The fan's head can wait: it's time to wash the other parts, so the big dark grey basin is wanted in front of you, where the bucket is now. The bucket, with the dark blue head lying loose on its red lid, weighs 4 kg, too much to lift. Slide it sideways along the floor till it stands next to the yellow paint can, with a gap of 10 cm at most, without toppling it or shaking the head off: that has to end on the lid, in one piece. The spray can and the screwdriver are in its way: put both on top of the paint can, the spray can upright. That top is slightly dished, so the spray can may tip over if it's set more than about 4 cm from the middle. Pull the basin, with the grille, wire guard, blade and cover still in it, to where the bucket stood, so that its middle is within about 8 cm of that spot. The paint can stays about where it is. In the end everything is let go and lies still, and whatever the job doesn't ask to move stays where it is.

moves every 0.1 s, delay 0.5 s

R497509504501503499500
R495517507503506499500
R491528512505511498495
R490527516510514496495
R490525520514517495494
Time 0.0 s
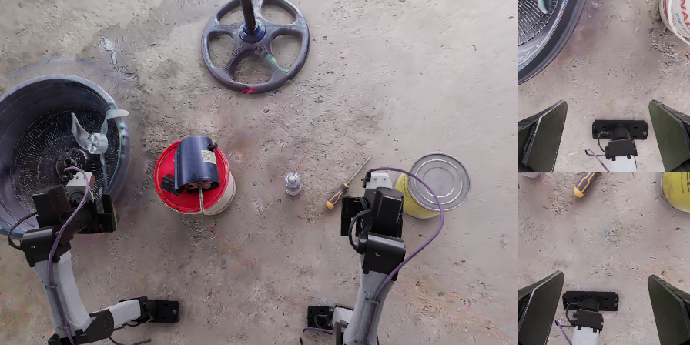C575 R539758278503588547600500495087 L360758285500588547600501498087

R493524524516519495500
R494524527516520495495
R494524528516520495500
R494524528516521495495
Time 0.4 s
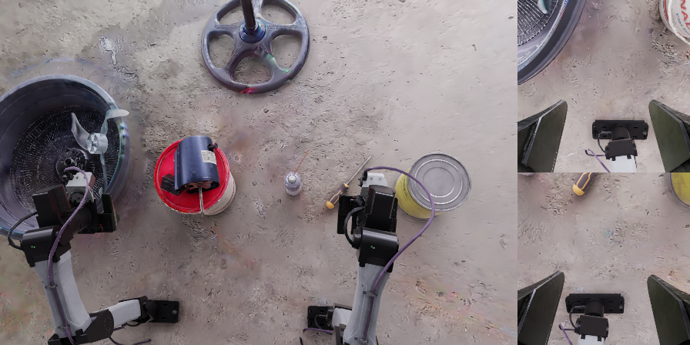C575 R537768279504590543600500491085 L360758285500588547600501498087

R495523527517521495500
R495522527517521495494
R495523527517521495500
R494524528517521495494
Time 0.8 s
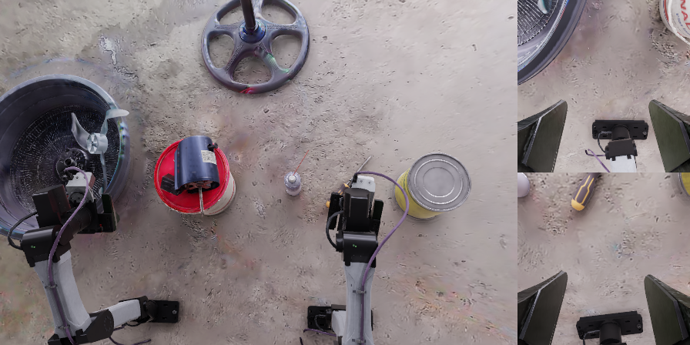C575 R532781283514587547597497478079 L360758285500588547600501498087

R495527527515521495500
R498519522512517496500
R500515519511515496500
R500511517511514496500
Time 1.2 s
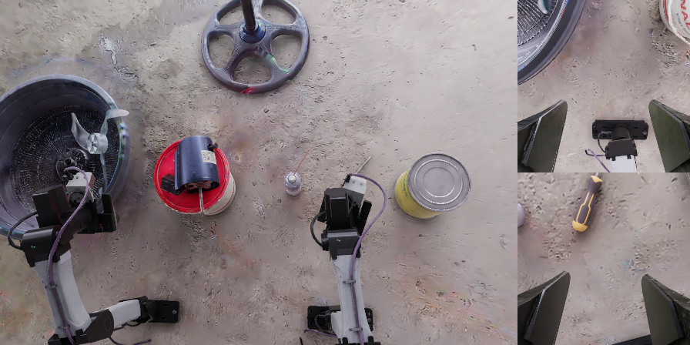C575 R528793288525582551593495463073 L360758285500588547600501498087

R499514515509512496500
R498515512507511497500
R501508508506509497500
R501505507506508497495
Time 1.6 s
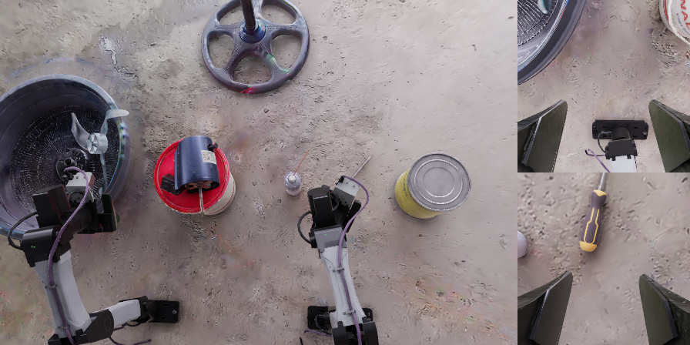C575 R525803294535577554586495450069 L360758285500588547600501498087

R501505506505507497495
R500508505504506497500
R501509504503506497500
R501509503503506497500
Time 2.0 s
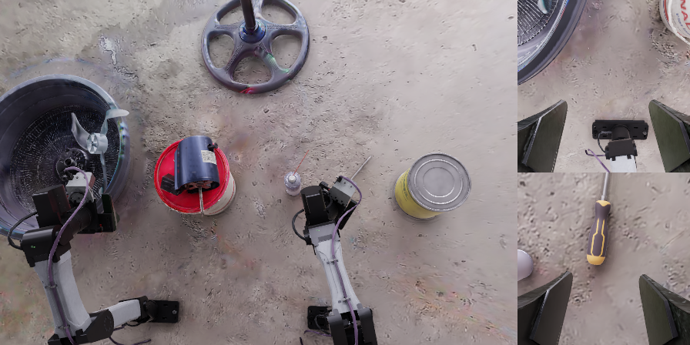C575 R524808297541573554581497442069 L360758285500588547600501498087

R501508503503506496500
R500506502502505496500
R501504501502504497500
R503501500502503497500
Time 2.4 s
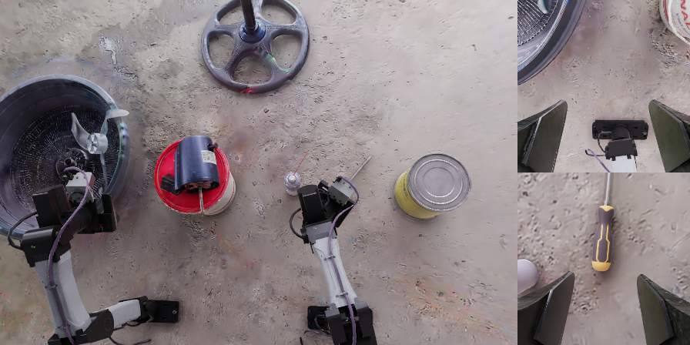C575 R523810299544571555579499438065 L360758285500588547600501498087

R503500500502503497500
R503501499501502497500
R503500499501502497500
R503501499500502497500
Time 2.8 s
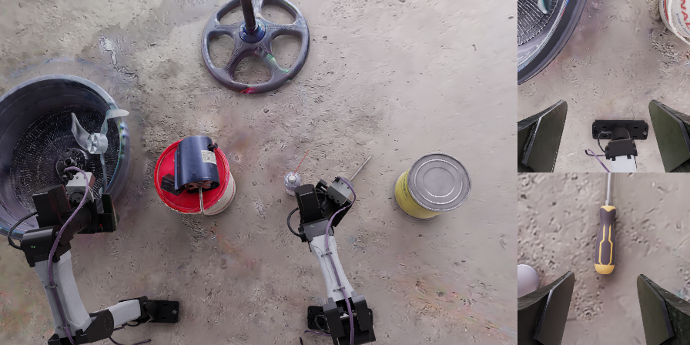C575 R522812300546570555577500436065 L360758285500588547600501498087

R502501499
hold
hold
hold
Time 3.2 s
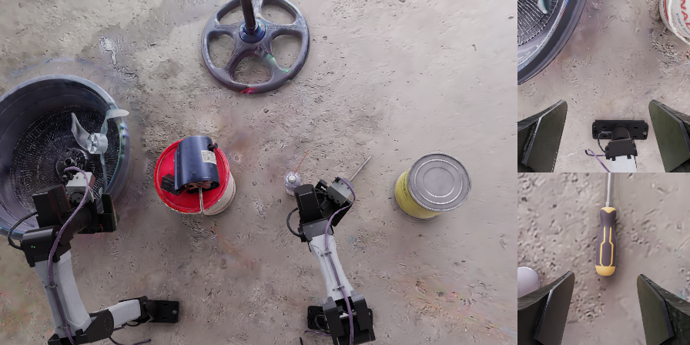C575 R522812300547569555576500435065 L360758285500588547600501498087

hold
hold
R503509504
R506517508
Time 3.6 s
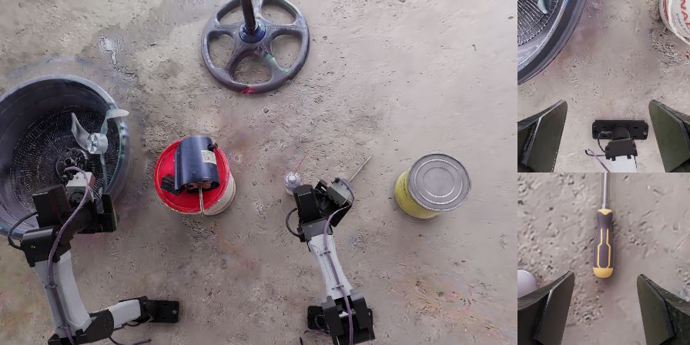C575 R523813300550567555575499434065 L360758285500588547600501498087

R509527513500501500500
R511529515
R512524516501501501500
R509518514
R505515512503500502500
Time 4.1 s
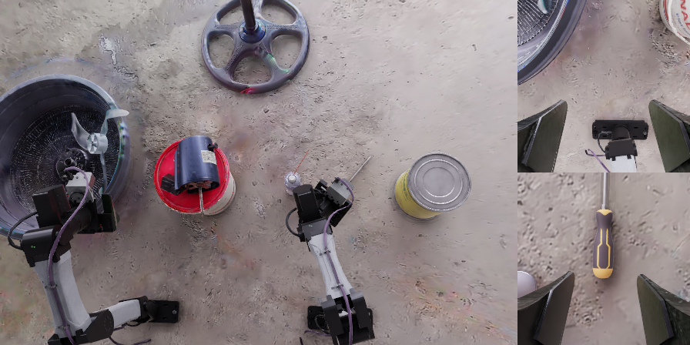C575 R523814301550567554575498433065 L360758285500588547600501498087

R503515508
R503514506
R504509506
R504508505
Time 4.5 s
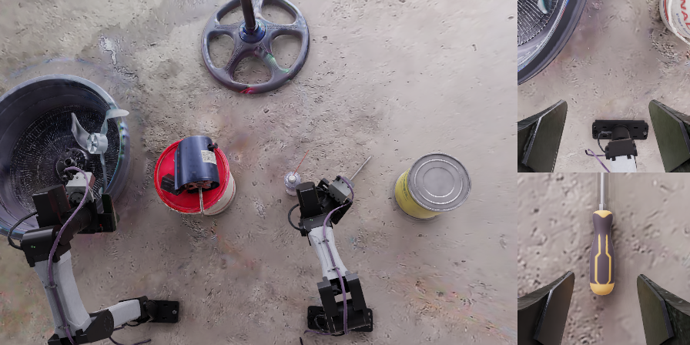C575 R526823303552568552573496432065 L360758285500588547600501498087

R503508504
R502511502
R502512501
R502509502
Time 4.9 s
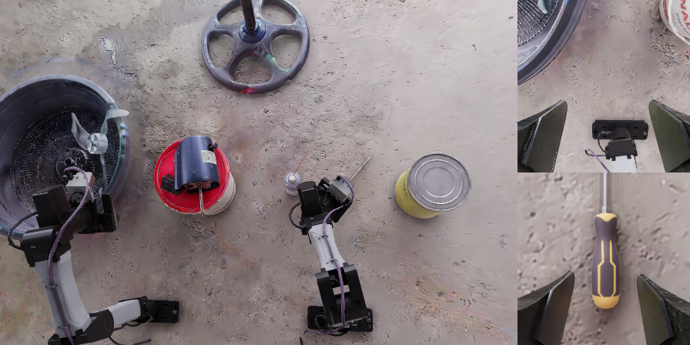C575 R526828305552567553573497431065 L360758285500588547600501498087

R502505502
R502502502
R502502502
R502502501
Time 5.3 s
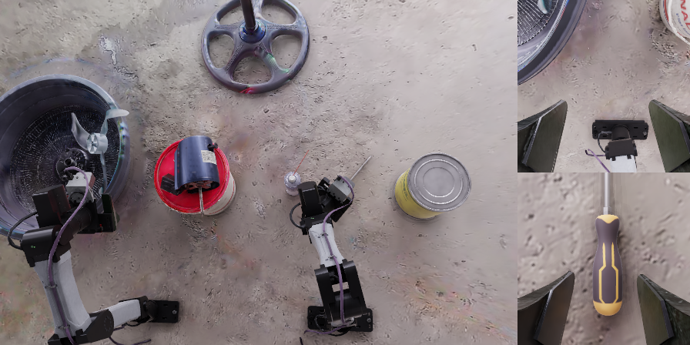C575 R526830306552567553572498431065 L360758285500588547600501498087

R503503501
R502503500
R500502500
R499502500
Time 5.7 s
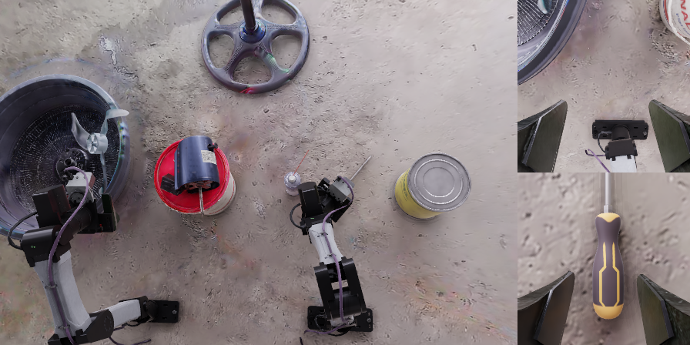C575 R526831306552567553572499431065 L360758285500588547600501498087

hold
hold
hold
hold
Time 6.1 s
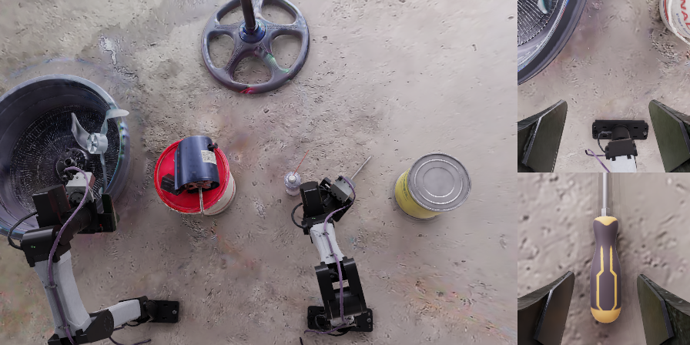C575 R527832306552567553573499431065 L360758285500588547600501498087

R500500500500500500460
R500500500500500500460
R500500500500500500460
R500500500500500500470
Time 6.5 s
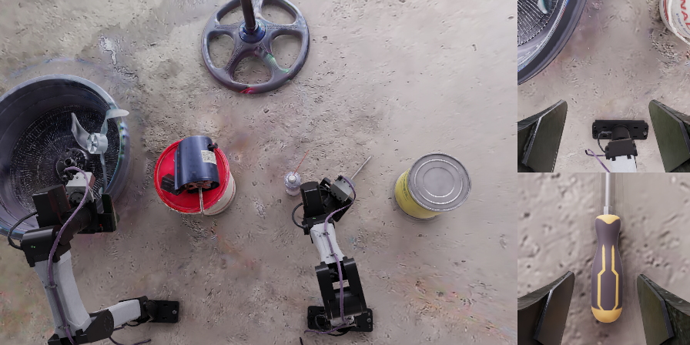C575 R527832306550568554573499432065 L360758285500588547600501498087

R500500500500500500470
R500500500500500500470
R500489500501500498490
R501479500503500497490
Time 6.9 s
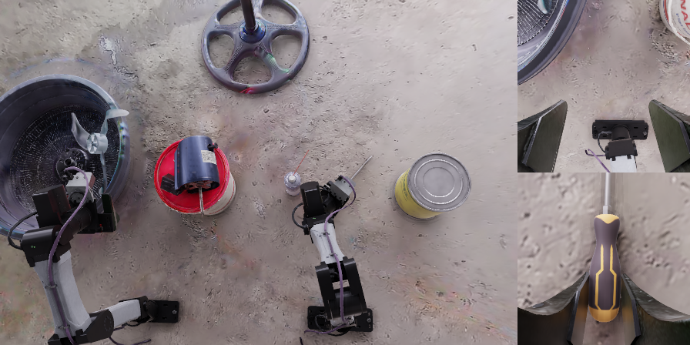C575 R527832306550568554574499432031 L360758285500588547600501498087

R503457501505500495490
R506436501508499492490
R515417504509497493490
R514429507509498493490
R519429509507496494490
R525432505503495495490
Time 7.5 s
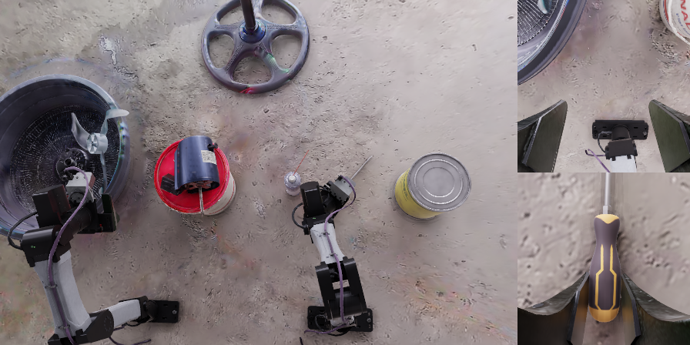C575 R527832306550568554574499432031 L360758285500588547600501498087

R531423504502492497490
R521433505504493498490
R518432504504490499490
R519434501502488499490
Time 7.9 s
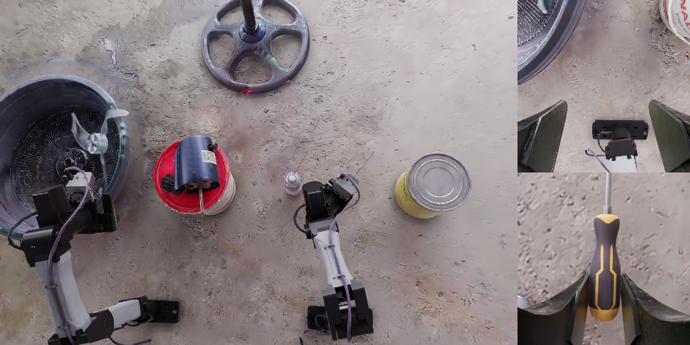C575 R529816307550563559576500435031 L360758285500588547600501498087

R526427501502487500490
R534417501505487499490
R535419498505486499490
R534426495504484499490
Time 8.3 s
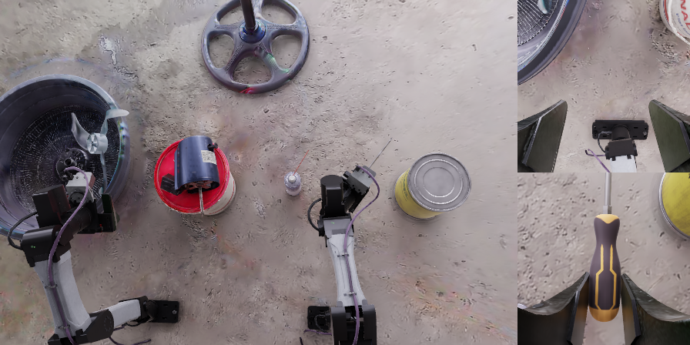C575 R539800309551560561578499437031 L360758285500588547600501498087

R531440493503485499490
R527452493502485500490
R524467495501485500490
R524476497501486500490
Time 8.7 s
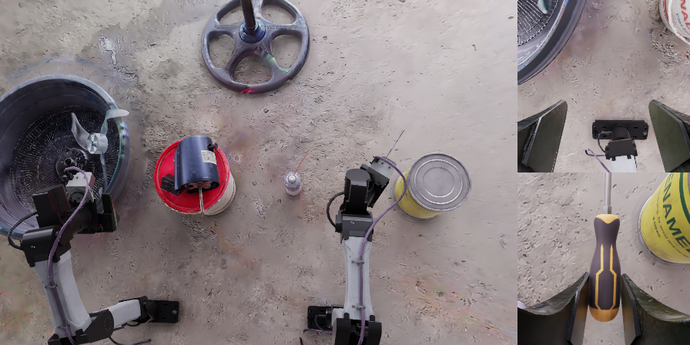C575 R550783310546561564582498443031 L360758285500588547600501498087

R514483500501488500490
R511485501502489500490
R510483503504490500490
R512481504505491499490
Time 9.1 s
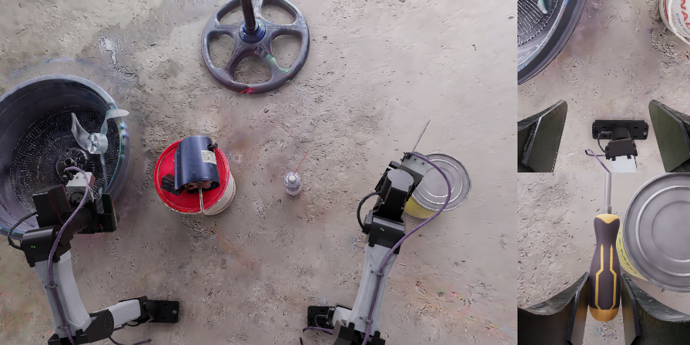C575 R565768308541560569586499449031 L360758285500588547600501498087

R513481504506492499490
R505480505506493498490
R502480506506493498490
R502479506506494498490
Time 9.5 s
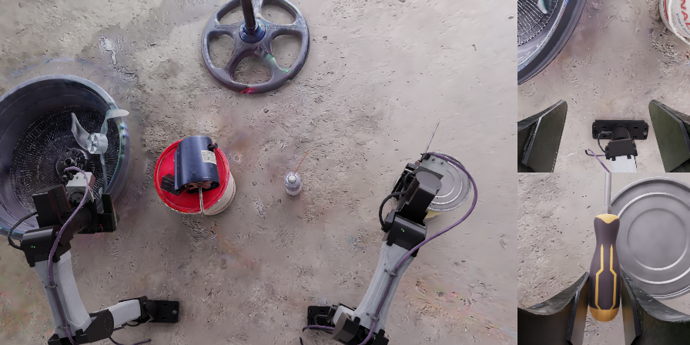C575 R573768306535564569590499456031 L360758285500588547600501498087

R505480506506495498490
R506480505506496498490
R506481505506495498490
R505480506506495498490
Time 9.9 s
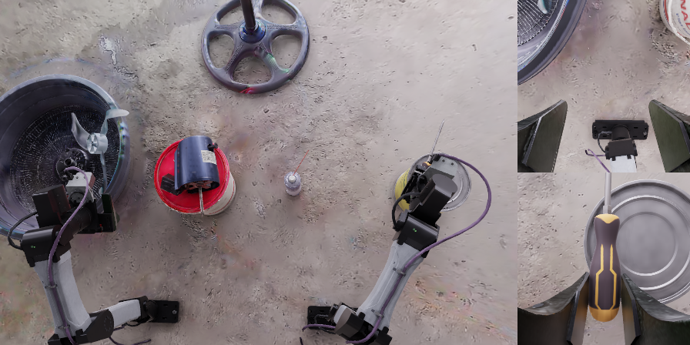C575 R578769305532565569591500459031 L360758285500588547600501498087

R503479506506496498490
R500478507507496498490
R498478507507496498490
R498478506506497498490
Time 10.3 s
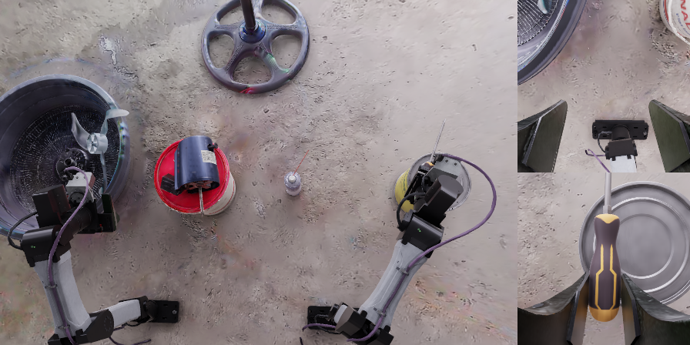C575 R581770304530565570592500461031 L360758285500588547600501498087

R498478506506497498490
R498478506506497498490
R498481505506498498490
R498488503504498499490
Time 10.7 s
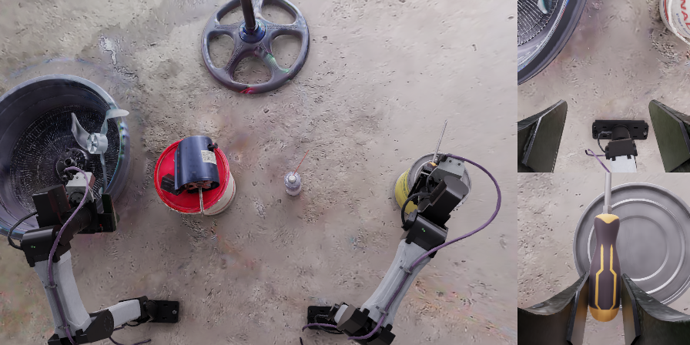C575 R582770304529565570592500462031 L360758285500588547600501498087

R499493502
R500493501
R501493501
R501493500
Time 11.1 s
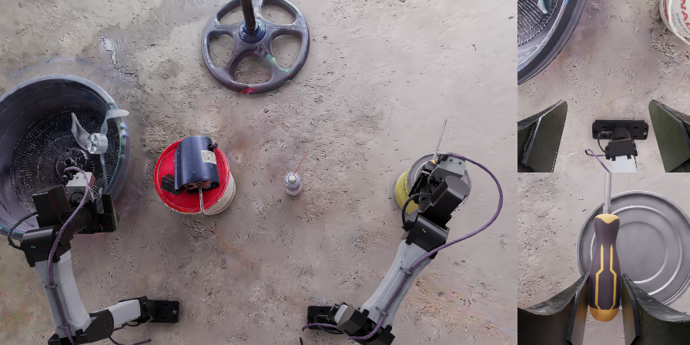C575 R582767305528563573593501464031 L360758285500588547600501498087

R501494500
R501495500
R501495500
R500496500
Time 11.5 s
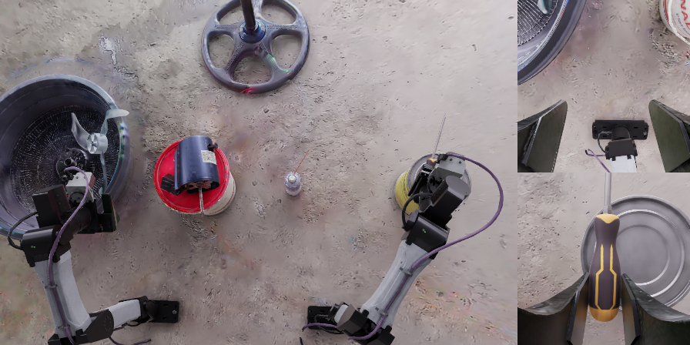C575 R581767306526562574594502465031 L360758285500588547600501498087

R500496500
R500497500
R499497499
R499498499
hold
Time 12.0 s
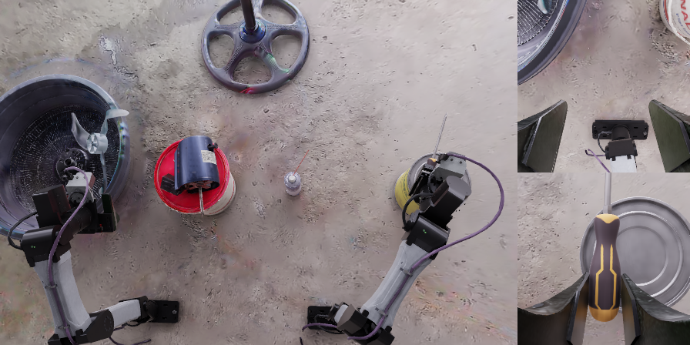C575 R582766306527562574594502465031 L360758285500588547600501498087

hold
hold
R500502500
R500502500
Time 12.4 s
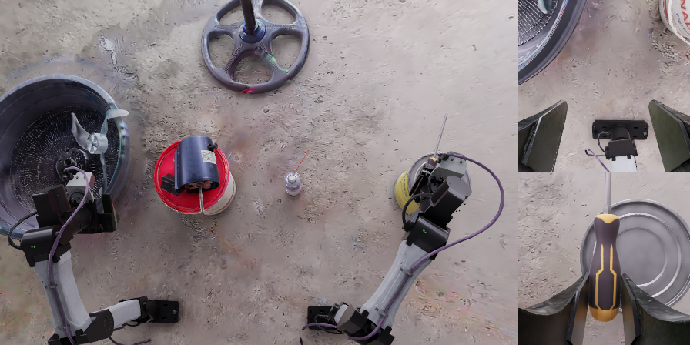C575 R582765306527561575594501465031 L360758285500588547600501498087

R500502500
R500502500
R500502500
R500509500497500501490
R500516499494500502490
R500525499492500503490
R500531498490501503490
R500536498489501504490
R501537497489501505490
R500540498489501505490
R499541497490501505490
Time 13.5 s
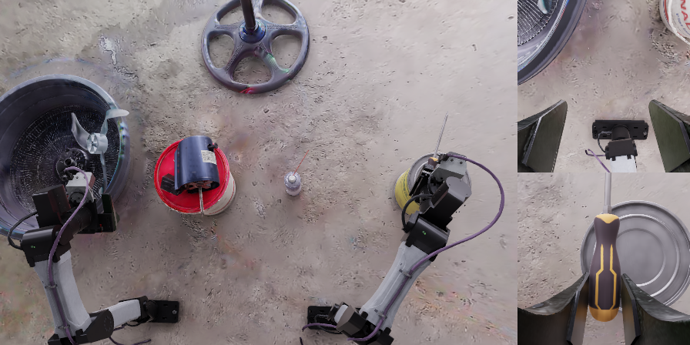C575 R582764306527560575594501465031 L360758285500588547600501498087

R499541497490501504490
R500535498492501503490
R501530500493501502490
R502529501494501502490
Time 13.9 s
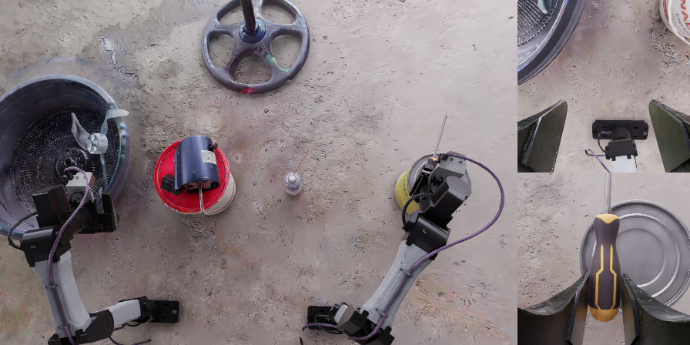C575 R582766306527561574594501466031 L360758285500588547600501498087

R502529501495501501490
R502528501495501501490
R502525500495501501490
R502519501495501501490
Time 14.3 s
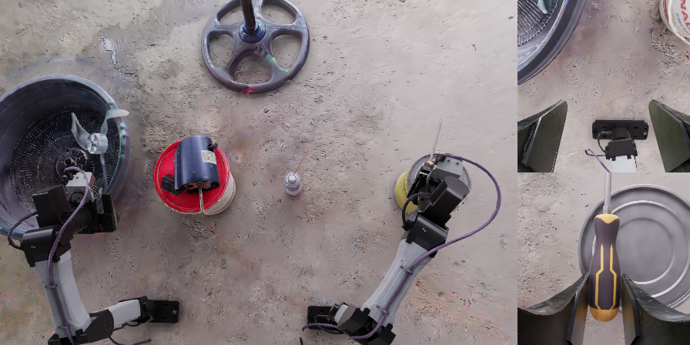C575 R581771305525565572594502466031 L360758285500588547600501498087

R502518501496501501490
R501518500495501501490
R501518500495501501490
R501518500495501501490
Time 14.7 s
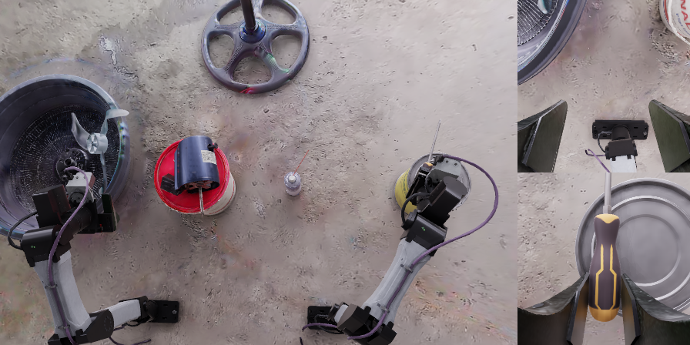C575 R581774305525566571594502466031 L360758285500588547600501498087

R500516500496501501490
R499511500497500501490
R499503500
hold
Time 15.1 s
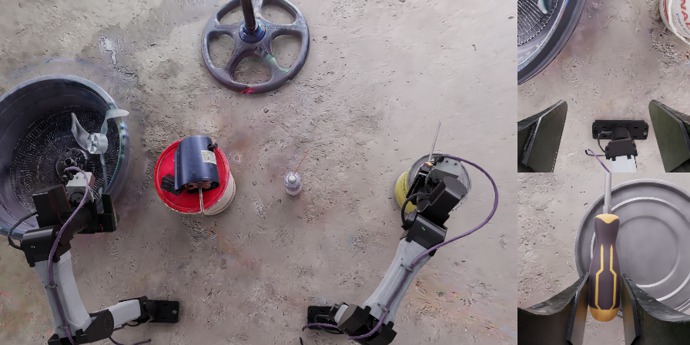C575 R582775305525565571594501465031 L360758285500588547600501498087

hold
R500500500500500500522
R500500500500500500522
R500500500500500500520
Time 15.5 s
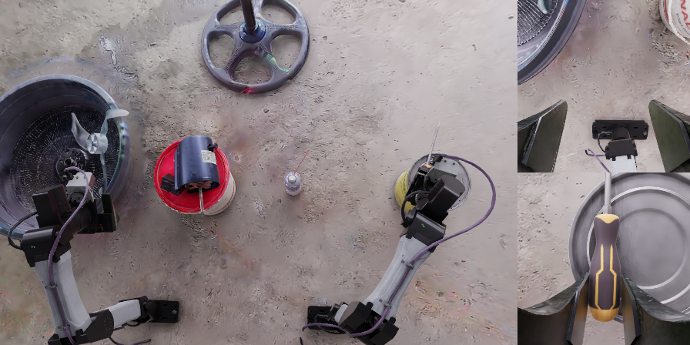C575 R582779305525568569594501465031 L360758285500588547600501498087

hold
hold
hold
hold
R497490496
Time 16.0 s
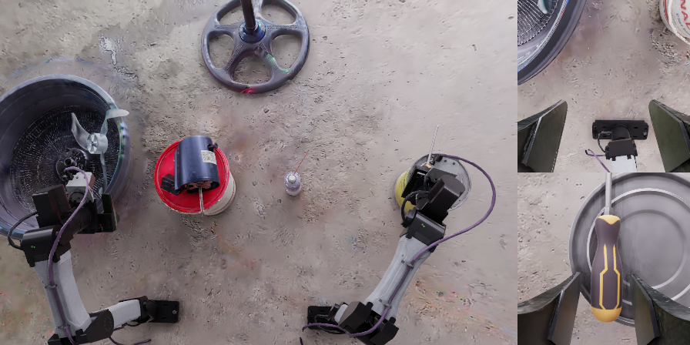C575 R582779305525568569594501465050 L360758285500588547600501498087

R495480493
R489462487
R484448481
R472452479501497501500
R461462478501494501500
R450477477501491501507
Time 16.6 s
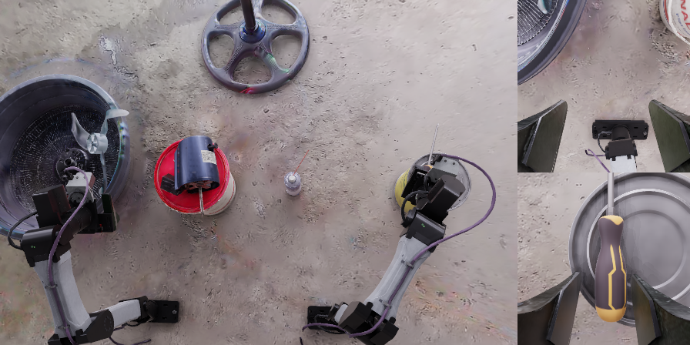C575 R582778305526568569594501465051 L360758285500588547600501498087

R446483480503490501506
R447494481503490501507
R449503483503490501500
R452509487505490501506
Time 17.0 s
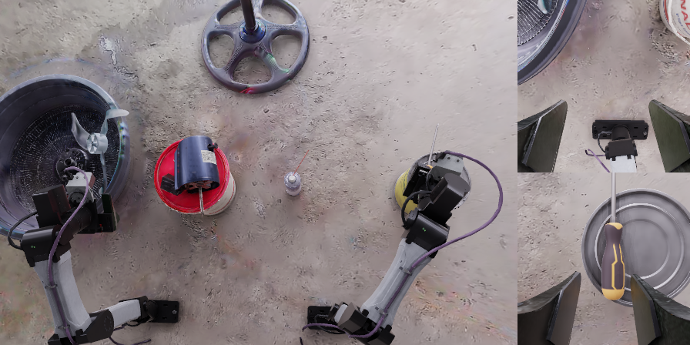C575 R579765304526566571594500466051 L360758285500588547600501498087

R455509491507490501500
R458508494509491501506
R460506497510492501500
R460507499511492501505
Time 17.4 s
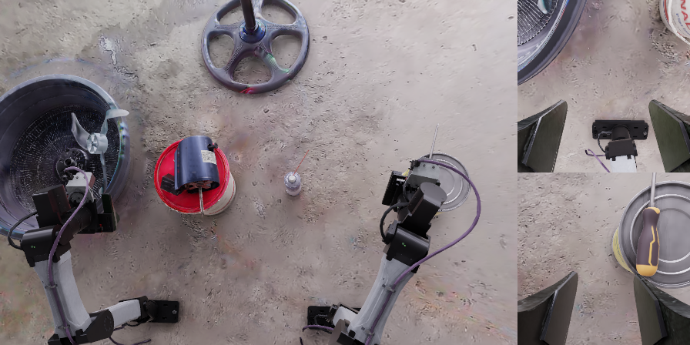C575 R564761300519564574597499476059 L360758285500588547600501498087

R460508500511492501500
R462509500511493501505
R463508500511493502500
R465508500511494502505
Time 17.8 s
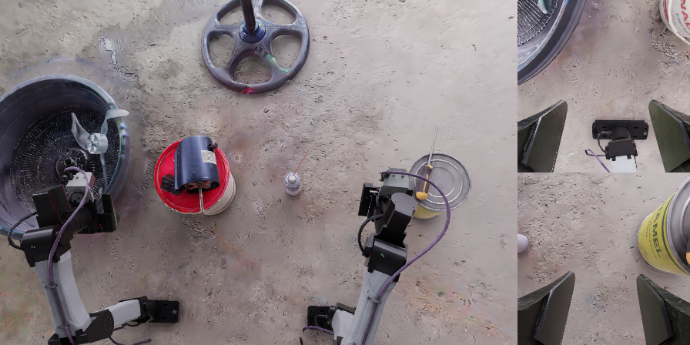C575 R549769296509564576599500488065 L360758285500588547600501498087

R465508500511494502500
R465509500511495502505
R466510500511495502500
R467510502511495502505
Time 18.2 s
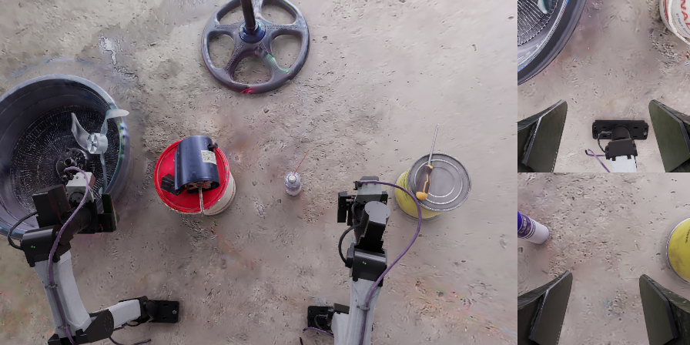C575 R535777295499561579600501501070 L360758285500588547600501498087

R468510504511495502500
R468509508512496503505
R469508511512496503500
R480500511510499503500
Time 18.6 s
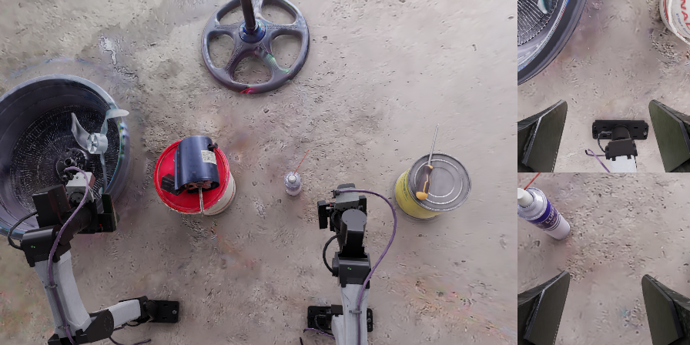C575 R522784294489557581599501512075 L360758285500588547600501498087

R484499514509500504500
R486501514508500504500
R484506512507499503500
R485506510505499503500
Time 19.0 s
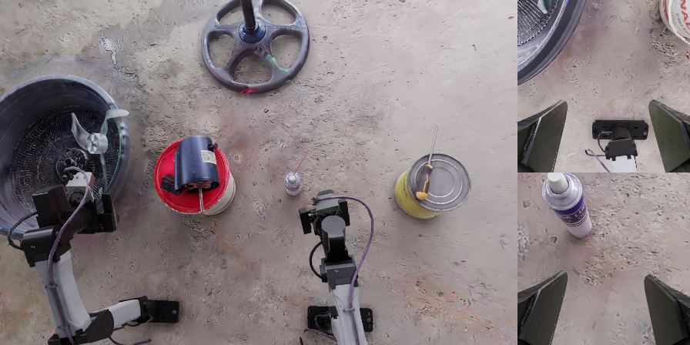C575 R510793293481554582597500522080 L360758285500588547600501498087

R489501509506500503506
R492498509505501503506
R493499507505501503500
R493501506504501503500
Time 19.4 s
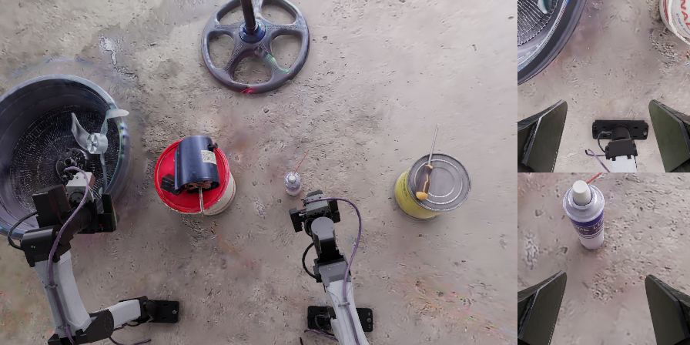C575 R503796296477548584596499527081 L360758285500588547600501498087

R494502505503500503500
R494502505503500503500
R495500504503501503500
R496499502502501503500
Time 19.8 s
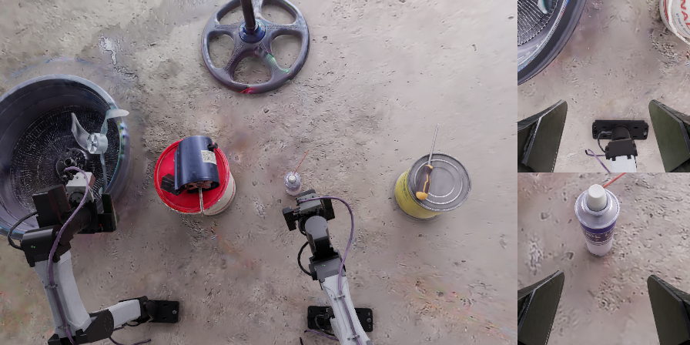C575 R499798298474546585596499529086 L360758285500588547600501498087

R499498501502501503500
R501498501501502502500
R501499501501502502500
hold
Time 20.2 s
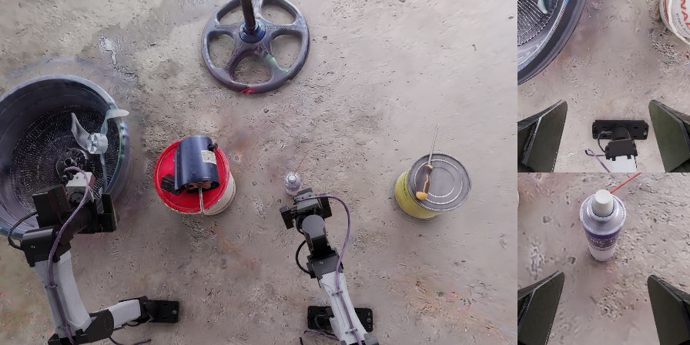C575 R497799300473544585595499531086 L360758285500588547600501498087

hold
hold
hold
hold
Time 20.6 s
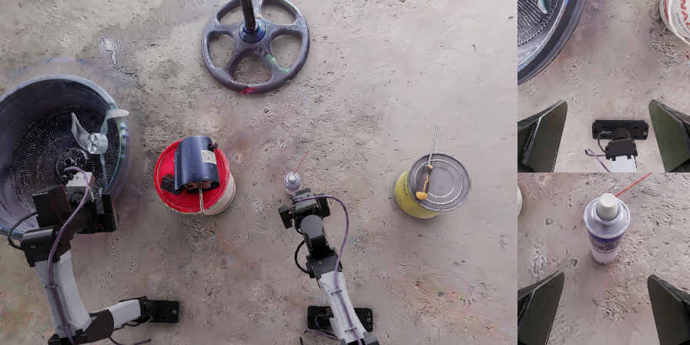C575 R496799300473543586595499531086 L360758285500588547600501498087

hold
R498505506
R496511512
R493519520
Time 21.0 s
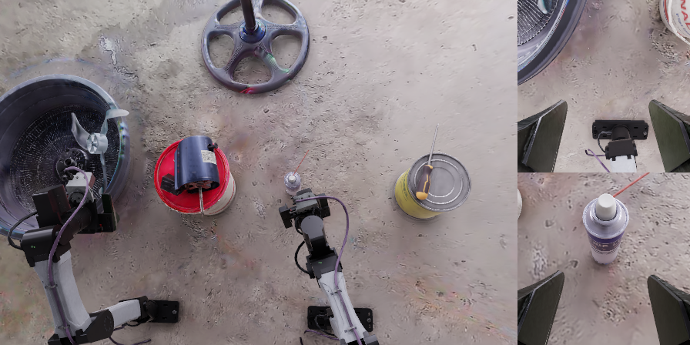C575 R496799300473543586595500530086 L360758285500588547600501498087

R491522525
R490518529
R489510530504499501500
R489499528506499502500
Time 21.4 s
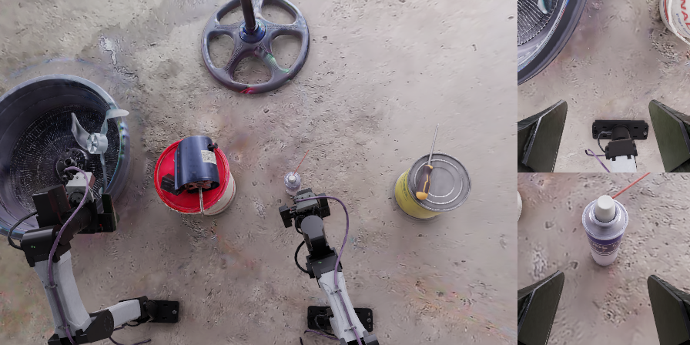C575 R496800301473543586596500529086 L360758285500588547600501498087

R489491528507499502500
R490488526507499502500
R491491523506499502500
R492493519505499501500
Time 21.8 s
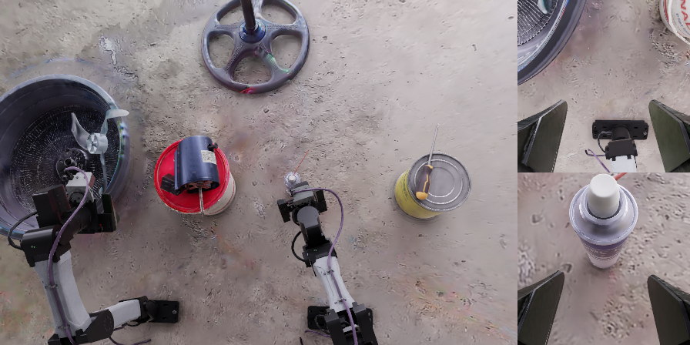C575 R495812306474548584596500529086 L360758285500588547600501498087

R493494516504499501500
R493493516503499501500
R493493517503499501500
R493494516503499501500
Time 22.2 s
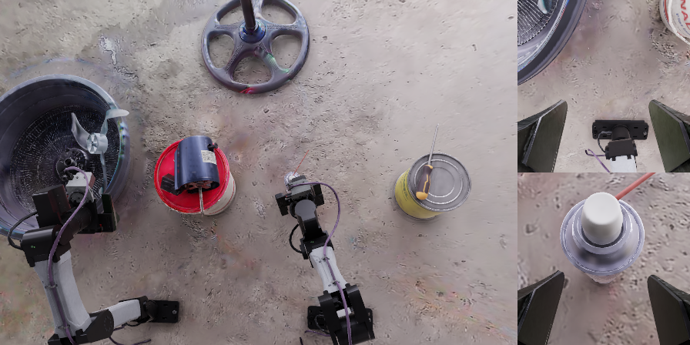C575 R493815312474546585596500529086 L360758285500588547600501498087

R493495514503499501500
R494494511
R495492510
R495491509503499501500
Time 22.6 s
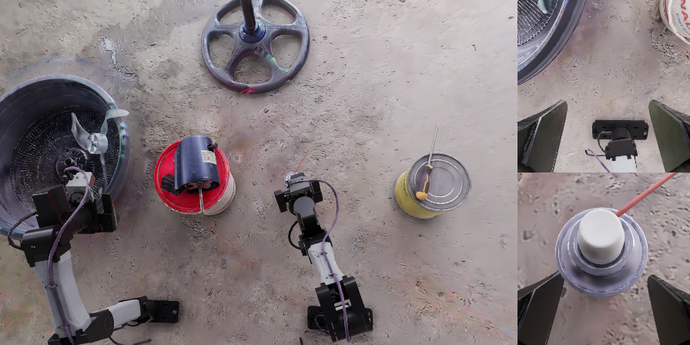C575 R492816314474545585596500529086 L360758285500588547600501498087

R495491509
R495492508
R495492508
R496494506
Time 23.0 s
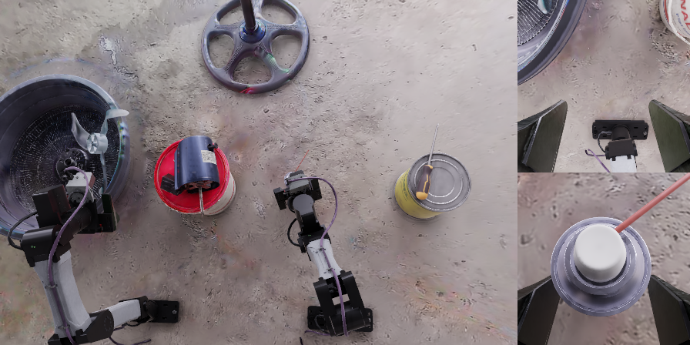C575 R491817316474545586596500529086 L360758285500588547600501498087

R497497503
R498500501
hold
hold
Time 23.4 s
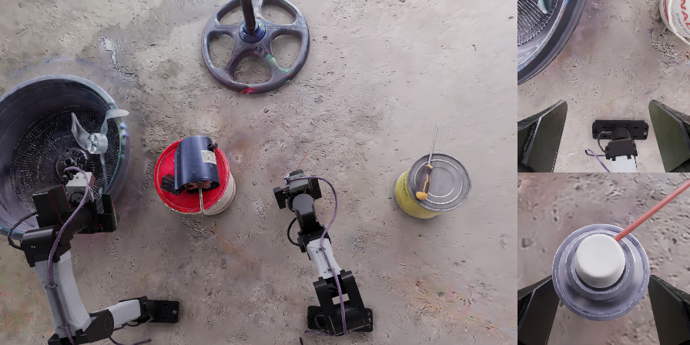C575 R491816317474544586596500529086 L360758285500588547600501498087

hold
hold
R499499500500500500460
R500499500500500500460
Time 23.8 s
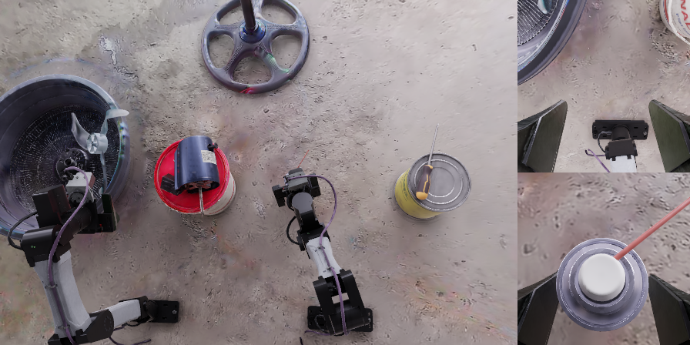C575 R490815319473542587596500529086 L360758285500588547600501498087

R500500500500500500460
R501500499500500500460
R501500499500500500460
R501500499500500500460
R501490499
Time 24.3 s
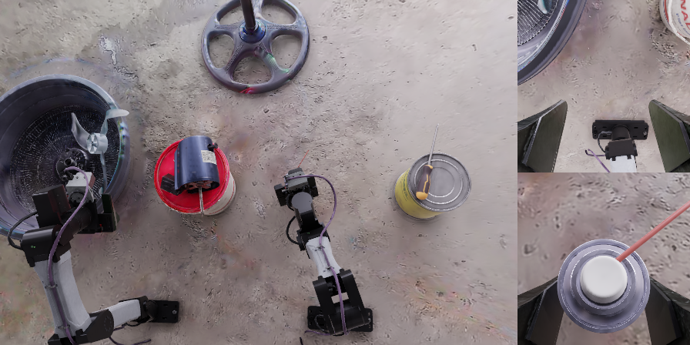C575 R490815319473542587596500529062 L360758285500588547600501498087

R501479499
R505457499500501500490
R509435498500502500490
R522418499503506501490
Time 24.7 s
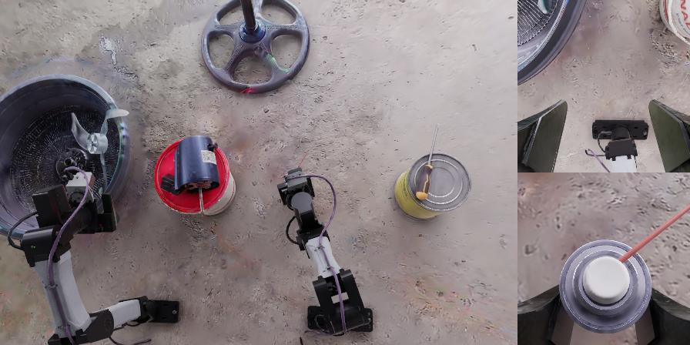C575 R490815319473542587596500530051 L360758285500588547600501498087

R534414499505509501490
R549428494502513501490
R558442490499515500490
R561448487498516500490
R561445486499516500490
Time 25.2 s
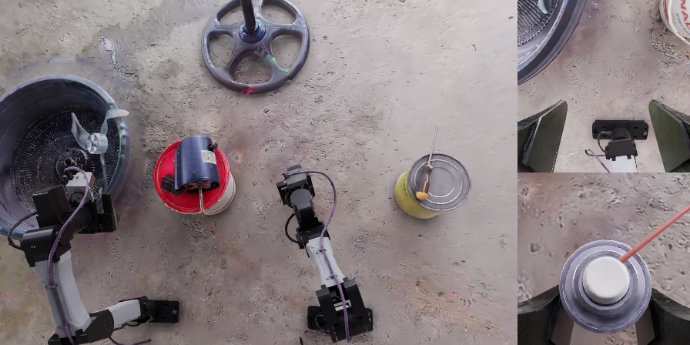C575 R490807318474545585596500529051 L360758285500588547600501498087

R560440486500516501490
R560437486502516501490
R559437485502516501490
R558440483502516501490
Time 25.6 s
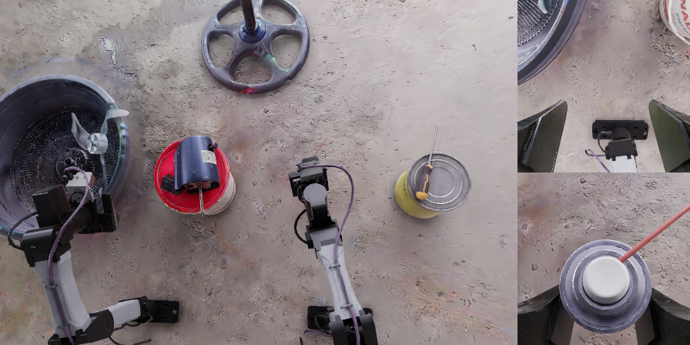C575 R503785320483542589598500519051 L360758285500588547600501498087

R557442481501515501490
R558445482501515501490
R553456484500514501490
R547468487499512501490
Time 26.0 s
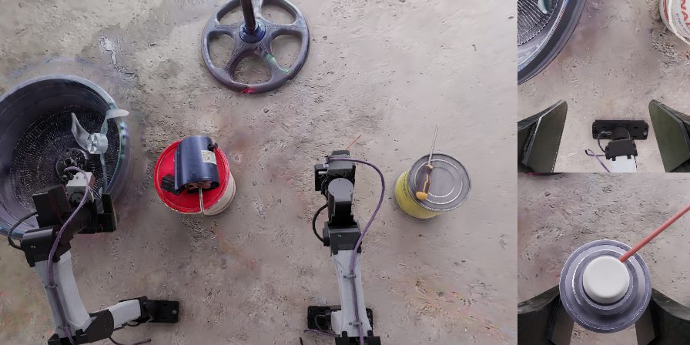C575 R522769319498543590600501502051 L360758285500588547600501498087

R541481489497510502490
R539485489497509502490
R540484489498509502490
R541484489500509501490
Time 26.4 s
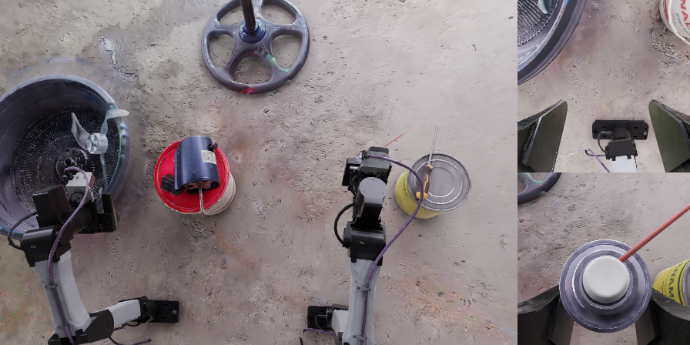C575 R539752316513540591599501486051 L360758285500588547600501498087

R542487490501510500490
R543491491501510500490
R543497492500509500490
R544499493501509499490
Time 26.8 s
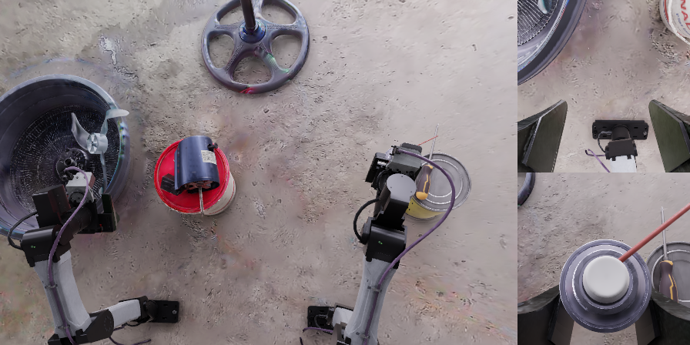C575 R556743314526542587596501471051 L360758285500588547600501498087

R544503493501509499490
R541503494502508498490
R530498497503505498490
R527497499504504497490
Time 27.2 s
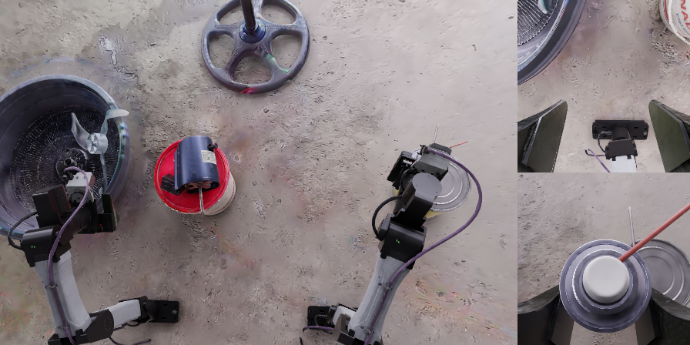C575 R570741312536543583591501460051 L360758285500588547600501498087

R525496500504503496490
R525497501505504496490
R524499500504503496490
R521500501503503496490
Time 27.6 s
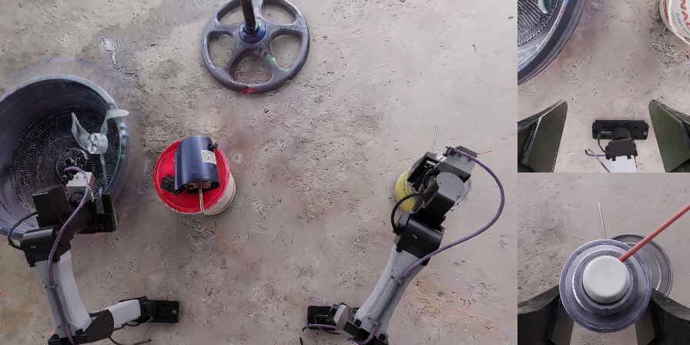C575 R583745309544547577586502450051 L360758285500588547600501498087

R519500501503502496490
R517500501503502496490
R517499500503502496490
R517499499502502497490
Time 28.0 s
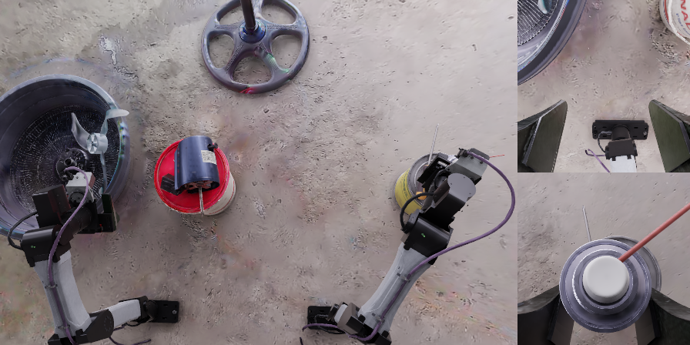C575 R589747309548546575584502446051 L360758285500588547600501498087

R517499499502502497490
R515499499502502497490
R512495500503501496490
R509493500503501496490
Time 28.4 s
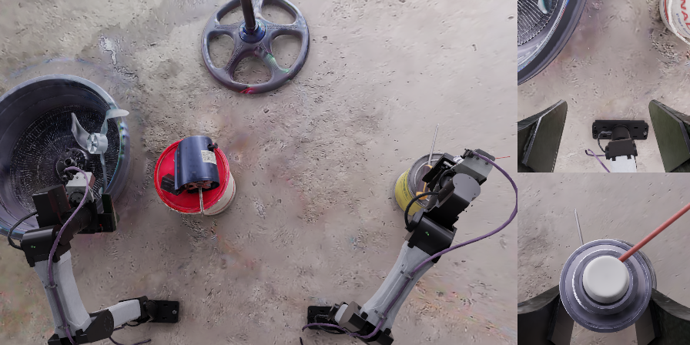C575 R593749309549546574583502444051 L360758285500588547600501498087

R509493500503501496490
R508494500503501496490
R508494500503501496490
R507495499502501497490
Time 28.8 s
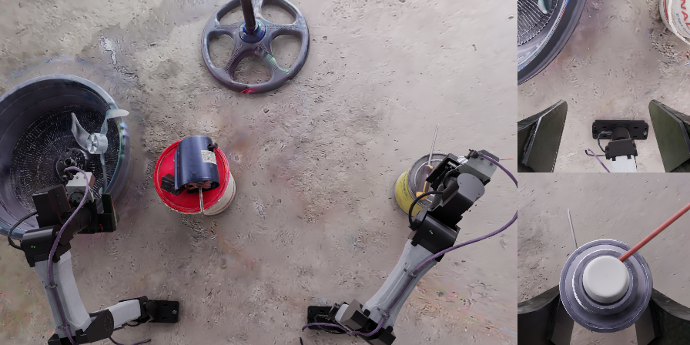C575 R595750308550547573582502442051 L360758285500588547600501498087

R505495498502500497490
R502495499
R500496499
R498496499
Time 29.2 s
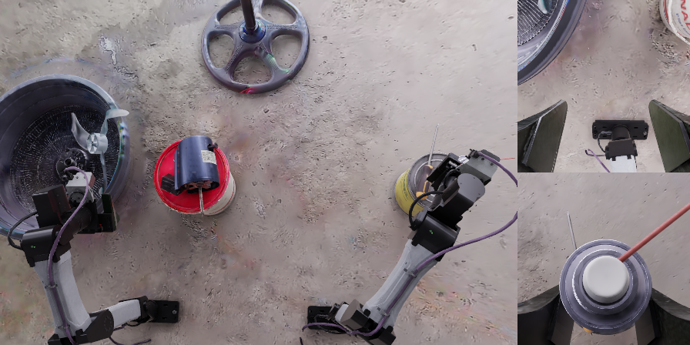C575 R596750309551545573582502442051 L360758285500588547600501498087

R498495499
R498496499
R497496499
R497496498
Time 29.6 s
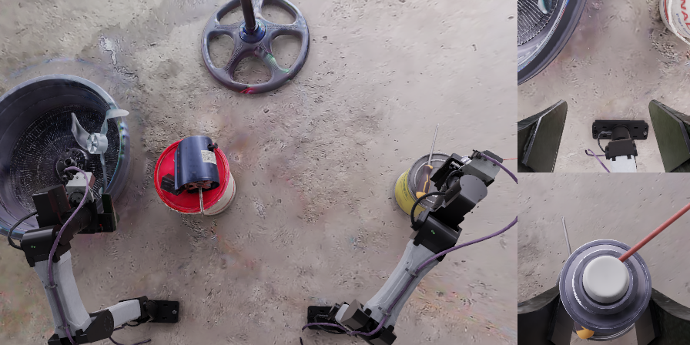C575 R598750309553543573581500441051 L360758285500588547600501498087

R497496498
R497496499
R498497499
R498497499
R498498499
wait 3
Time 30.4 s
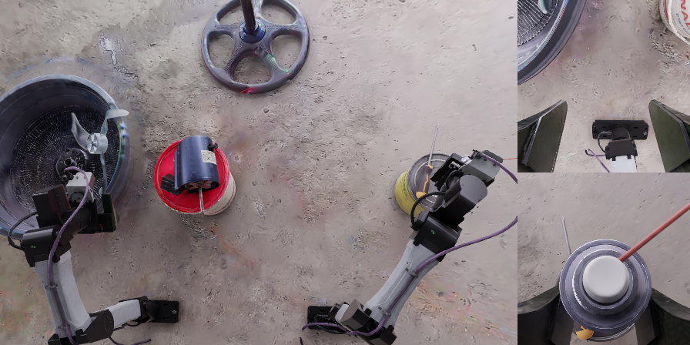C575 R598750309553543573581500442051 L360758285500588547600501498087

hold
hold
hold
hold
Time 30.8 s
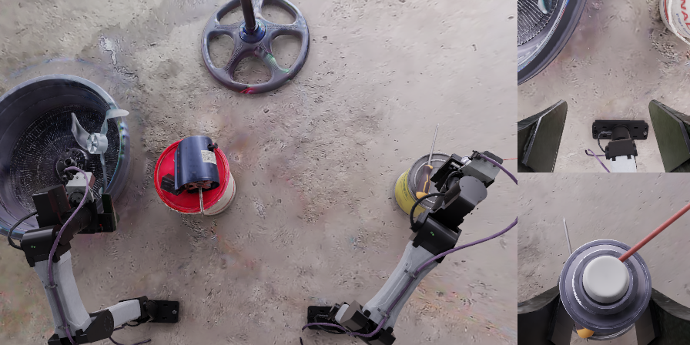C575 R598749309553542574581500442051 L360758285500588547600501498087

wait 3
R501509500
R501516500
R502521501
R503516502
R504508503503500498490
R504498503504501497490
R504494503505501496490
R504494502505501496490
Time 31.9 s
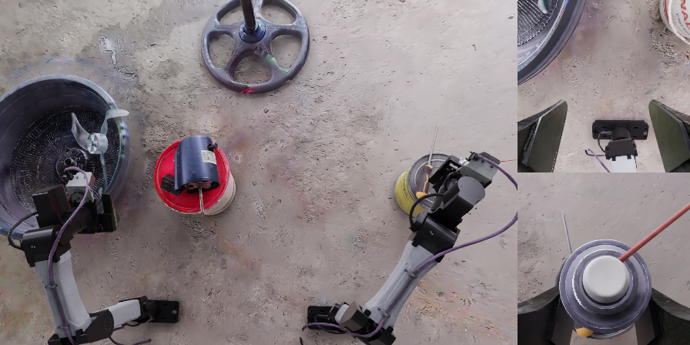C575 R597754308552545573581500442051 L360758285500588547600501498087

R503497501504501497490
R504499502503501498490
R504500502503501498490
R504500502503501498490
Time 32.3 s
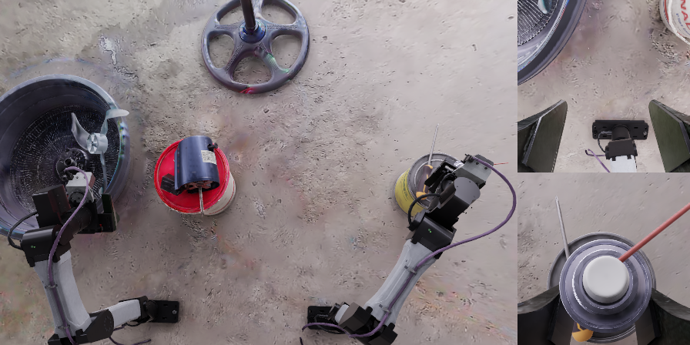C575 R597761308551547572582500442051 L360758285500588547600501498087

R503499501503501498490
R503499501
R503499501
R503499501
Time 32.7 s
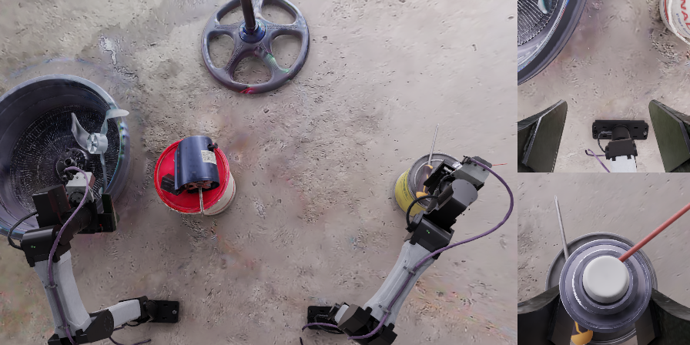C575 R597762308551546573582500442051 L360758285500588547600501498087

R503499501
R503499501
R503499501
R503499500
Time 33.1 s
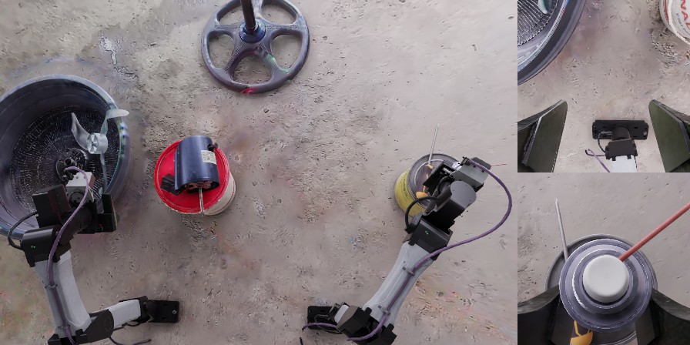C575 R597762308552544573582500442051 L360758285500588547600501498087

R502500500
hold
hold
hold
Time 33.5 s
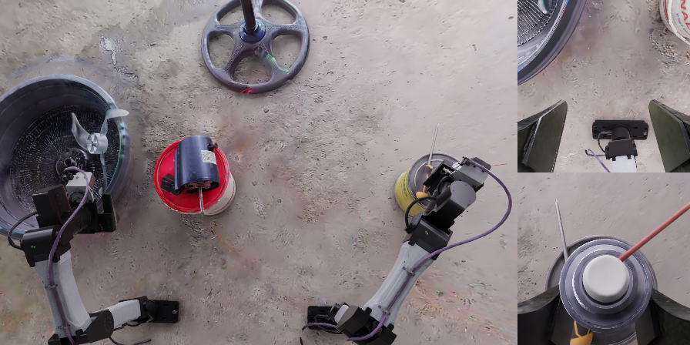C575 R597762309552543574582500442051 L360758285500588547600501498087

R501501500499500500537
R501501500499500500537
R500501500500500500533
R499504499
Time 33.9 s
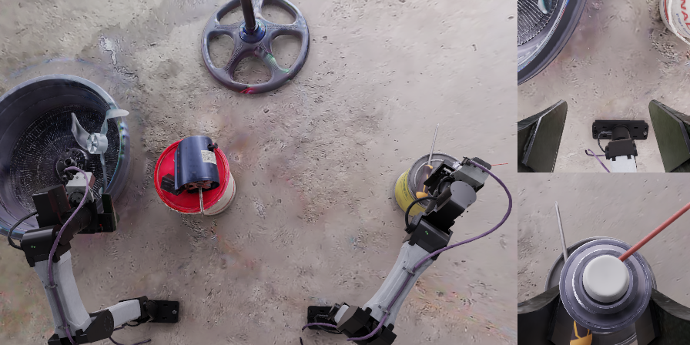C575 R598762309552543574582500442051 L360758285500588547600501498087

R498506498
R498506498497500502500
R498506498497500502500
R492504490497500502500 L503504500500499498500
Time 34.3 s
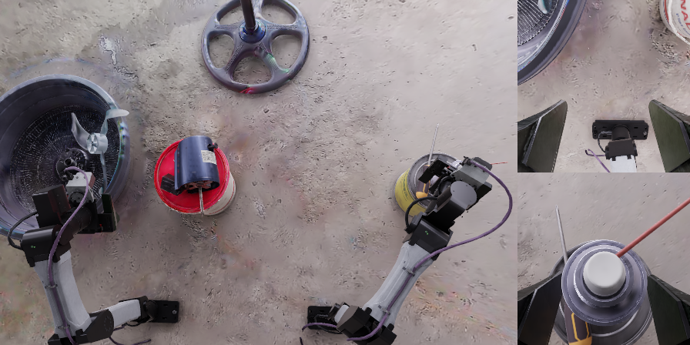C575 R598761309553541575582500442085 L360758285500588547600501498087

R487501482 L505508499500499497500
R479497471 L508512499501499495500
R473494464 L509510499503498494500
R471494461 L513508499505498492493
R470497462 L515508500507497490493
R467505469498498501500 L517511500506497489493
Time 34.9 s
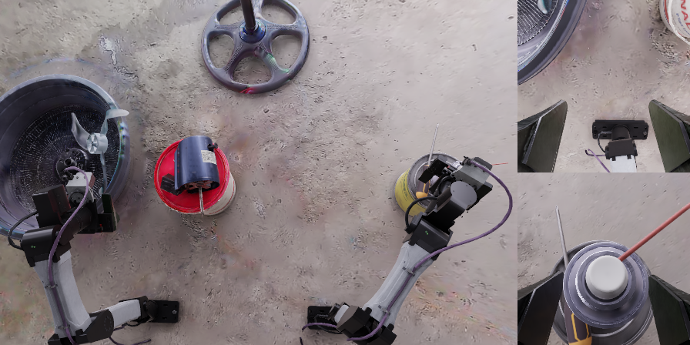C575 R598761309553541574582500442086 L360759285500589546600501498087

R462512475497497501500 L517512501506497488500
R457518485497495500500 L518511503507497488495
R454520493497494499500 L518511503507497488500
R454520497498495498493 L517511503507496488494
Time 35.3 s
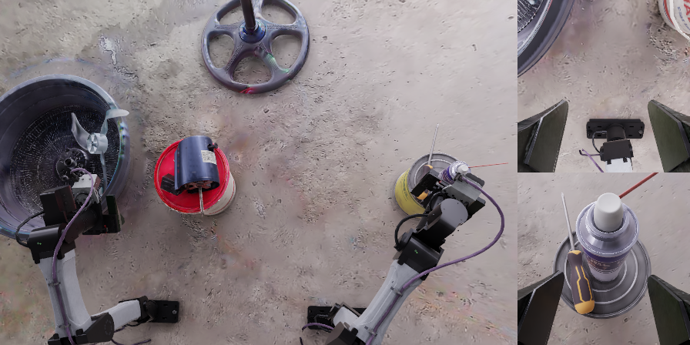C575 R590756299553539575581500442086 L361765284503590543600497500083

R458518498499496497493 L517510503507497488500
R461515499501497496492 L517511503507497488495
R463511499502498496500 L517511503507497488500
R463510499503498495495 L517511504507496488495
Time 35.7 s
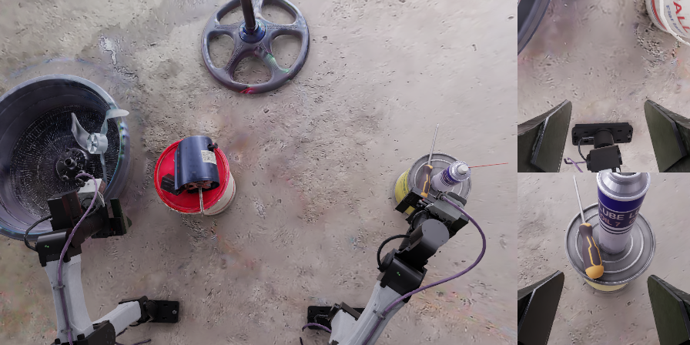C575 R579756290551538577584500445086 L365771282510589544599488502076

R463509499503499495500 L517510504507496487500
R464510498503499495495 L517510504507496487494
R465510497504500496500 L517510504507497487500
R466511496504500496494 L516510504507497487495
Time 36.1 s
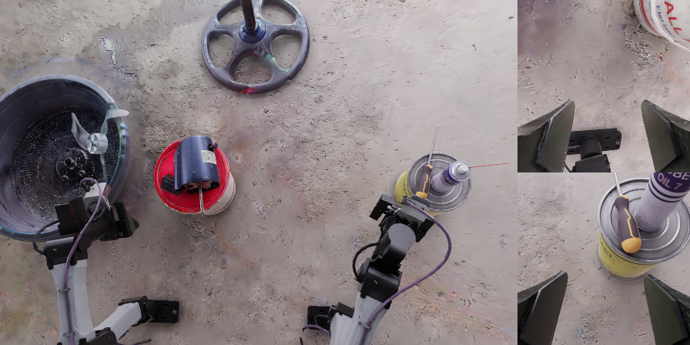C575 R563763289544539581588496453078 L369777281517587546598479505070

R466511496504501496500 L516510505507497487500
R467510496504501496495 L516510505507496487494
R467510496504501496500 L516509505507496487500
R468511496504502496495 L516509505507496487494
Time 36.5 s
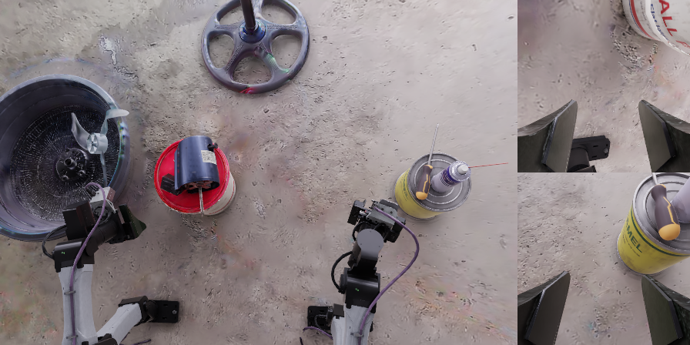C575 R548766289539536585592493461073 L373784280523585548595469508064

R468511495504502496500 L516508506507497487500
R468511495504502496494 L517509506507497487495
R468512495504502496500 L517508507508497487500
R467513496504501496495 L518508506508497486494
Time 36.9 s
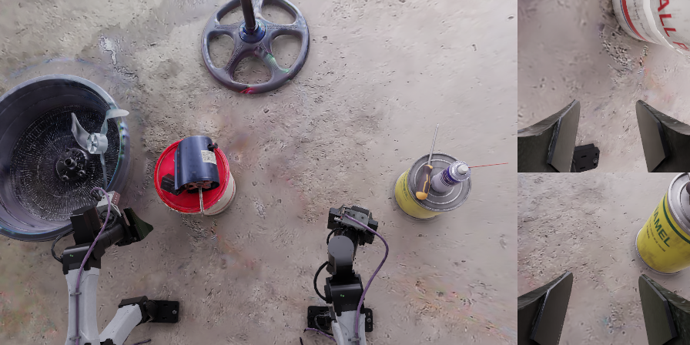C575 R534770288534532588594489468067 L377791280530581550591460511058

R466515497503501496500 L518507507508497486500
R466516497503501496495 L518507508508497486494
R466515497503501496500 L517507509508497486500
R465515497504501496494 L518506509508498486494
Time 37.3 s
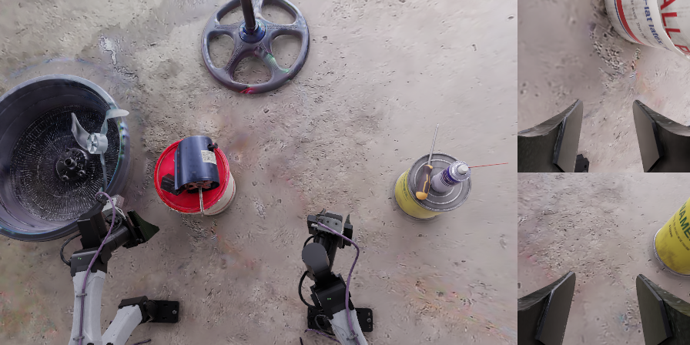C575 R520773286529528591596487474062 L381797279535578553586451514052

R465515496504501495500 L518506509508498486500
R464516496504500495494 L518505509509498485493
R465516496504500495500 L518506510509498485500
R464515496504499495494 L517505510509498484493
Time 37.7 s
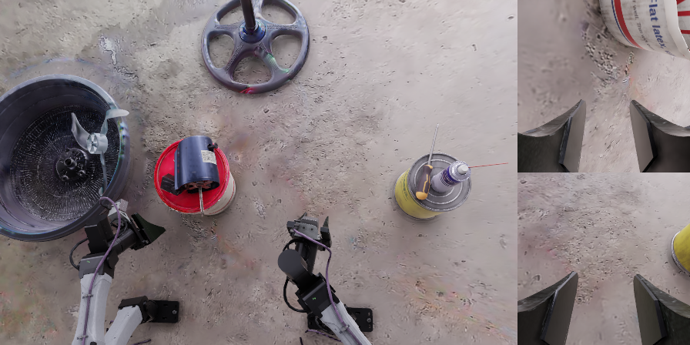C575 R507777285524525594597484480057 L384804279540573556580442518045

R464515496504499495500 L517505512509499484500
R463514495504499496495 L515505513508499484493
R462513496504499496500 L512506514508499484495
R460510496504498496495 L511504516508498483493
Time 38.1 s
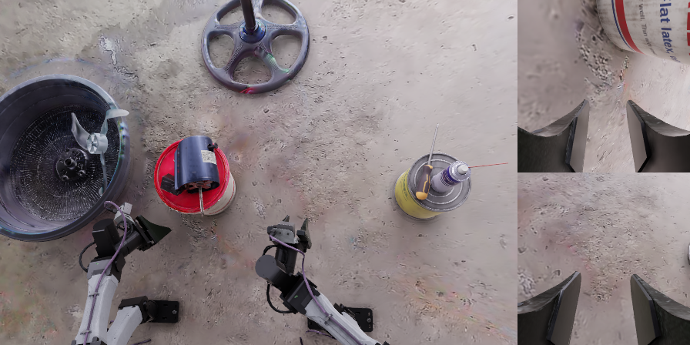C575 R493781284519522596597480485050 L388810279545567559572434520038

R458507496505498497500 L509503516509498483495
R458506495505498497494 L507500520510498483493
R458507495505498496500 L504496523511498484495
R458508495504497495494 L502493526512498484493
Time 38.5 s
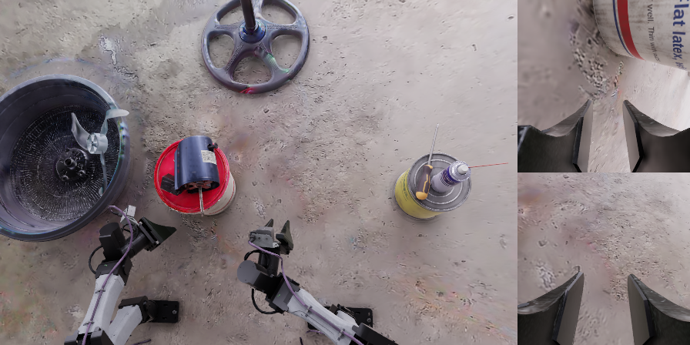C575 R480787283515519597596476490044 L391816281551559563562425521030

R458509494504497494500 L501491526512498485495
R458509493504497494495 L500488526512498486493
R458511493504497494500 L500485526512499487500
R458512493504497494494 L499483527512499487494
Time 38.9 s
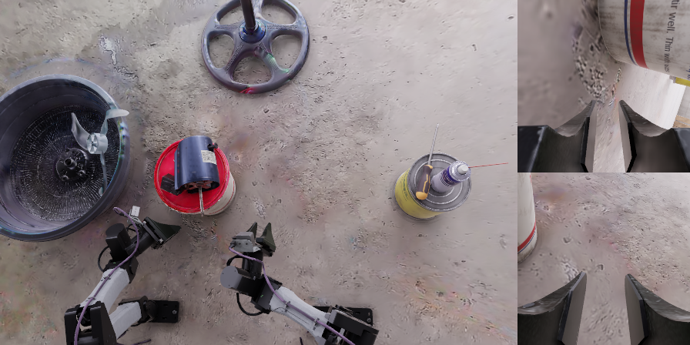C575 R468791282510517598596474495040 L393822283556553564552417523023

R458513493504497493500 L498483529511499488500
R458513493504497493494 L497481531511500489500
R458514493504496493500 L497479531511500490500
R458514494503496493494 L498481528510500491500
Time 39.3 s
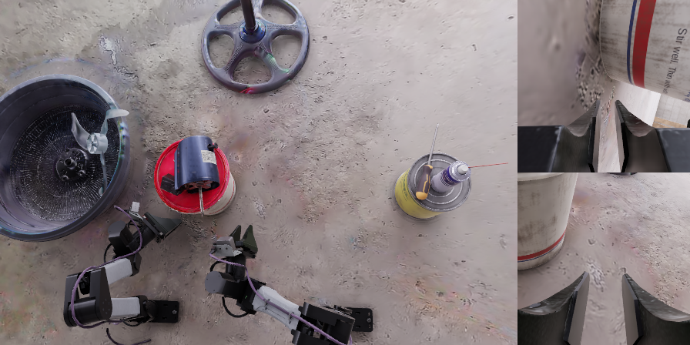C575 R452794280503513599596471501033 L393826290559542569538410522014

R458515495503496492500 L498484525509500491500
R456516497503495492494 L498486522508500491500
R456518498504494491500 L499486520507501492500
R456520502504493490493 L499486518507501493492
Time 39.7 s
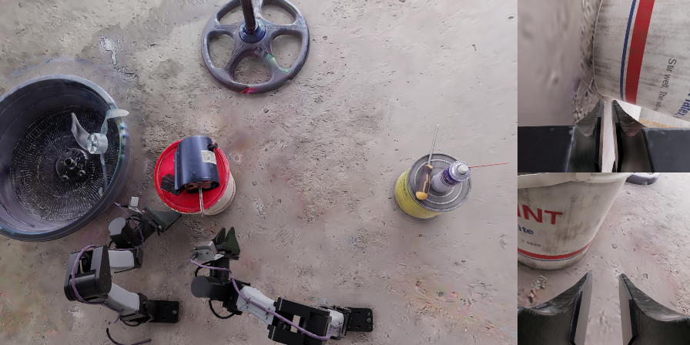C575 R439798279498510599594468505026 L393826297561533572528406519008

R455519504503491490495 L499486517507501494492
R454517509503489490493 L499490511505501495500
R454516513504489490495 L500492506504502497500
R457518519504488490495 L501492502504502498500
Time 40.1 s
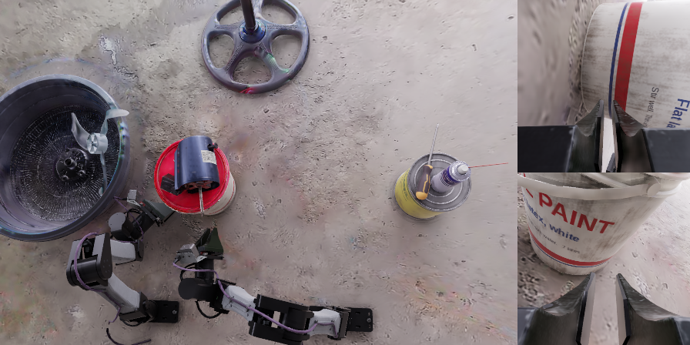C575 R425801279494507600593465508020 L392824305561525575520403516008

R462519522504489489500 L501493502504502498500
R474518519502491490500 L500494501504502499500
R478516518502492491500 L500495501503502499500
R479516514502493491500 L500496501503502499500
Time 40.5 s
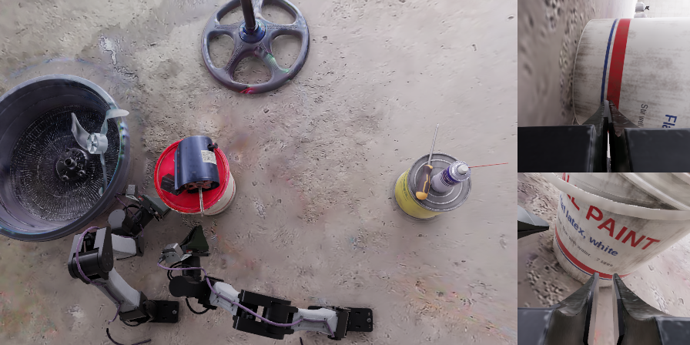C575 R413803282488503599591460512012 L391822309562520576515402513000

R479518513502493492500 L499497501
R483520511501494492500
R486520510500494492493
R487519508500495493493
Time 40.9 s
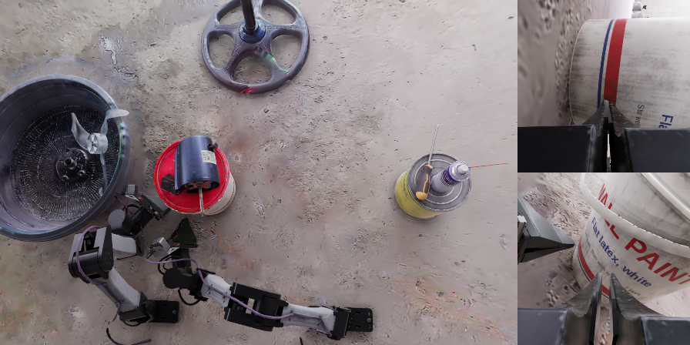C575 R403805288481500598588455518007 L391821309562518576514402512000

R488519507500495493500
R488522506500495492500
R489524507500496491500
R489523507500496492500
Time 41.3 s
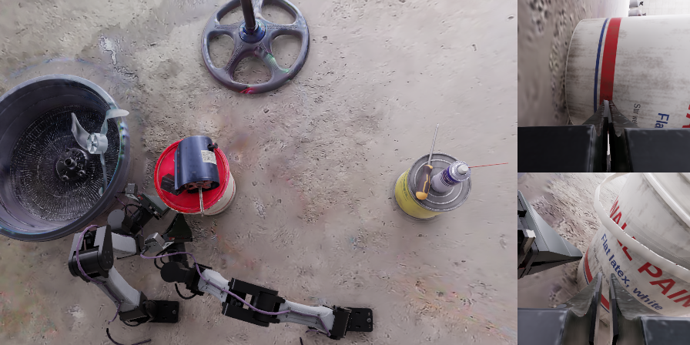C575 R398805292476499597586453520004 L391820310564516576514401509000

R491523505499496492500
R494522502499497493500
R495522500499497493500
R495522500499498493500
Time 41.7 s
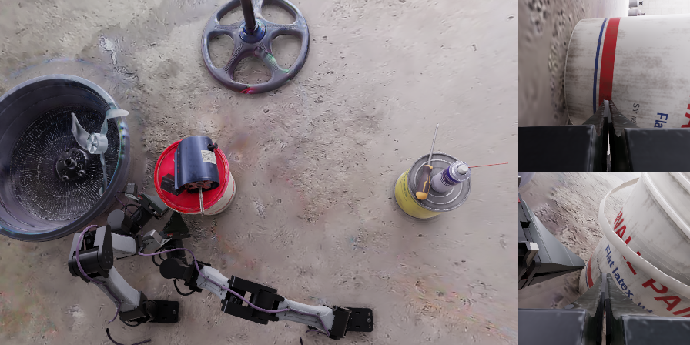C575 R396804295474497596585452522000 L391820310564516576514401509000

R495522500499498493500
R495522500498498493500
R496520499498498494500
R498514499499499495500
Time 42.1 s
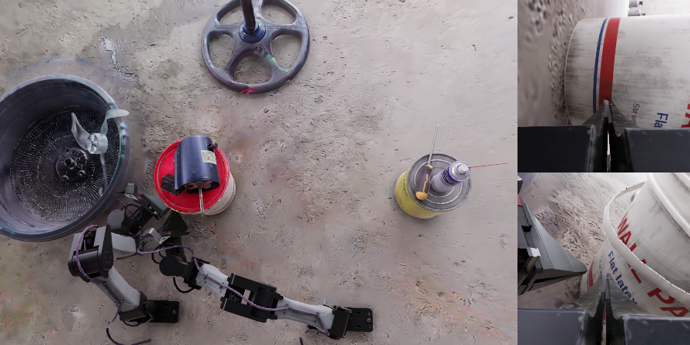C575 R395804296473497596584451522000 L391820310564516576514401509000

R499505500
hold
hold
hold
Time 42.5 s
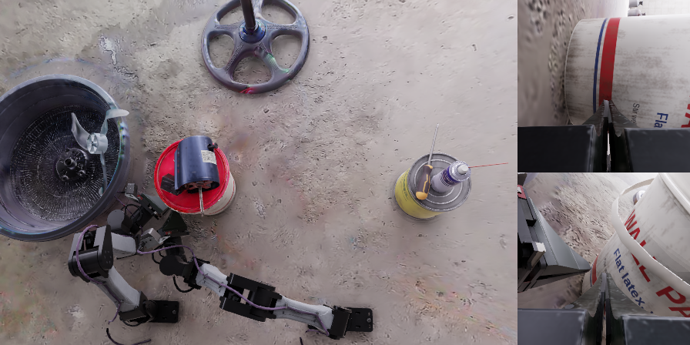C575 R394807296471498596583449524000 L391820310564516576514401509000

hold
hold
R501500506 L502501504
R501500513 L503502508500502500500
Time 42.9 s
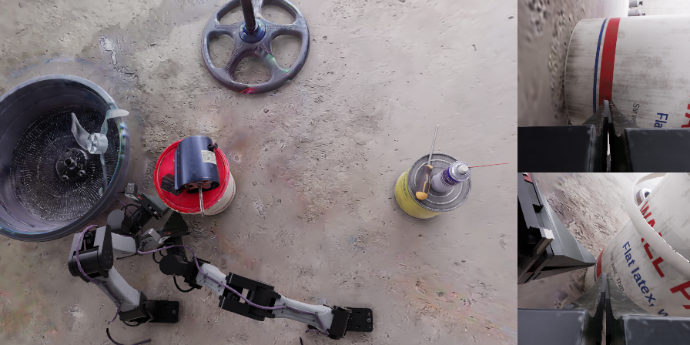C575 R393810296471500596580446525000 L391820310564516576514401509000

R502501519 L504502512
R503503523 L506503513499504500500
R504506522 L508505511498504500500
R502507521 L509506510498505500500
R506504516499502499500 L516506499497508499500
R512501515500506500500 L522504490497511499500
R522498518500510500500 L529502481497515498500
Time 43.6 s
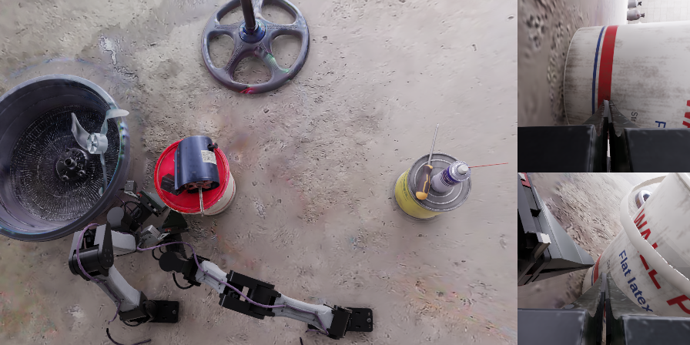C575 R393808300471499596581447524000 L391820313564514576514401507000

R530496522501514501500 L533500477498518497500
R536494525501517501500 L538499471498522496500
R542492528501519501500 L544498466498525496500
R545492529501520501500 L546498465498526496500
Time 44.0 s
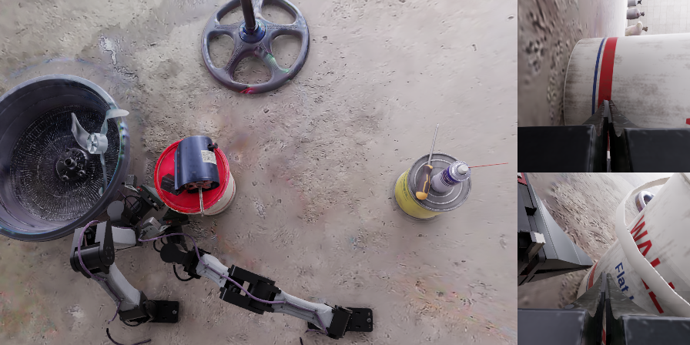C575 R393809305470499595581446525000 L391820317565514574514401506000

R547492530501521501500 L548497464498528496500
R549492530501521501500 L549497464497528496500
R551492530501521501500 L551497465497529497500
R553492530501521501500 L553497465497529497500
R556493530501522501500 L555497466497529498500
R558493529501522501500 L557497466497529498500
R560493529501522501500 L558497466497529499500
R561493528501522500500 L559497465497529499500
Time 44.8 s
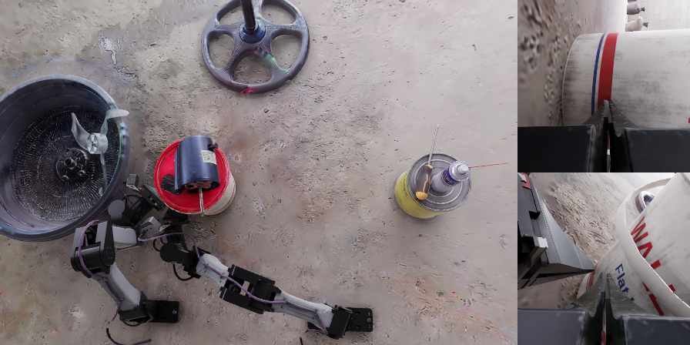C575 R393809305470499596581446525000 L392820316567514573514401507000

R561492528501522500500 L559497465497529499500
R561491527500522499500 L559497465497529499500
R500500500500500500500 L500500500500500500500
L500500500500500500500
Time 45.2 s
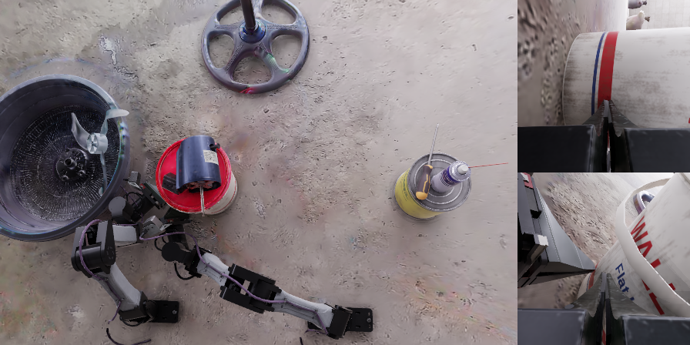C575 R395809306471498596582447523000 L394820317569515571515401506000

R502499502 L503500498
R504500502 L505500497
R504501502 L504500497
R504501502 L504500498
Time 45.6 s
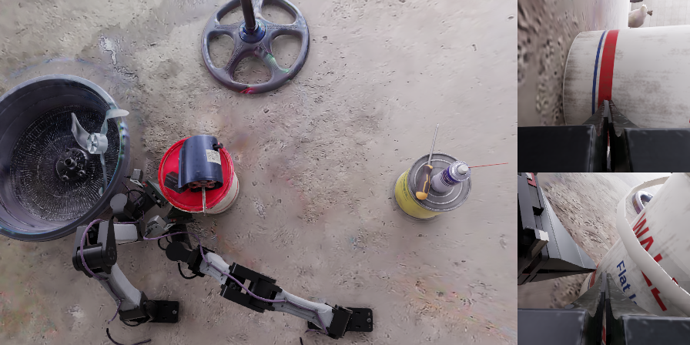C575 R396810307471497596582448523000 L395820318571515568516401505000

R504500502 L504500497
R504500501 L504500498
R503500501 L503500498
R499500503 L500501498499499498500
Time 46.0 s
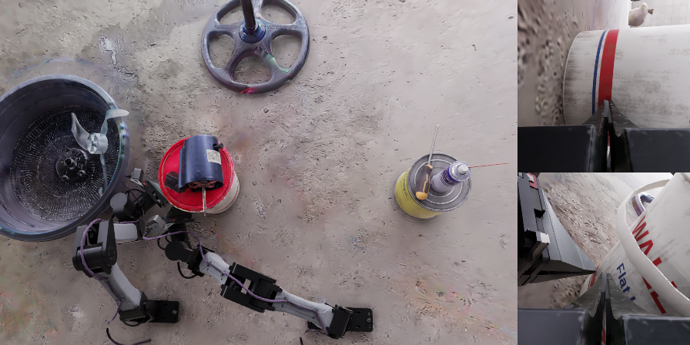C575 R396809307471497596582448523000 L395820318572516568517402505000

R495499504 L497502499497497496500
R496499507 L498503500496495494500
R498500507500501500500 L499505500495494494500
R506501508500504499500 L507502496496498495500
R513500510500507499500 L514498492499503496500
R524498513500512499500 L524494486501510497500
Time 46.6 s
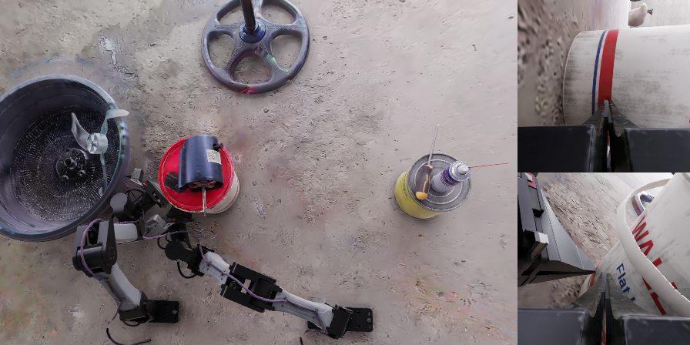C575 R396809307472497596582448523000 L395820318571515568516401505000

R534496517500516500500 L533492480502516497500
R541494520500520500500 L540490474502520497500
R549492522500524500500 L547489468503525496500
R552492523500525500500 L549488467503526496500
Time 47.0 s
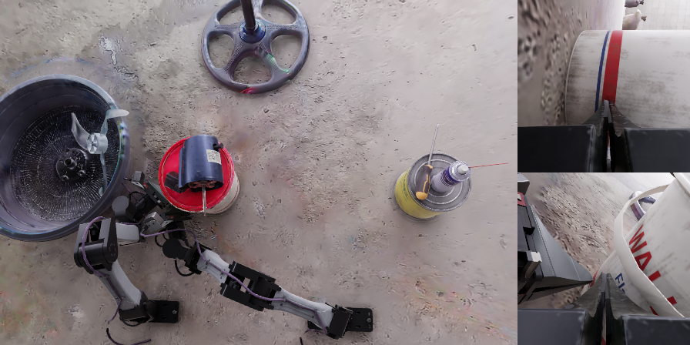C575 R395808309473496596583448521000 L395822318570514570510401510000

R554492523500526500500 L551488466503527496500
R552492522500524500500 L549488467503526496500
R550492522500522500500 L546489468503526497500
R549492521500521500500 L545489470503525497500
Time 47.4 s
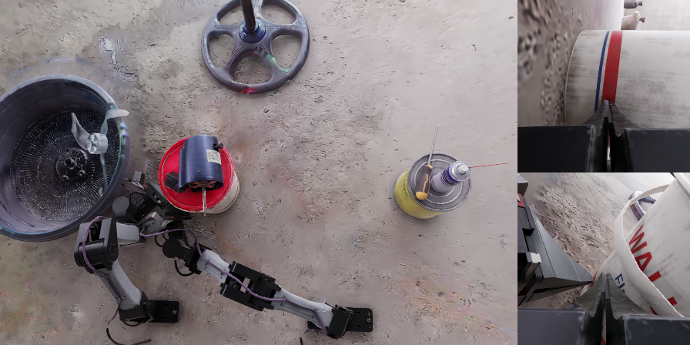C575 R395808309474496596583448521000 L395822318570514570509401511000

R550493521500521500500 L545489471502525497500
R552493521500521500500 L546489472502526498500
R553493520500521499500 L547489473502526498500
R500500500500500500500 L500500500500500500500
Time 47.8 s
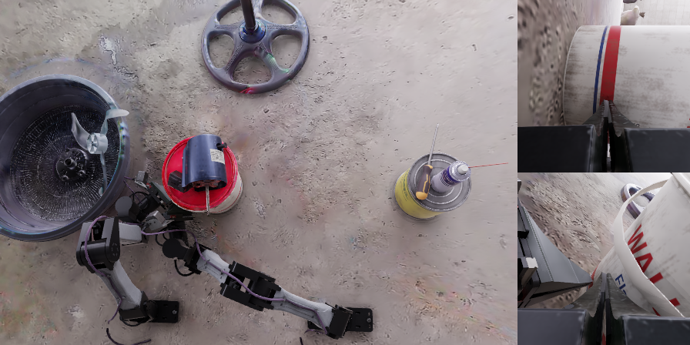C575 R398808309480497598584448515000 L399821317572513568509401510000

L500500500500500500500
R502499502 L502500499
R503499502 L503500498
R500501500501501501500 L499500500507502504500
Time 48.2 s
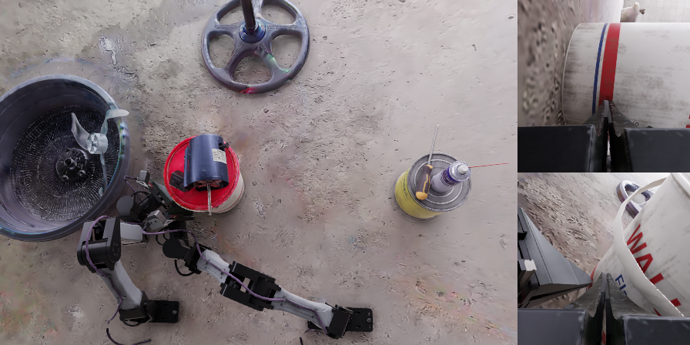C575 R400808310483496598585449513000 L400821317573513567509401510000

R497503499502502502500 L496500501514504508500
R497504498503502503500 L496500503521505512500
R498505497504502503500 L498500504525506514500
R499504495505501504500 L498499506527506516500
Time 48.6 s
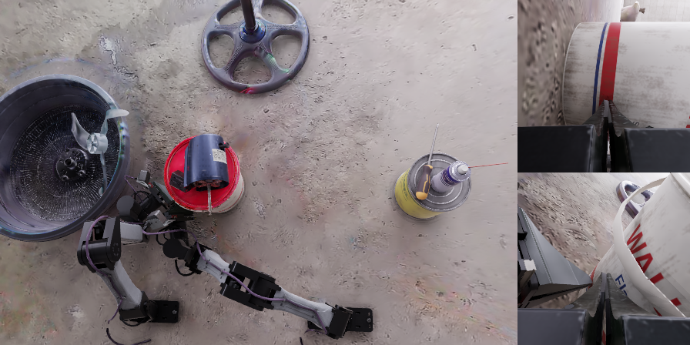C575 R400808310483496598585449513000 L400821317573513567509401510000

R499502494505501505500 L498498507528506516500
R500503493505501505500 L498498508529506517500
R500504493505501504500 L499499508529506517500
R501506493505502504500 L499499508529506517500
R502507494504502503500 L500499507529507517500
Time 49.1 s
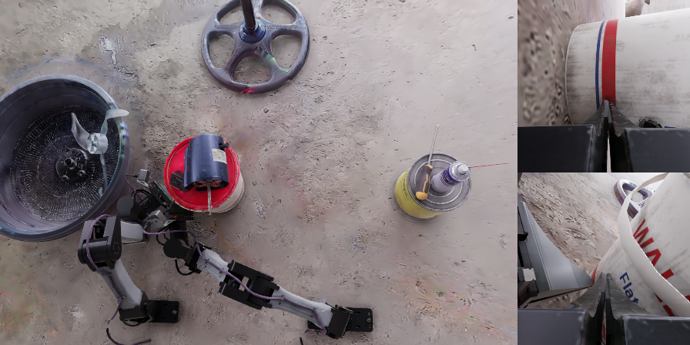C575 R400810310485494599585449510000 L400822317575511566518402495000

R502507494504502503500 L500499507529507517500
R502507493504502503500 L500499507529507516500
R502507493504502504500 L501500507529506516500
R504508493504502503500 L502500507529506516500
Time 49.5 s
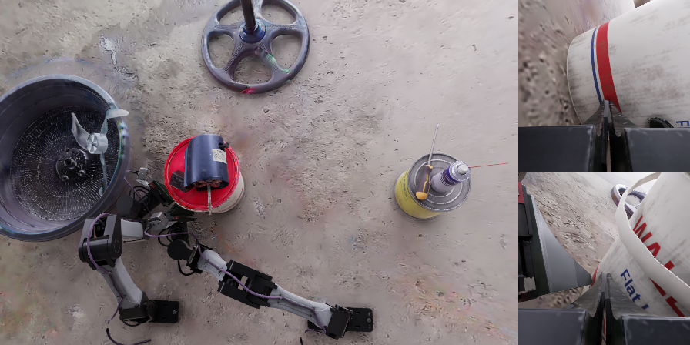C575 R400810310486489598588452507000 L400822318576506564532410471000

R511505498503505503500 L508499501522508512500
R518502502501508504500 L515496495515510508500
R525500505500511504500 L522496489510513504500
R534498509499515505500 L525494486507514502500
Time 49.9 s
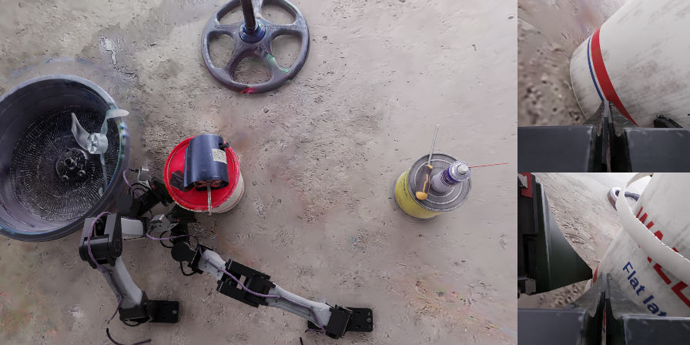C575 R400812310488485598589454504000 L400822320579503561542425449000

R538498510499517506500 L529494483505516501500
R543497512498519507500 L532493480505518501500
R546497512498520507500 L534493479504519500500
R548497513498521507500 L536493478504519500500
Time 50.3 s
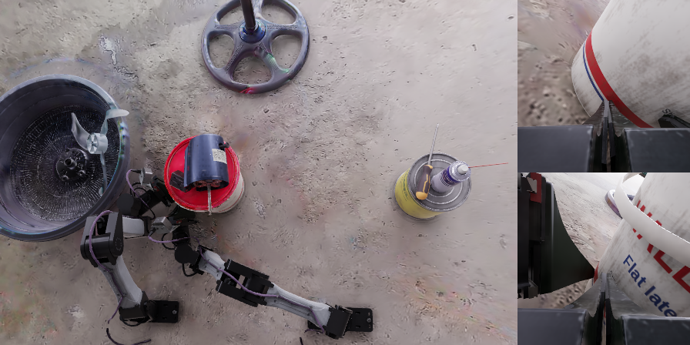C575 R400813309489482598590457502000 L401822320582501557546439435000

R550497514498521507500 L538493477504520500500
R552497514497521507500 L539493477503520500500
R553497515497520507500 L540493477503519500500
R554497516497520506500 L541493477503519500500
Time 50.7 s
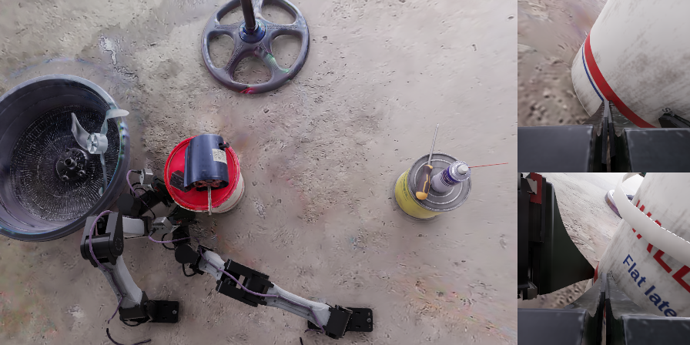C575 R401813309490481598590457502000 L401822320582501557546441434000

R554497516496520505500 L542493478502518500500
R554497517496520504500 L542493479502518499500
R555497517495520504500 L543493480501518499500
R554496518495519504500 L543493480501517499500
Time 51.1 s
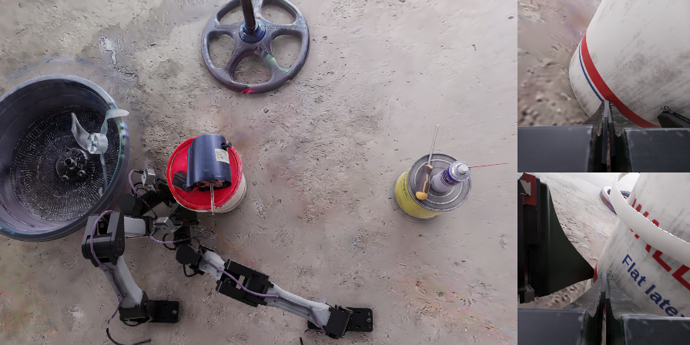C575 R403812308493481598591459499000 L403822320584500555545442432000

R554495518495519503500 L543493480501517499500
R553495519496519503500 L542493481501516499500
R552495519496518503500 L542494481501516499500
R553495519496518504500 L542494482501515499500
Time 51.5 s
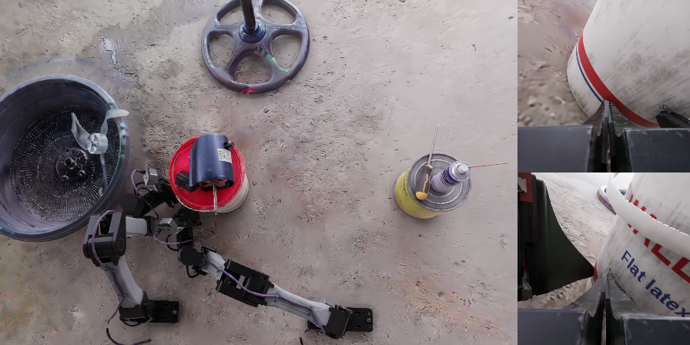C575 R405813308495480598593462497000 L405821319585500553544444430000

R553495519496518503500 L543494482501515500500
R553495519496518504500 L543494482501515500500
R552495519496518504500 L542494482500515500500
R552495518496518503500 L542494482500515499500
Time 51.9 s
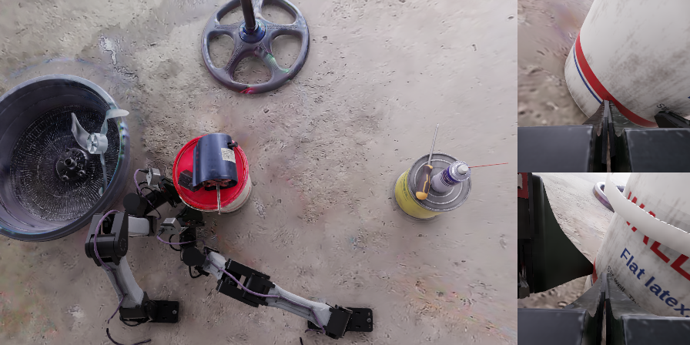C575 R408813308497481598593463496000 L408821319585499552543444429000

R552495518496518503500 L542494482500515499500
R552495518496517503500 L543494482500515499500
R552495518496517503500 L543494482500515499500
R552495518496517504500 L543494482500515499500
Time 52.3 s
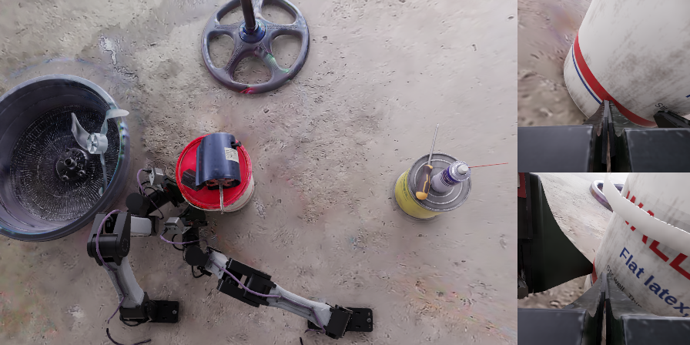C575 R411813308498481598593463495000 L410821319586499552542444429000

R551495518496517503500 L542494482500515500500
R551495518496517503500 L542494482500514500500
R551495518496517503500 L542494482500514500500
R551494518496517502500 L543494482500514499500
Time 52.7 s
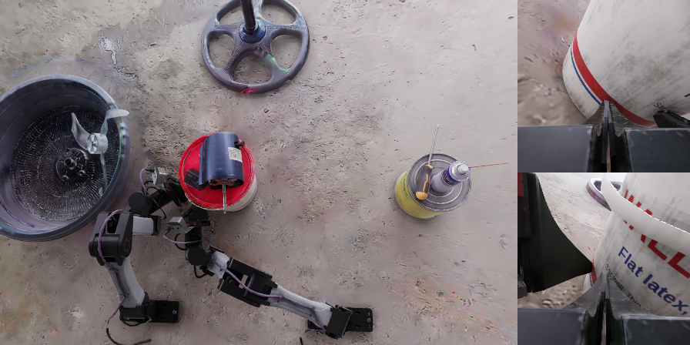C575 R414813308499482598593463494000 L413820319586499551542444428000

R552495517496517502500 L543494482500514499500
R552494517496516502500 L543494482501514499500
R552494517496516502500 L543494482501514500500
R551494517496516502500 L543494482501514500500
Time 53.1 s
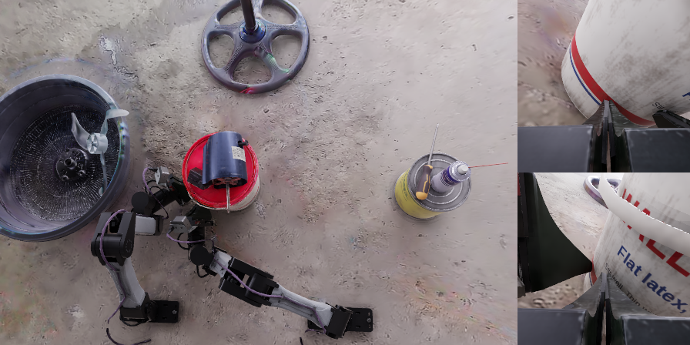C575 R416813308500483598593464494000 L415820320586499551541444428000

R551494517497516501500 L543494482501514500500
R551494517497516501500 L542494482501514499500
R551494517497516501500 L542494482500514499500
R551494516496516501500 L543494482501514499500
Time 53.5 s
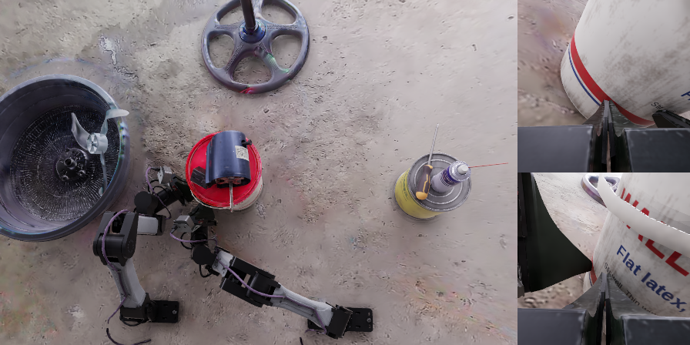C575 R419813308500483599593465494000 L417820320586498551541444428000

R551493516496516501500 L543494481501514499500
R551493516496516501500 L543494482501513499500
R551493516497515501500 L543494482501513499500
R551493516497515501500 L543494482501513499500
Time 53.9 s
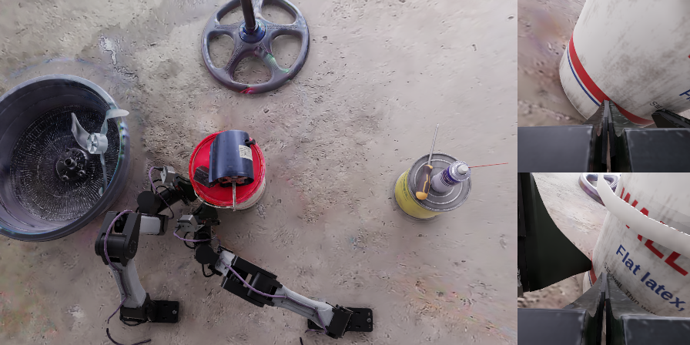C575 R422813308500484599593464494000 L420820320586498550541444428000

R551493516497515501500 L543494482501513500500
R550493516497515501500 L543494482501513500500
R550493516497515501500 L542494482501513500500
R550492516497515501500 L542494482501513499500
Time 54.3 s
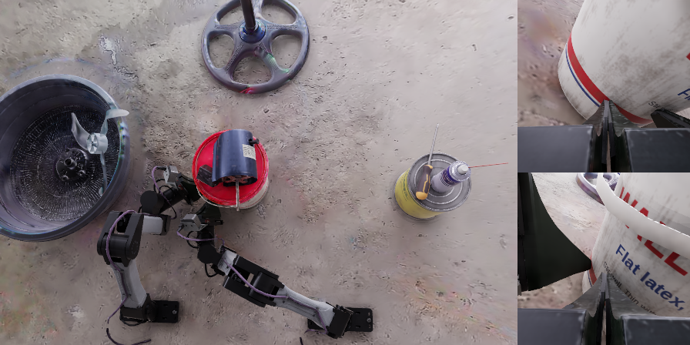C575 R425813309501485599593464494000 L423819320587498550540444428000

R550492516497515501500 L543494482501513499500
R550492516497515501500 L543493482502513499500
R550492515497515501500 L543493482502513499500
R550492515497515500500 L543493481502513499500
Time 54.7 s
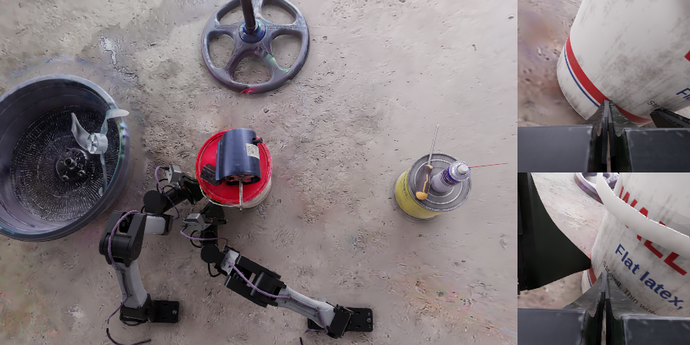C575 R427813309500486599593464494000 L425819320587498550540444428000

R539493513498511500500 L534496485501510500500
R528494512498507499500 L525499489500507500500
R517495510499503498500 L515502492499503501500
R509496508499500497500 L510504495499501501500
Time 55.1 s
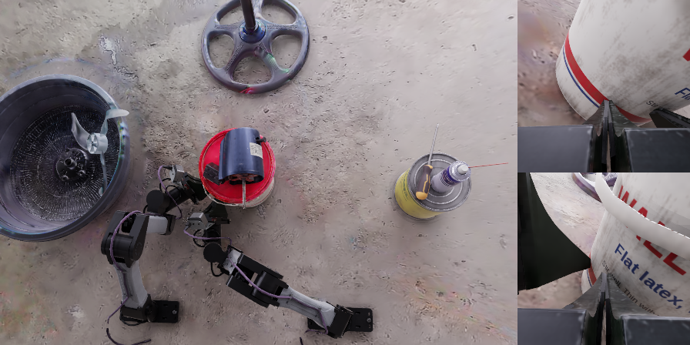C575 R430813309500487599593464495000 L428819320587498550540444428000

R503497507499498497500 L505506498498499501500
R502497507499497497500 L504507498498498502500
R499498506499496497500 L501508499497497502500
R496498505499495496500 L498509501497497502500
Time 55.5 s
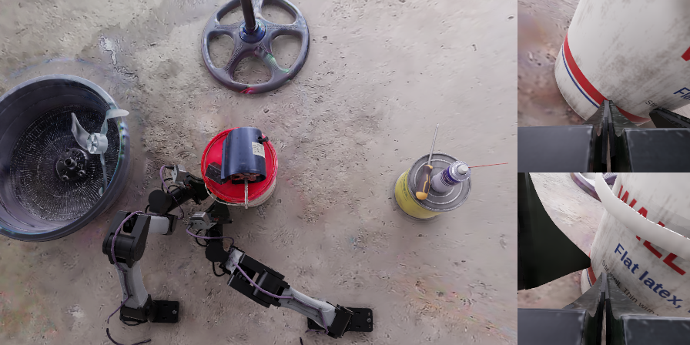C575 R432813309500487599593464495000 L429819320586498550540444428000

R493499504499494496500 L496509502497496502500
R491499503499493496500 L493509503497496502500
R488500502499492496500 L491510504497495502500
R486498500499492498500 L489510505497495502500
R484496499500491499500 L489510506497494502500
R485495498500492500500 L490510506497495502500
R486493498501493502500 L490510505497495502500
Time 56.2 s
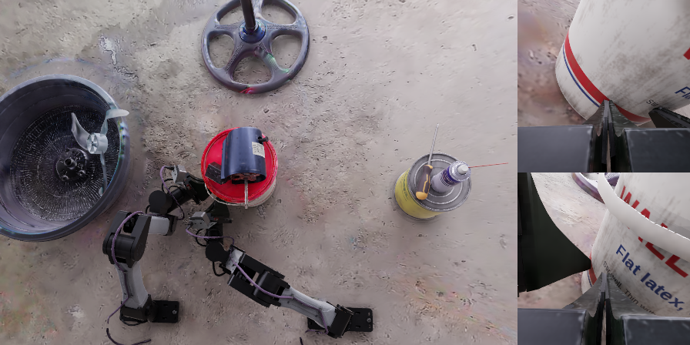C575 R431814310499487599592462496000 L429819320586498551541443429000

R487492498501493502500 L491509504497496502500
R487491498501493503500 L492509504497496502500
R487491498501493503500 L492509504497496502500
R488491498502493503500 L492509504497496502500
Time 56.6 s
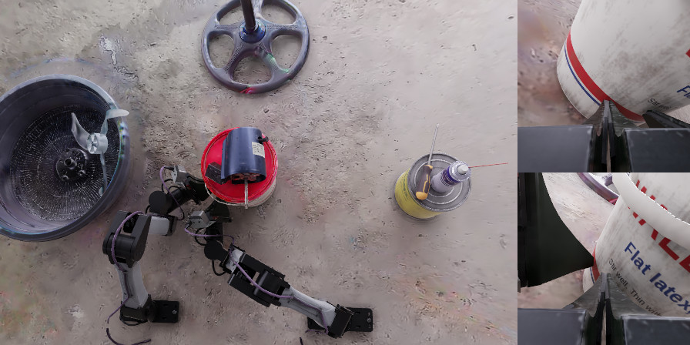C575 R430815310496490599591458499000 L429820320585498552542443429000

R490491498502495503500 L494508503498497502500
R493491498501496502500 L496506502498498502500
R496492499501498502500 L499504501
R498492500 L500502500
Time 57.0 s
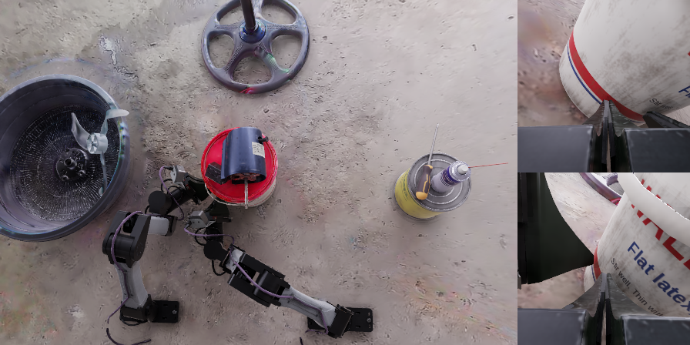C575 R430816310495490599590457500000 L428820321585499553543443430000

R500492500
R500493500
R500494500 L500498500
R501497499 L500498500
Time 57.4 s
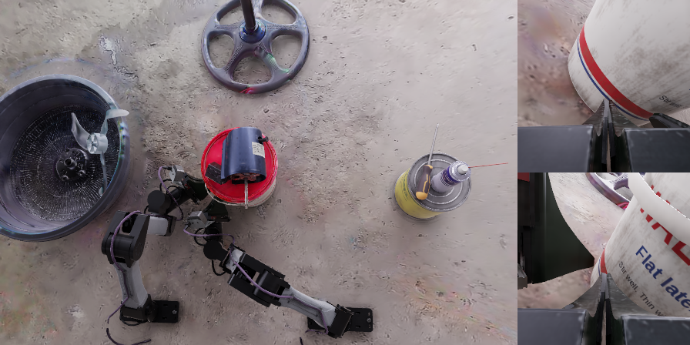C575 R428816310491490599591458504000 L426822322583501555546442432000

L500498500
L500498500
L500498500
L500498500
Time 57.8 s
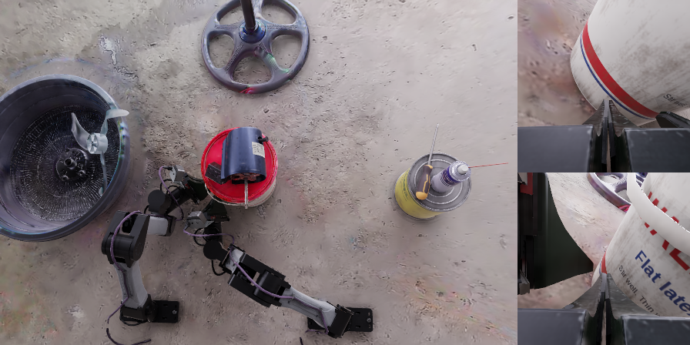C575 R427814310490489599591459504000 L426823322583502556546442433000

hold
R501500503500504500500 L501499503495502501500
R501498506500507501500 L502501506490504503500
R500497510500510501500 L504501509485507504500
R501500511499512500500 L505494511484509505500
R503508511498513498500 L506489510484511504500
R504517510496514496500 L505489507483512504500
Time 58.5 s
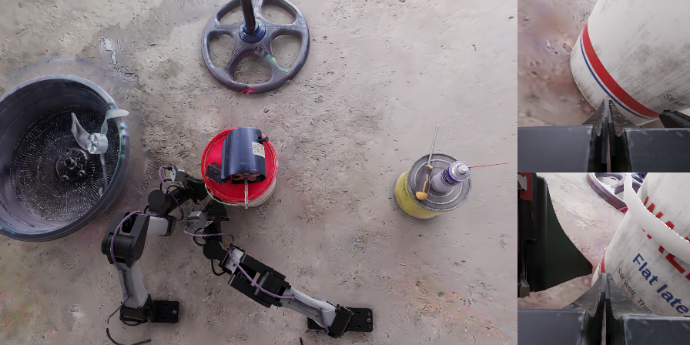C575 R427813310490489599591460504000 L426823322583503556546441434000

R504524511495515494500 L505493504481512505500
R505530511494515493500 L505494502480512505500
R505531511494515492500 L505493500479513505500
R506530510494515492500 L505493500479513504500
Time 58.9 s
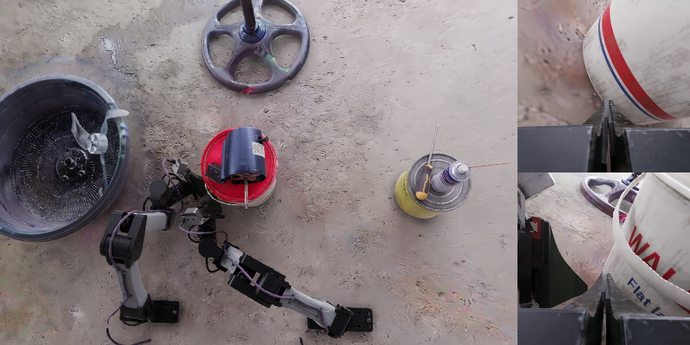C575 R425807313496486599594465499000 L426827324584513553548434442000

R505529510494514492500 L505496498478513504500
R506528510494514492500 L504503494476512504500
R509529511494514492500 L507512489473512504500
R512529512494515492500 L509516486471512504500
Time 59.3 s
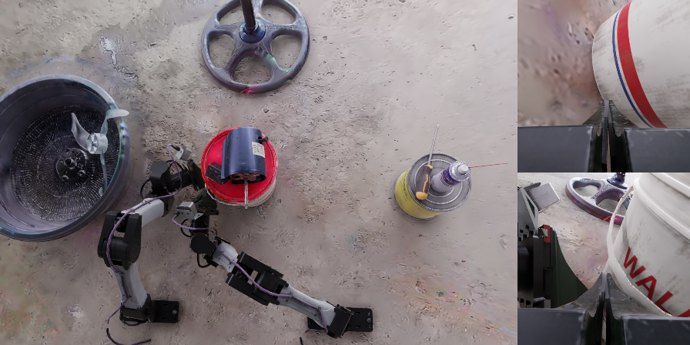C575 R424803316510485598594470486000 L427828329586528542548427451000

R520531511492515493500 L514510480477512501500
R526532509492515494500 L518501474483512497500
R534531507491516496500 L524493468488512493500
R537529506491517498500 L532487470492514491500
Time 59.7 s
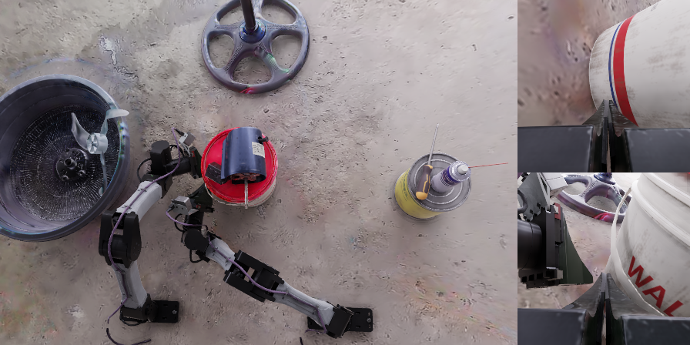C575 R423802318521485597593472476000 L428823335587538531548423457000

R535528505492516499500 L533485474495513490500
R539528505492518499500 L530484477495512491500
R541528505491518499500 L532484476495512490500
R544529505491520500500 L534483475495513490500
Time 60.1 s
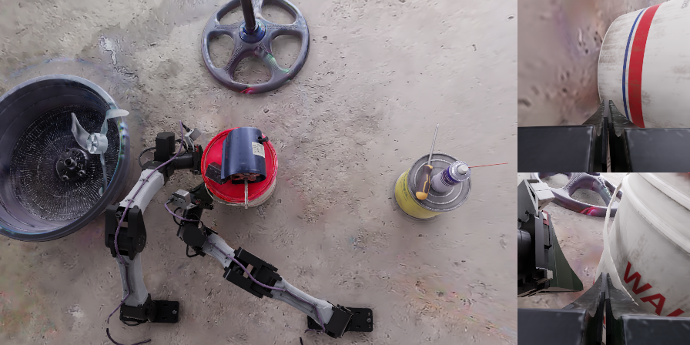C575 R426802321532488594589470466000 L428827334587545519549419468000

R548529505490520500500 L537482474495513490500
R551529504490521500500 L540482473495514489500
R555530503489522499500 L543481472495514489500
R558530503488524497500 L547480471495514489500
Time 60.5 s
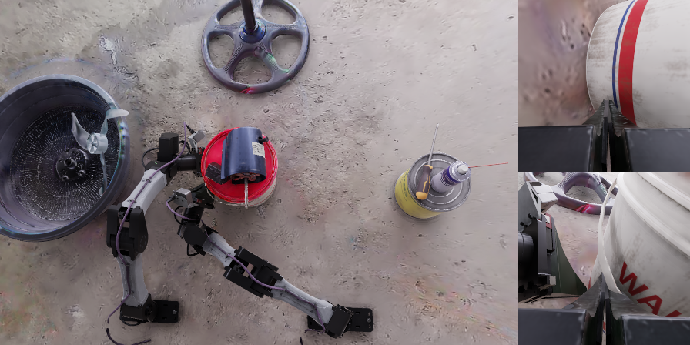C575 R427802321533489594589470465000 L431826331588544515547418468000

R561530502487524497500 L550480471496514489500
R564530502487525496500 L552480471496514489500
R566530502486526496500 L554480471496514489500
R567530502486527496500 L555481471497515490500
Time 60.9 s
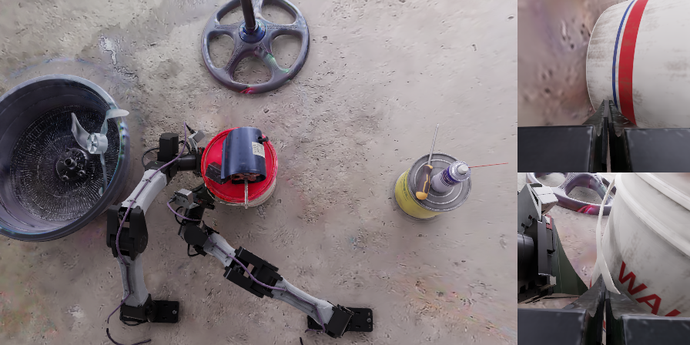C575 R427802321532488594590473466000 L431826331588544515547418468000

R568529502487527496500 L556481470497515490500
R568529502487528495500 L556481470498515490500
R569529502487528495500 L557481471498515490500
R569528503487528496500 L557482471498515490500
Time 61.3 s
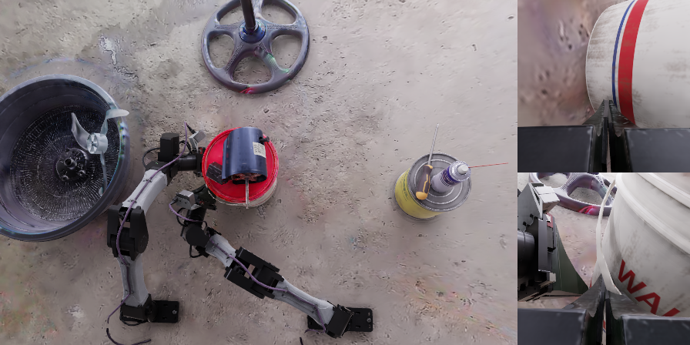C575 R428803320530488595590472468000 L432826331589544515546417469000

R567528503487526496500 L555482471498514490500
R566528504487525496500 L554482472498514490500
R567527503487525496500 L555482471498514490500
R567527504487526496500 L556483471498514490500
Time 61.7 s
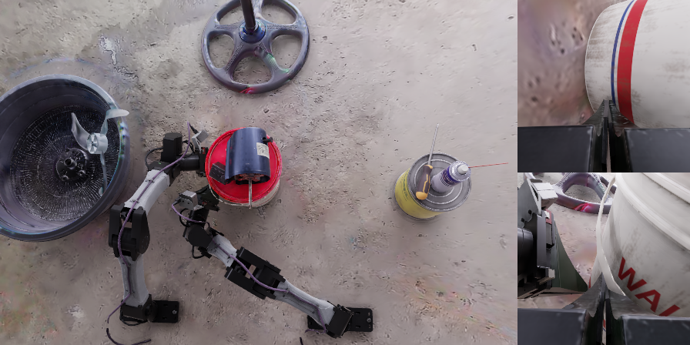C575 R431803319532489594589471466000 L434826331589544514546417469000

R568526504487526496500 L556483471499514491500
R568526503487526496500 L556483471499514491500
R568526502487526496500 L556483471499514491500
R568525503487527496500 L557484471499514491500
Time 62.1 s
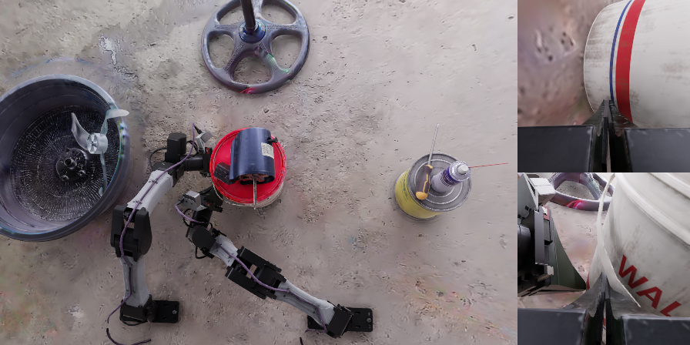C575 R434803319534489594588469465000 L437825330589544514546417469000

R568524503488527496500 L556484471499514491500
R568524502488527496500 L556484470499514491500
R569524502488526496500 L557484470499514491500
R500500500500500500500 L500500500500500500500
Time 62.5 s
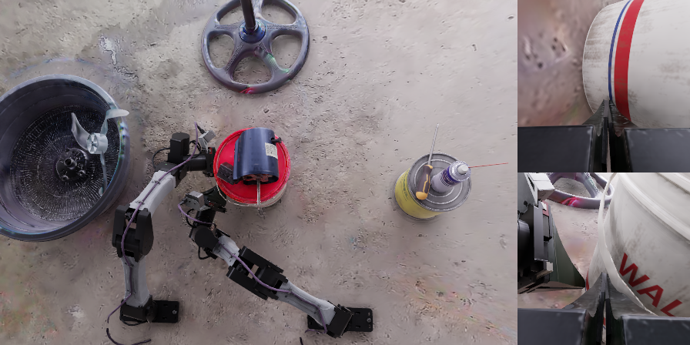C575 R437804318534489594588468465000 L440825330589544514546416470000

R500500500500500500500 L500500500500500500500
R503501502 L502500498
R504501502 L505499496
R505501502 L505499496
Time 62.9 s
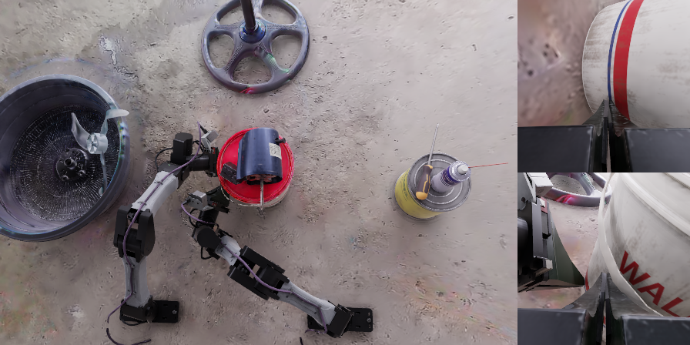C575 R439804318535490593587467464000 L443825330589544514546417470000

R505501502 L505499495
R502504501498502497500 L503498494493500500500
R499507501497501493500 L500497493485497501500
R497510500496500490500 L496496493479495502500
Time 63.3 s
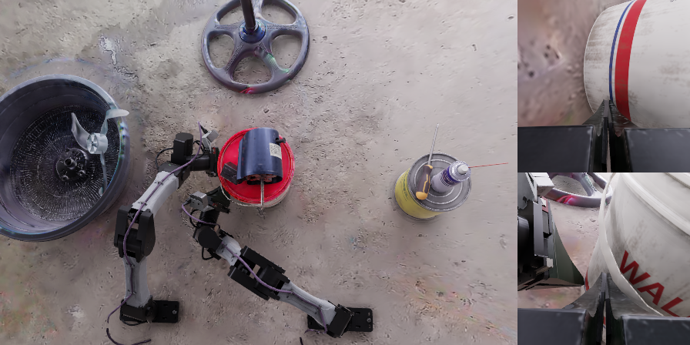C575 R440804318534489594587466465000 L443825331588544515547417470000

R495515500495500487500 L495494494475493503500
R496520499495499485500 L496493496474492503500
R496525499494498484500 L495497494472491503500
R498532499494497483500 L496501492470491503500
R498535499493497482500 L497503490469491504500
R498537499493497482500 L498502491471492504500
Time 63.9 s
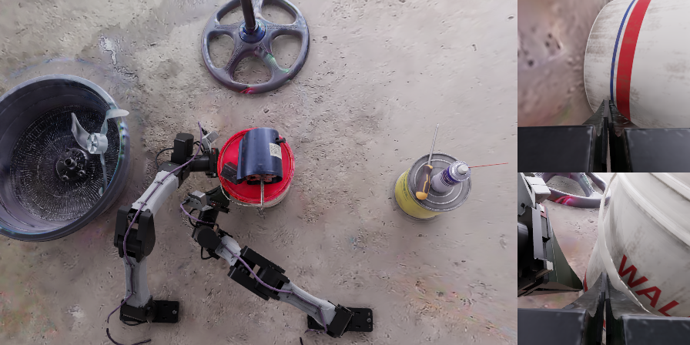C575 R440803318535489593586464464000 L442825329587547513549415479000

R498538498493497482500 L498500492473492503500
R498539498493496482500 L498499492474492503500
R499539498493496482500 L497500492475492503500
R499540498493496481500 L497500492474492503500
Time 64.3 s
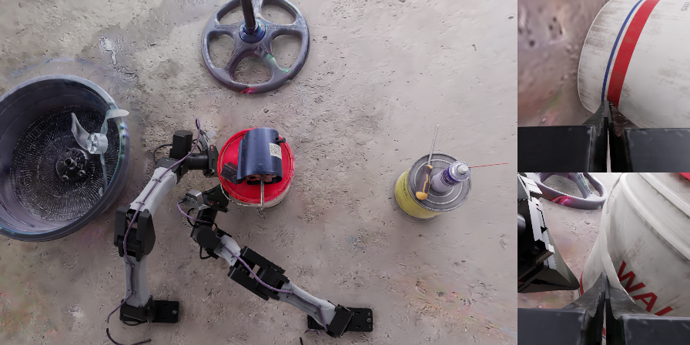C575 R439802318534488593583457465000 L441822329585551509552414500000

R499542498492496480500 L497499492472492503500
R501542498492496481500 L499499493475493503500
R503539498493496483500 L500500492479494502500
R510537498493501487500 L507496492485497499500
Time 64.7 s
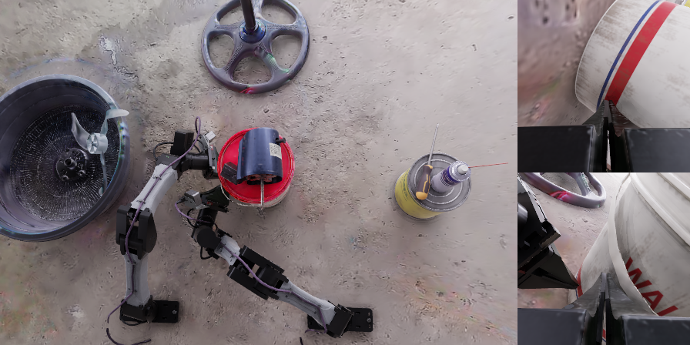C575 R439803318532488594580450467000 L441822327583555504553418521000

R518536499493505489500 L514492493491500497500
R530536499492511492500 L523486492495503493500
R541537499491516493500 L530481492498505490500
R546537499490519494500 L533480489499506489500
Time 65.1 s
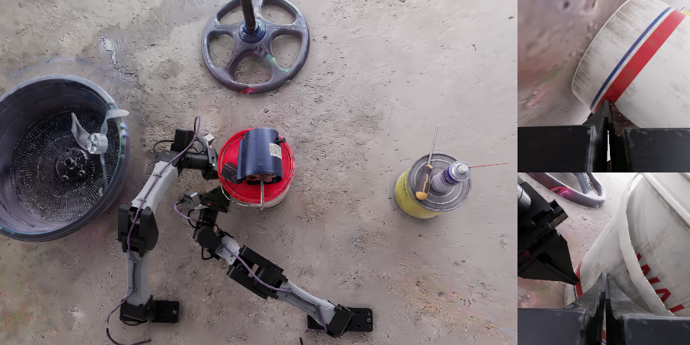C575 R439806318529488595575442469000 L441822326582558499553425538000

R551538498489521495500 L537477488500508488500
R554538497489522495500 L539476488500508487500
R557539497489524495500 L542474487501509486500
R559539497488525495500 L544473487501509486500
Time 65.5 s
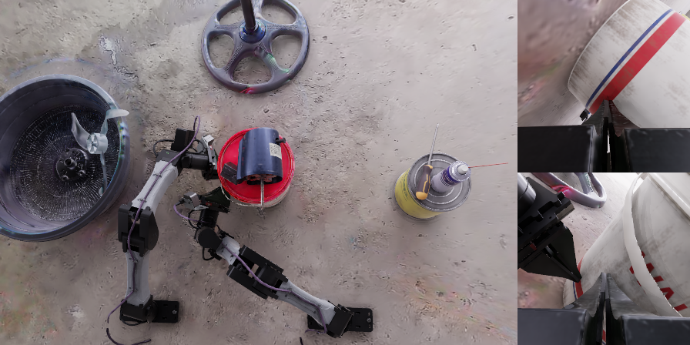C575 R439806318528488595574440471000 L441821326582558499553427543000

R562539497488526495500 L547473487501509486500
R561539497488525495500 L546473487501509486500
R564539497488526495500 L548472487502510486500
R562539497487526495500 L547472487502510486500
R561539497487525495500 L546473486502510486500
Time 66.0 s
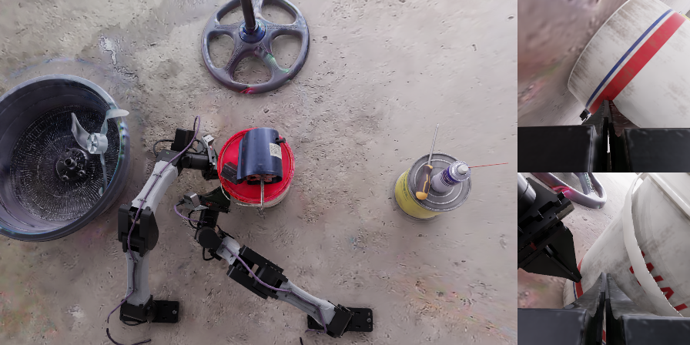C575 R439806318528487595574440471000 L441821326582558499553427543000

R563539497487526495500 L547473485502510486500
R562539497487526495500 L546473485502510486500
R562539497487526495500 L546473485502510486500
R562538497487526495500 L546473485502510486500
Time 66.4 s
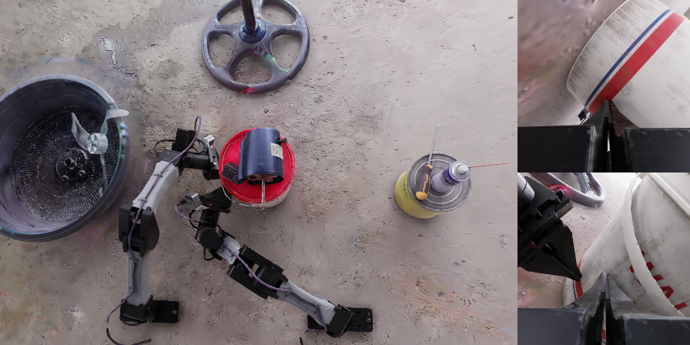C575 R440806318529487595574440470000 L442820326582557499552427544000

R563538497487526495500 L547473485502510487500
R562538497487526495500 L547473485502510487500
R562538497487526495500 L546473485502510487500
R563538497487526495500 L547473485502510487500
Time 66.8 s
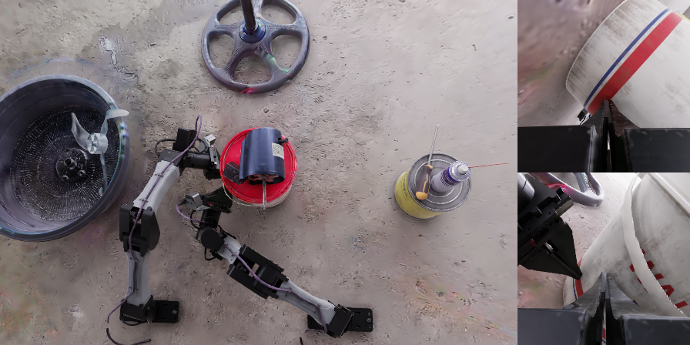C575 R441806318529487595574440469000 L443820327582557499552426544000

R562538497487526495500 L546474485502510487500
R564537497486526495500 L548474485502510487500
R563537497486525495500 L547474484502510487500
R564537497486525494500 L548474484502510487500
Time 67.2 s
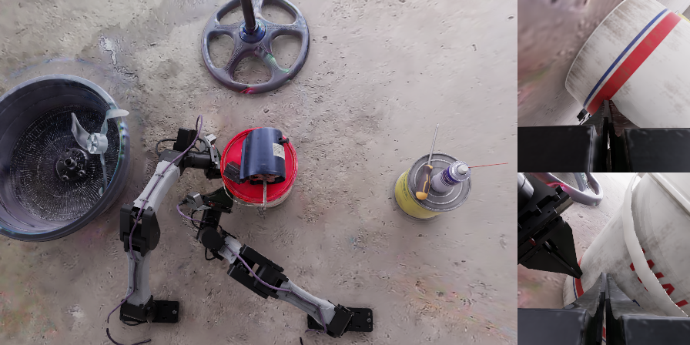C575 R442807317530487595574440469000 L444820327582557499551426543000

R563537497487526494500 L547475484502510487500
R563536498487526494500 L548475484502510488500
R563536498487526494500 L547475484502510488500
R563536497487526494500 L547476484502510488500
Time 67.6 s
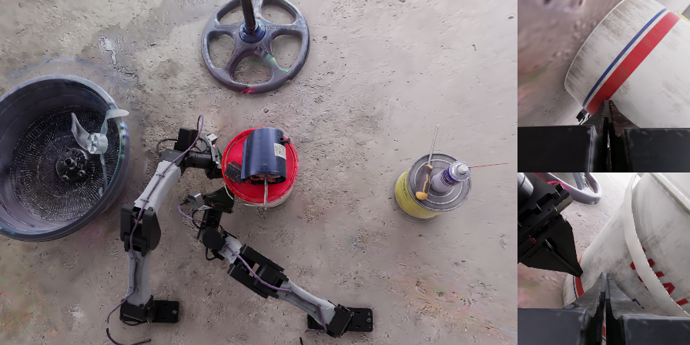C575 R443807317530487595574440469000 L445820327583556499551426543000

R564535497487526494500 L548476483502510488500
R563535497487525494500 L547476483502510488500
R565535497487526494500 L548476483502510488500
R564535497487526495500 L548476483502511488500
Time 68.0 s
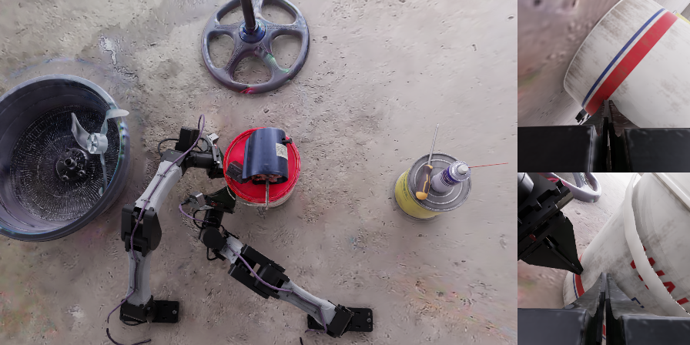C575 R444807317531488594574440469000 L446820327583556499551425543000

R565534497487526495500 L549476483502511488500
R564534497487526495500 L547476483502511488500
R563532498488526495500 L547477481502510489500
R563532498488525494500 L548478481501510489500
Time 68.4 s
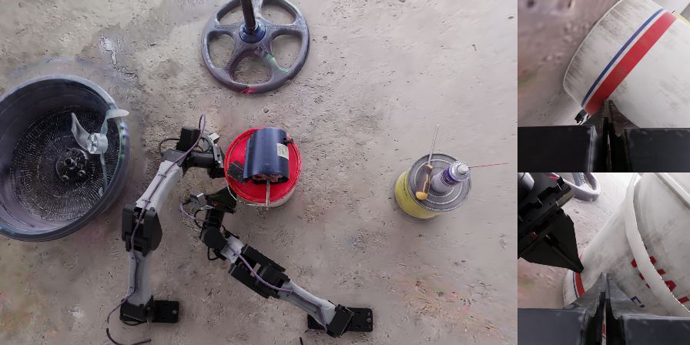C575 R445807317531488594573439469000 L447819328583556499551425543000

R565531498488526494500 L549477481501510489500
R566531498488526494500 L550477481501510489500
R567531498488526494500 L551478480502511489500
R567530498488525495500 L551478480501511489500
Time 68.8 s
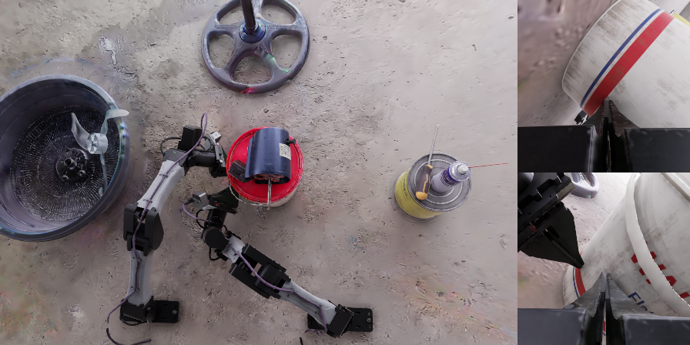C575 R446808317532489594573439468000 L448819328583555500551425542000

R566530498488525495500 L551478479501511489500
R566529498488525495500 L550479479501511489500
R565528499488525495500 L550479478500511489500
R565528499489525495500 L550480477500511489500
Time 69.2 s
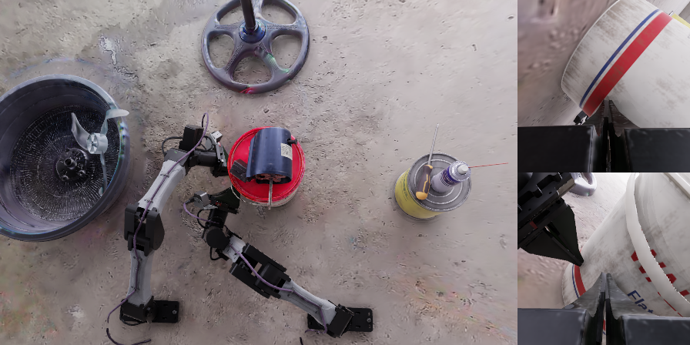C575 R448808317533489594572438467000 L449819329583556500550424542000

R566528498489525495500 L550480477500511490500
R565527498489525495500 L550481476500511490500
R565527498489525495500 L550481476500511490500
R565526498489525495500 L550481475500511490500
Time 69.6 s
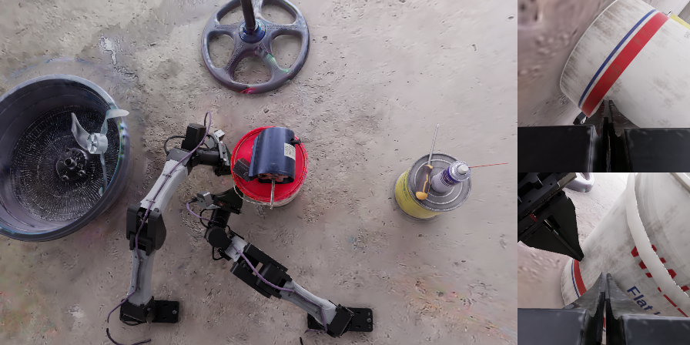C575 R450809317534490593571438467000 L452818330583555500550424541000

R566526498489525496500 L550482475500511490500
R566526498489525496500 L551482474500511490500
R567525498489525496500 L552482474500511490500
R566525498489525496500 L551482474500511490500
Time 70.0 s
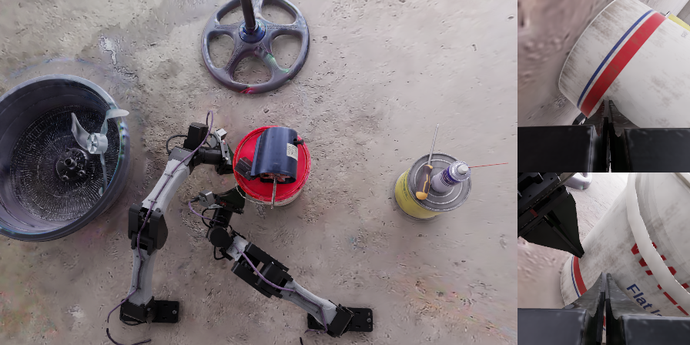C575 R452809317535490593570437467000 L453818330584555501550423540000

R566525498490525495500 L551483474499511490500
R566524498490525495500 L551484473499511490500
R565524498490525495500 L550484473499511491500
R565524497490524495500 L550484472499511491500
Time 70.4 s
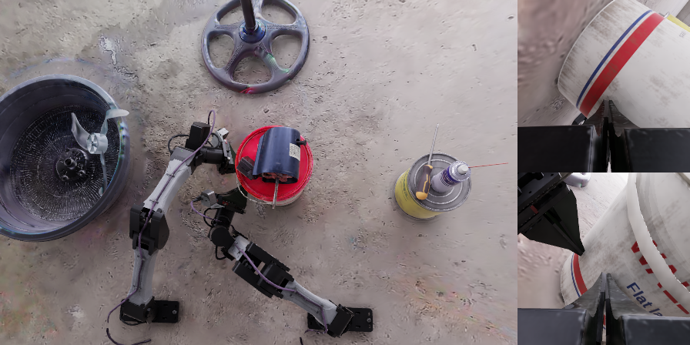C575 R454809317536491593570437467000 L455817331584555501550423540000

R565524497490524496500 L550485472499511491500
R565523497490525496500 L550485472499511491500
R565523497490525496500 L550486472499511491500
R565523497490525495500 L550486471499512491500
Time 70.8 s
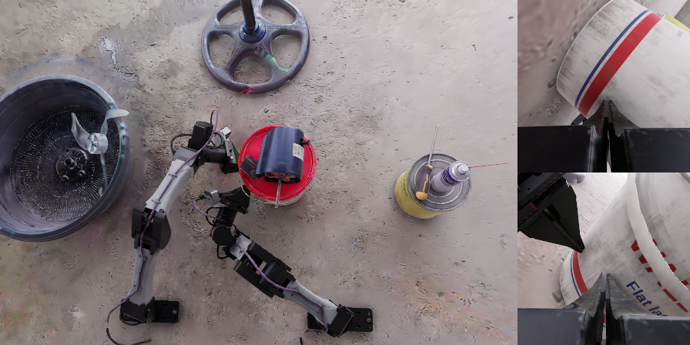C575 R456810317538491592569437466000 L458817331584554501549422539000

R565523497490525495500 L550486471499512492500
R566522496490525495500 L550487470499512492500
R565522496490524496500 L549487469499511492500
R564521495491524496500 L548488468498511493500
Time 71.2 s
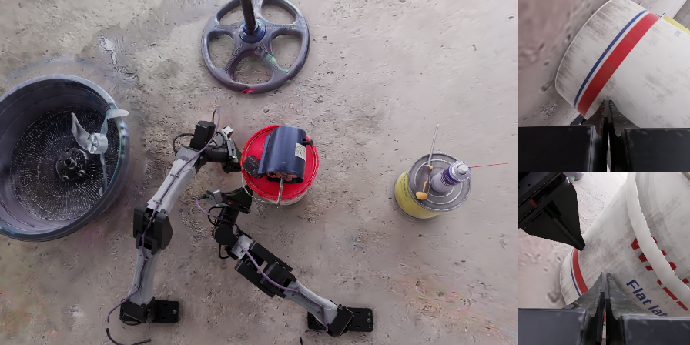C575 R458810317539492592569437465000 L459817332584554502549422539000

R564521496491524496500 L549488468498511493500
R565521496491525496500 L550488468498511493500
R565521495491524496500 L550488468498511493500
R564521495491524496500 L549489467498511493500
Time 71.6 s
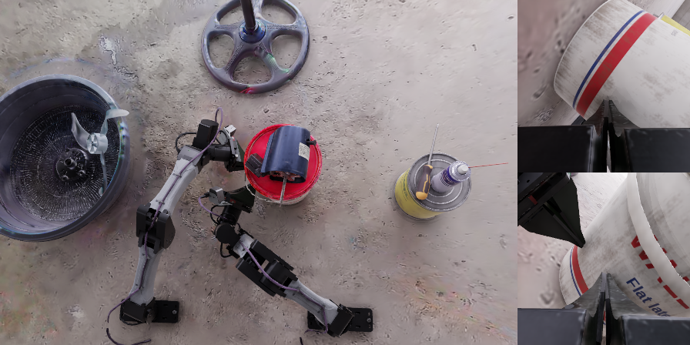C575 R461810317540492591568436464000 L462816333585553502549421538000

R564520495491524496500 L549489467498511493500
R562520495491524496500 L546489466497511493500
R560520495491523496500 L545490466497511493500
R559519495491523496500 L544490466497512493500
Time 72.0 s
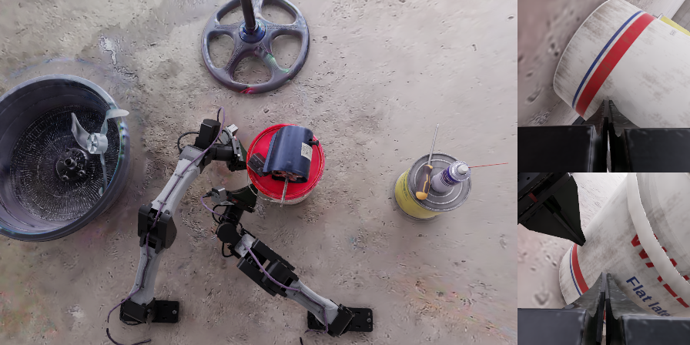C575 R463810317541492591568436464000 L464816333585553502549421537000

R559519495491523496500 L543490466497512493500
R558520495491523496500 L543490466497512493500
R557519495491523496500 L542490465497511493500
R557519495491523496500 L541490465497511493500
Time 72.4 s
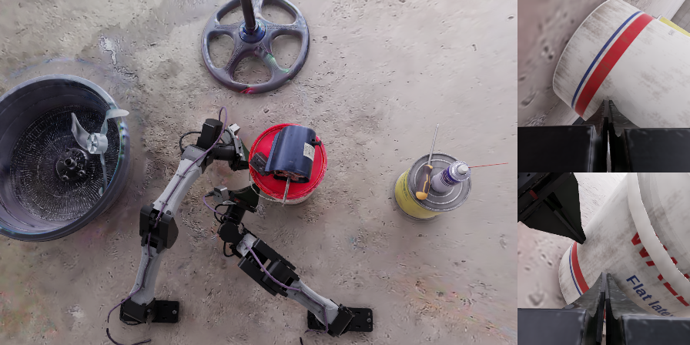C575 R464810317542492590567436463000 L465816333585553503549421537000

R557519495491522496500 L541491465497511493500
R557519495491522496500 L541490465497511493500
R557519495491523496500 L541490465497511493500
R556519495491523495500 L541491465497511493500
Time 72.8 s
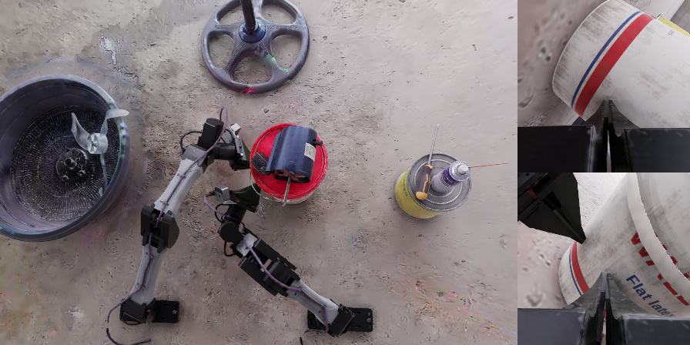C575 R465811317543493590568436463000 L466816333585553503549421537000

R556519495491523495500 L541490465497511493500
R556519495491523495500 L541490465497511493500
R556519495491523495500 L541491465497511493500
R557519495491523495500 L541491465497511493500
R500500500500500500500 L500500500500500500500
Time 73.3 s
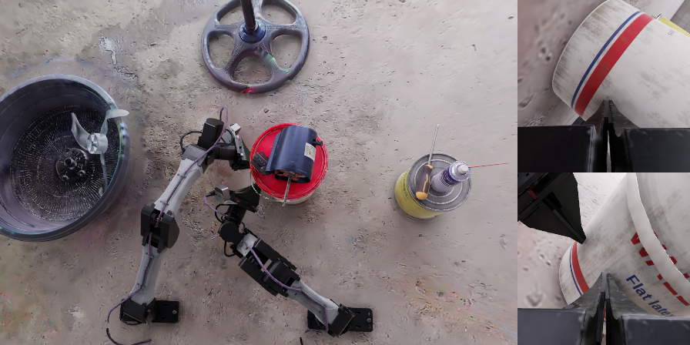C575 R465811317543493590568437463000 L466816333585553503549421537000

hold
R503501501 L503500497
R504501501 L504500497
R504501501 L504499496
R504501501 L504498497
R504501501 L504498497
R499498497499500499500 L501499498503502499500
R493494494498498499500 L497500499507503498500
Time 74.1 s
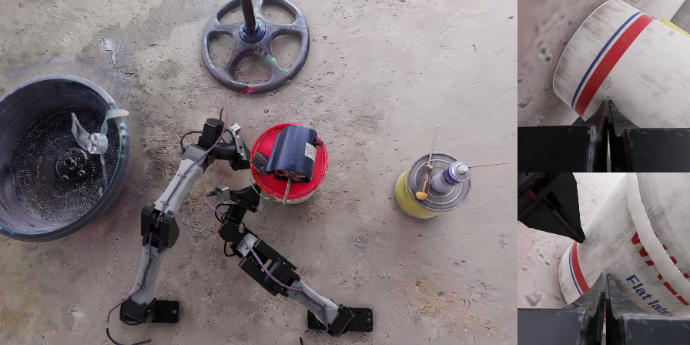C575 R465811317543493590568436463000 L466816333584553503549421538000

R485489488497495499500 L491502500513504497500
R477484481496492500500 L486498502519505496500
R472483477496489499500 L483484506527506494500
R467487474494487497500 L482470513533506492500
R470493476493486495500 L480465516537505491500
R476495479492487494500 L480468516537505492500
R480495484492487493500 L482474513537505494500
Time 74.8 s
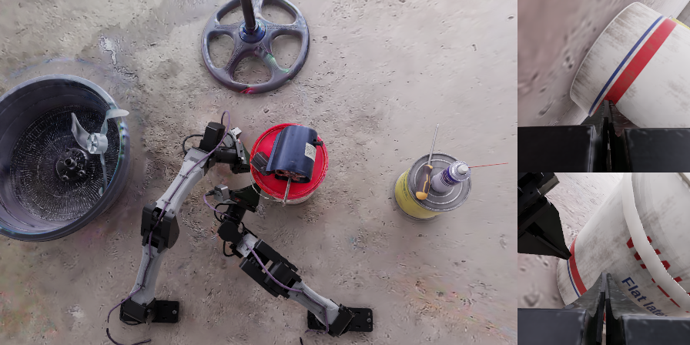C575 R465808317543494590568436463000 L465824331583555501551422536000

R481494487492486493500 L484478511536505495500
R483494490491486492500 L486479510536504496500
R485495492490486492500 L487478511537503497500
R486495494490487492500 L488476513538502498500
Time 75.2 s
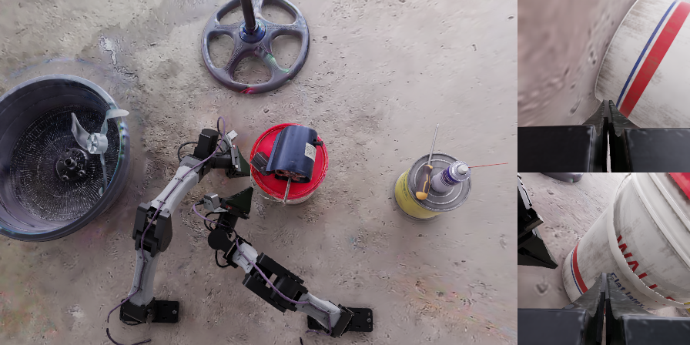C575 R458799310535497593571436471000 L459826329585552507551415516000

R488497496490487491500 L490474514538502498500
R489497499490488492500 L491474514538501499500
R490495501491489492500 L493475513538501500500
R491491503491490494500 L494476512537500501500
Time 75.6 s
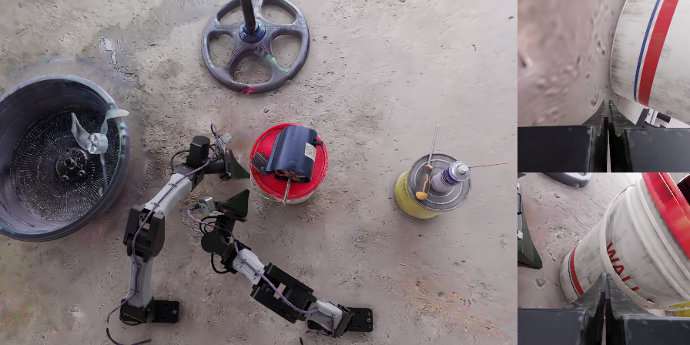C575 R456793308529500596571432479000 L454828327586548514550414492000

R491487505492491495500 L497475511537500502500
R493485507493492496500 L499474510537500503500
R493486507494493496500 L501474509537500504500
R492487507494493496500 L505473508537500505500
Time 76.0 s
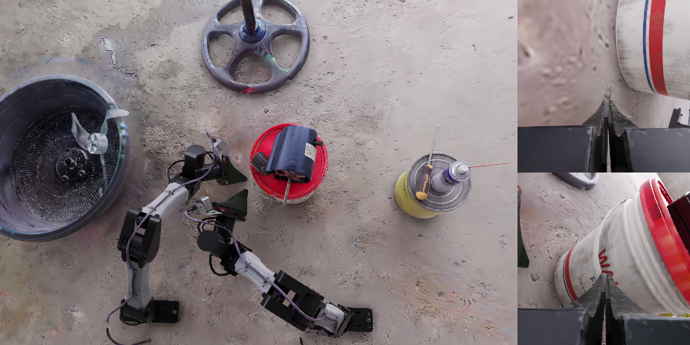C575 R455788307521506598567426490000 L451830325586545524550420468000

R491488506494494496500 L506474507536500506500
R491487506495494496500 L505476506535500507500
R491486505495495496500 L504477506534499507500
R490486505496495496500 L503478505534499508500
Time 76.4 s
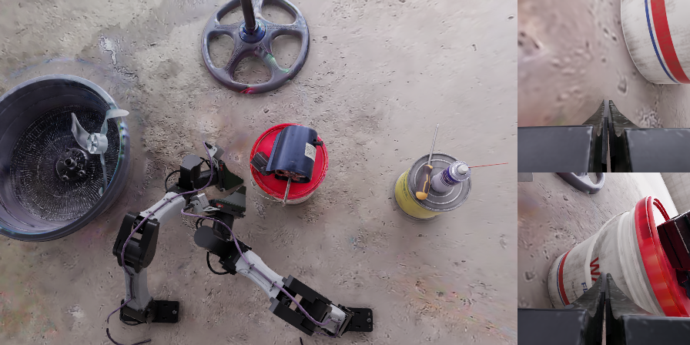C575 R454783309516511598563423498000 L447831324584542534554433449000

R489486505496495495500 L503479504533498509500
R489488506497496495500 L502480503531498510500
R489491506497496494500 L502481502530498511500
R488495507496497493500 L501481502530498512500
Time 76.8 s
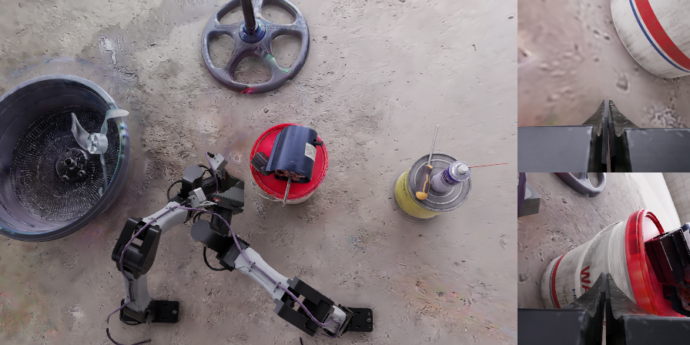C575 R454778311514514598561421503000 L448831323582539543557454432000

R487500508496497492500 L501481502529498512500
R486506509495497491500 L501481502529498512500
R485515511494497489500 L500480502528497513500
R485523512493497487500 L500480502528497513500
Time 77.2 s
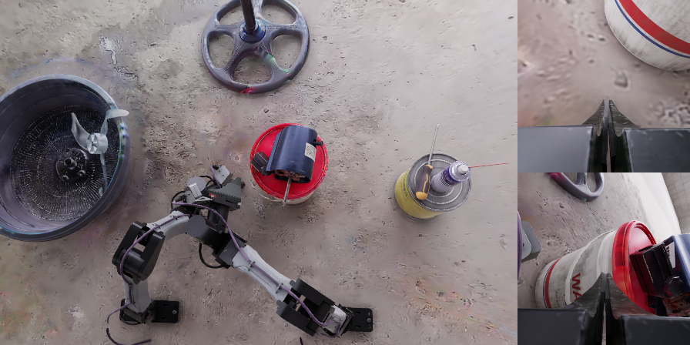C575 R452772313513515598559420504000 L449831321578535552560480423000

R486525513493498487500 L500479502527497513500
R487526514493498487500 L500478502527497513500
R487525515493498487500 L500476502527497513500
R488528516492498486500 L501474503527496513500
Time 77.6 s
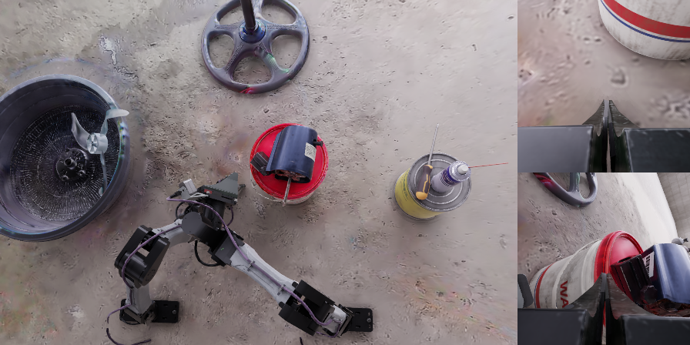C575 R451765315513514598558419504000 L450831319574533559560507421000

R489532516491498486500 L502472504528496513500
R490537517490499485500 L502469504528495512500
R491541518489499485500 L502468504529495512500
R491546518488499484500 L501468502528494511500
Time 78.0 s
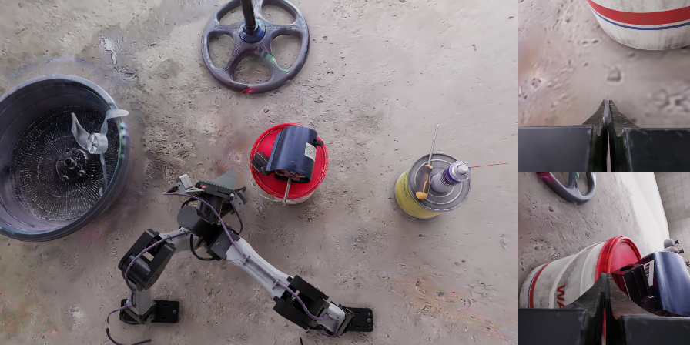C575 R450766318515516598551414506000 L450831317569531565557533424000

R493550518488499484500 L501468501528494511500
R493555516487499485500 L500469499528493512500
R492558516487500485500 L499471497527492512500
R491562514486501486500 L497474495526491512500
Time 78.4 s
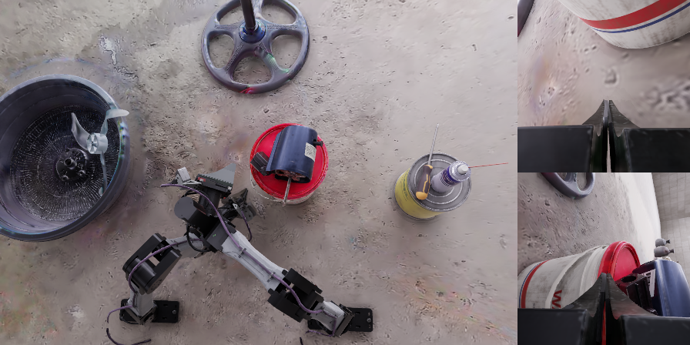C575 R449769323518519597543410509000 L452829315565528570548556433000

R491564512486503486500 L496477494525490513500
R495567508487505485500 L495478495524489513500
R499569505488507486500 L496478496523489513500
R508568503489510485500 L498480500522489512500
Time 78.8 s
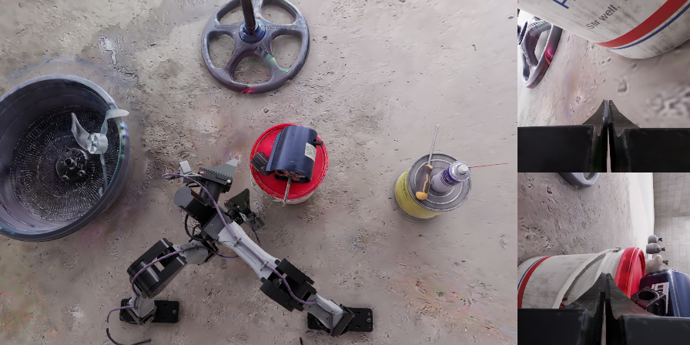C575 R450778328523524594533407515000 L454822313561519577540576449000

R514565503490513484500 L502482503521489512500
R523560503491514483500 L507483509520490510500
R529554501491514483500 L510482511519491508500
R527545497492511484500 L508482510515493505500
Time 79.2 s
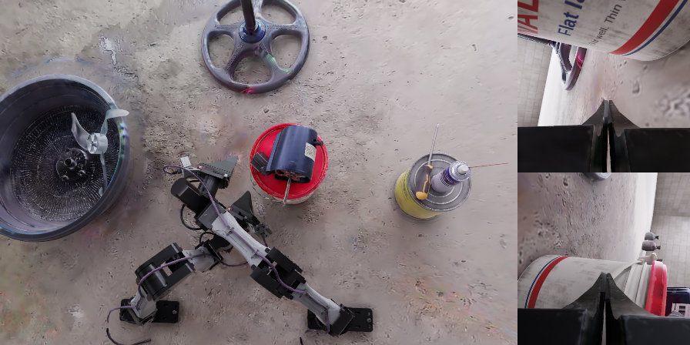C575 R447790333528530591524406524000 L456818310555512583528591469000

R525537496493510485500 L506485509513494503500
R521533495494508487500 L506487508511495502500
R518531495495507488500 L508489508510496501500
R518532494495507488500 L507490506508496500500
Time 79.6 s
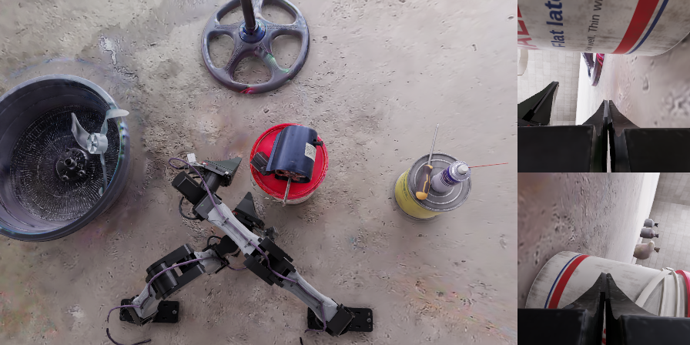C575 R450804336540533585517406529000 L457818309549506587513598485000

R515530494495506488500 L506490505507497499500
R513529494496505489500 L505490504506497498500
R512527493496504489500 L504491504506497498500
R512527493496504490500 L504492504505497498500
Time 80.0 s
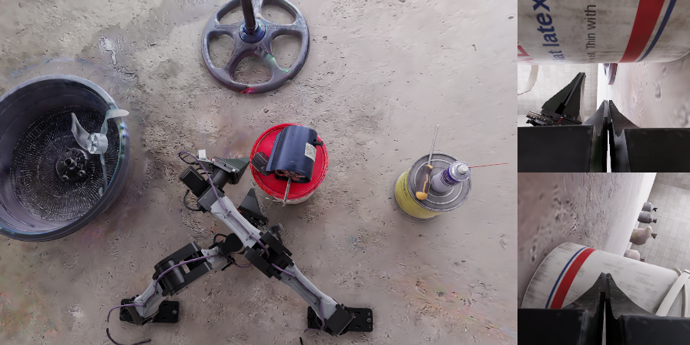C575 R456809338549534580512406532000 L460817312545501589506600496000

R513528494495504490500 L505492504505497498500
R513530494495504489500 L505492503505498497500
R510528494496503490500 L504492502504498497500
R507525494496503491500 L502493501504498497500
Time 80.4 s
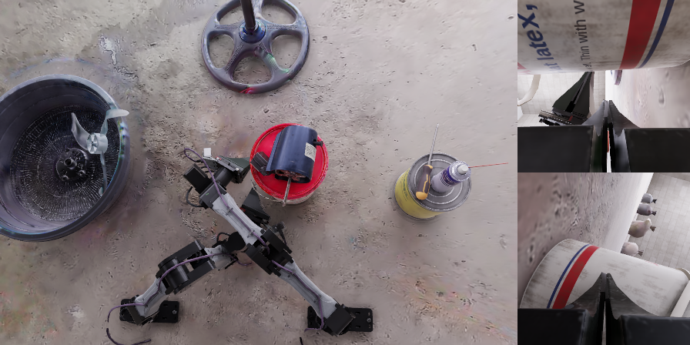C575 R460812338554533578510406533000 L461817313544500590502600500000

R504523493497502492500 L502492501504498496500
R503523493497502492500 L502492501503498496500
R504524492496501492500 L502491501503498495500
R504524492496501492500 L501492501503499496500
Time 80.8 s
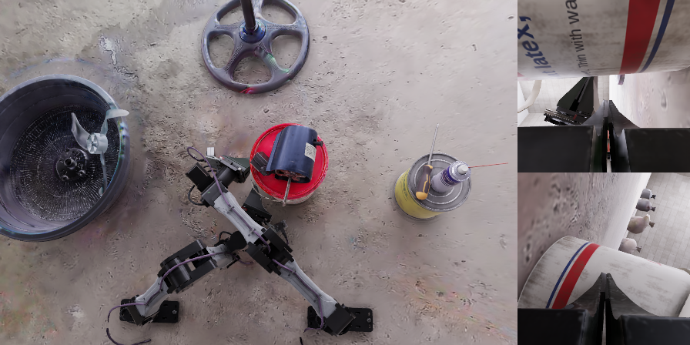C575 R462813338557532576508406534000 L462817314544499590500600502000

R503522493496501493500 L500494501502499497500
R502517494497501495500
R501509496498500497500
R499497499
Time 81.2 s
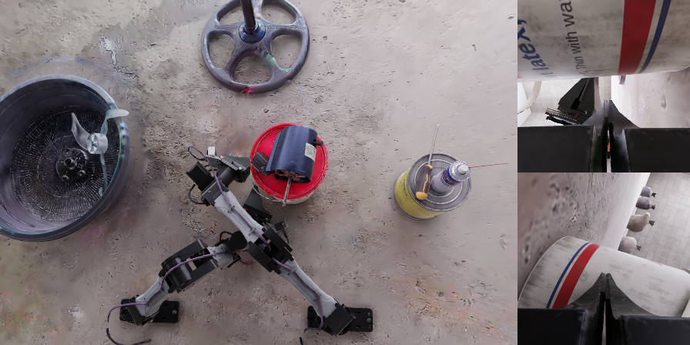C575 R463813339558532575508406533000 L462816314543497590500600503000

R498490501
R497490502503500502500
R497490502503500502500
R497490502502500502500
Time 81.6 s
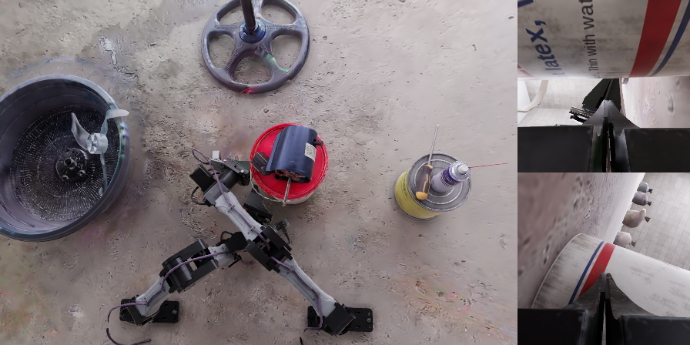C575 R465821337561531573502407537000 L462815315542494591503600505000

R497491502502500502500
R498493501
hold
R501502498
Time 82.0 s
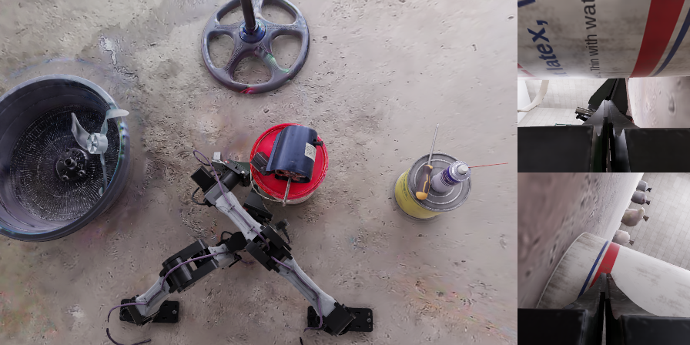C575 R465821337562530573501408538000 L462814315542494591503600505000

R501502498
R504503496 L504501501
R508503493 L509501503
R508500494 L510502503
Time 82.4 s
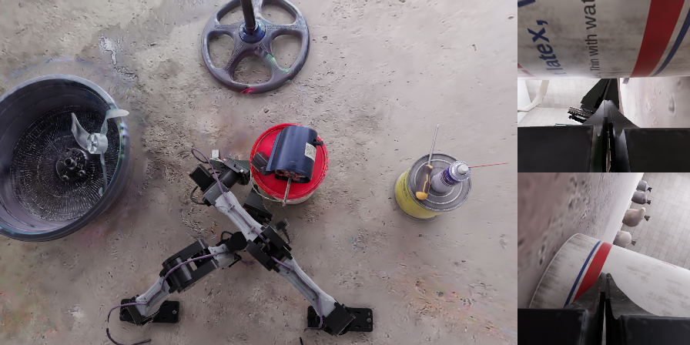C575 R464819338561530574503406535000 L462814315542494591503600505000

R505491498503500504500 L508504501
R512489500502502499500 L512506497498504503500
R520488500500504495500 L517505494498507503500
R531485499498506489500 L527502490499512503500
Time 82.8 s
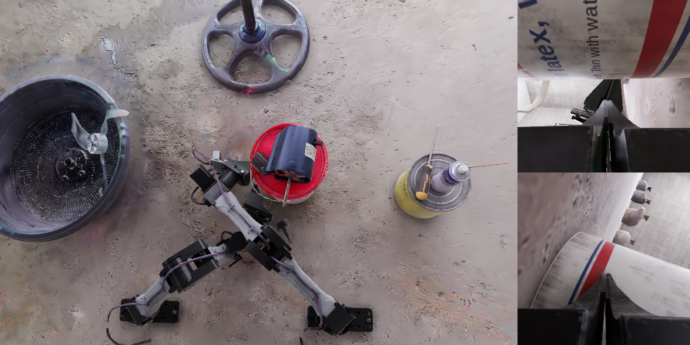C575 R465821336562530573501407538000 L463814315542493591504600506000

R541483498496508483500 L535500486500517503500
R546481497495509481500 L536499486500518503500
R550480497493510478500 L535499486500518502500
R553479497493511477500 L538498484500519502500
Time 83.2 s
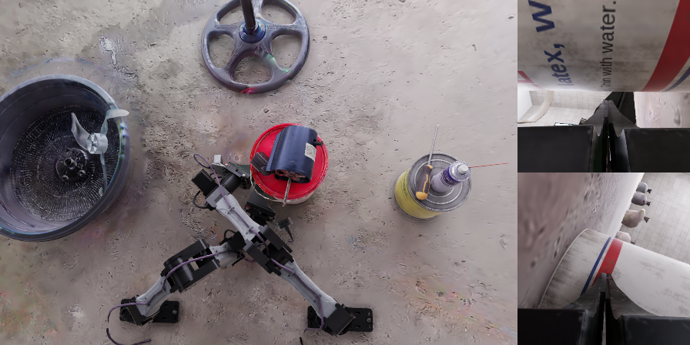C575 R465822335560530574502407537000 L465812316542491590506600507000

R556478496493512475500 L541498483501520502500
R559478496493512475500 L544497483501521502500
R562477496492513474500 L547497482501521502500
R566477496492514473500 L550496481501522502500
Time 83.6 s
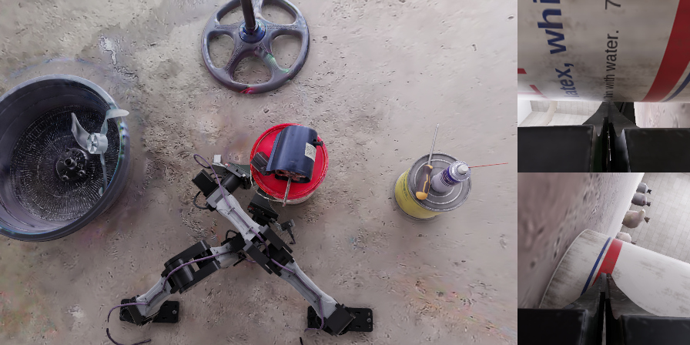C575 R465822335560530574502407536000 L468812315545491589506600507000

R567477496493514474500 L552496481501522502500
R566477496493514475500 L551495482500521502500
R565478497494513476500 L550495482500520501500
R564478498494513478500 L547495483500519501500
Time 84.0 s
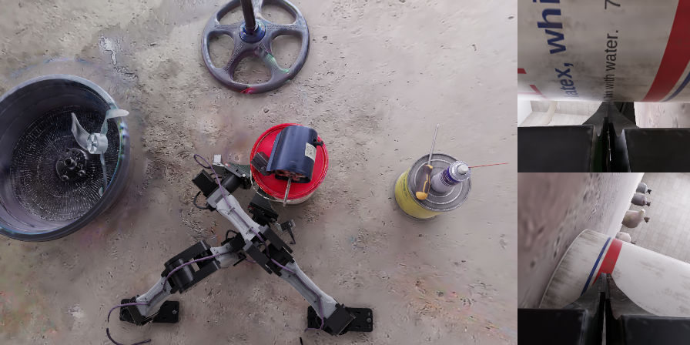C575 R466822334560530574501407536000 L469812315546491588506600507000

R562478498495513479500 L546495483501519501500
R561479500495513480500 L544495484501518501500
R561479500496513481500 L543494484501517500500
R561480499496513481500 L544494484500517500500
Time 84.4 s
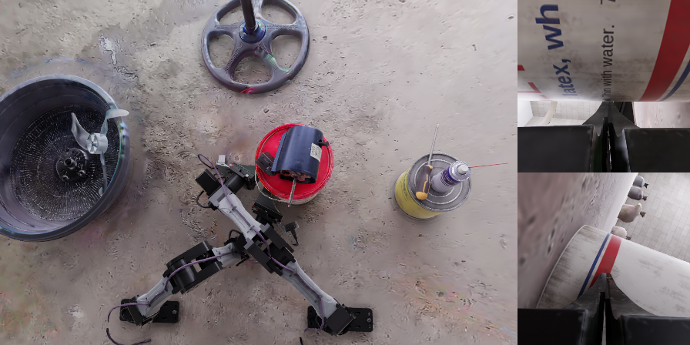C575 R470821334564528572498407538000 L473812314549491587505600507000

R561480499496513482500 L544494484500517500500
R560480500496513483500 L543494485500517500500
R560480500496513484500 L542494485500517500500
R559480500496513484500 L542493485500516500500
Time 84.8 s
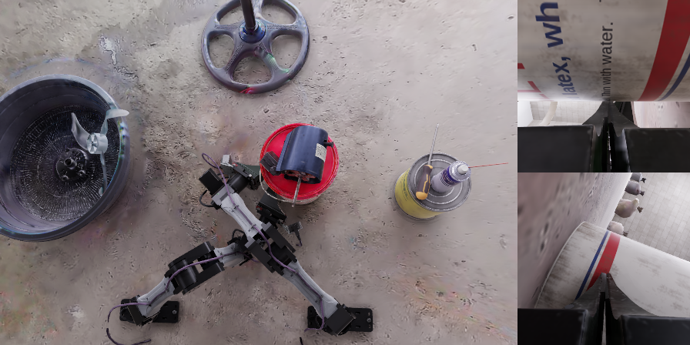C575 R473821333566526571495408538000 L476812314550491586504600508000

R559481500496513484500 L542493485501516500500
R559481500496513485500 L542493485501516500500
R560482499496513485500 L542493484501516500500
R560482499495513485500 L542493484500516500500
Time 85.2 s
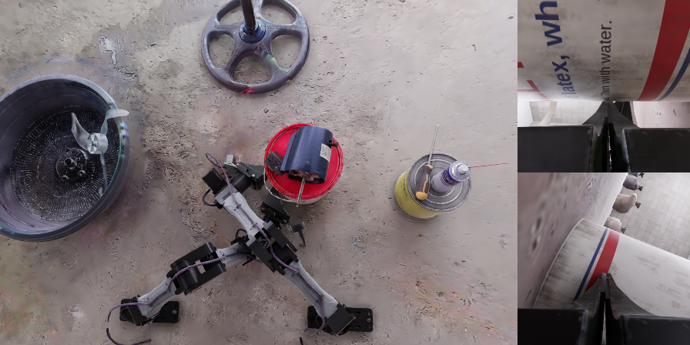C575 R476821333568524569493408538000 L480812314551492586504600507000

R560482499495513485500 L542493484500516500500
R559483499495513485500 L541493485500516501500
R559483499495513485500 L541493484501516500500
R559483499495513486500 L542492484501516500500
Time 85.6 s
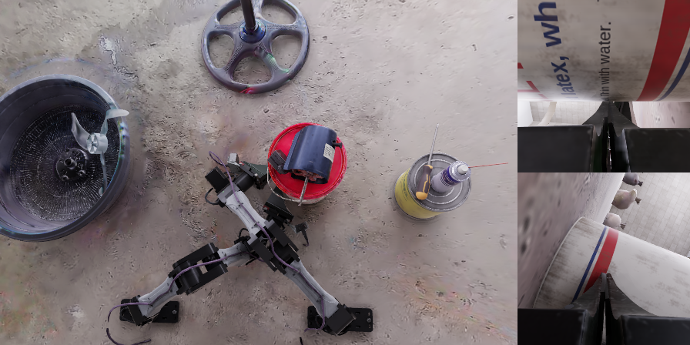C575 R479821333570523568493408538000 L482812314550491586504600507000

R560483498495513486500 L542492484501516500500
R560484498494513486500 L542492484500516500500
R560484497494513486500 L542492483500516500500
R560484498494513486500 L542492484501517500500
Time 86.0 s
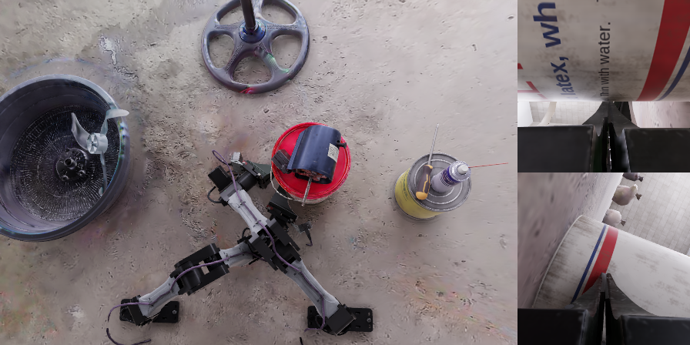C575 R481820333571522567493408538000 L485813314550492586504600507000

R560484497494513486500 L542492483501517500500
R560485497493513486500 L542492483501517500500
R560485497493513487500 L542492483501516500500
R560486496493512487500 L542492483501516500500
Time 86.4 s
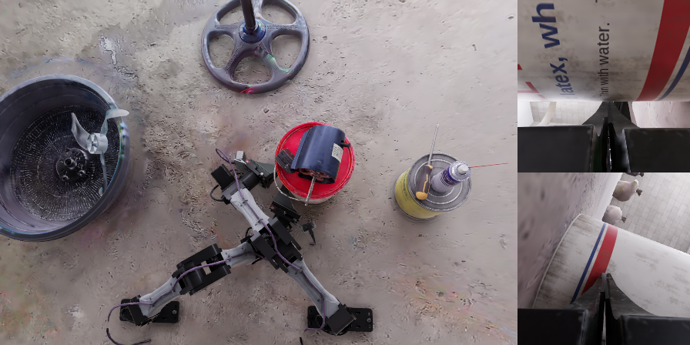C575 R484820333573521565493407537000 L487813314550492586504600507000

R561486496493512487500 L542492483500516501500
R560486496493512488500 L541492483500516501500
R559486498493513488500 L539492485500516500500
R559486498494513489500 L538492485501515500500
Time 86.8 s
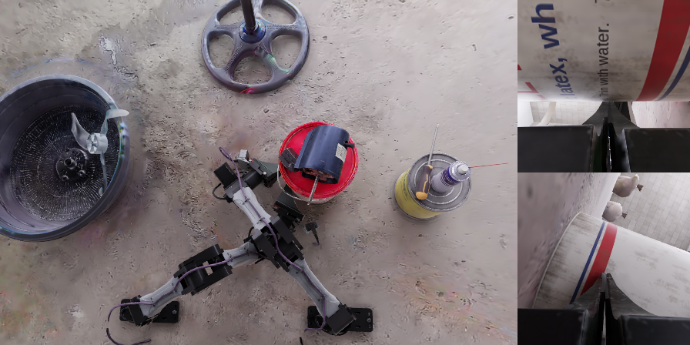C575 R487820334575520564494407536000 L490813315550492586504600507000

R559486497494513489500 L539492485501515500500
R559487497493513489500 L539492485501515500500
R559487496493513489500 L539492485501515500500
R560487496493513489500 L539492484501516500500
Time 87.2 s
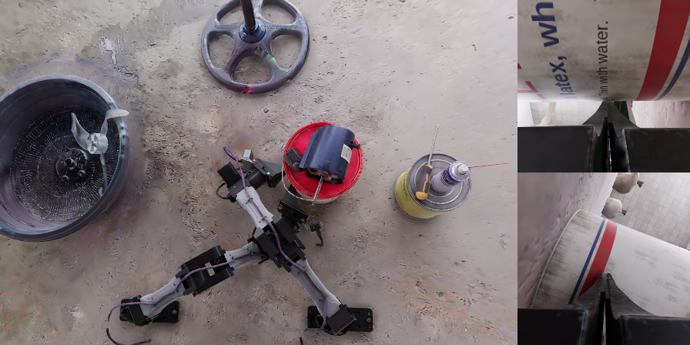C575 R490820333576519562493407537000 L494813314551492586503600507000

R560487495493513489500 L540492484500516500500
R560488495492513489500 L540492484500516500500
R561488494492513489500 L540492484500516501500
R561488494492513489500 L540492484501516500500
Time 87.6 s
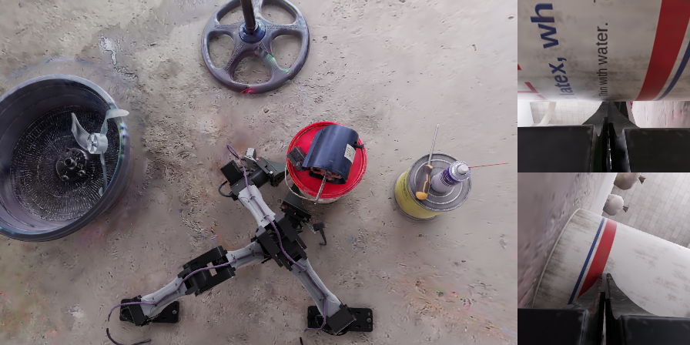C575 R493820333577519561494407536000 L496813315550492586504600507000

R560488494492513489500 L539492483501516500500
R560488494492513490500 L539492484501515500500
R560488493492513490500 L539492484501515501500
R560488493492513490500 L539492484500515501500
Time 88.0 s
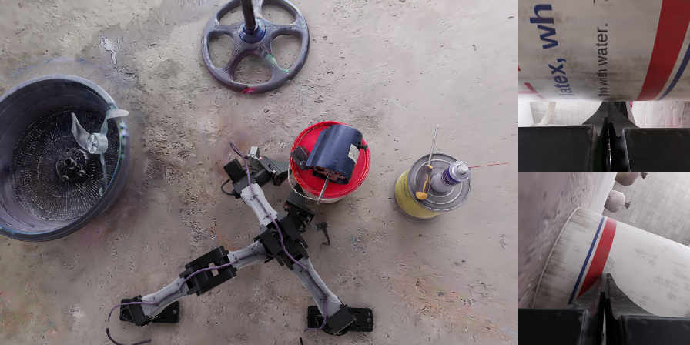C575 R495820333579518559495407536000 L498813315550492586504600507000

R560489493492512490500 L539493483500515501500
R560489492491512490500 L538492483500516501500
R560489492491512490500 L538493484501515500500
R559489494492513491500 L537493485501515500500
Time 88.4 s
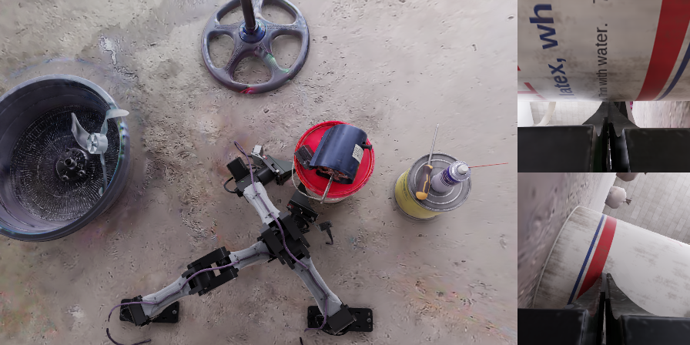C575 R498819334580518557496407535000 L501813315550492586504600507000

R559489494492513491500 L537493486501515500500
R560490493492513491500 L536493485500515501500
R559490493492513491500 L536493485500515501500
R550491495494511494500 L528496489500511501500
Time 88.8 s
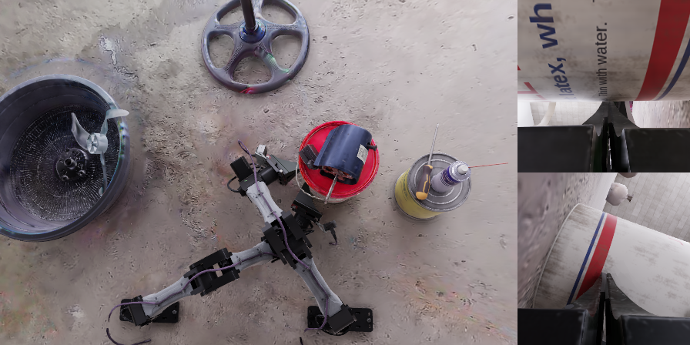C575 R501819333581518556496407536000 L504813315551492586503600507000

R540493497496509496500 L519498492500507501500
R529495499498507499500 L509501496499503501500
R522496501499505502500 L502503498499501501500
R517497502500504503500 L497504500498499501500
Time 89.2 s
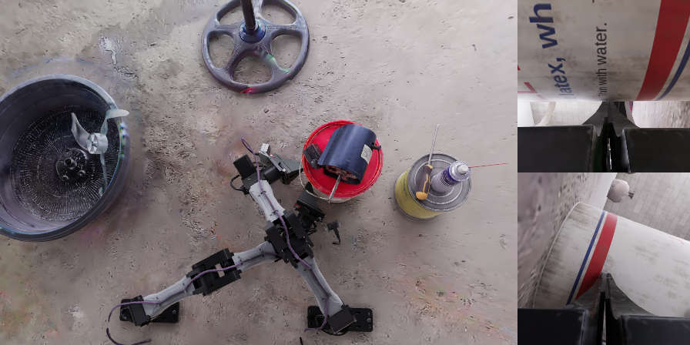C575 R504819333582518554497407536000 L507813315551492586503600507000

R516497503499504503500 L496505501498498501500
R512498504500503504500 L493506502498496502500
R508498505500502504500 L490507503498495502500
R506500505500501504500 L489508503498495502500
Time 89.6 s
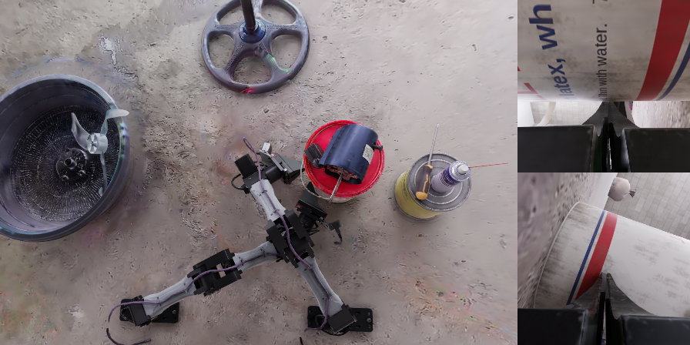C575 R505819333583518553498406535000 L508813315550492586503600507000

R503501505501501505500 L489508503498495502500
R501501505501500505500 L488509503498495502500
R498502506501500506500 L487509504498495502500
R496504505501499506500 L487510504498496502500
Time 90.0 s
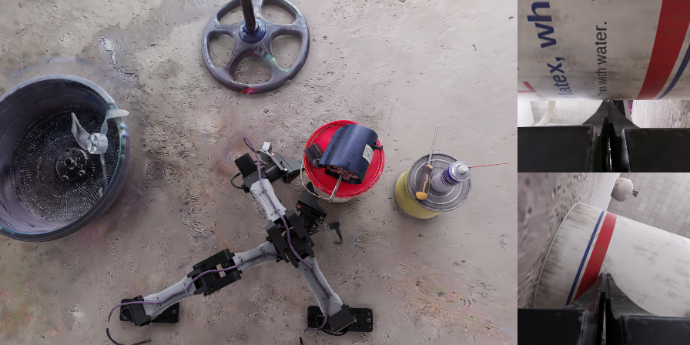C575 R505819334583519553500406533000 L507813315549492587503600507000

R497503505501499506500 L489509503498497502500
R498506504500499505500 L492507502498498502500
R500505504500500504500 L494505501
R500505504500500504500 L494504502
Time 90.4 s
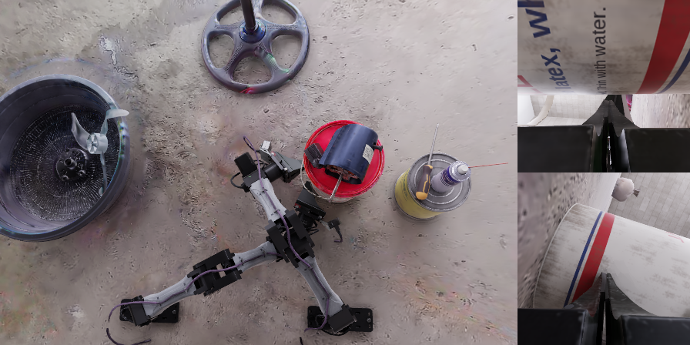C575 R505818334583519553501405532000 L505813316545492589503600507000

R500505504500500504500 L494504502
R500506503499500504500 L496502501
R500506502499499503500 L498498501
R500505501 L499495501
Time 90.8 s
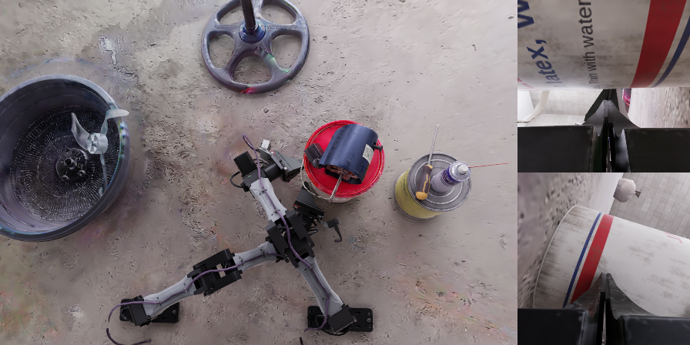C575 R504818334582520553502405531000 L504814316543493590502600506000

R500505500 L499495501
R501504500 L500494501
R501502499 L500493501
L500493501
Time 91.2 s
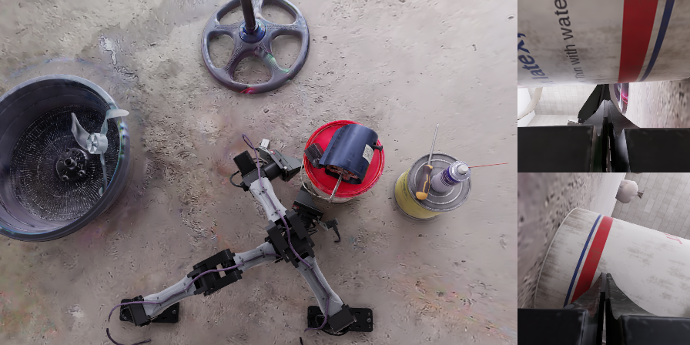C575 R504818335582521554505405530000 L503817315543495590500600505000

L500493501
L500493501
R500498501 L500493501
R500498500 L500494501
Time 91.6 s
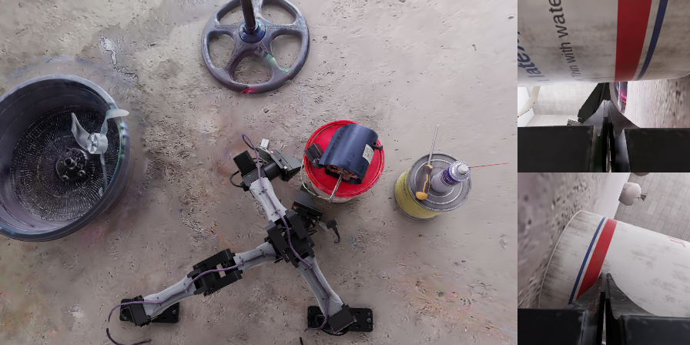C575 R504819335581523554506405531000 L503818315543496590500600505000

R500497500 L500495501
R500498500 L500498501
R500498500
R500498500
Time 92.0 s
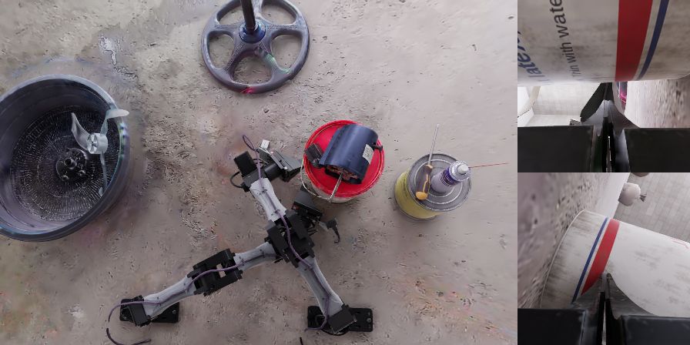C575 R504820335581523554505405532000 L503817315543496590500600505000

R500498500
R500498501
R497496501501500504514 L496500499499500499514
R493494501502499507506 L493498498497500498506
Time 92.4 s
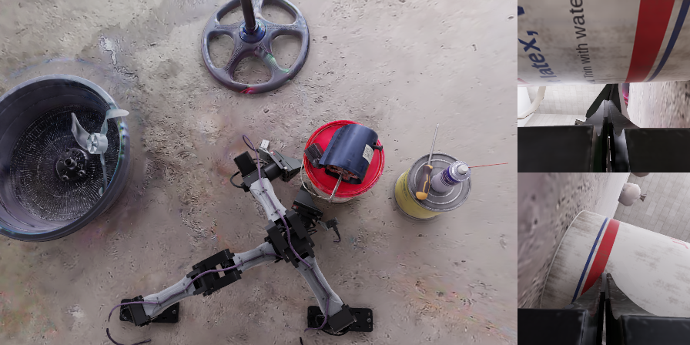C575 R504820335581523554505405532000 L503815315543495590501600505000

R486491502504497513506 L486495495494500496505
R481486502506495518500 L482490494492500493500
R476481503508493523505 L477487490491499490506
R470480502509492526505 L473487488490498488506
R465485504509491527506 L469491484488496488506
R464491504509491527500 L466493482488495487500
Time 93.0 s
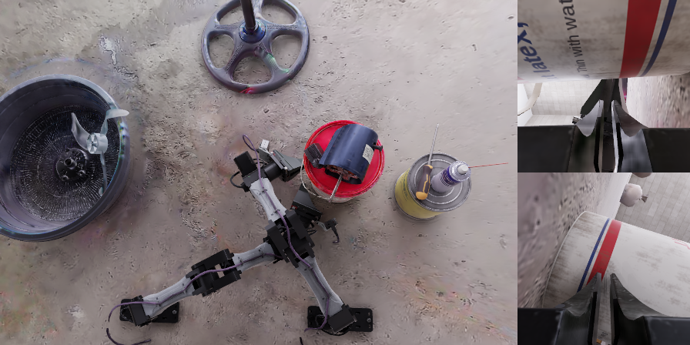C575 R504820335580525554507406532007 L501817315543497590500600503006

R467496504507491525506 L465494480488494487506
R469497504507491524500 L465494479489494486500
R471495505506492524506 L464495480489493487506
R471492504506492524500 L463495481490493487500
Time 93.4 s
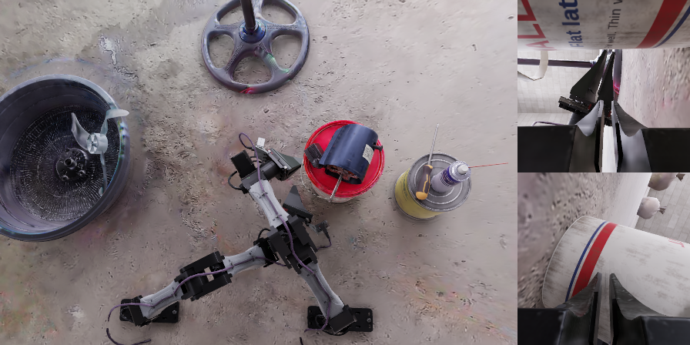C575 R501816335574534558520407529008 L495813312542502591506600495008

R472489504505492524506 L463495483491493488506
R473489502505492524500 L463496484492493489500
R474488500503493524505 L462496488492493490506
R475488499502493524500 L460497491493493491500
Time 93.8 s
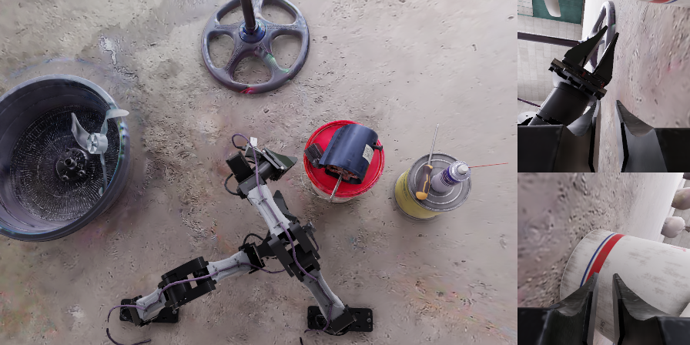C575 R493814336559547566539412527015 L480808307536508593520597484015

R477486496501494525505 L459498495493493492505
R479486492499494525500 L457499500493492493500
R480484487498495525506 L456501504493492494506
R483484484496496525500 L456501505493493495500
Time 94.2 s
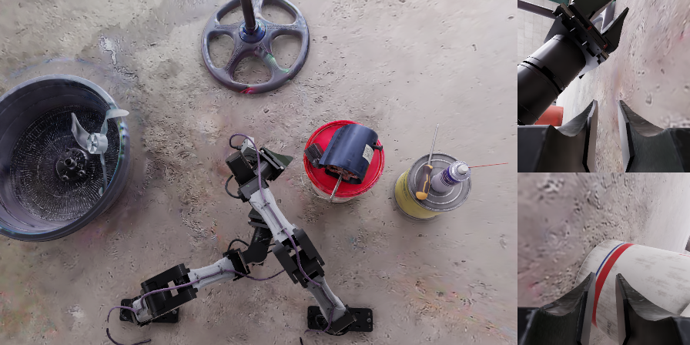C575 R488811336546555570554420528021 L467804302531512594533592478021

R486485478494497524506 L458502506493494497507
R488485474493498524500 L460503507493494498500
R489486469492499523506 L462503508492494499507
R489486466492500523505 L463505508491495500505
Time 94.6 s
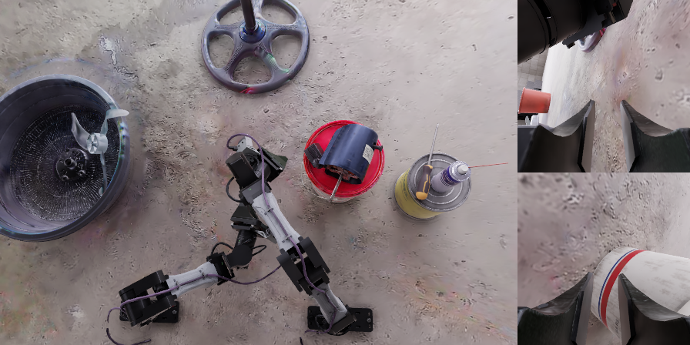C575 R483807334530563572567432531026 L454800300526515596543587475027

R490487465493502522507 L463505509490494500508
R491488464493503521505 L463505509489494501505
R491490465495505520508 L464505509488492502509
R492492465496507520505 L465504508488491502506
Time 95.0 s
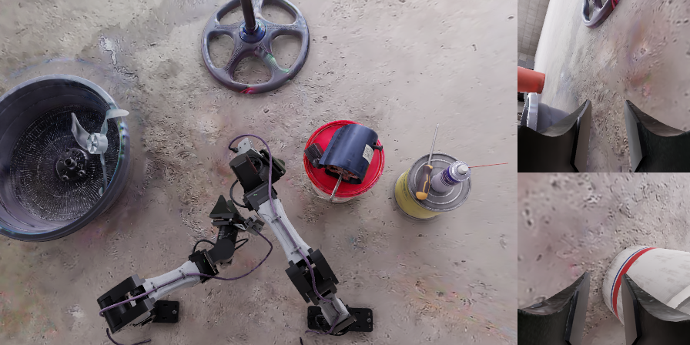C575 R480802329517569570577446534032 L440797303517517597550584476034

R491494466498508520508 L467500510488490502511
R490495468499509521505 L468494512489489501507
R487494470499509523509 L468490513489488500512
R482492472499509525506 L467491513489488500508
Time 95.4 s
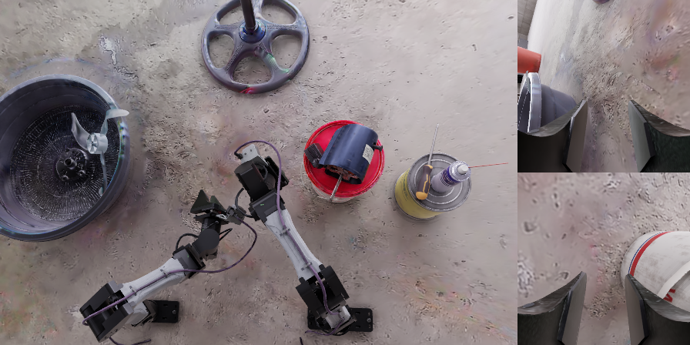C575 R479796319504575566587464535041 L424793307506523597555580477044

R478489472499508527509 L466493513488489501512
R475488471498507528505 L466494513487490501508
R474486470496506529508 L466494512487491501512
R473486470495505529506 L467493512487491501508
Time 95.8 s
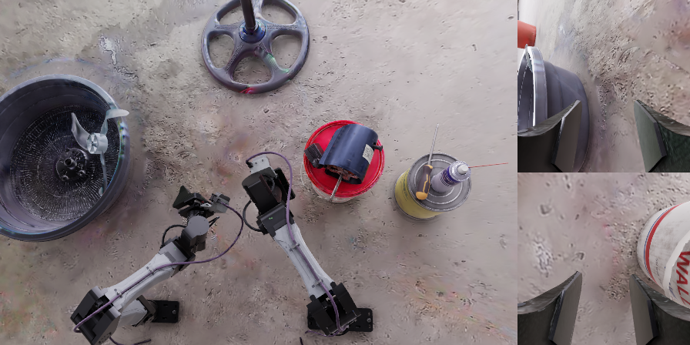C575 R481795308499577564594478527050 L411792310493532594557579478057

R474486469494505528509 L467492511487491501513
R476488467493504526506 L468493511487491501509
R477489467493504525508 L468496510486490502507
R478490467492505524505 L468501510485489503500
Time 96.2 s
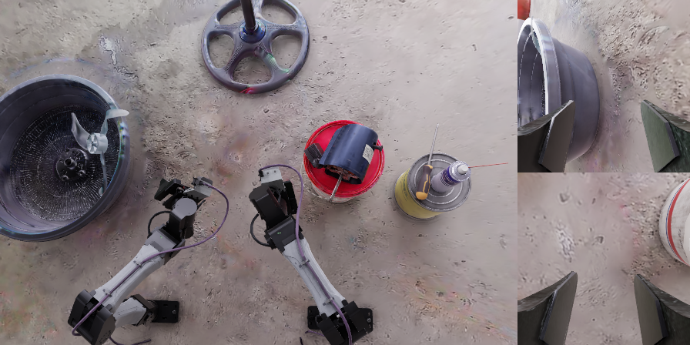C575 R480793298491578563598497517059 L397787315479540589561576480071

R480490466492506525508 L467507511483488503500
R482490466492507526506 L465510511483488502500
R484489465491507527508 L464515510483488500500
R483487467491508527505 L465520510483489499500
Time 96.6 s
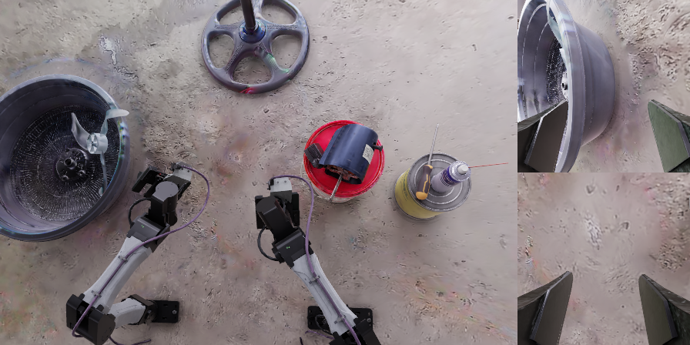C575 R477789290479576561598519509069 L384779318469546583565574483085

R482486468490508528507 L467525510483490497500
R483487468490508528505 L468529510483491496500
R484489476491505523500 L474534511485493496500
R484490484494502517500 L480537513486495497500
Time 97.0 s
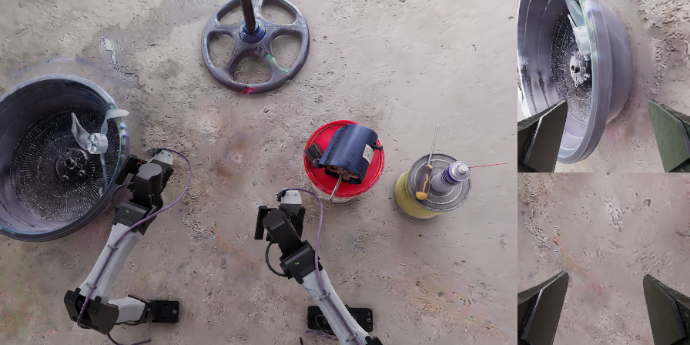C575 R475787280469575559592538499078 L371775322457553573567573487086

R484492492496499512500 L487540515487497499500
R486496494497498508500 L491539516488498499500
R487495495498497507500 L494533514491498500500
R488494496499497506500 L495528513492498500500
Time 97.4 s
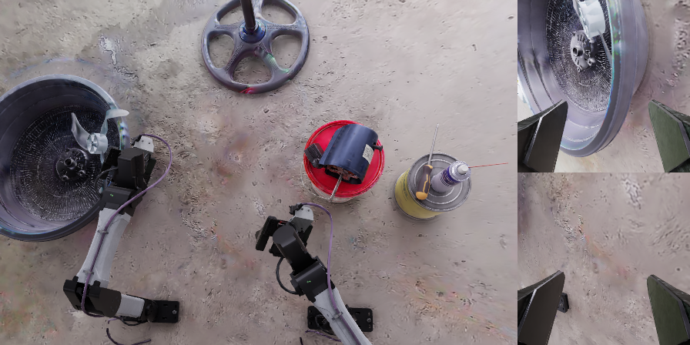C575 R475785271460571558581557486085 L358777324449561561571570489086

R488495496499496506500 L495525512493499500500
R489495497500496506500 L495524512493499500500
R490495498500497505500 L495524510493499500500
R492496499501498503500 L497523510493499500500
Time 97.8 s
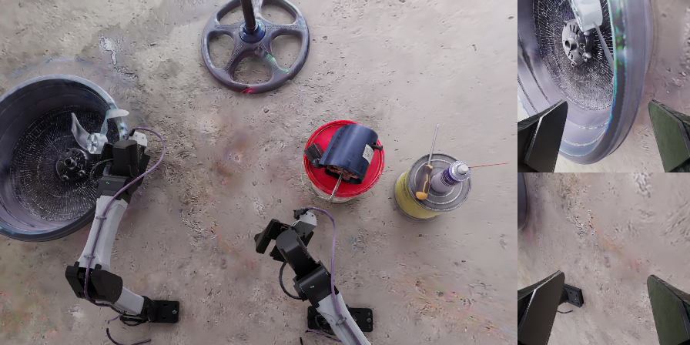C575 R474784269457570557576562481086 L352785327447567552572568487086

R495496500 L498522509493499500500
R498497501 L498523509493499500500
R500498502 L497524508493499500500
R501499502 L497524507493499500500
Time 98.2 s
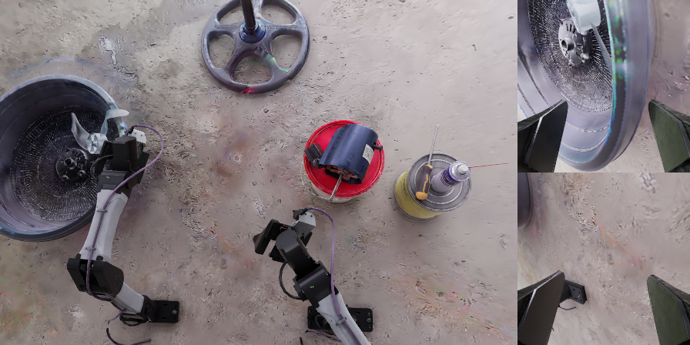C575 R472783268454570555575564481086 L349788329445568549573568487086

L498522506494500500500
L500519505494500500500
L501518505495500500500
L501518505495500500500
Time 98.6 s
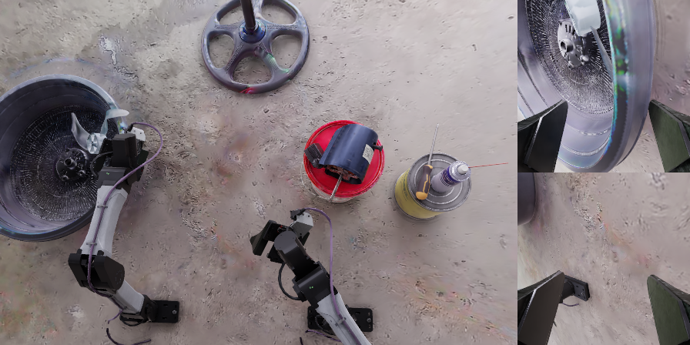C575 R470783268452568555574566483086 L348789331445569547573567487086

L501517505495501500500
L502518505495501500500
L501516504495500500500
L501511502496500500500
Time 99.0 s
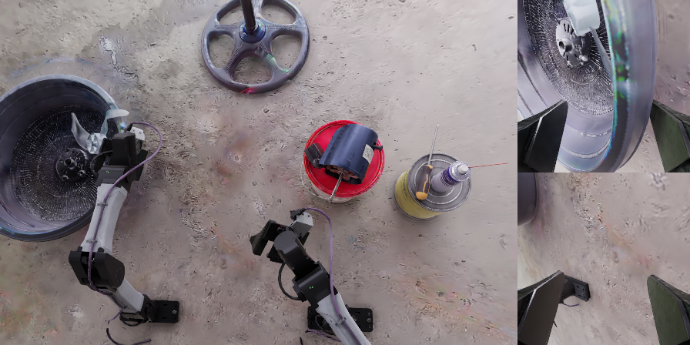C575 R470782268452568555573566483086 L347791331444569546573567487086

L501504501
hold
hold
hold
hold
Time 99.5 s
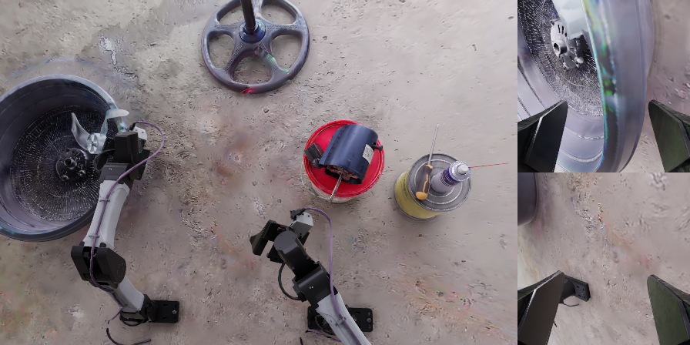C575 R470782268452568555573566483086 L347795332444571544573567484086

hold
hold
L501500500500500500493
L500500500500500500493
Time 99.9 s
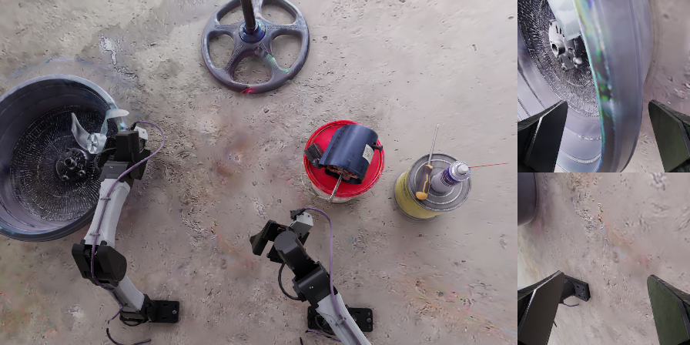C575 R470782268452568555573566483086 L347795332444571543573567484086

L500500500500500500486
L501500500500501500486
L500500500500501500486
L500500500500500500486
L500500500500500500486
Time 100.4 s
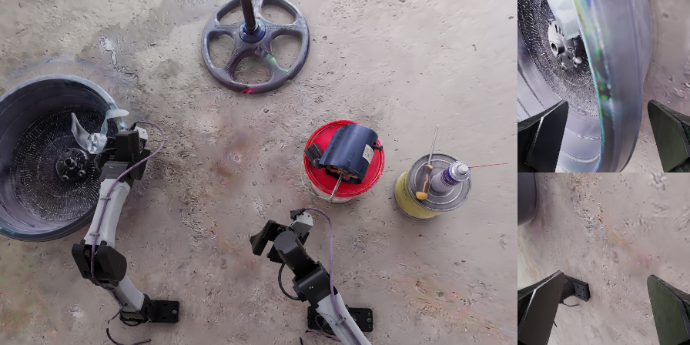C575 R470782268452568555573566483086 L347795332444571543573567484082

L500500500500500500486
L500500500500500500486
L500500500500500500486
L500500500500500500486
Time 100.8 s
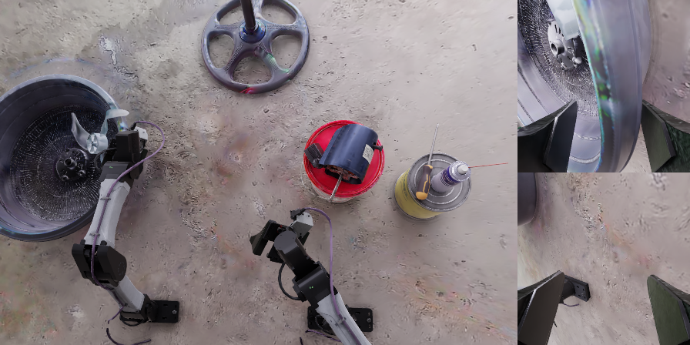C575 R470782268452568555573566483086 L347795332444571543573566483063

L500500500500500500486
L500499500500500500486
L498498500501500501486
L497496501501499503486
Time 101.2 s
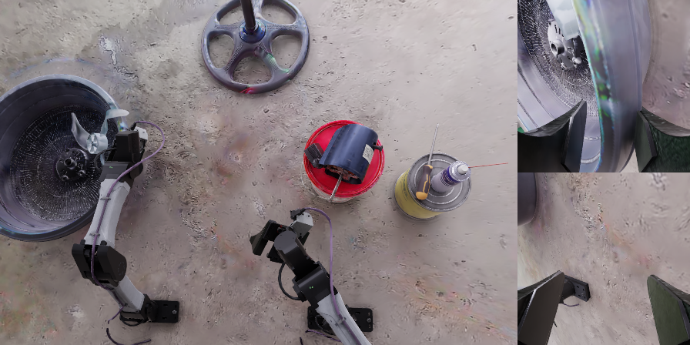C575 R470782268452568555573566483086 L347795332445571543573566483045

L497497501501499503493
L497497500501499503493
L503491499502500502493
L508485497
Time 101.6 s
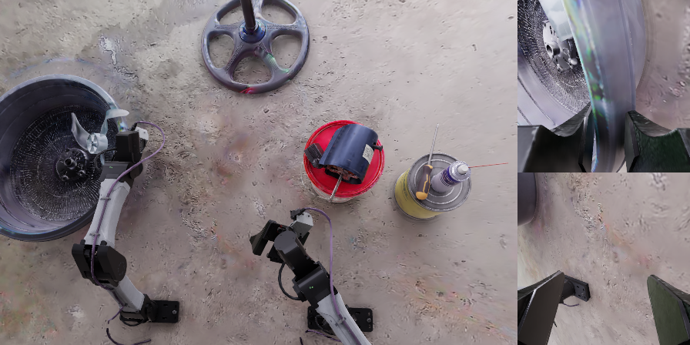C575 R470782268452568555573566483086 L348796332447573542574565482025

L514482499504502500490
L518478501506503499490
L523474503507504498490
L528471504509506497490
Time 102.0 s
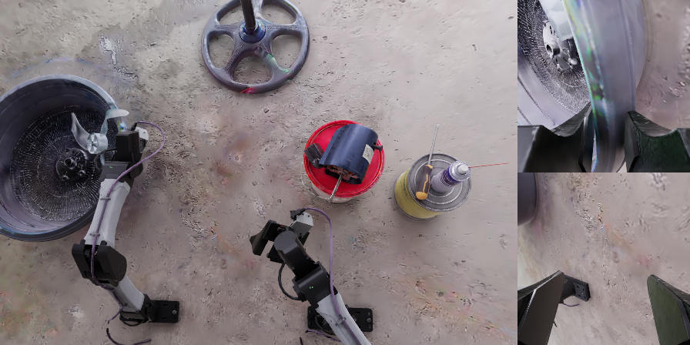C575 R470782268452568555573566483086 L348796332447573543574565482025

L533469504509506497490
L538468504510507496490
L544468502510507496490
L549468501511507496490
L552468500511507496490
L553469499511507495490
L553469499511507495490
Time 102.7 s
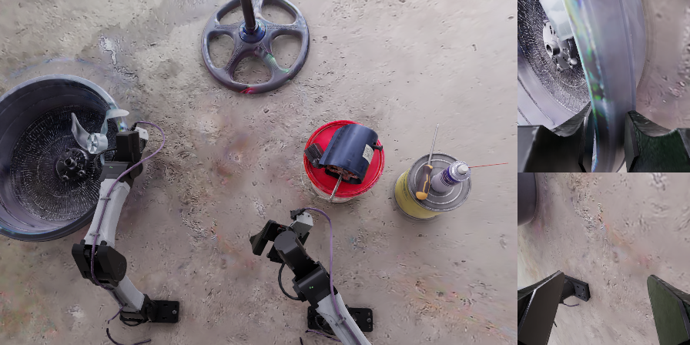C575 R470782268452568555573566483086 L349796332446573542574565483025

L552469498511507494490
L552470498511507494490
L552471497511507494490
L552471496511506493490
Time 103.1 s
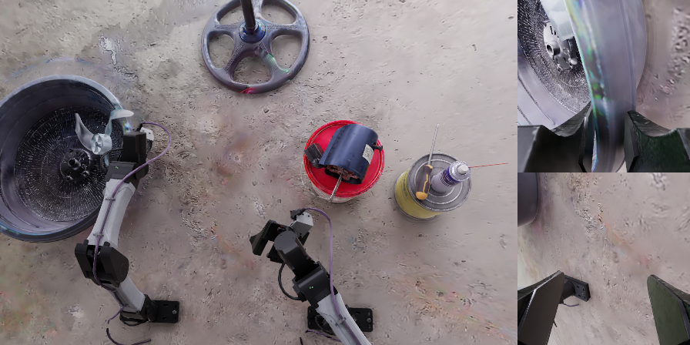C575 R470782268452568555573566483086 L353796331446573543574565483025

L553472496511506493490
L553472495510506493490
L552473495510506492490
L552473495510506492490
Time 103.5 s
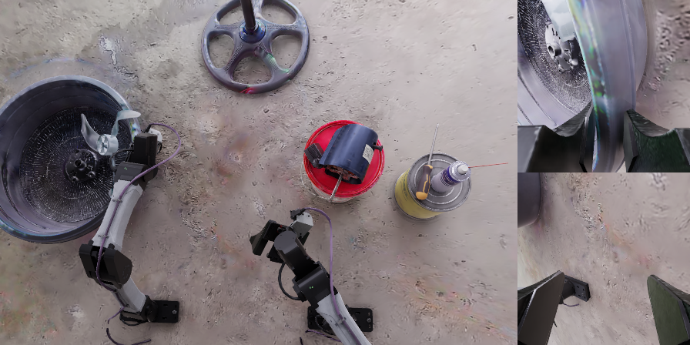C575 R470782268452568555573566483086 L360795330446572545573566483024

L550474495510506492490
L549474495510505491490
L548474495509505491490
L548474496509505491490
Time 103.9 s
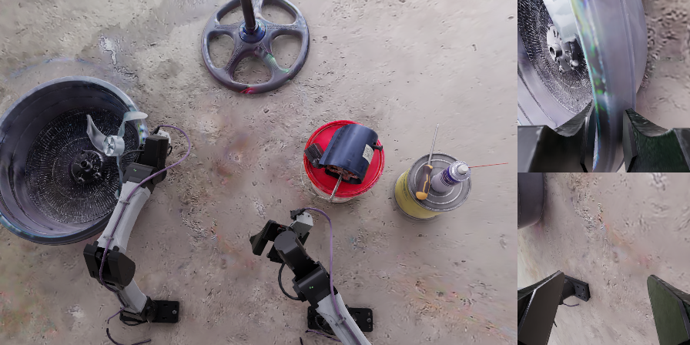C575 R470782268452568555573566483086 L367794329446571546573566483023

L547474496509505491490
L546474497509504492490
L544476497509504492490
L543476498509504493490
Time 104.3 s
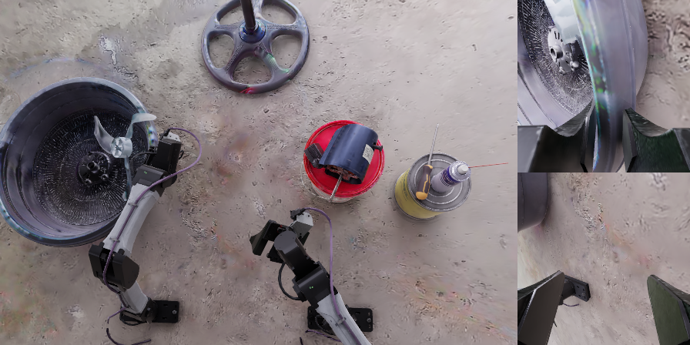C575 R470782268452568555573566483086 L375794327447570548573567483023

L542476497509504493490
L542476497509504493490
L542476496509504493490
L543476496508503493490
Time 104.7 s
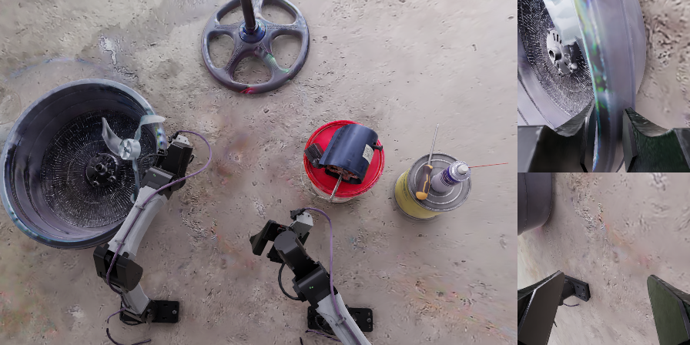C575 R470782268452568555573566483086 L382793325449570550574565483023

L543476496508503493490
L542476495508503493490
L541477492508504494490
L540476492508504494490
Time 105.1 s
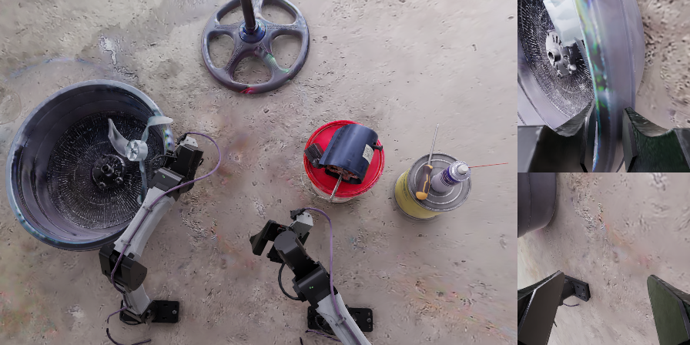C575 R470782268452568555573566483086 L389794324450570551574565484024

L540476492508503494490
L540476493508503494490
L539476492508503494490
L538476491507503494490
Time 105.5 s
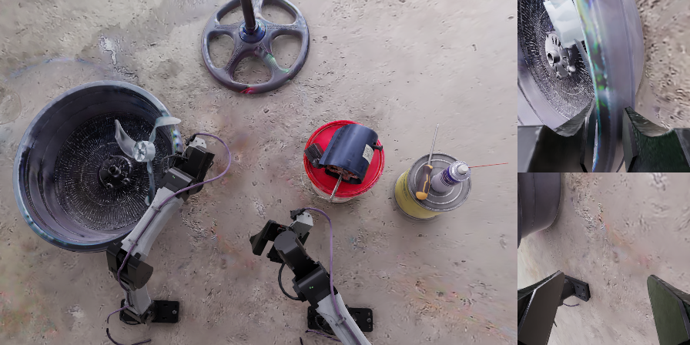C575 R470782268452568555573566483086 L396793323451570552575564484024

L538476490507503494490
L538476490507503494490
L538477489507503494490
L538477488507503494490
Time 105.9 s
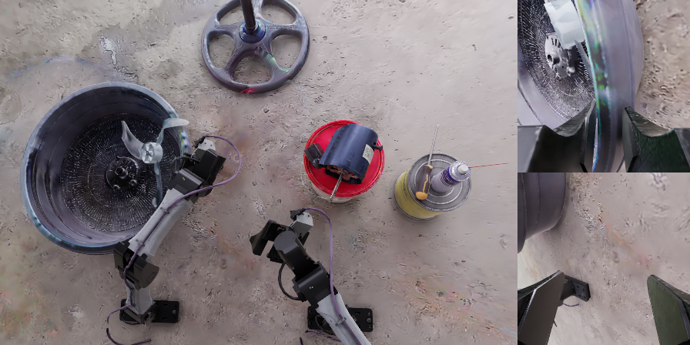C575 R470782268452568555573566483086 L403793322452569553575564485024

L537477488507503495490
L537477488507503495490
L536476487507504495490
L525479489505503496490
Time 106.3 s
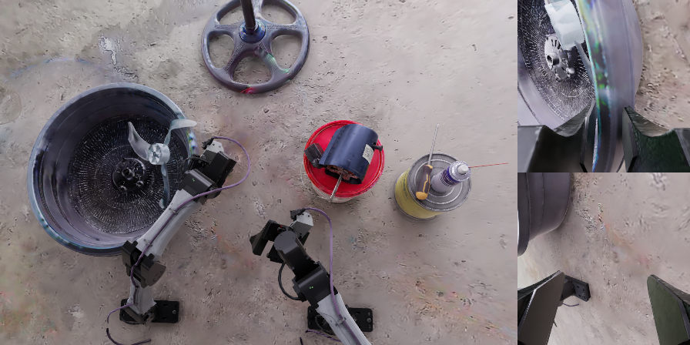C575 R470782268452568555573566483086 L410793320452569554576564485024

L514482490504502498490
L506486492502501499490
L502489493501500500490
L499491493500499501490
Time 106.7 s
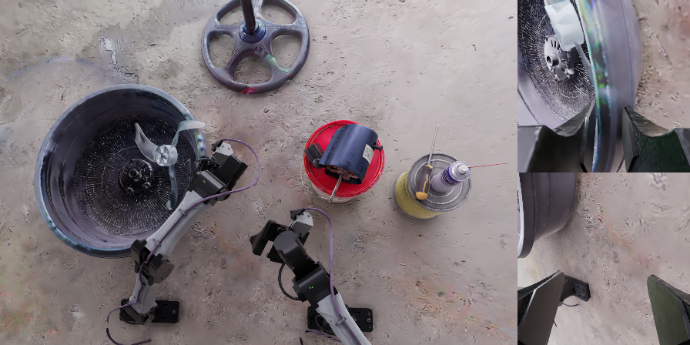C575 R470782268452568555573566483086 L417793319453569555576564485024

L497492493499499502490
L497492493
L494494493499499503490
L492495493498499504490
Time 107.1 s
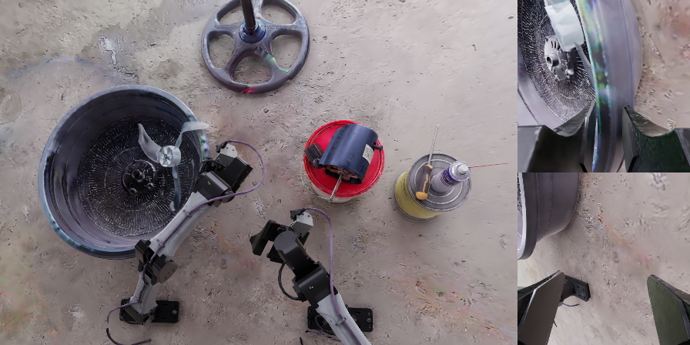C575 R470782268452568555573566483086 L419793318453569555576564485024

L490497493497498505490
L488498493496498505490
L489498492496498505540
L490498492497499505540
L491499492496499504540
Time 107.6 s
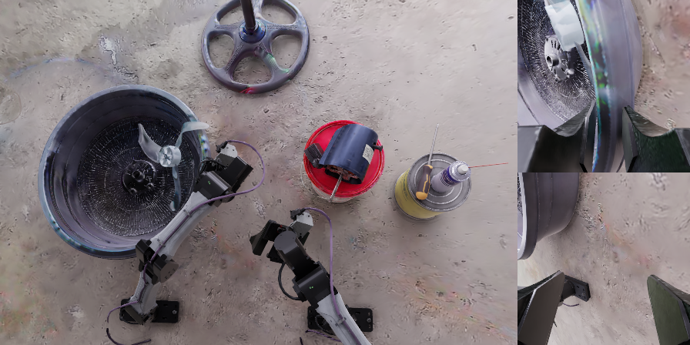C575 R470782268452568555573566483086 L419793318453569555575564485024

L493501492496499503512
L493502491495499503507
L493502491495499503500
L494502492496499502500
L496502494497499501500
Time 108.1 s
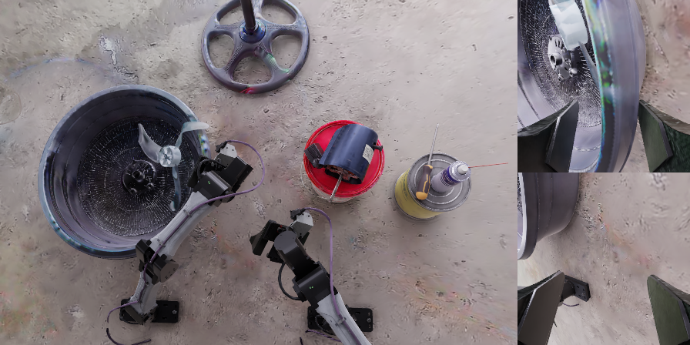C575 R470782268452568555573566483086 L418793318451568555574565485064

L498502496
L499502498
L500502499
L501502499
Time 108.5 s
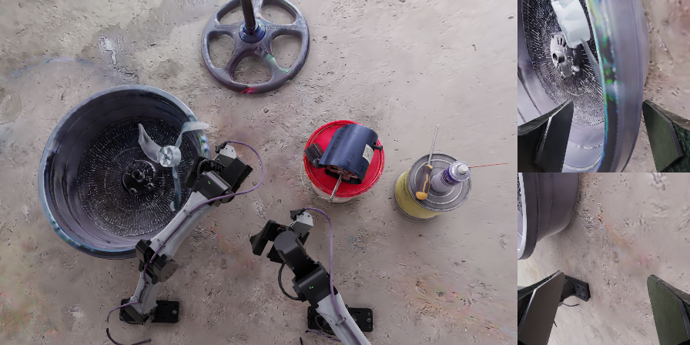C575 R470782268452568555573566483086 L417792317450568554573567484073

L501502500
L501502500
L501502500
L501502500
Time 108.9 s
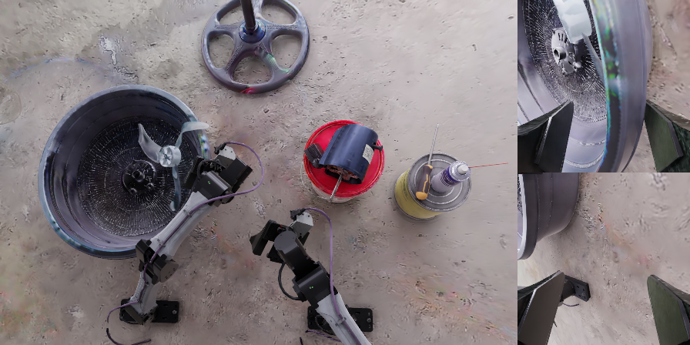C575 R470782268452568555573566483086 L416792316449568553572567484073

hold
L504494496502502498500
L508487492504504495500
R492499503 L513475485507506491500
R485499506 L519457483512508485500
R482499507 L524449484514509483500
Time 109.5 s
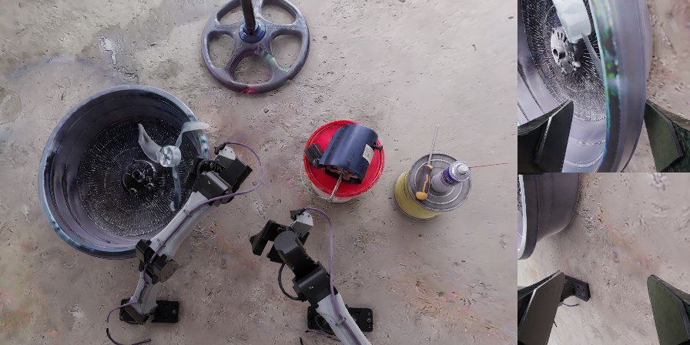C575 R470782268452568555573566483086 L417792316449568552573567484073

R477500511 L514447485513508482500
R474499515 L501453486511506483500
R472497518503503500500 L491459487508505485500
R469496523503503500500 L484460489508504485500
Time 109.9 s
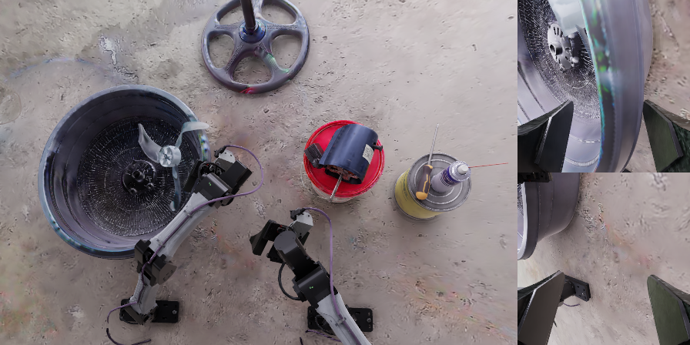C575 R470782268451568555573566483086 L416794313449569551572567482073

R467495528504504500500 L478460493508502484500
R475495525504504500500 L482470497506502487500
R475496527503504501500 L481473498506502488500
R474496530503503501500 L480476496506503488500
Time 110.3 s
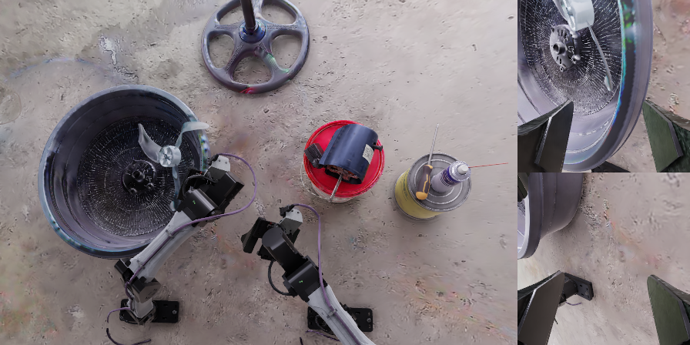C575 R463782269451570552575565483086 L417780306462570560580558483073

R468497537502503501500 L474477494505502487500
R467499539502502501500 L470472493507502485500
R468501538502502501500 L469472493508502484506
R469501538502502501500 L470477493508503485506
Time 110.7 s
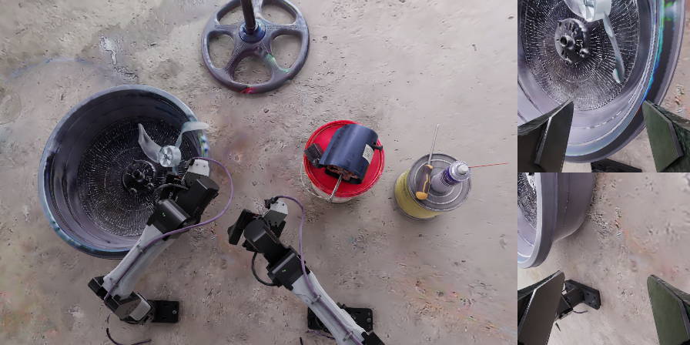C575 R454781275452570553575564483086 L409771303469572562586549486073

R469503539502502501500 L471480494508504486507
R470505540502503501500 L473481495508504486500
R471509539 L473481496508505486505
R472511539 L473480497509505486500
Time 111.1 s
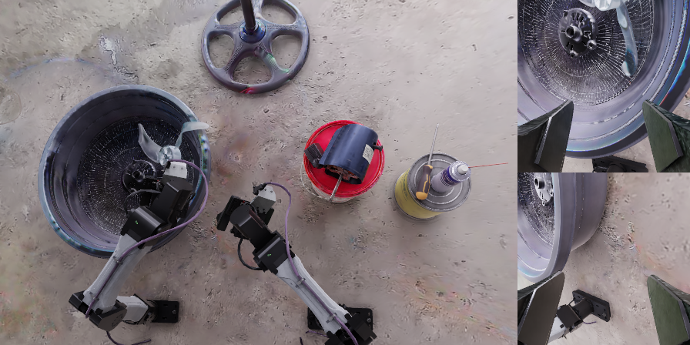C575 R446780285453570554575564482086 L398767299474575561590541488074

R472515539499502500500 L477481498509506487500
R474520537498501500500 L482481499510506489500
R477529529495499500500 L495484503509508492500
R482535521493498499500 L505486507509508494500
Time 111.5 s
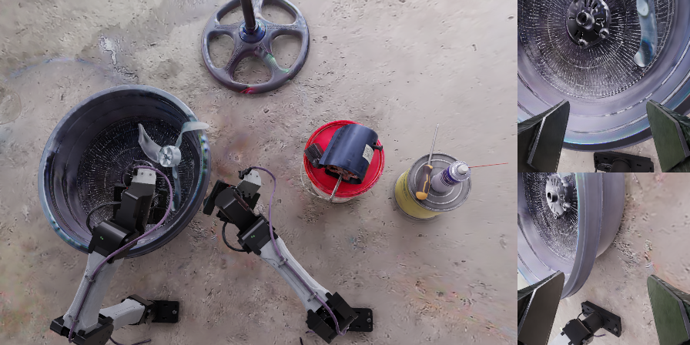C575 R436780296452569555574565483086 L384764294480576561595531492082

R489531513493498499500 L510487509509507496500
R491529509493497500500 L509487509509506497500
R491526507494497500500 L507487510509505498500
R490525508494496500500 L506487510509504498500
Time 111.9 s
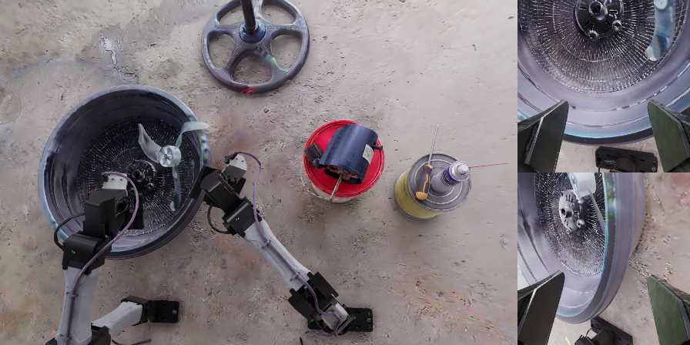C575 R425781307451567556572567484086 L372762290486577562597522495084

R492525507494497500500 L505487509509503498500
R494525505494497499500 L504489507508502499500
R496524504494497499500 L503492505505501499500
R495523504495497499500 L502496504
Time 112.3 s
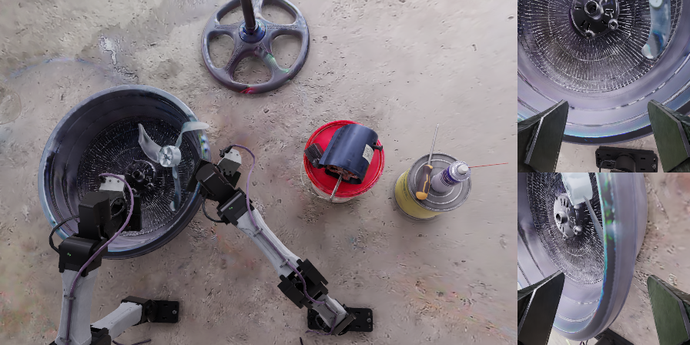C575 R421787312450569553573566482086 L373762290490578562598519492084

R496524504495497499500 L501499502
R496525504495497499500 L501500501
R497524504495498499500
R498521503496498498500
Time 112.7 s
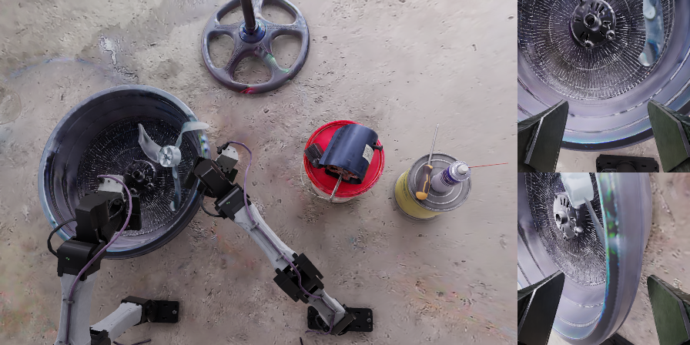C575 R418790314448569550572567482086 L373759291492574567598518491084

R500519501496498498500
R500517501496498498500
R501518500496499498500
R501518501497499498500
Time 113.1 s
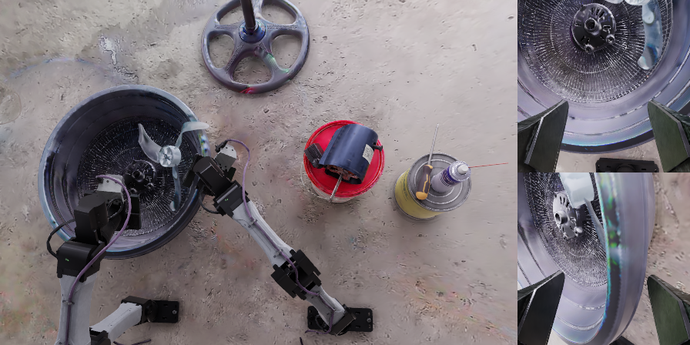C575 R417792315447570548572567482086 L374759292493573568598518491084

R502518500497499498500
R501513499498499498500
R501509499
R501506498
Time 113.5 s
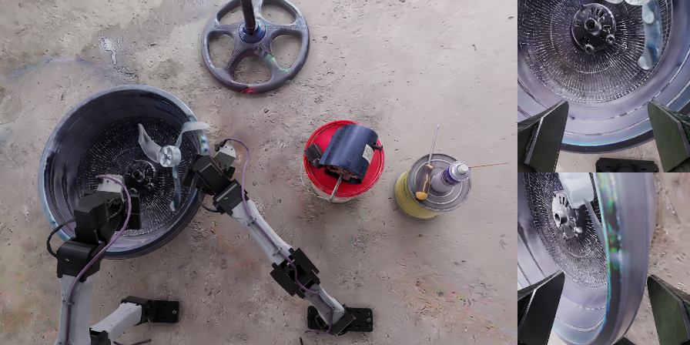C575 R416792316446570547572567482086 L374759292493573568598518491084

R501504498
R501503499
R500502499
hold
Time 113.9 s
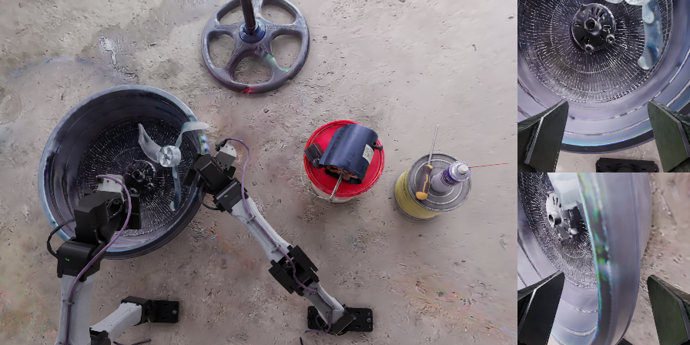C575 R416795316447572545573566481086 L374759292493573568598518491084

hold
R500500500500500500493
R500500500500500500493
R500500500500500500486
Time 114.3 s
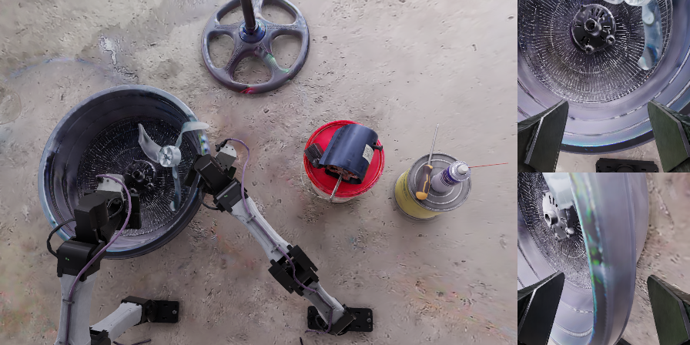C575 R416796316447572545573565481086 L374759292493573568598518491084

R500500500500500500486
R500500500500500500486
R500500500500500500486
R500500500500500500486
R500500500500500500486
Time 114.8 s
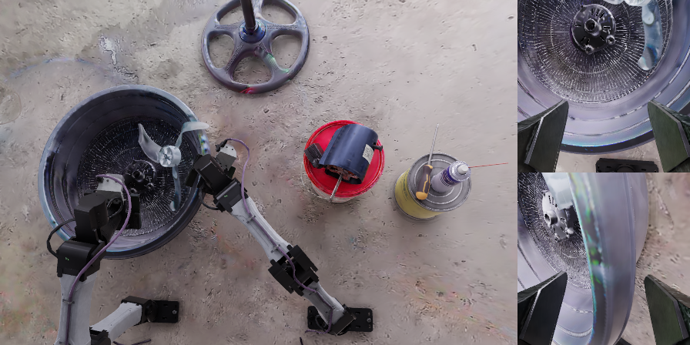C575 R417797316447572545573565481078 L374759292493573568598518491084

R500500500500500500486
R500500500500500500486
R500500500500500500486
R500500500500500500486
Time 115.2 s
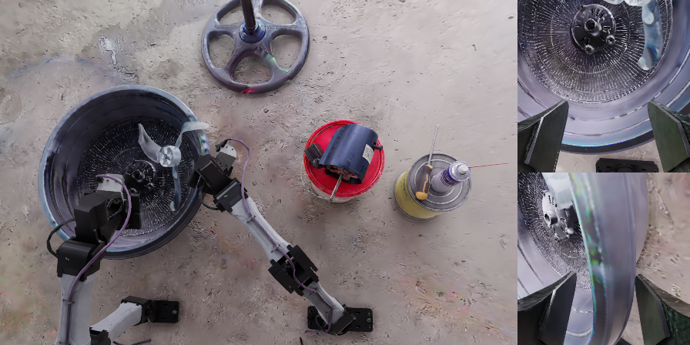C575 R417797316447572545573565481061 L374759292493573568598518491084

R500500500500500500486
R500500500500500500486
R500500500500500500486
R500500500500500500493
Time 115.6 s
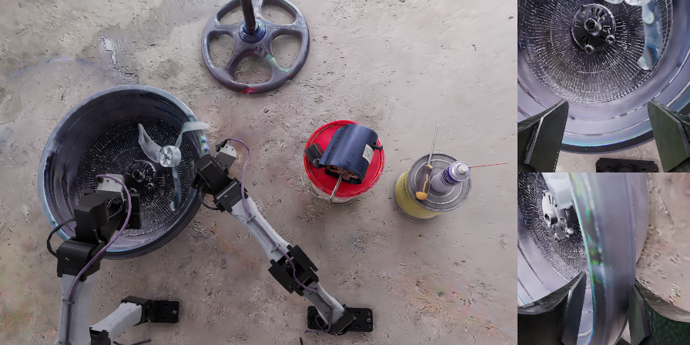C575 R417797316447572545573565481038 L374759292493573568598518491084

R500500500499501501493
R505494498500501500493
R510488496
R515485498500503499490
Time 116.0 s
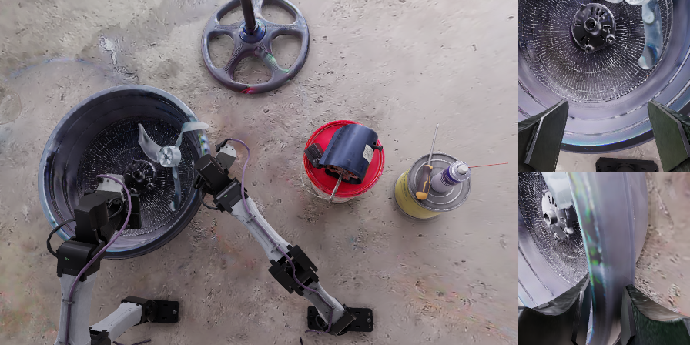C575 R417797316447572544573565481025 L374759292493573568598518491084

R520482501501504499490
R524478502501505498490
R528475504501506498490
R533474503501506497490
R537472502501507496490
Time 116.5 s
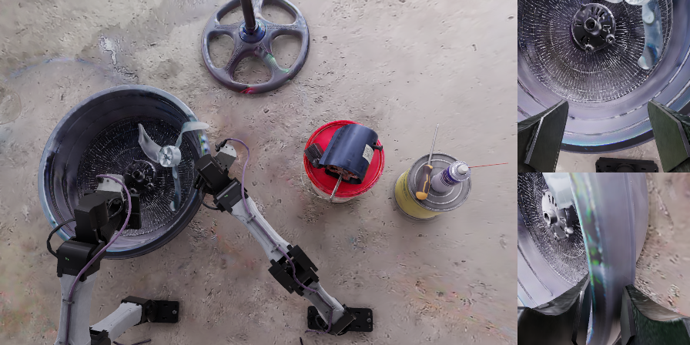C575 R417797316447572544574565482025 L374759292493573568598518491084

R544473500501507494490
R550473498500506492490
R555474497500506490490
R557474496499506488490
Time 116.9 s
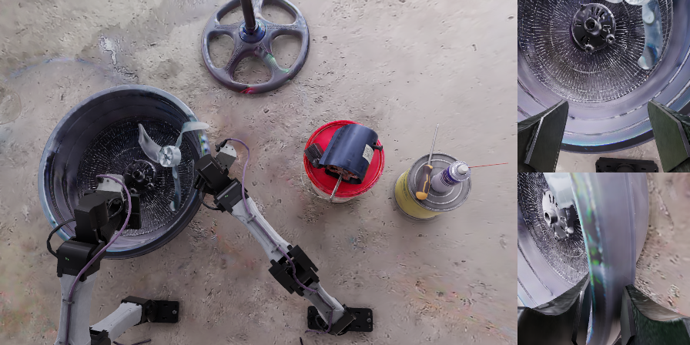C575 R417797316447572545573566482025 L374759292493573568598518491084

R559475495499506487490
R561475494499507486490
R565476492499507485490
R567476490499507484490
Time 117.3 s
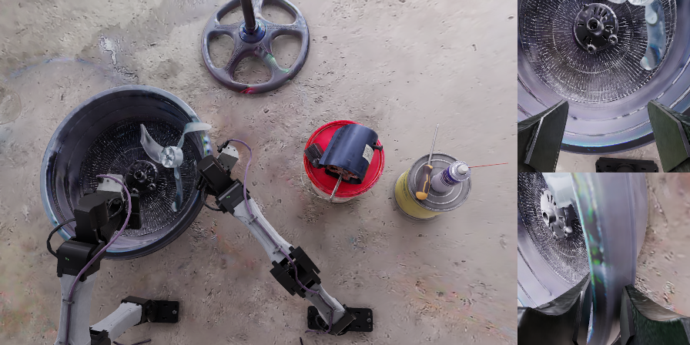C575 R419796315448573544575564482024 L374759292493573568598518491084

R568476489499507483490
R568476489499507482490
R568476488499507482490
R569477487500507482490
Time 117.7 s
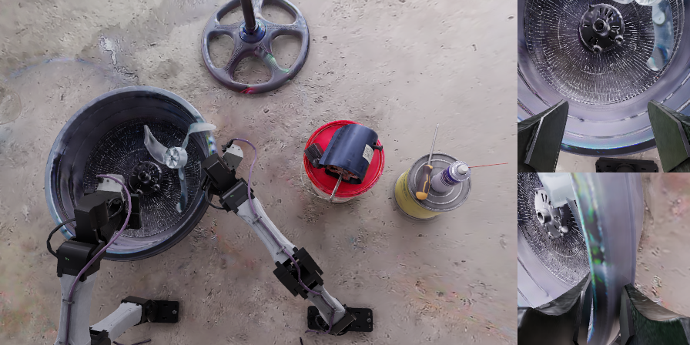C575 R424796314450576543577561482024 L374759292493573568598518491084

R570477487500507481490
R571477486500507481490
R570477487500507480490
R570477486500507480490
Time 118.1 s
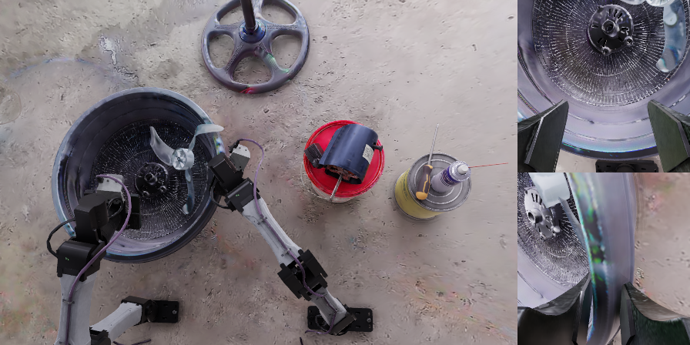C575 R431796312455580541581555481025 L374759292493573568598518491084

R571477485500507480490
R573477484500507479490
R567477486500507481490
R567478486500507481490
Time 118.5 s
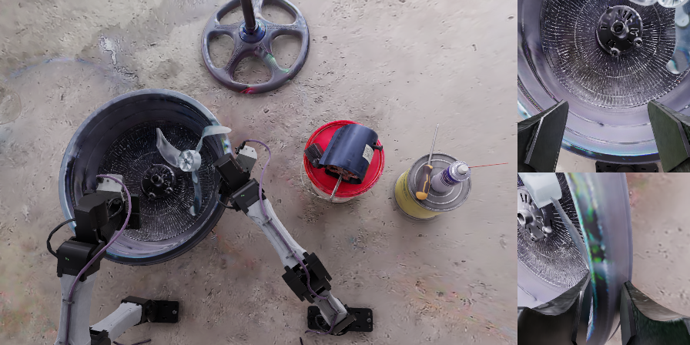C575 R438796310460583539584550480026 L374759292493573568598518491084

R568478485500506480490
R571478484500506479490
R567478485500506480490
R570478483500506479490
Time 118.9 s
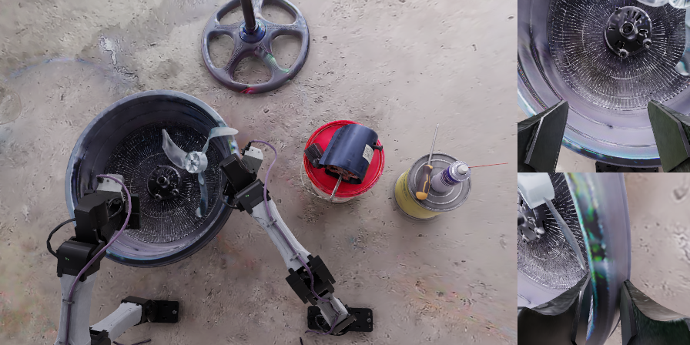C575 R444796309466586538587544479026 L374759292493573568598518491084

R571479482500506478490
R567478483500506480490
R570478482500506478490
R572479481500506478490
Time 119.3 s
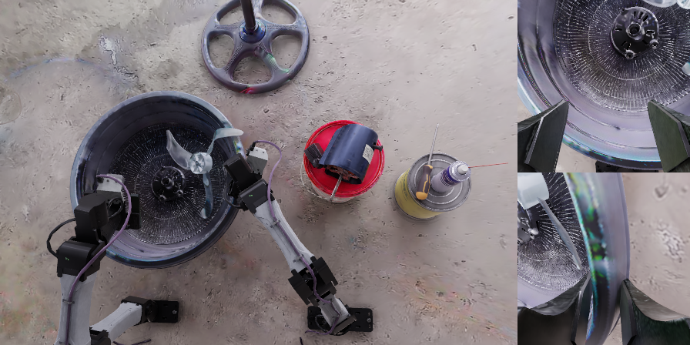C575 R449796308470588537589540479026 L374759292493573568598518491084

R568479482500506479490
R571479481499506478490
R573479481499506476490
R568479481500506478490
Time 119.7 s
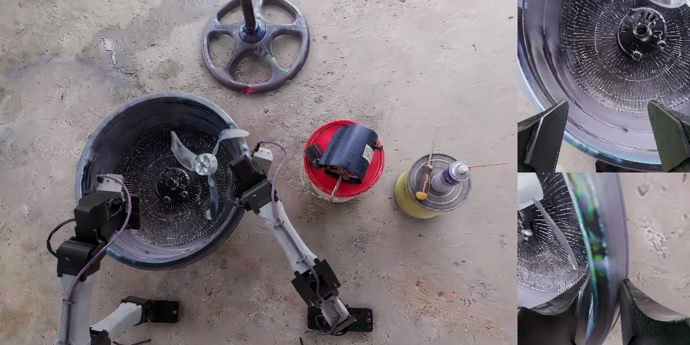C575 R454796307474589536591535479027 L374759292493573568598518491084

R572479479499506476490
R568479480500506478490
R572479480499505476490
R568478480499505477490
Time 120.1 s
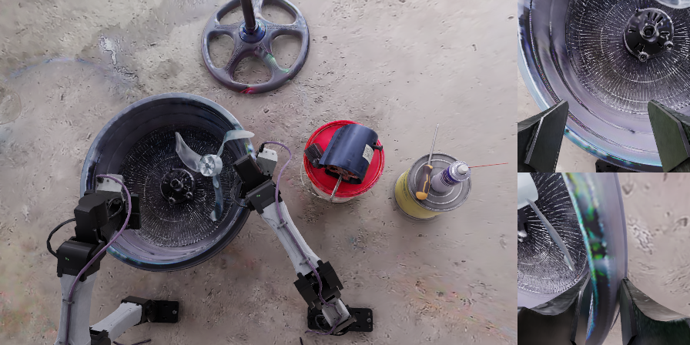C575 R458796306478591536592531478027 L374759292493573568598518491084

R573478479499505475490
R570478479499505476490
R568478479500505476490
R560481480500504479490
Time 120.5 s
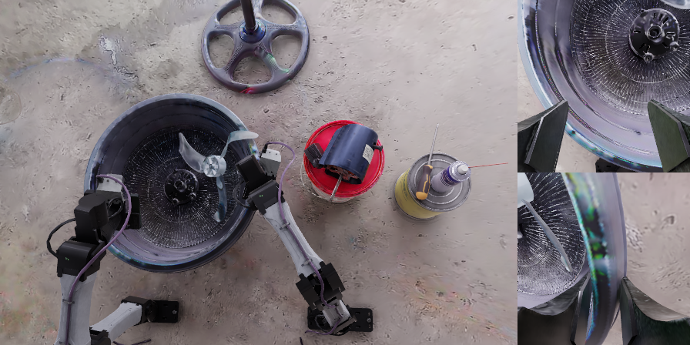C575 R462796305481592535593528478027 L374759292493573568598518491084

R553483482500504480490
R547486483499503482490
R542488484499502484490
R539490484499502485490
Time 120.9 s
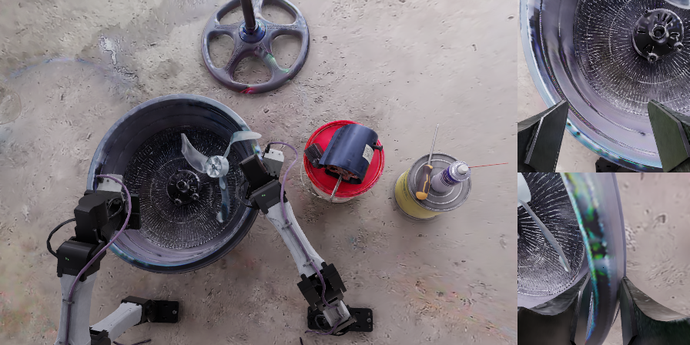C575 R464796304482592534594526478027 L374759292493573568598518491084

R537491485499502485490
R537491485499502485490
R534493485498501486490
R532494485498501487490
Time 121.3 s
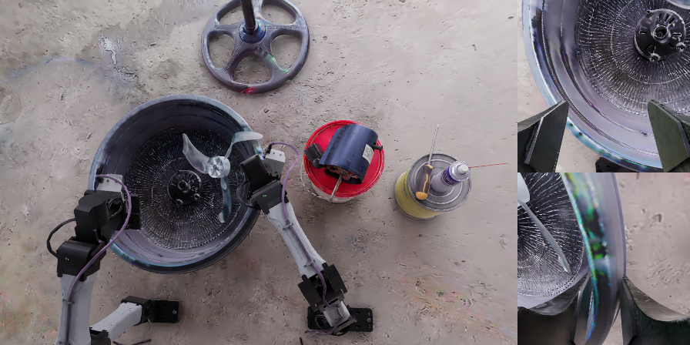C575 R465796304483592534594525477027 L374759292493573568598518491084

R529495486498501488490
R527497486498500488490
R527497486498501488532
R527497486498501488532
R526496487498501489525
R518491492501500493500
R516489495502500494500
R515489495502500494500
R515490495502501495500
R514490495501501495500
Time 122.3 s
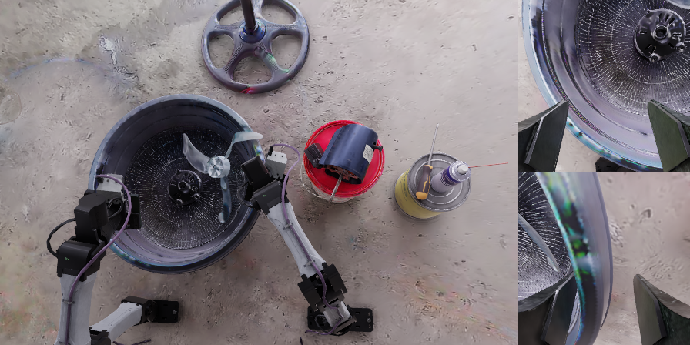C575 R468797302488594531595520477058 L374759292493573568598518491084

R514491495501501495500
R513494495500501495500
R512494495500501496500
R511495495499501496500
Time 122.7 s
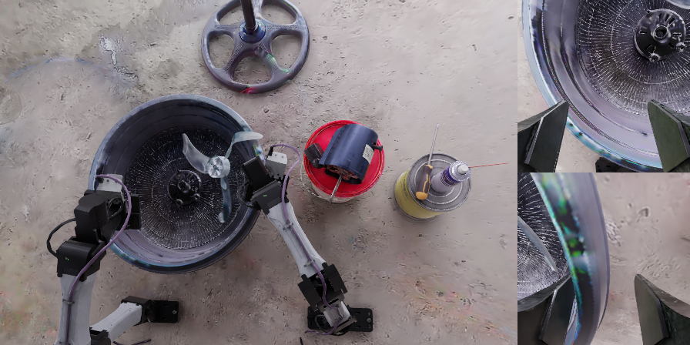C575 R468797302488594531595519477059 L374759292493573568598518491084

R511496495499501496500
R510498495499502497500
R509498496499502497500
R509498496499502497500
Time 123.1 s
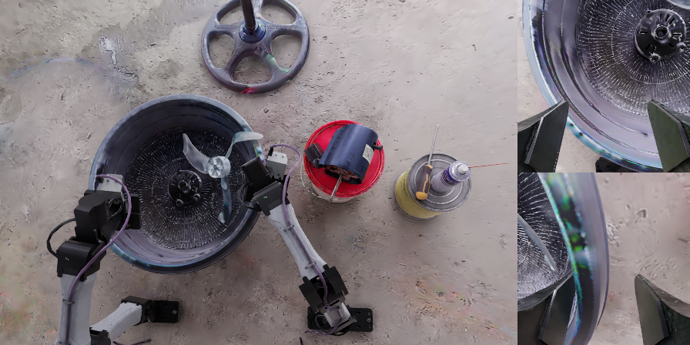C575 R469796302489594533596519478060 L374759292493573568598518491084

R509498496498502497500
R508499496498501497500
R508499496498501497500
R508499496498501497500
R508499496498501497500
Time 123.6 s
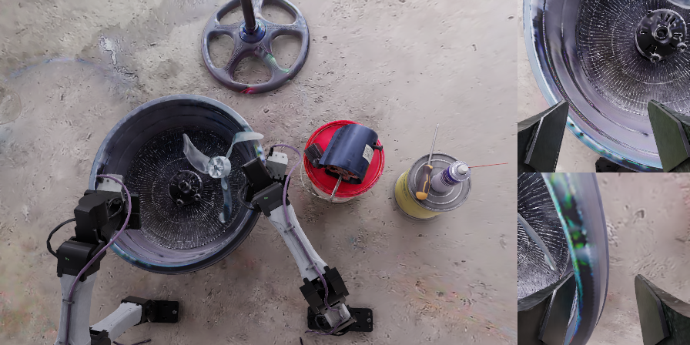C575 R470795302490594534596518478060 L374759292493573568598518491084

R508499496498502497500
R508499496498502497500
R508499496498501497500
R508499496498501497500
R508499496498502497500
R504501497498502497500
R499503498498501497500
R494506500498502497500
R489508501498502497500
R484511503498501499500
R480516504497501500500
R479518505497500501493
R480519505496500502493
R481519506496500502486
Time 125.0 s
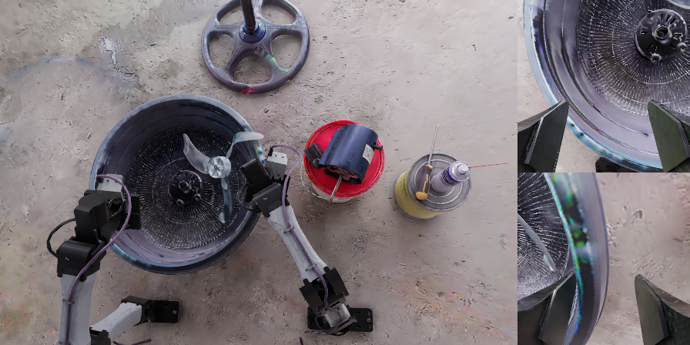C575 R470795301492593535596517478060 L374759292493573568598518491084

R482520505496500503486
R483520504496500503486
R486520503495500502486
R488520503495500502486
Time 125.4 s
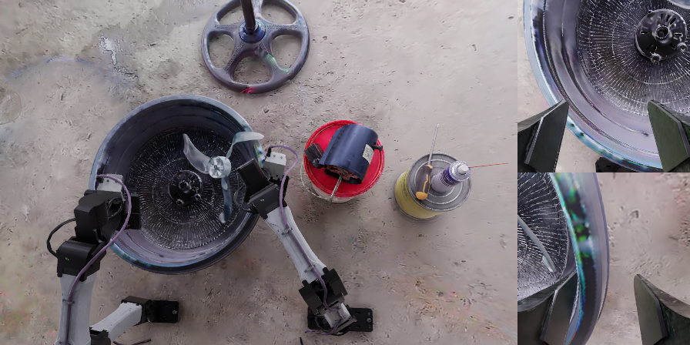C575 R470793301495593536596514477056 L374759292493573568598518491084

R490520502495500501486
R493517500496500500486
R495514500497500500486
R495514500497500500493
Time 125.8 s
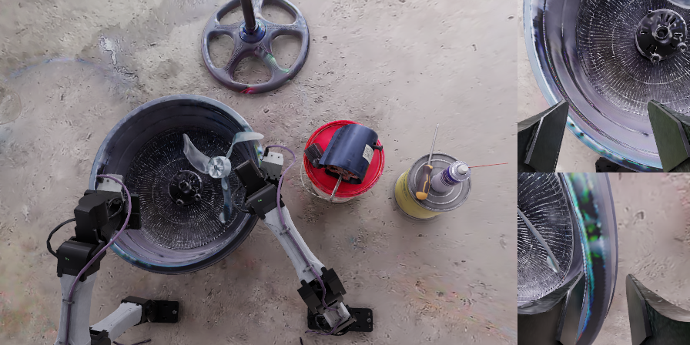C575 R468793302494593537596515478039 L374759292493573568598518491084

R495514500497500500493
R500507497497500499493
R505501494497501497490
R515498492496502494490
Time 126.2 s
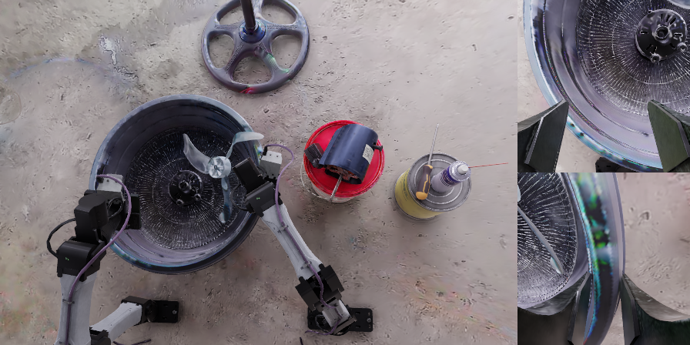C575 R466794302493593535596516477030 L374759292493573568598518491084

R525495490496503490490
R535492487496503487490
R544489485496504485490
R549488484497504484490
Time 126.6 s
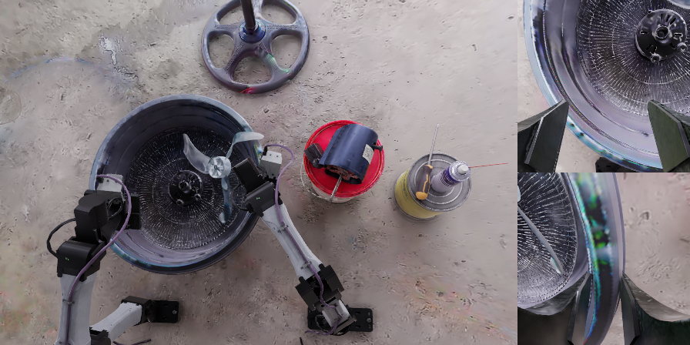C575 R466794302493593535596516477030 L374759292493573568598518491084

R554487482497504483490
R556488482498505485490
R559489481499505486490
R561489481500505487490
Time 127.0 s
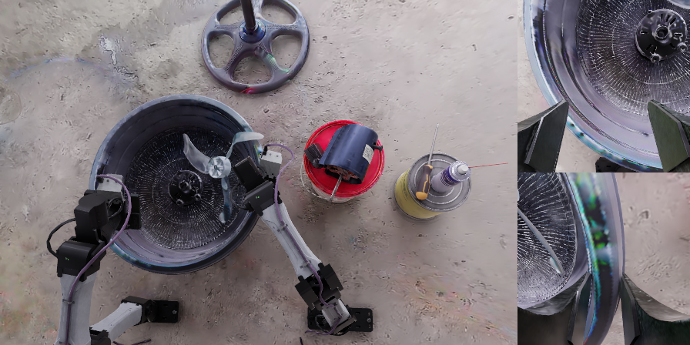C575 R466794302494594535596515476030 L374759292493573568598518491084

R562489482500505487490
R561489484500505488490
R559490486501505488490
R549491488501504490490
R539493490501503491490
R529495492500501493490
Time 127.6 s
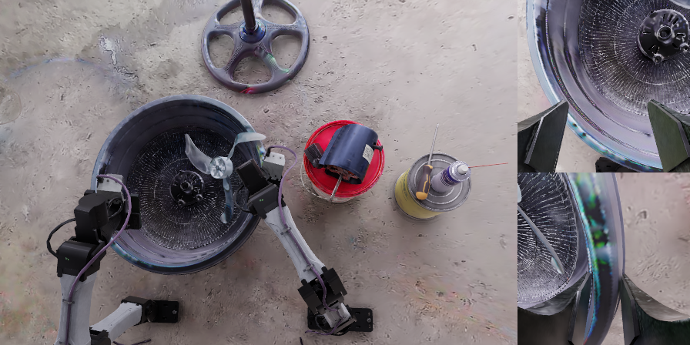C575 R468794301492593536595518476029 L374759292493573568598518491084

R523497494500501494490
R518498495500500496490
R515499495500500497490
R514499495
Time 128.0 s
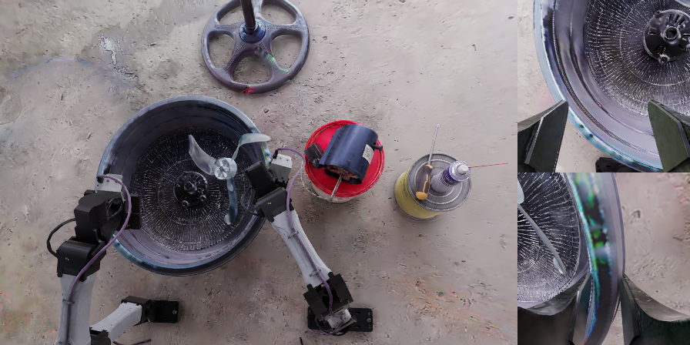C575 R471794301490592537595520475029 L374759292493573568598518491084

R512500496500499498490
R509500496500499499490
R506501496500498500490
R503502497
R500503497500498502490
R500503497500498502490
R500503497500498502533
R500503497500498502533
R499500499501498502524
R494490506504498505500
R492488508505498505500
R492488507505499505500
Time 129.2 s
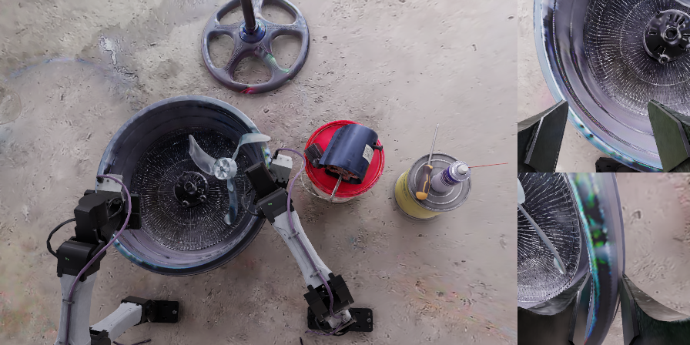C575 R472795300490592537595520475032 L374759292493573568598518491084

R492488507505499505500
R493489506504500504500
R495490504504500504500
R496490503503500503500
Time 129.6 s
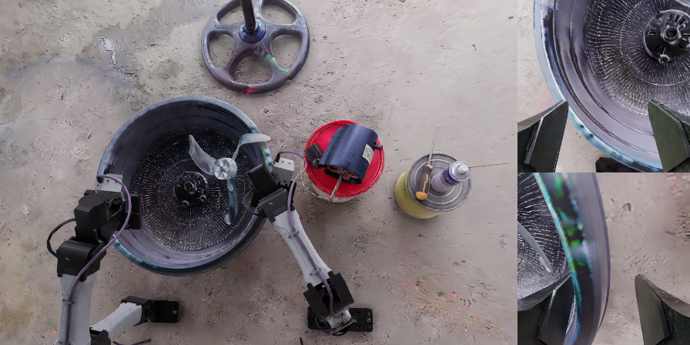C575 R474798298493594533596516475060 L374759292493573568598518491084

R497491502502500502500
R499494501
R500497500
hold
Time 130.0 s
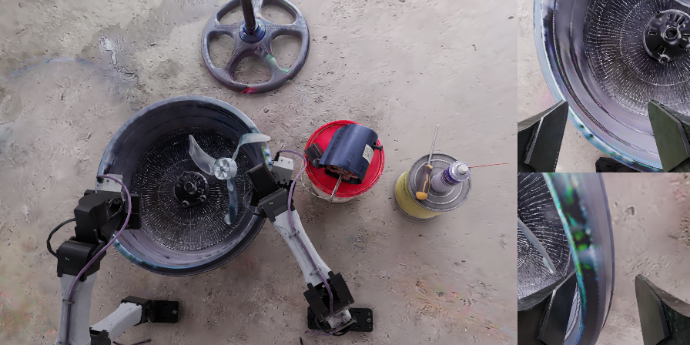C575 R473798299491593534595518476060 L374759292493573568598518491084

hold
hold
R500493496501501497500
R500487494501501494500
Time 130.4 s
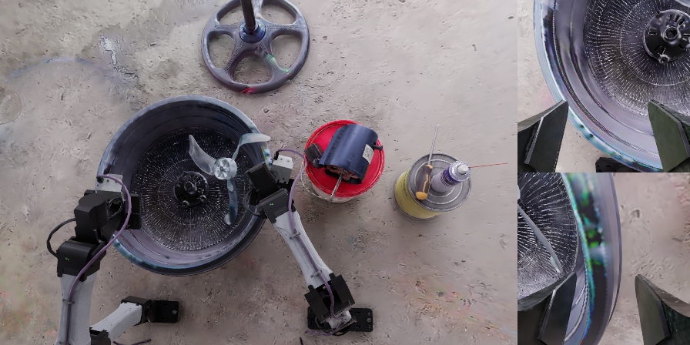C575 R472796300489592537595521477060 L374759292493573568598518491084

R499472489503501488500
R500462484505502481500
R498457478505500478500
R500459474504500476500
R498474473501496479515
R493490473499492481515
R496508479496493484522
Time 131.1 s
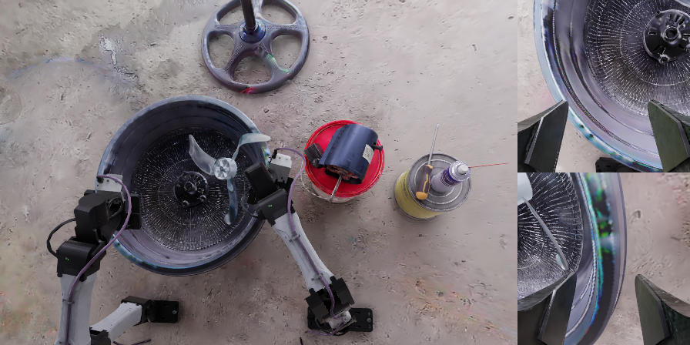C575 R471788300490591541595520478060 L374759292493573568598518491084

R497515487496495486513
R500517494497496488508
R498516497498496489500
R495514497499496490500
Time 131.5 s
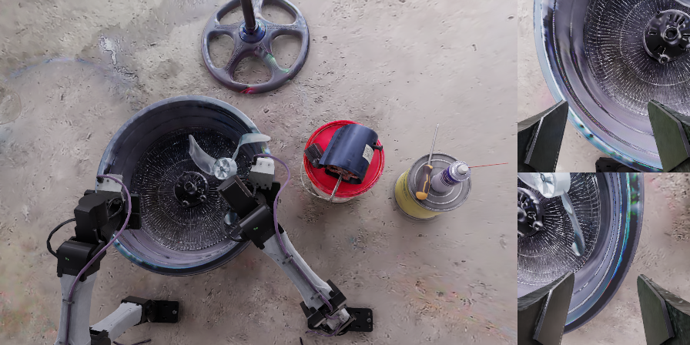C575 R465767294495585553598514486070 L374759292493573568598518491084

R496514498499497491500
R498514500499498491500
R500515502499499491500
R501515503499499492500
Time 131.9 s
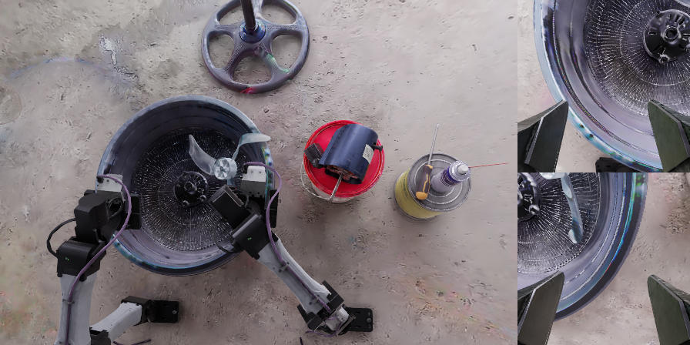C575 R463765288496585552599510491086 L374759292493573568598518491084

R501515503498499492500
R500515502498499492500
R500514502498499492500
R500512501498499494500
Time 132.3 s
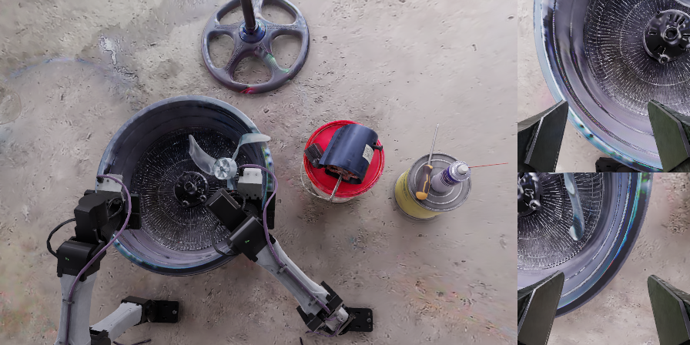C575 R462765287496585552599509493086 L374759292493573568598518491084

R501505501499500497500
R502500500
hold
hold
hold
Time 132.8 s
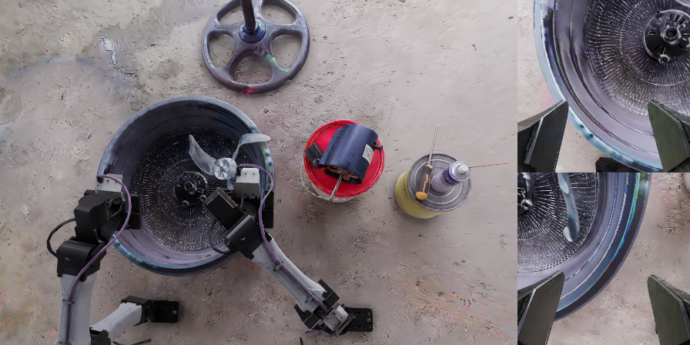C575 R462768288500586551600503494086 L374759292493573568598518491084

hold
hold
hold
hold
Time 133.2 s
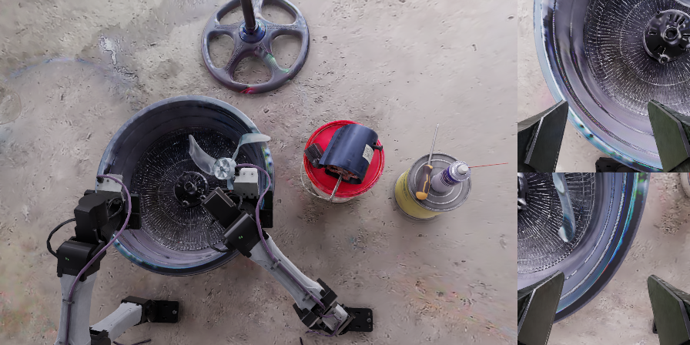C575 R462769288502586551600501495086 L374759292493573568598518491084

hold
hold
hold
hold
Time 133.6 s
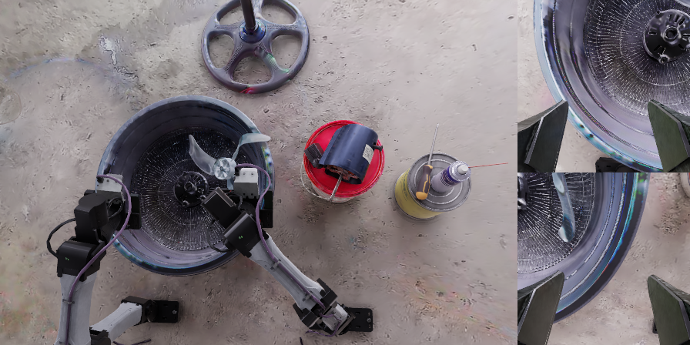C575 R462769288502586551600501495086 L374759292493573568598518491084

hold
hold
hold
hold
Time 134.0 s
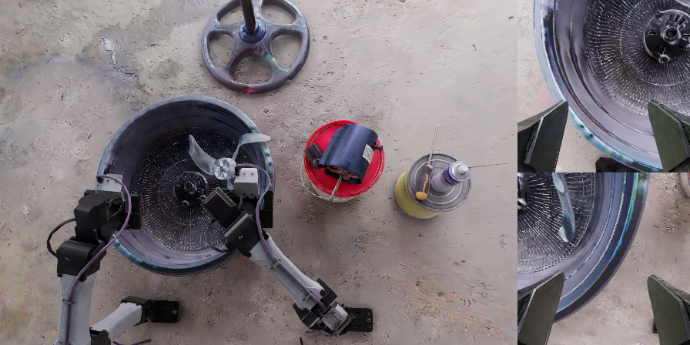C575 R462769288502586551600501495086 L374759292493573568598518491084

done
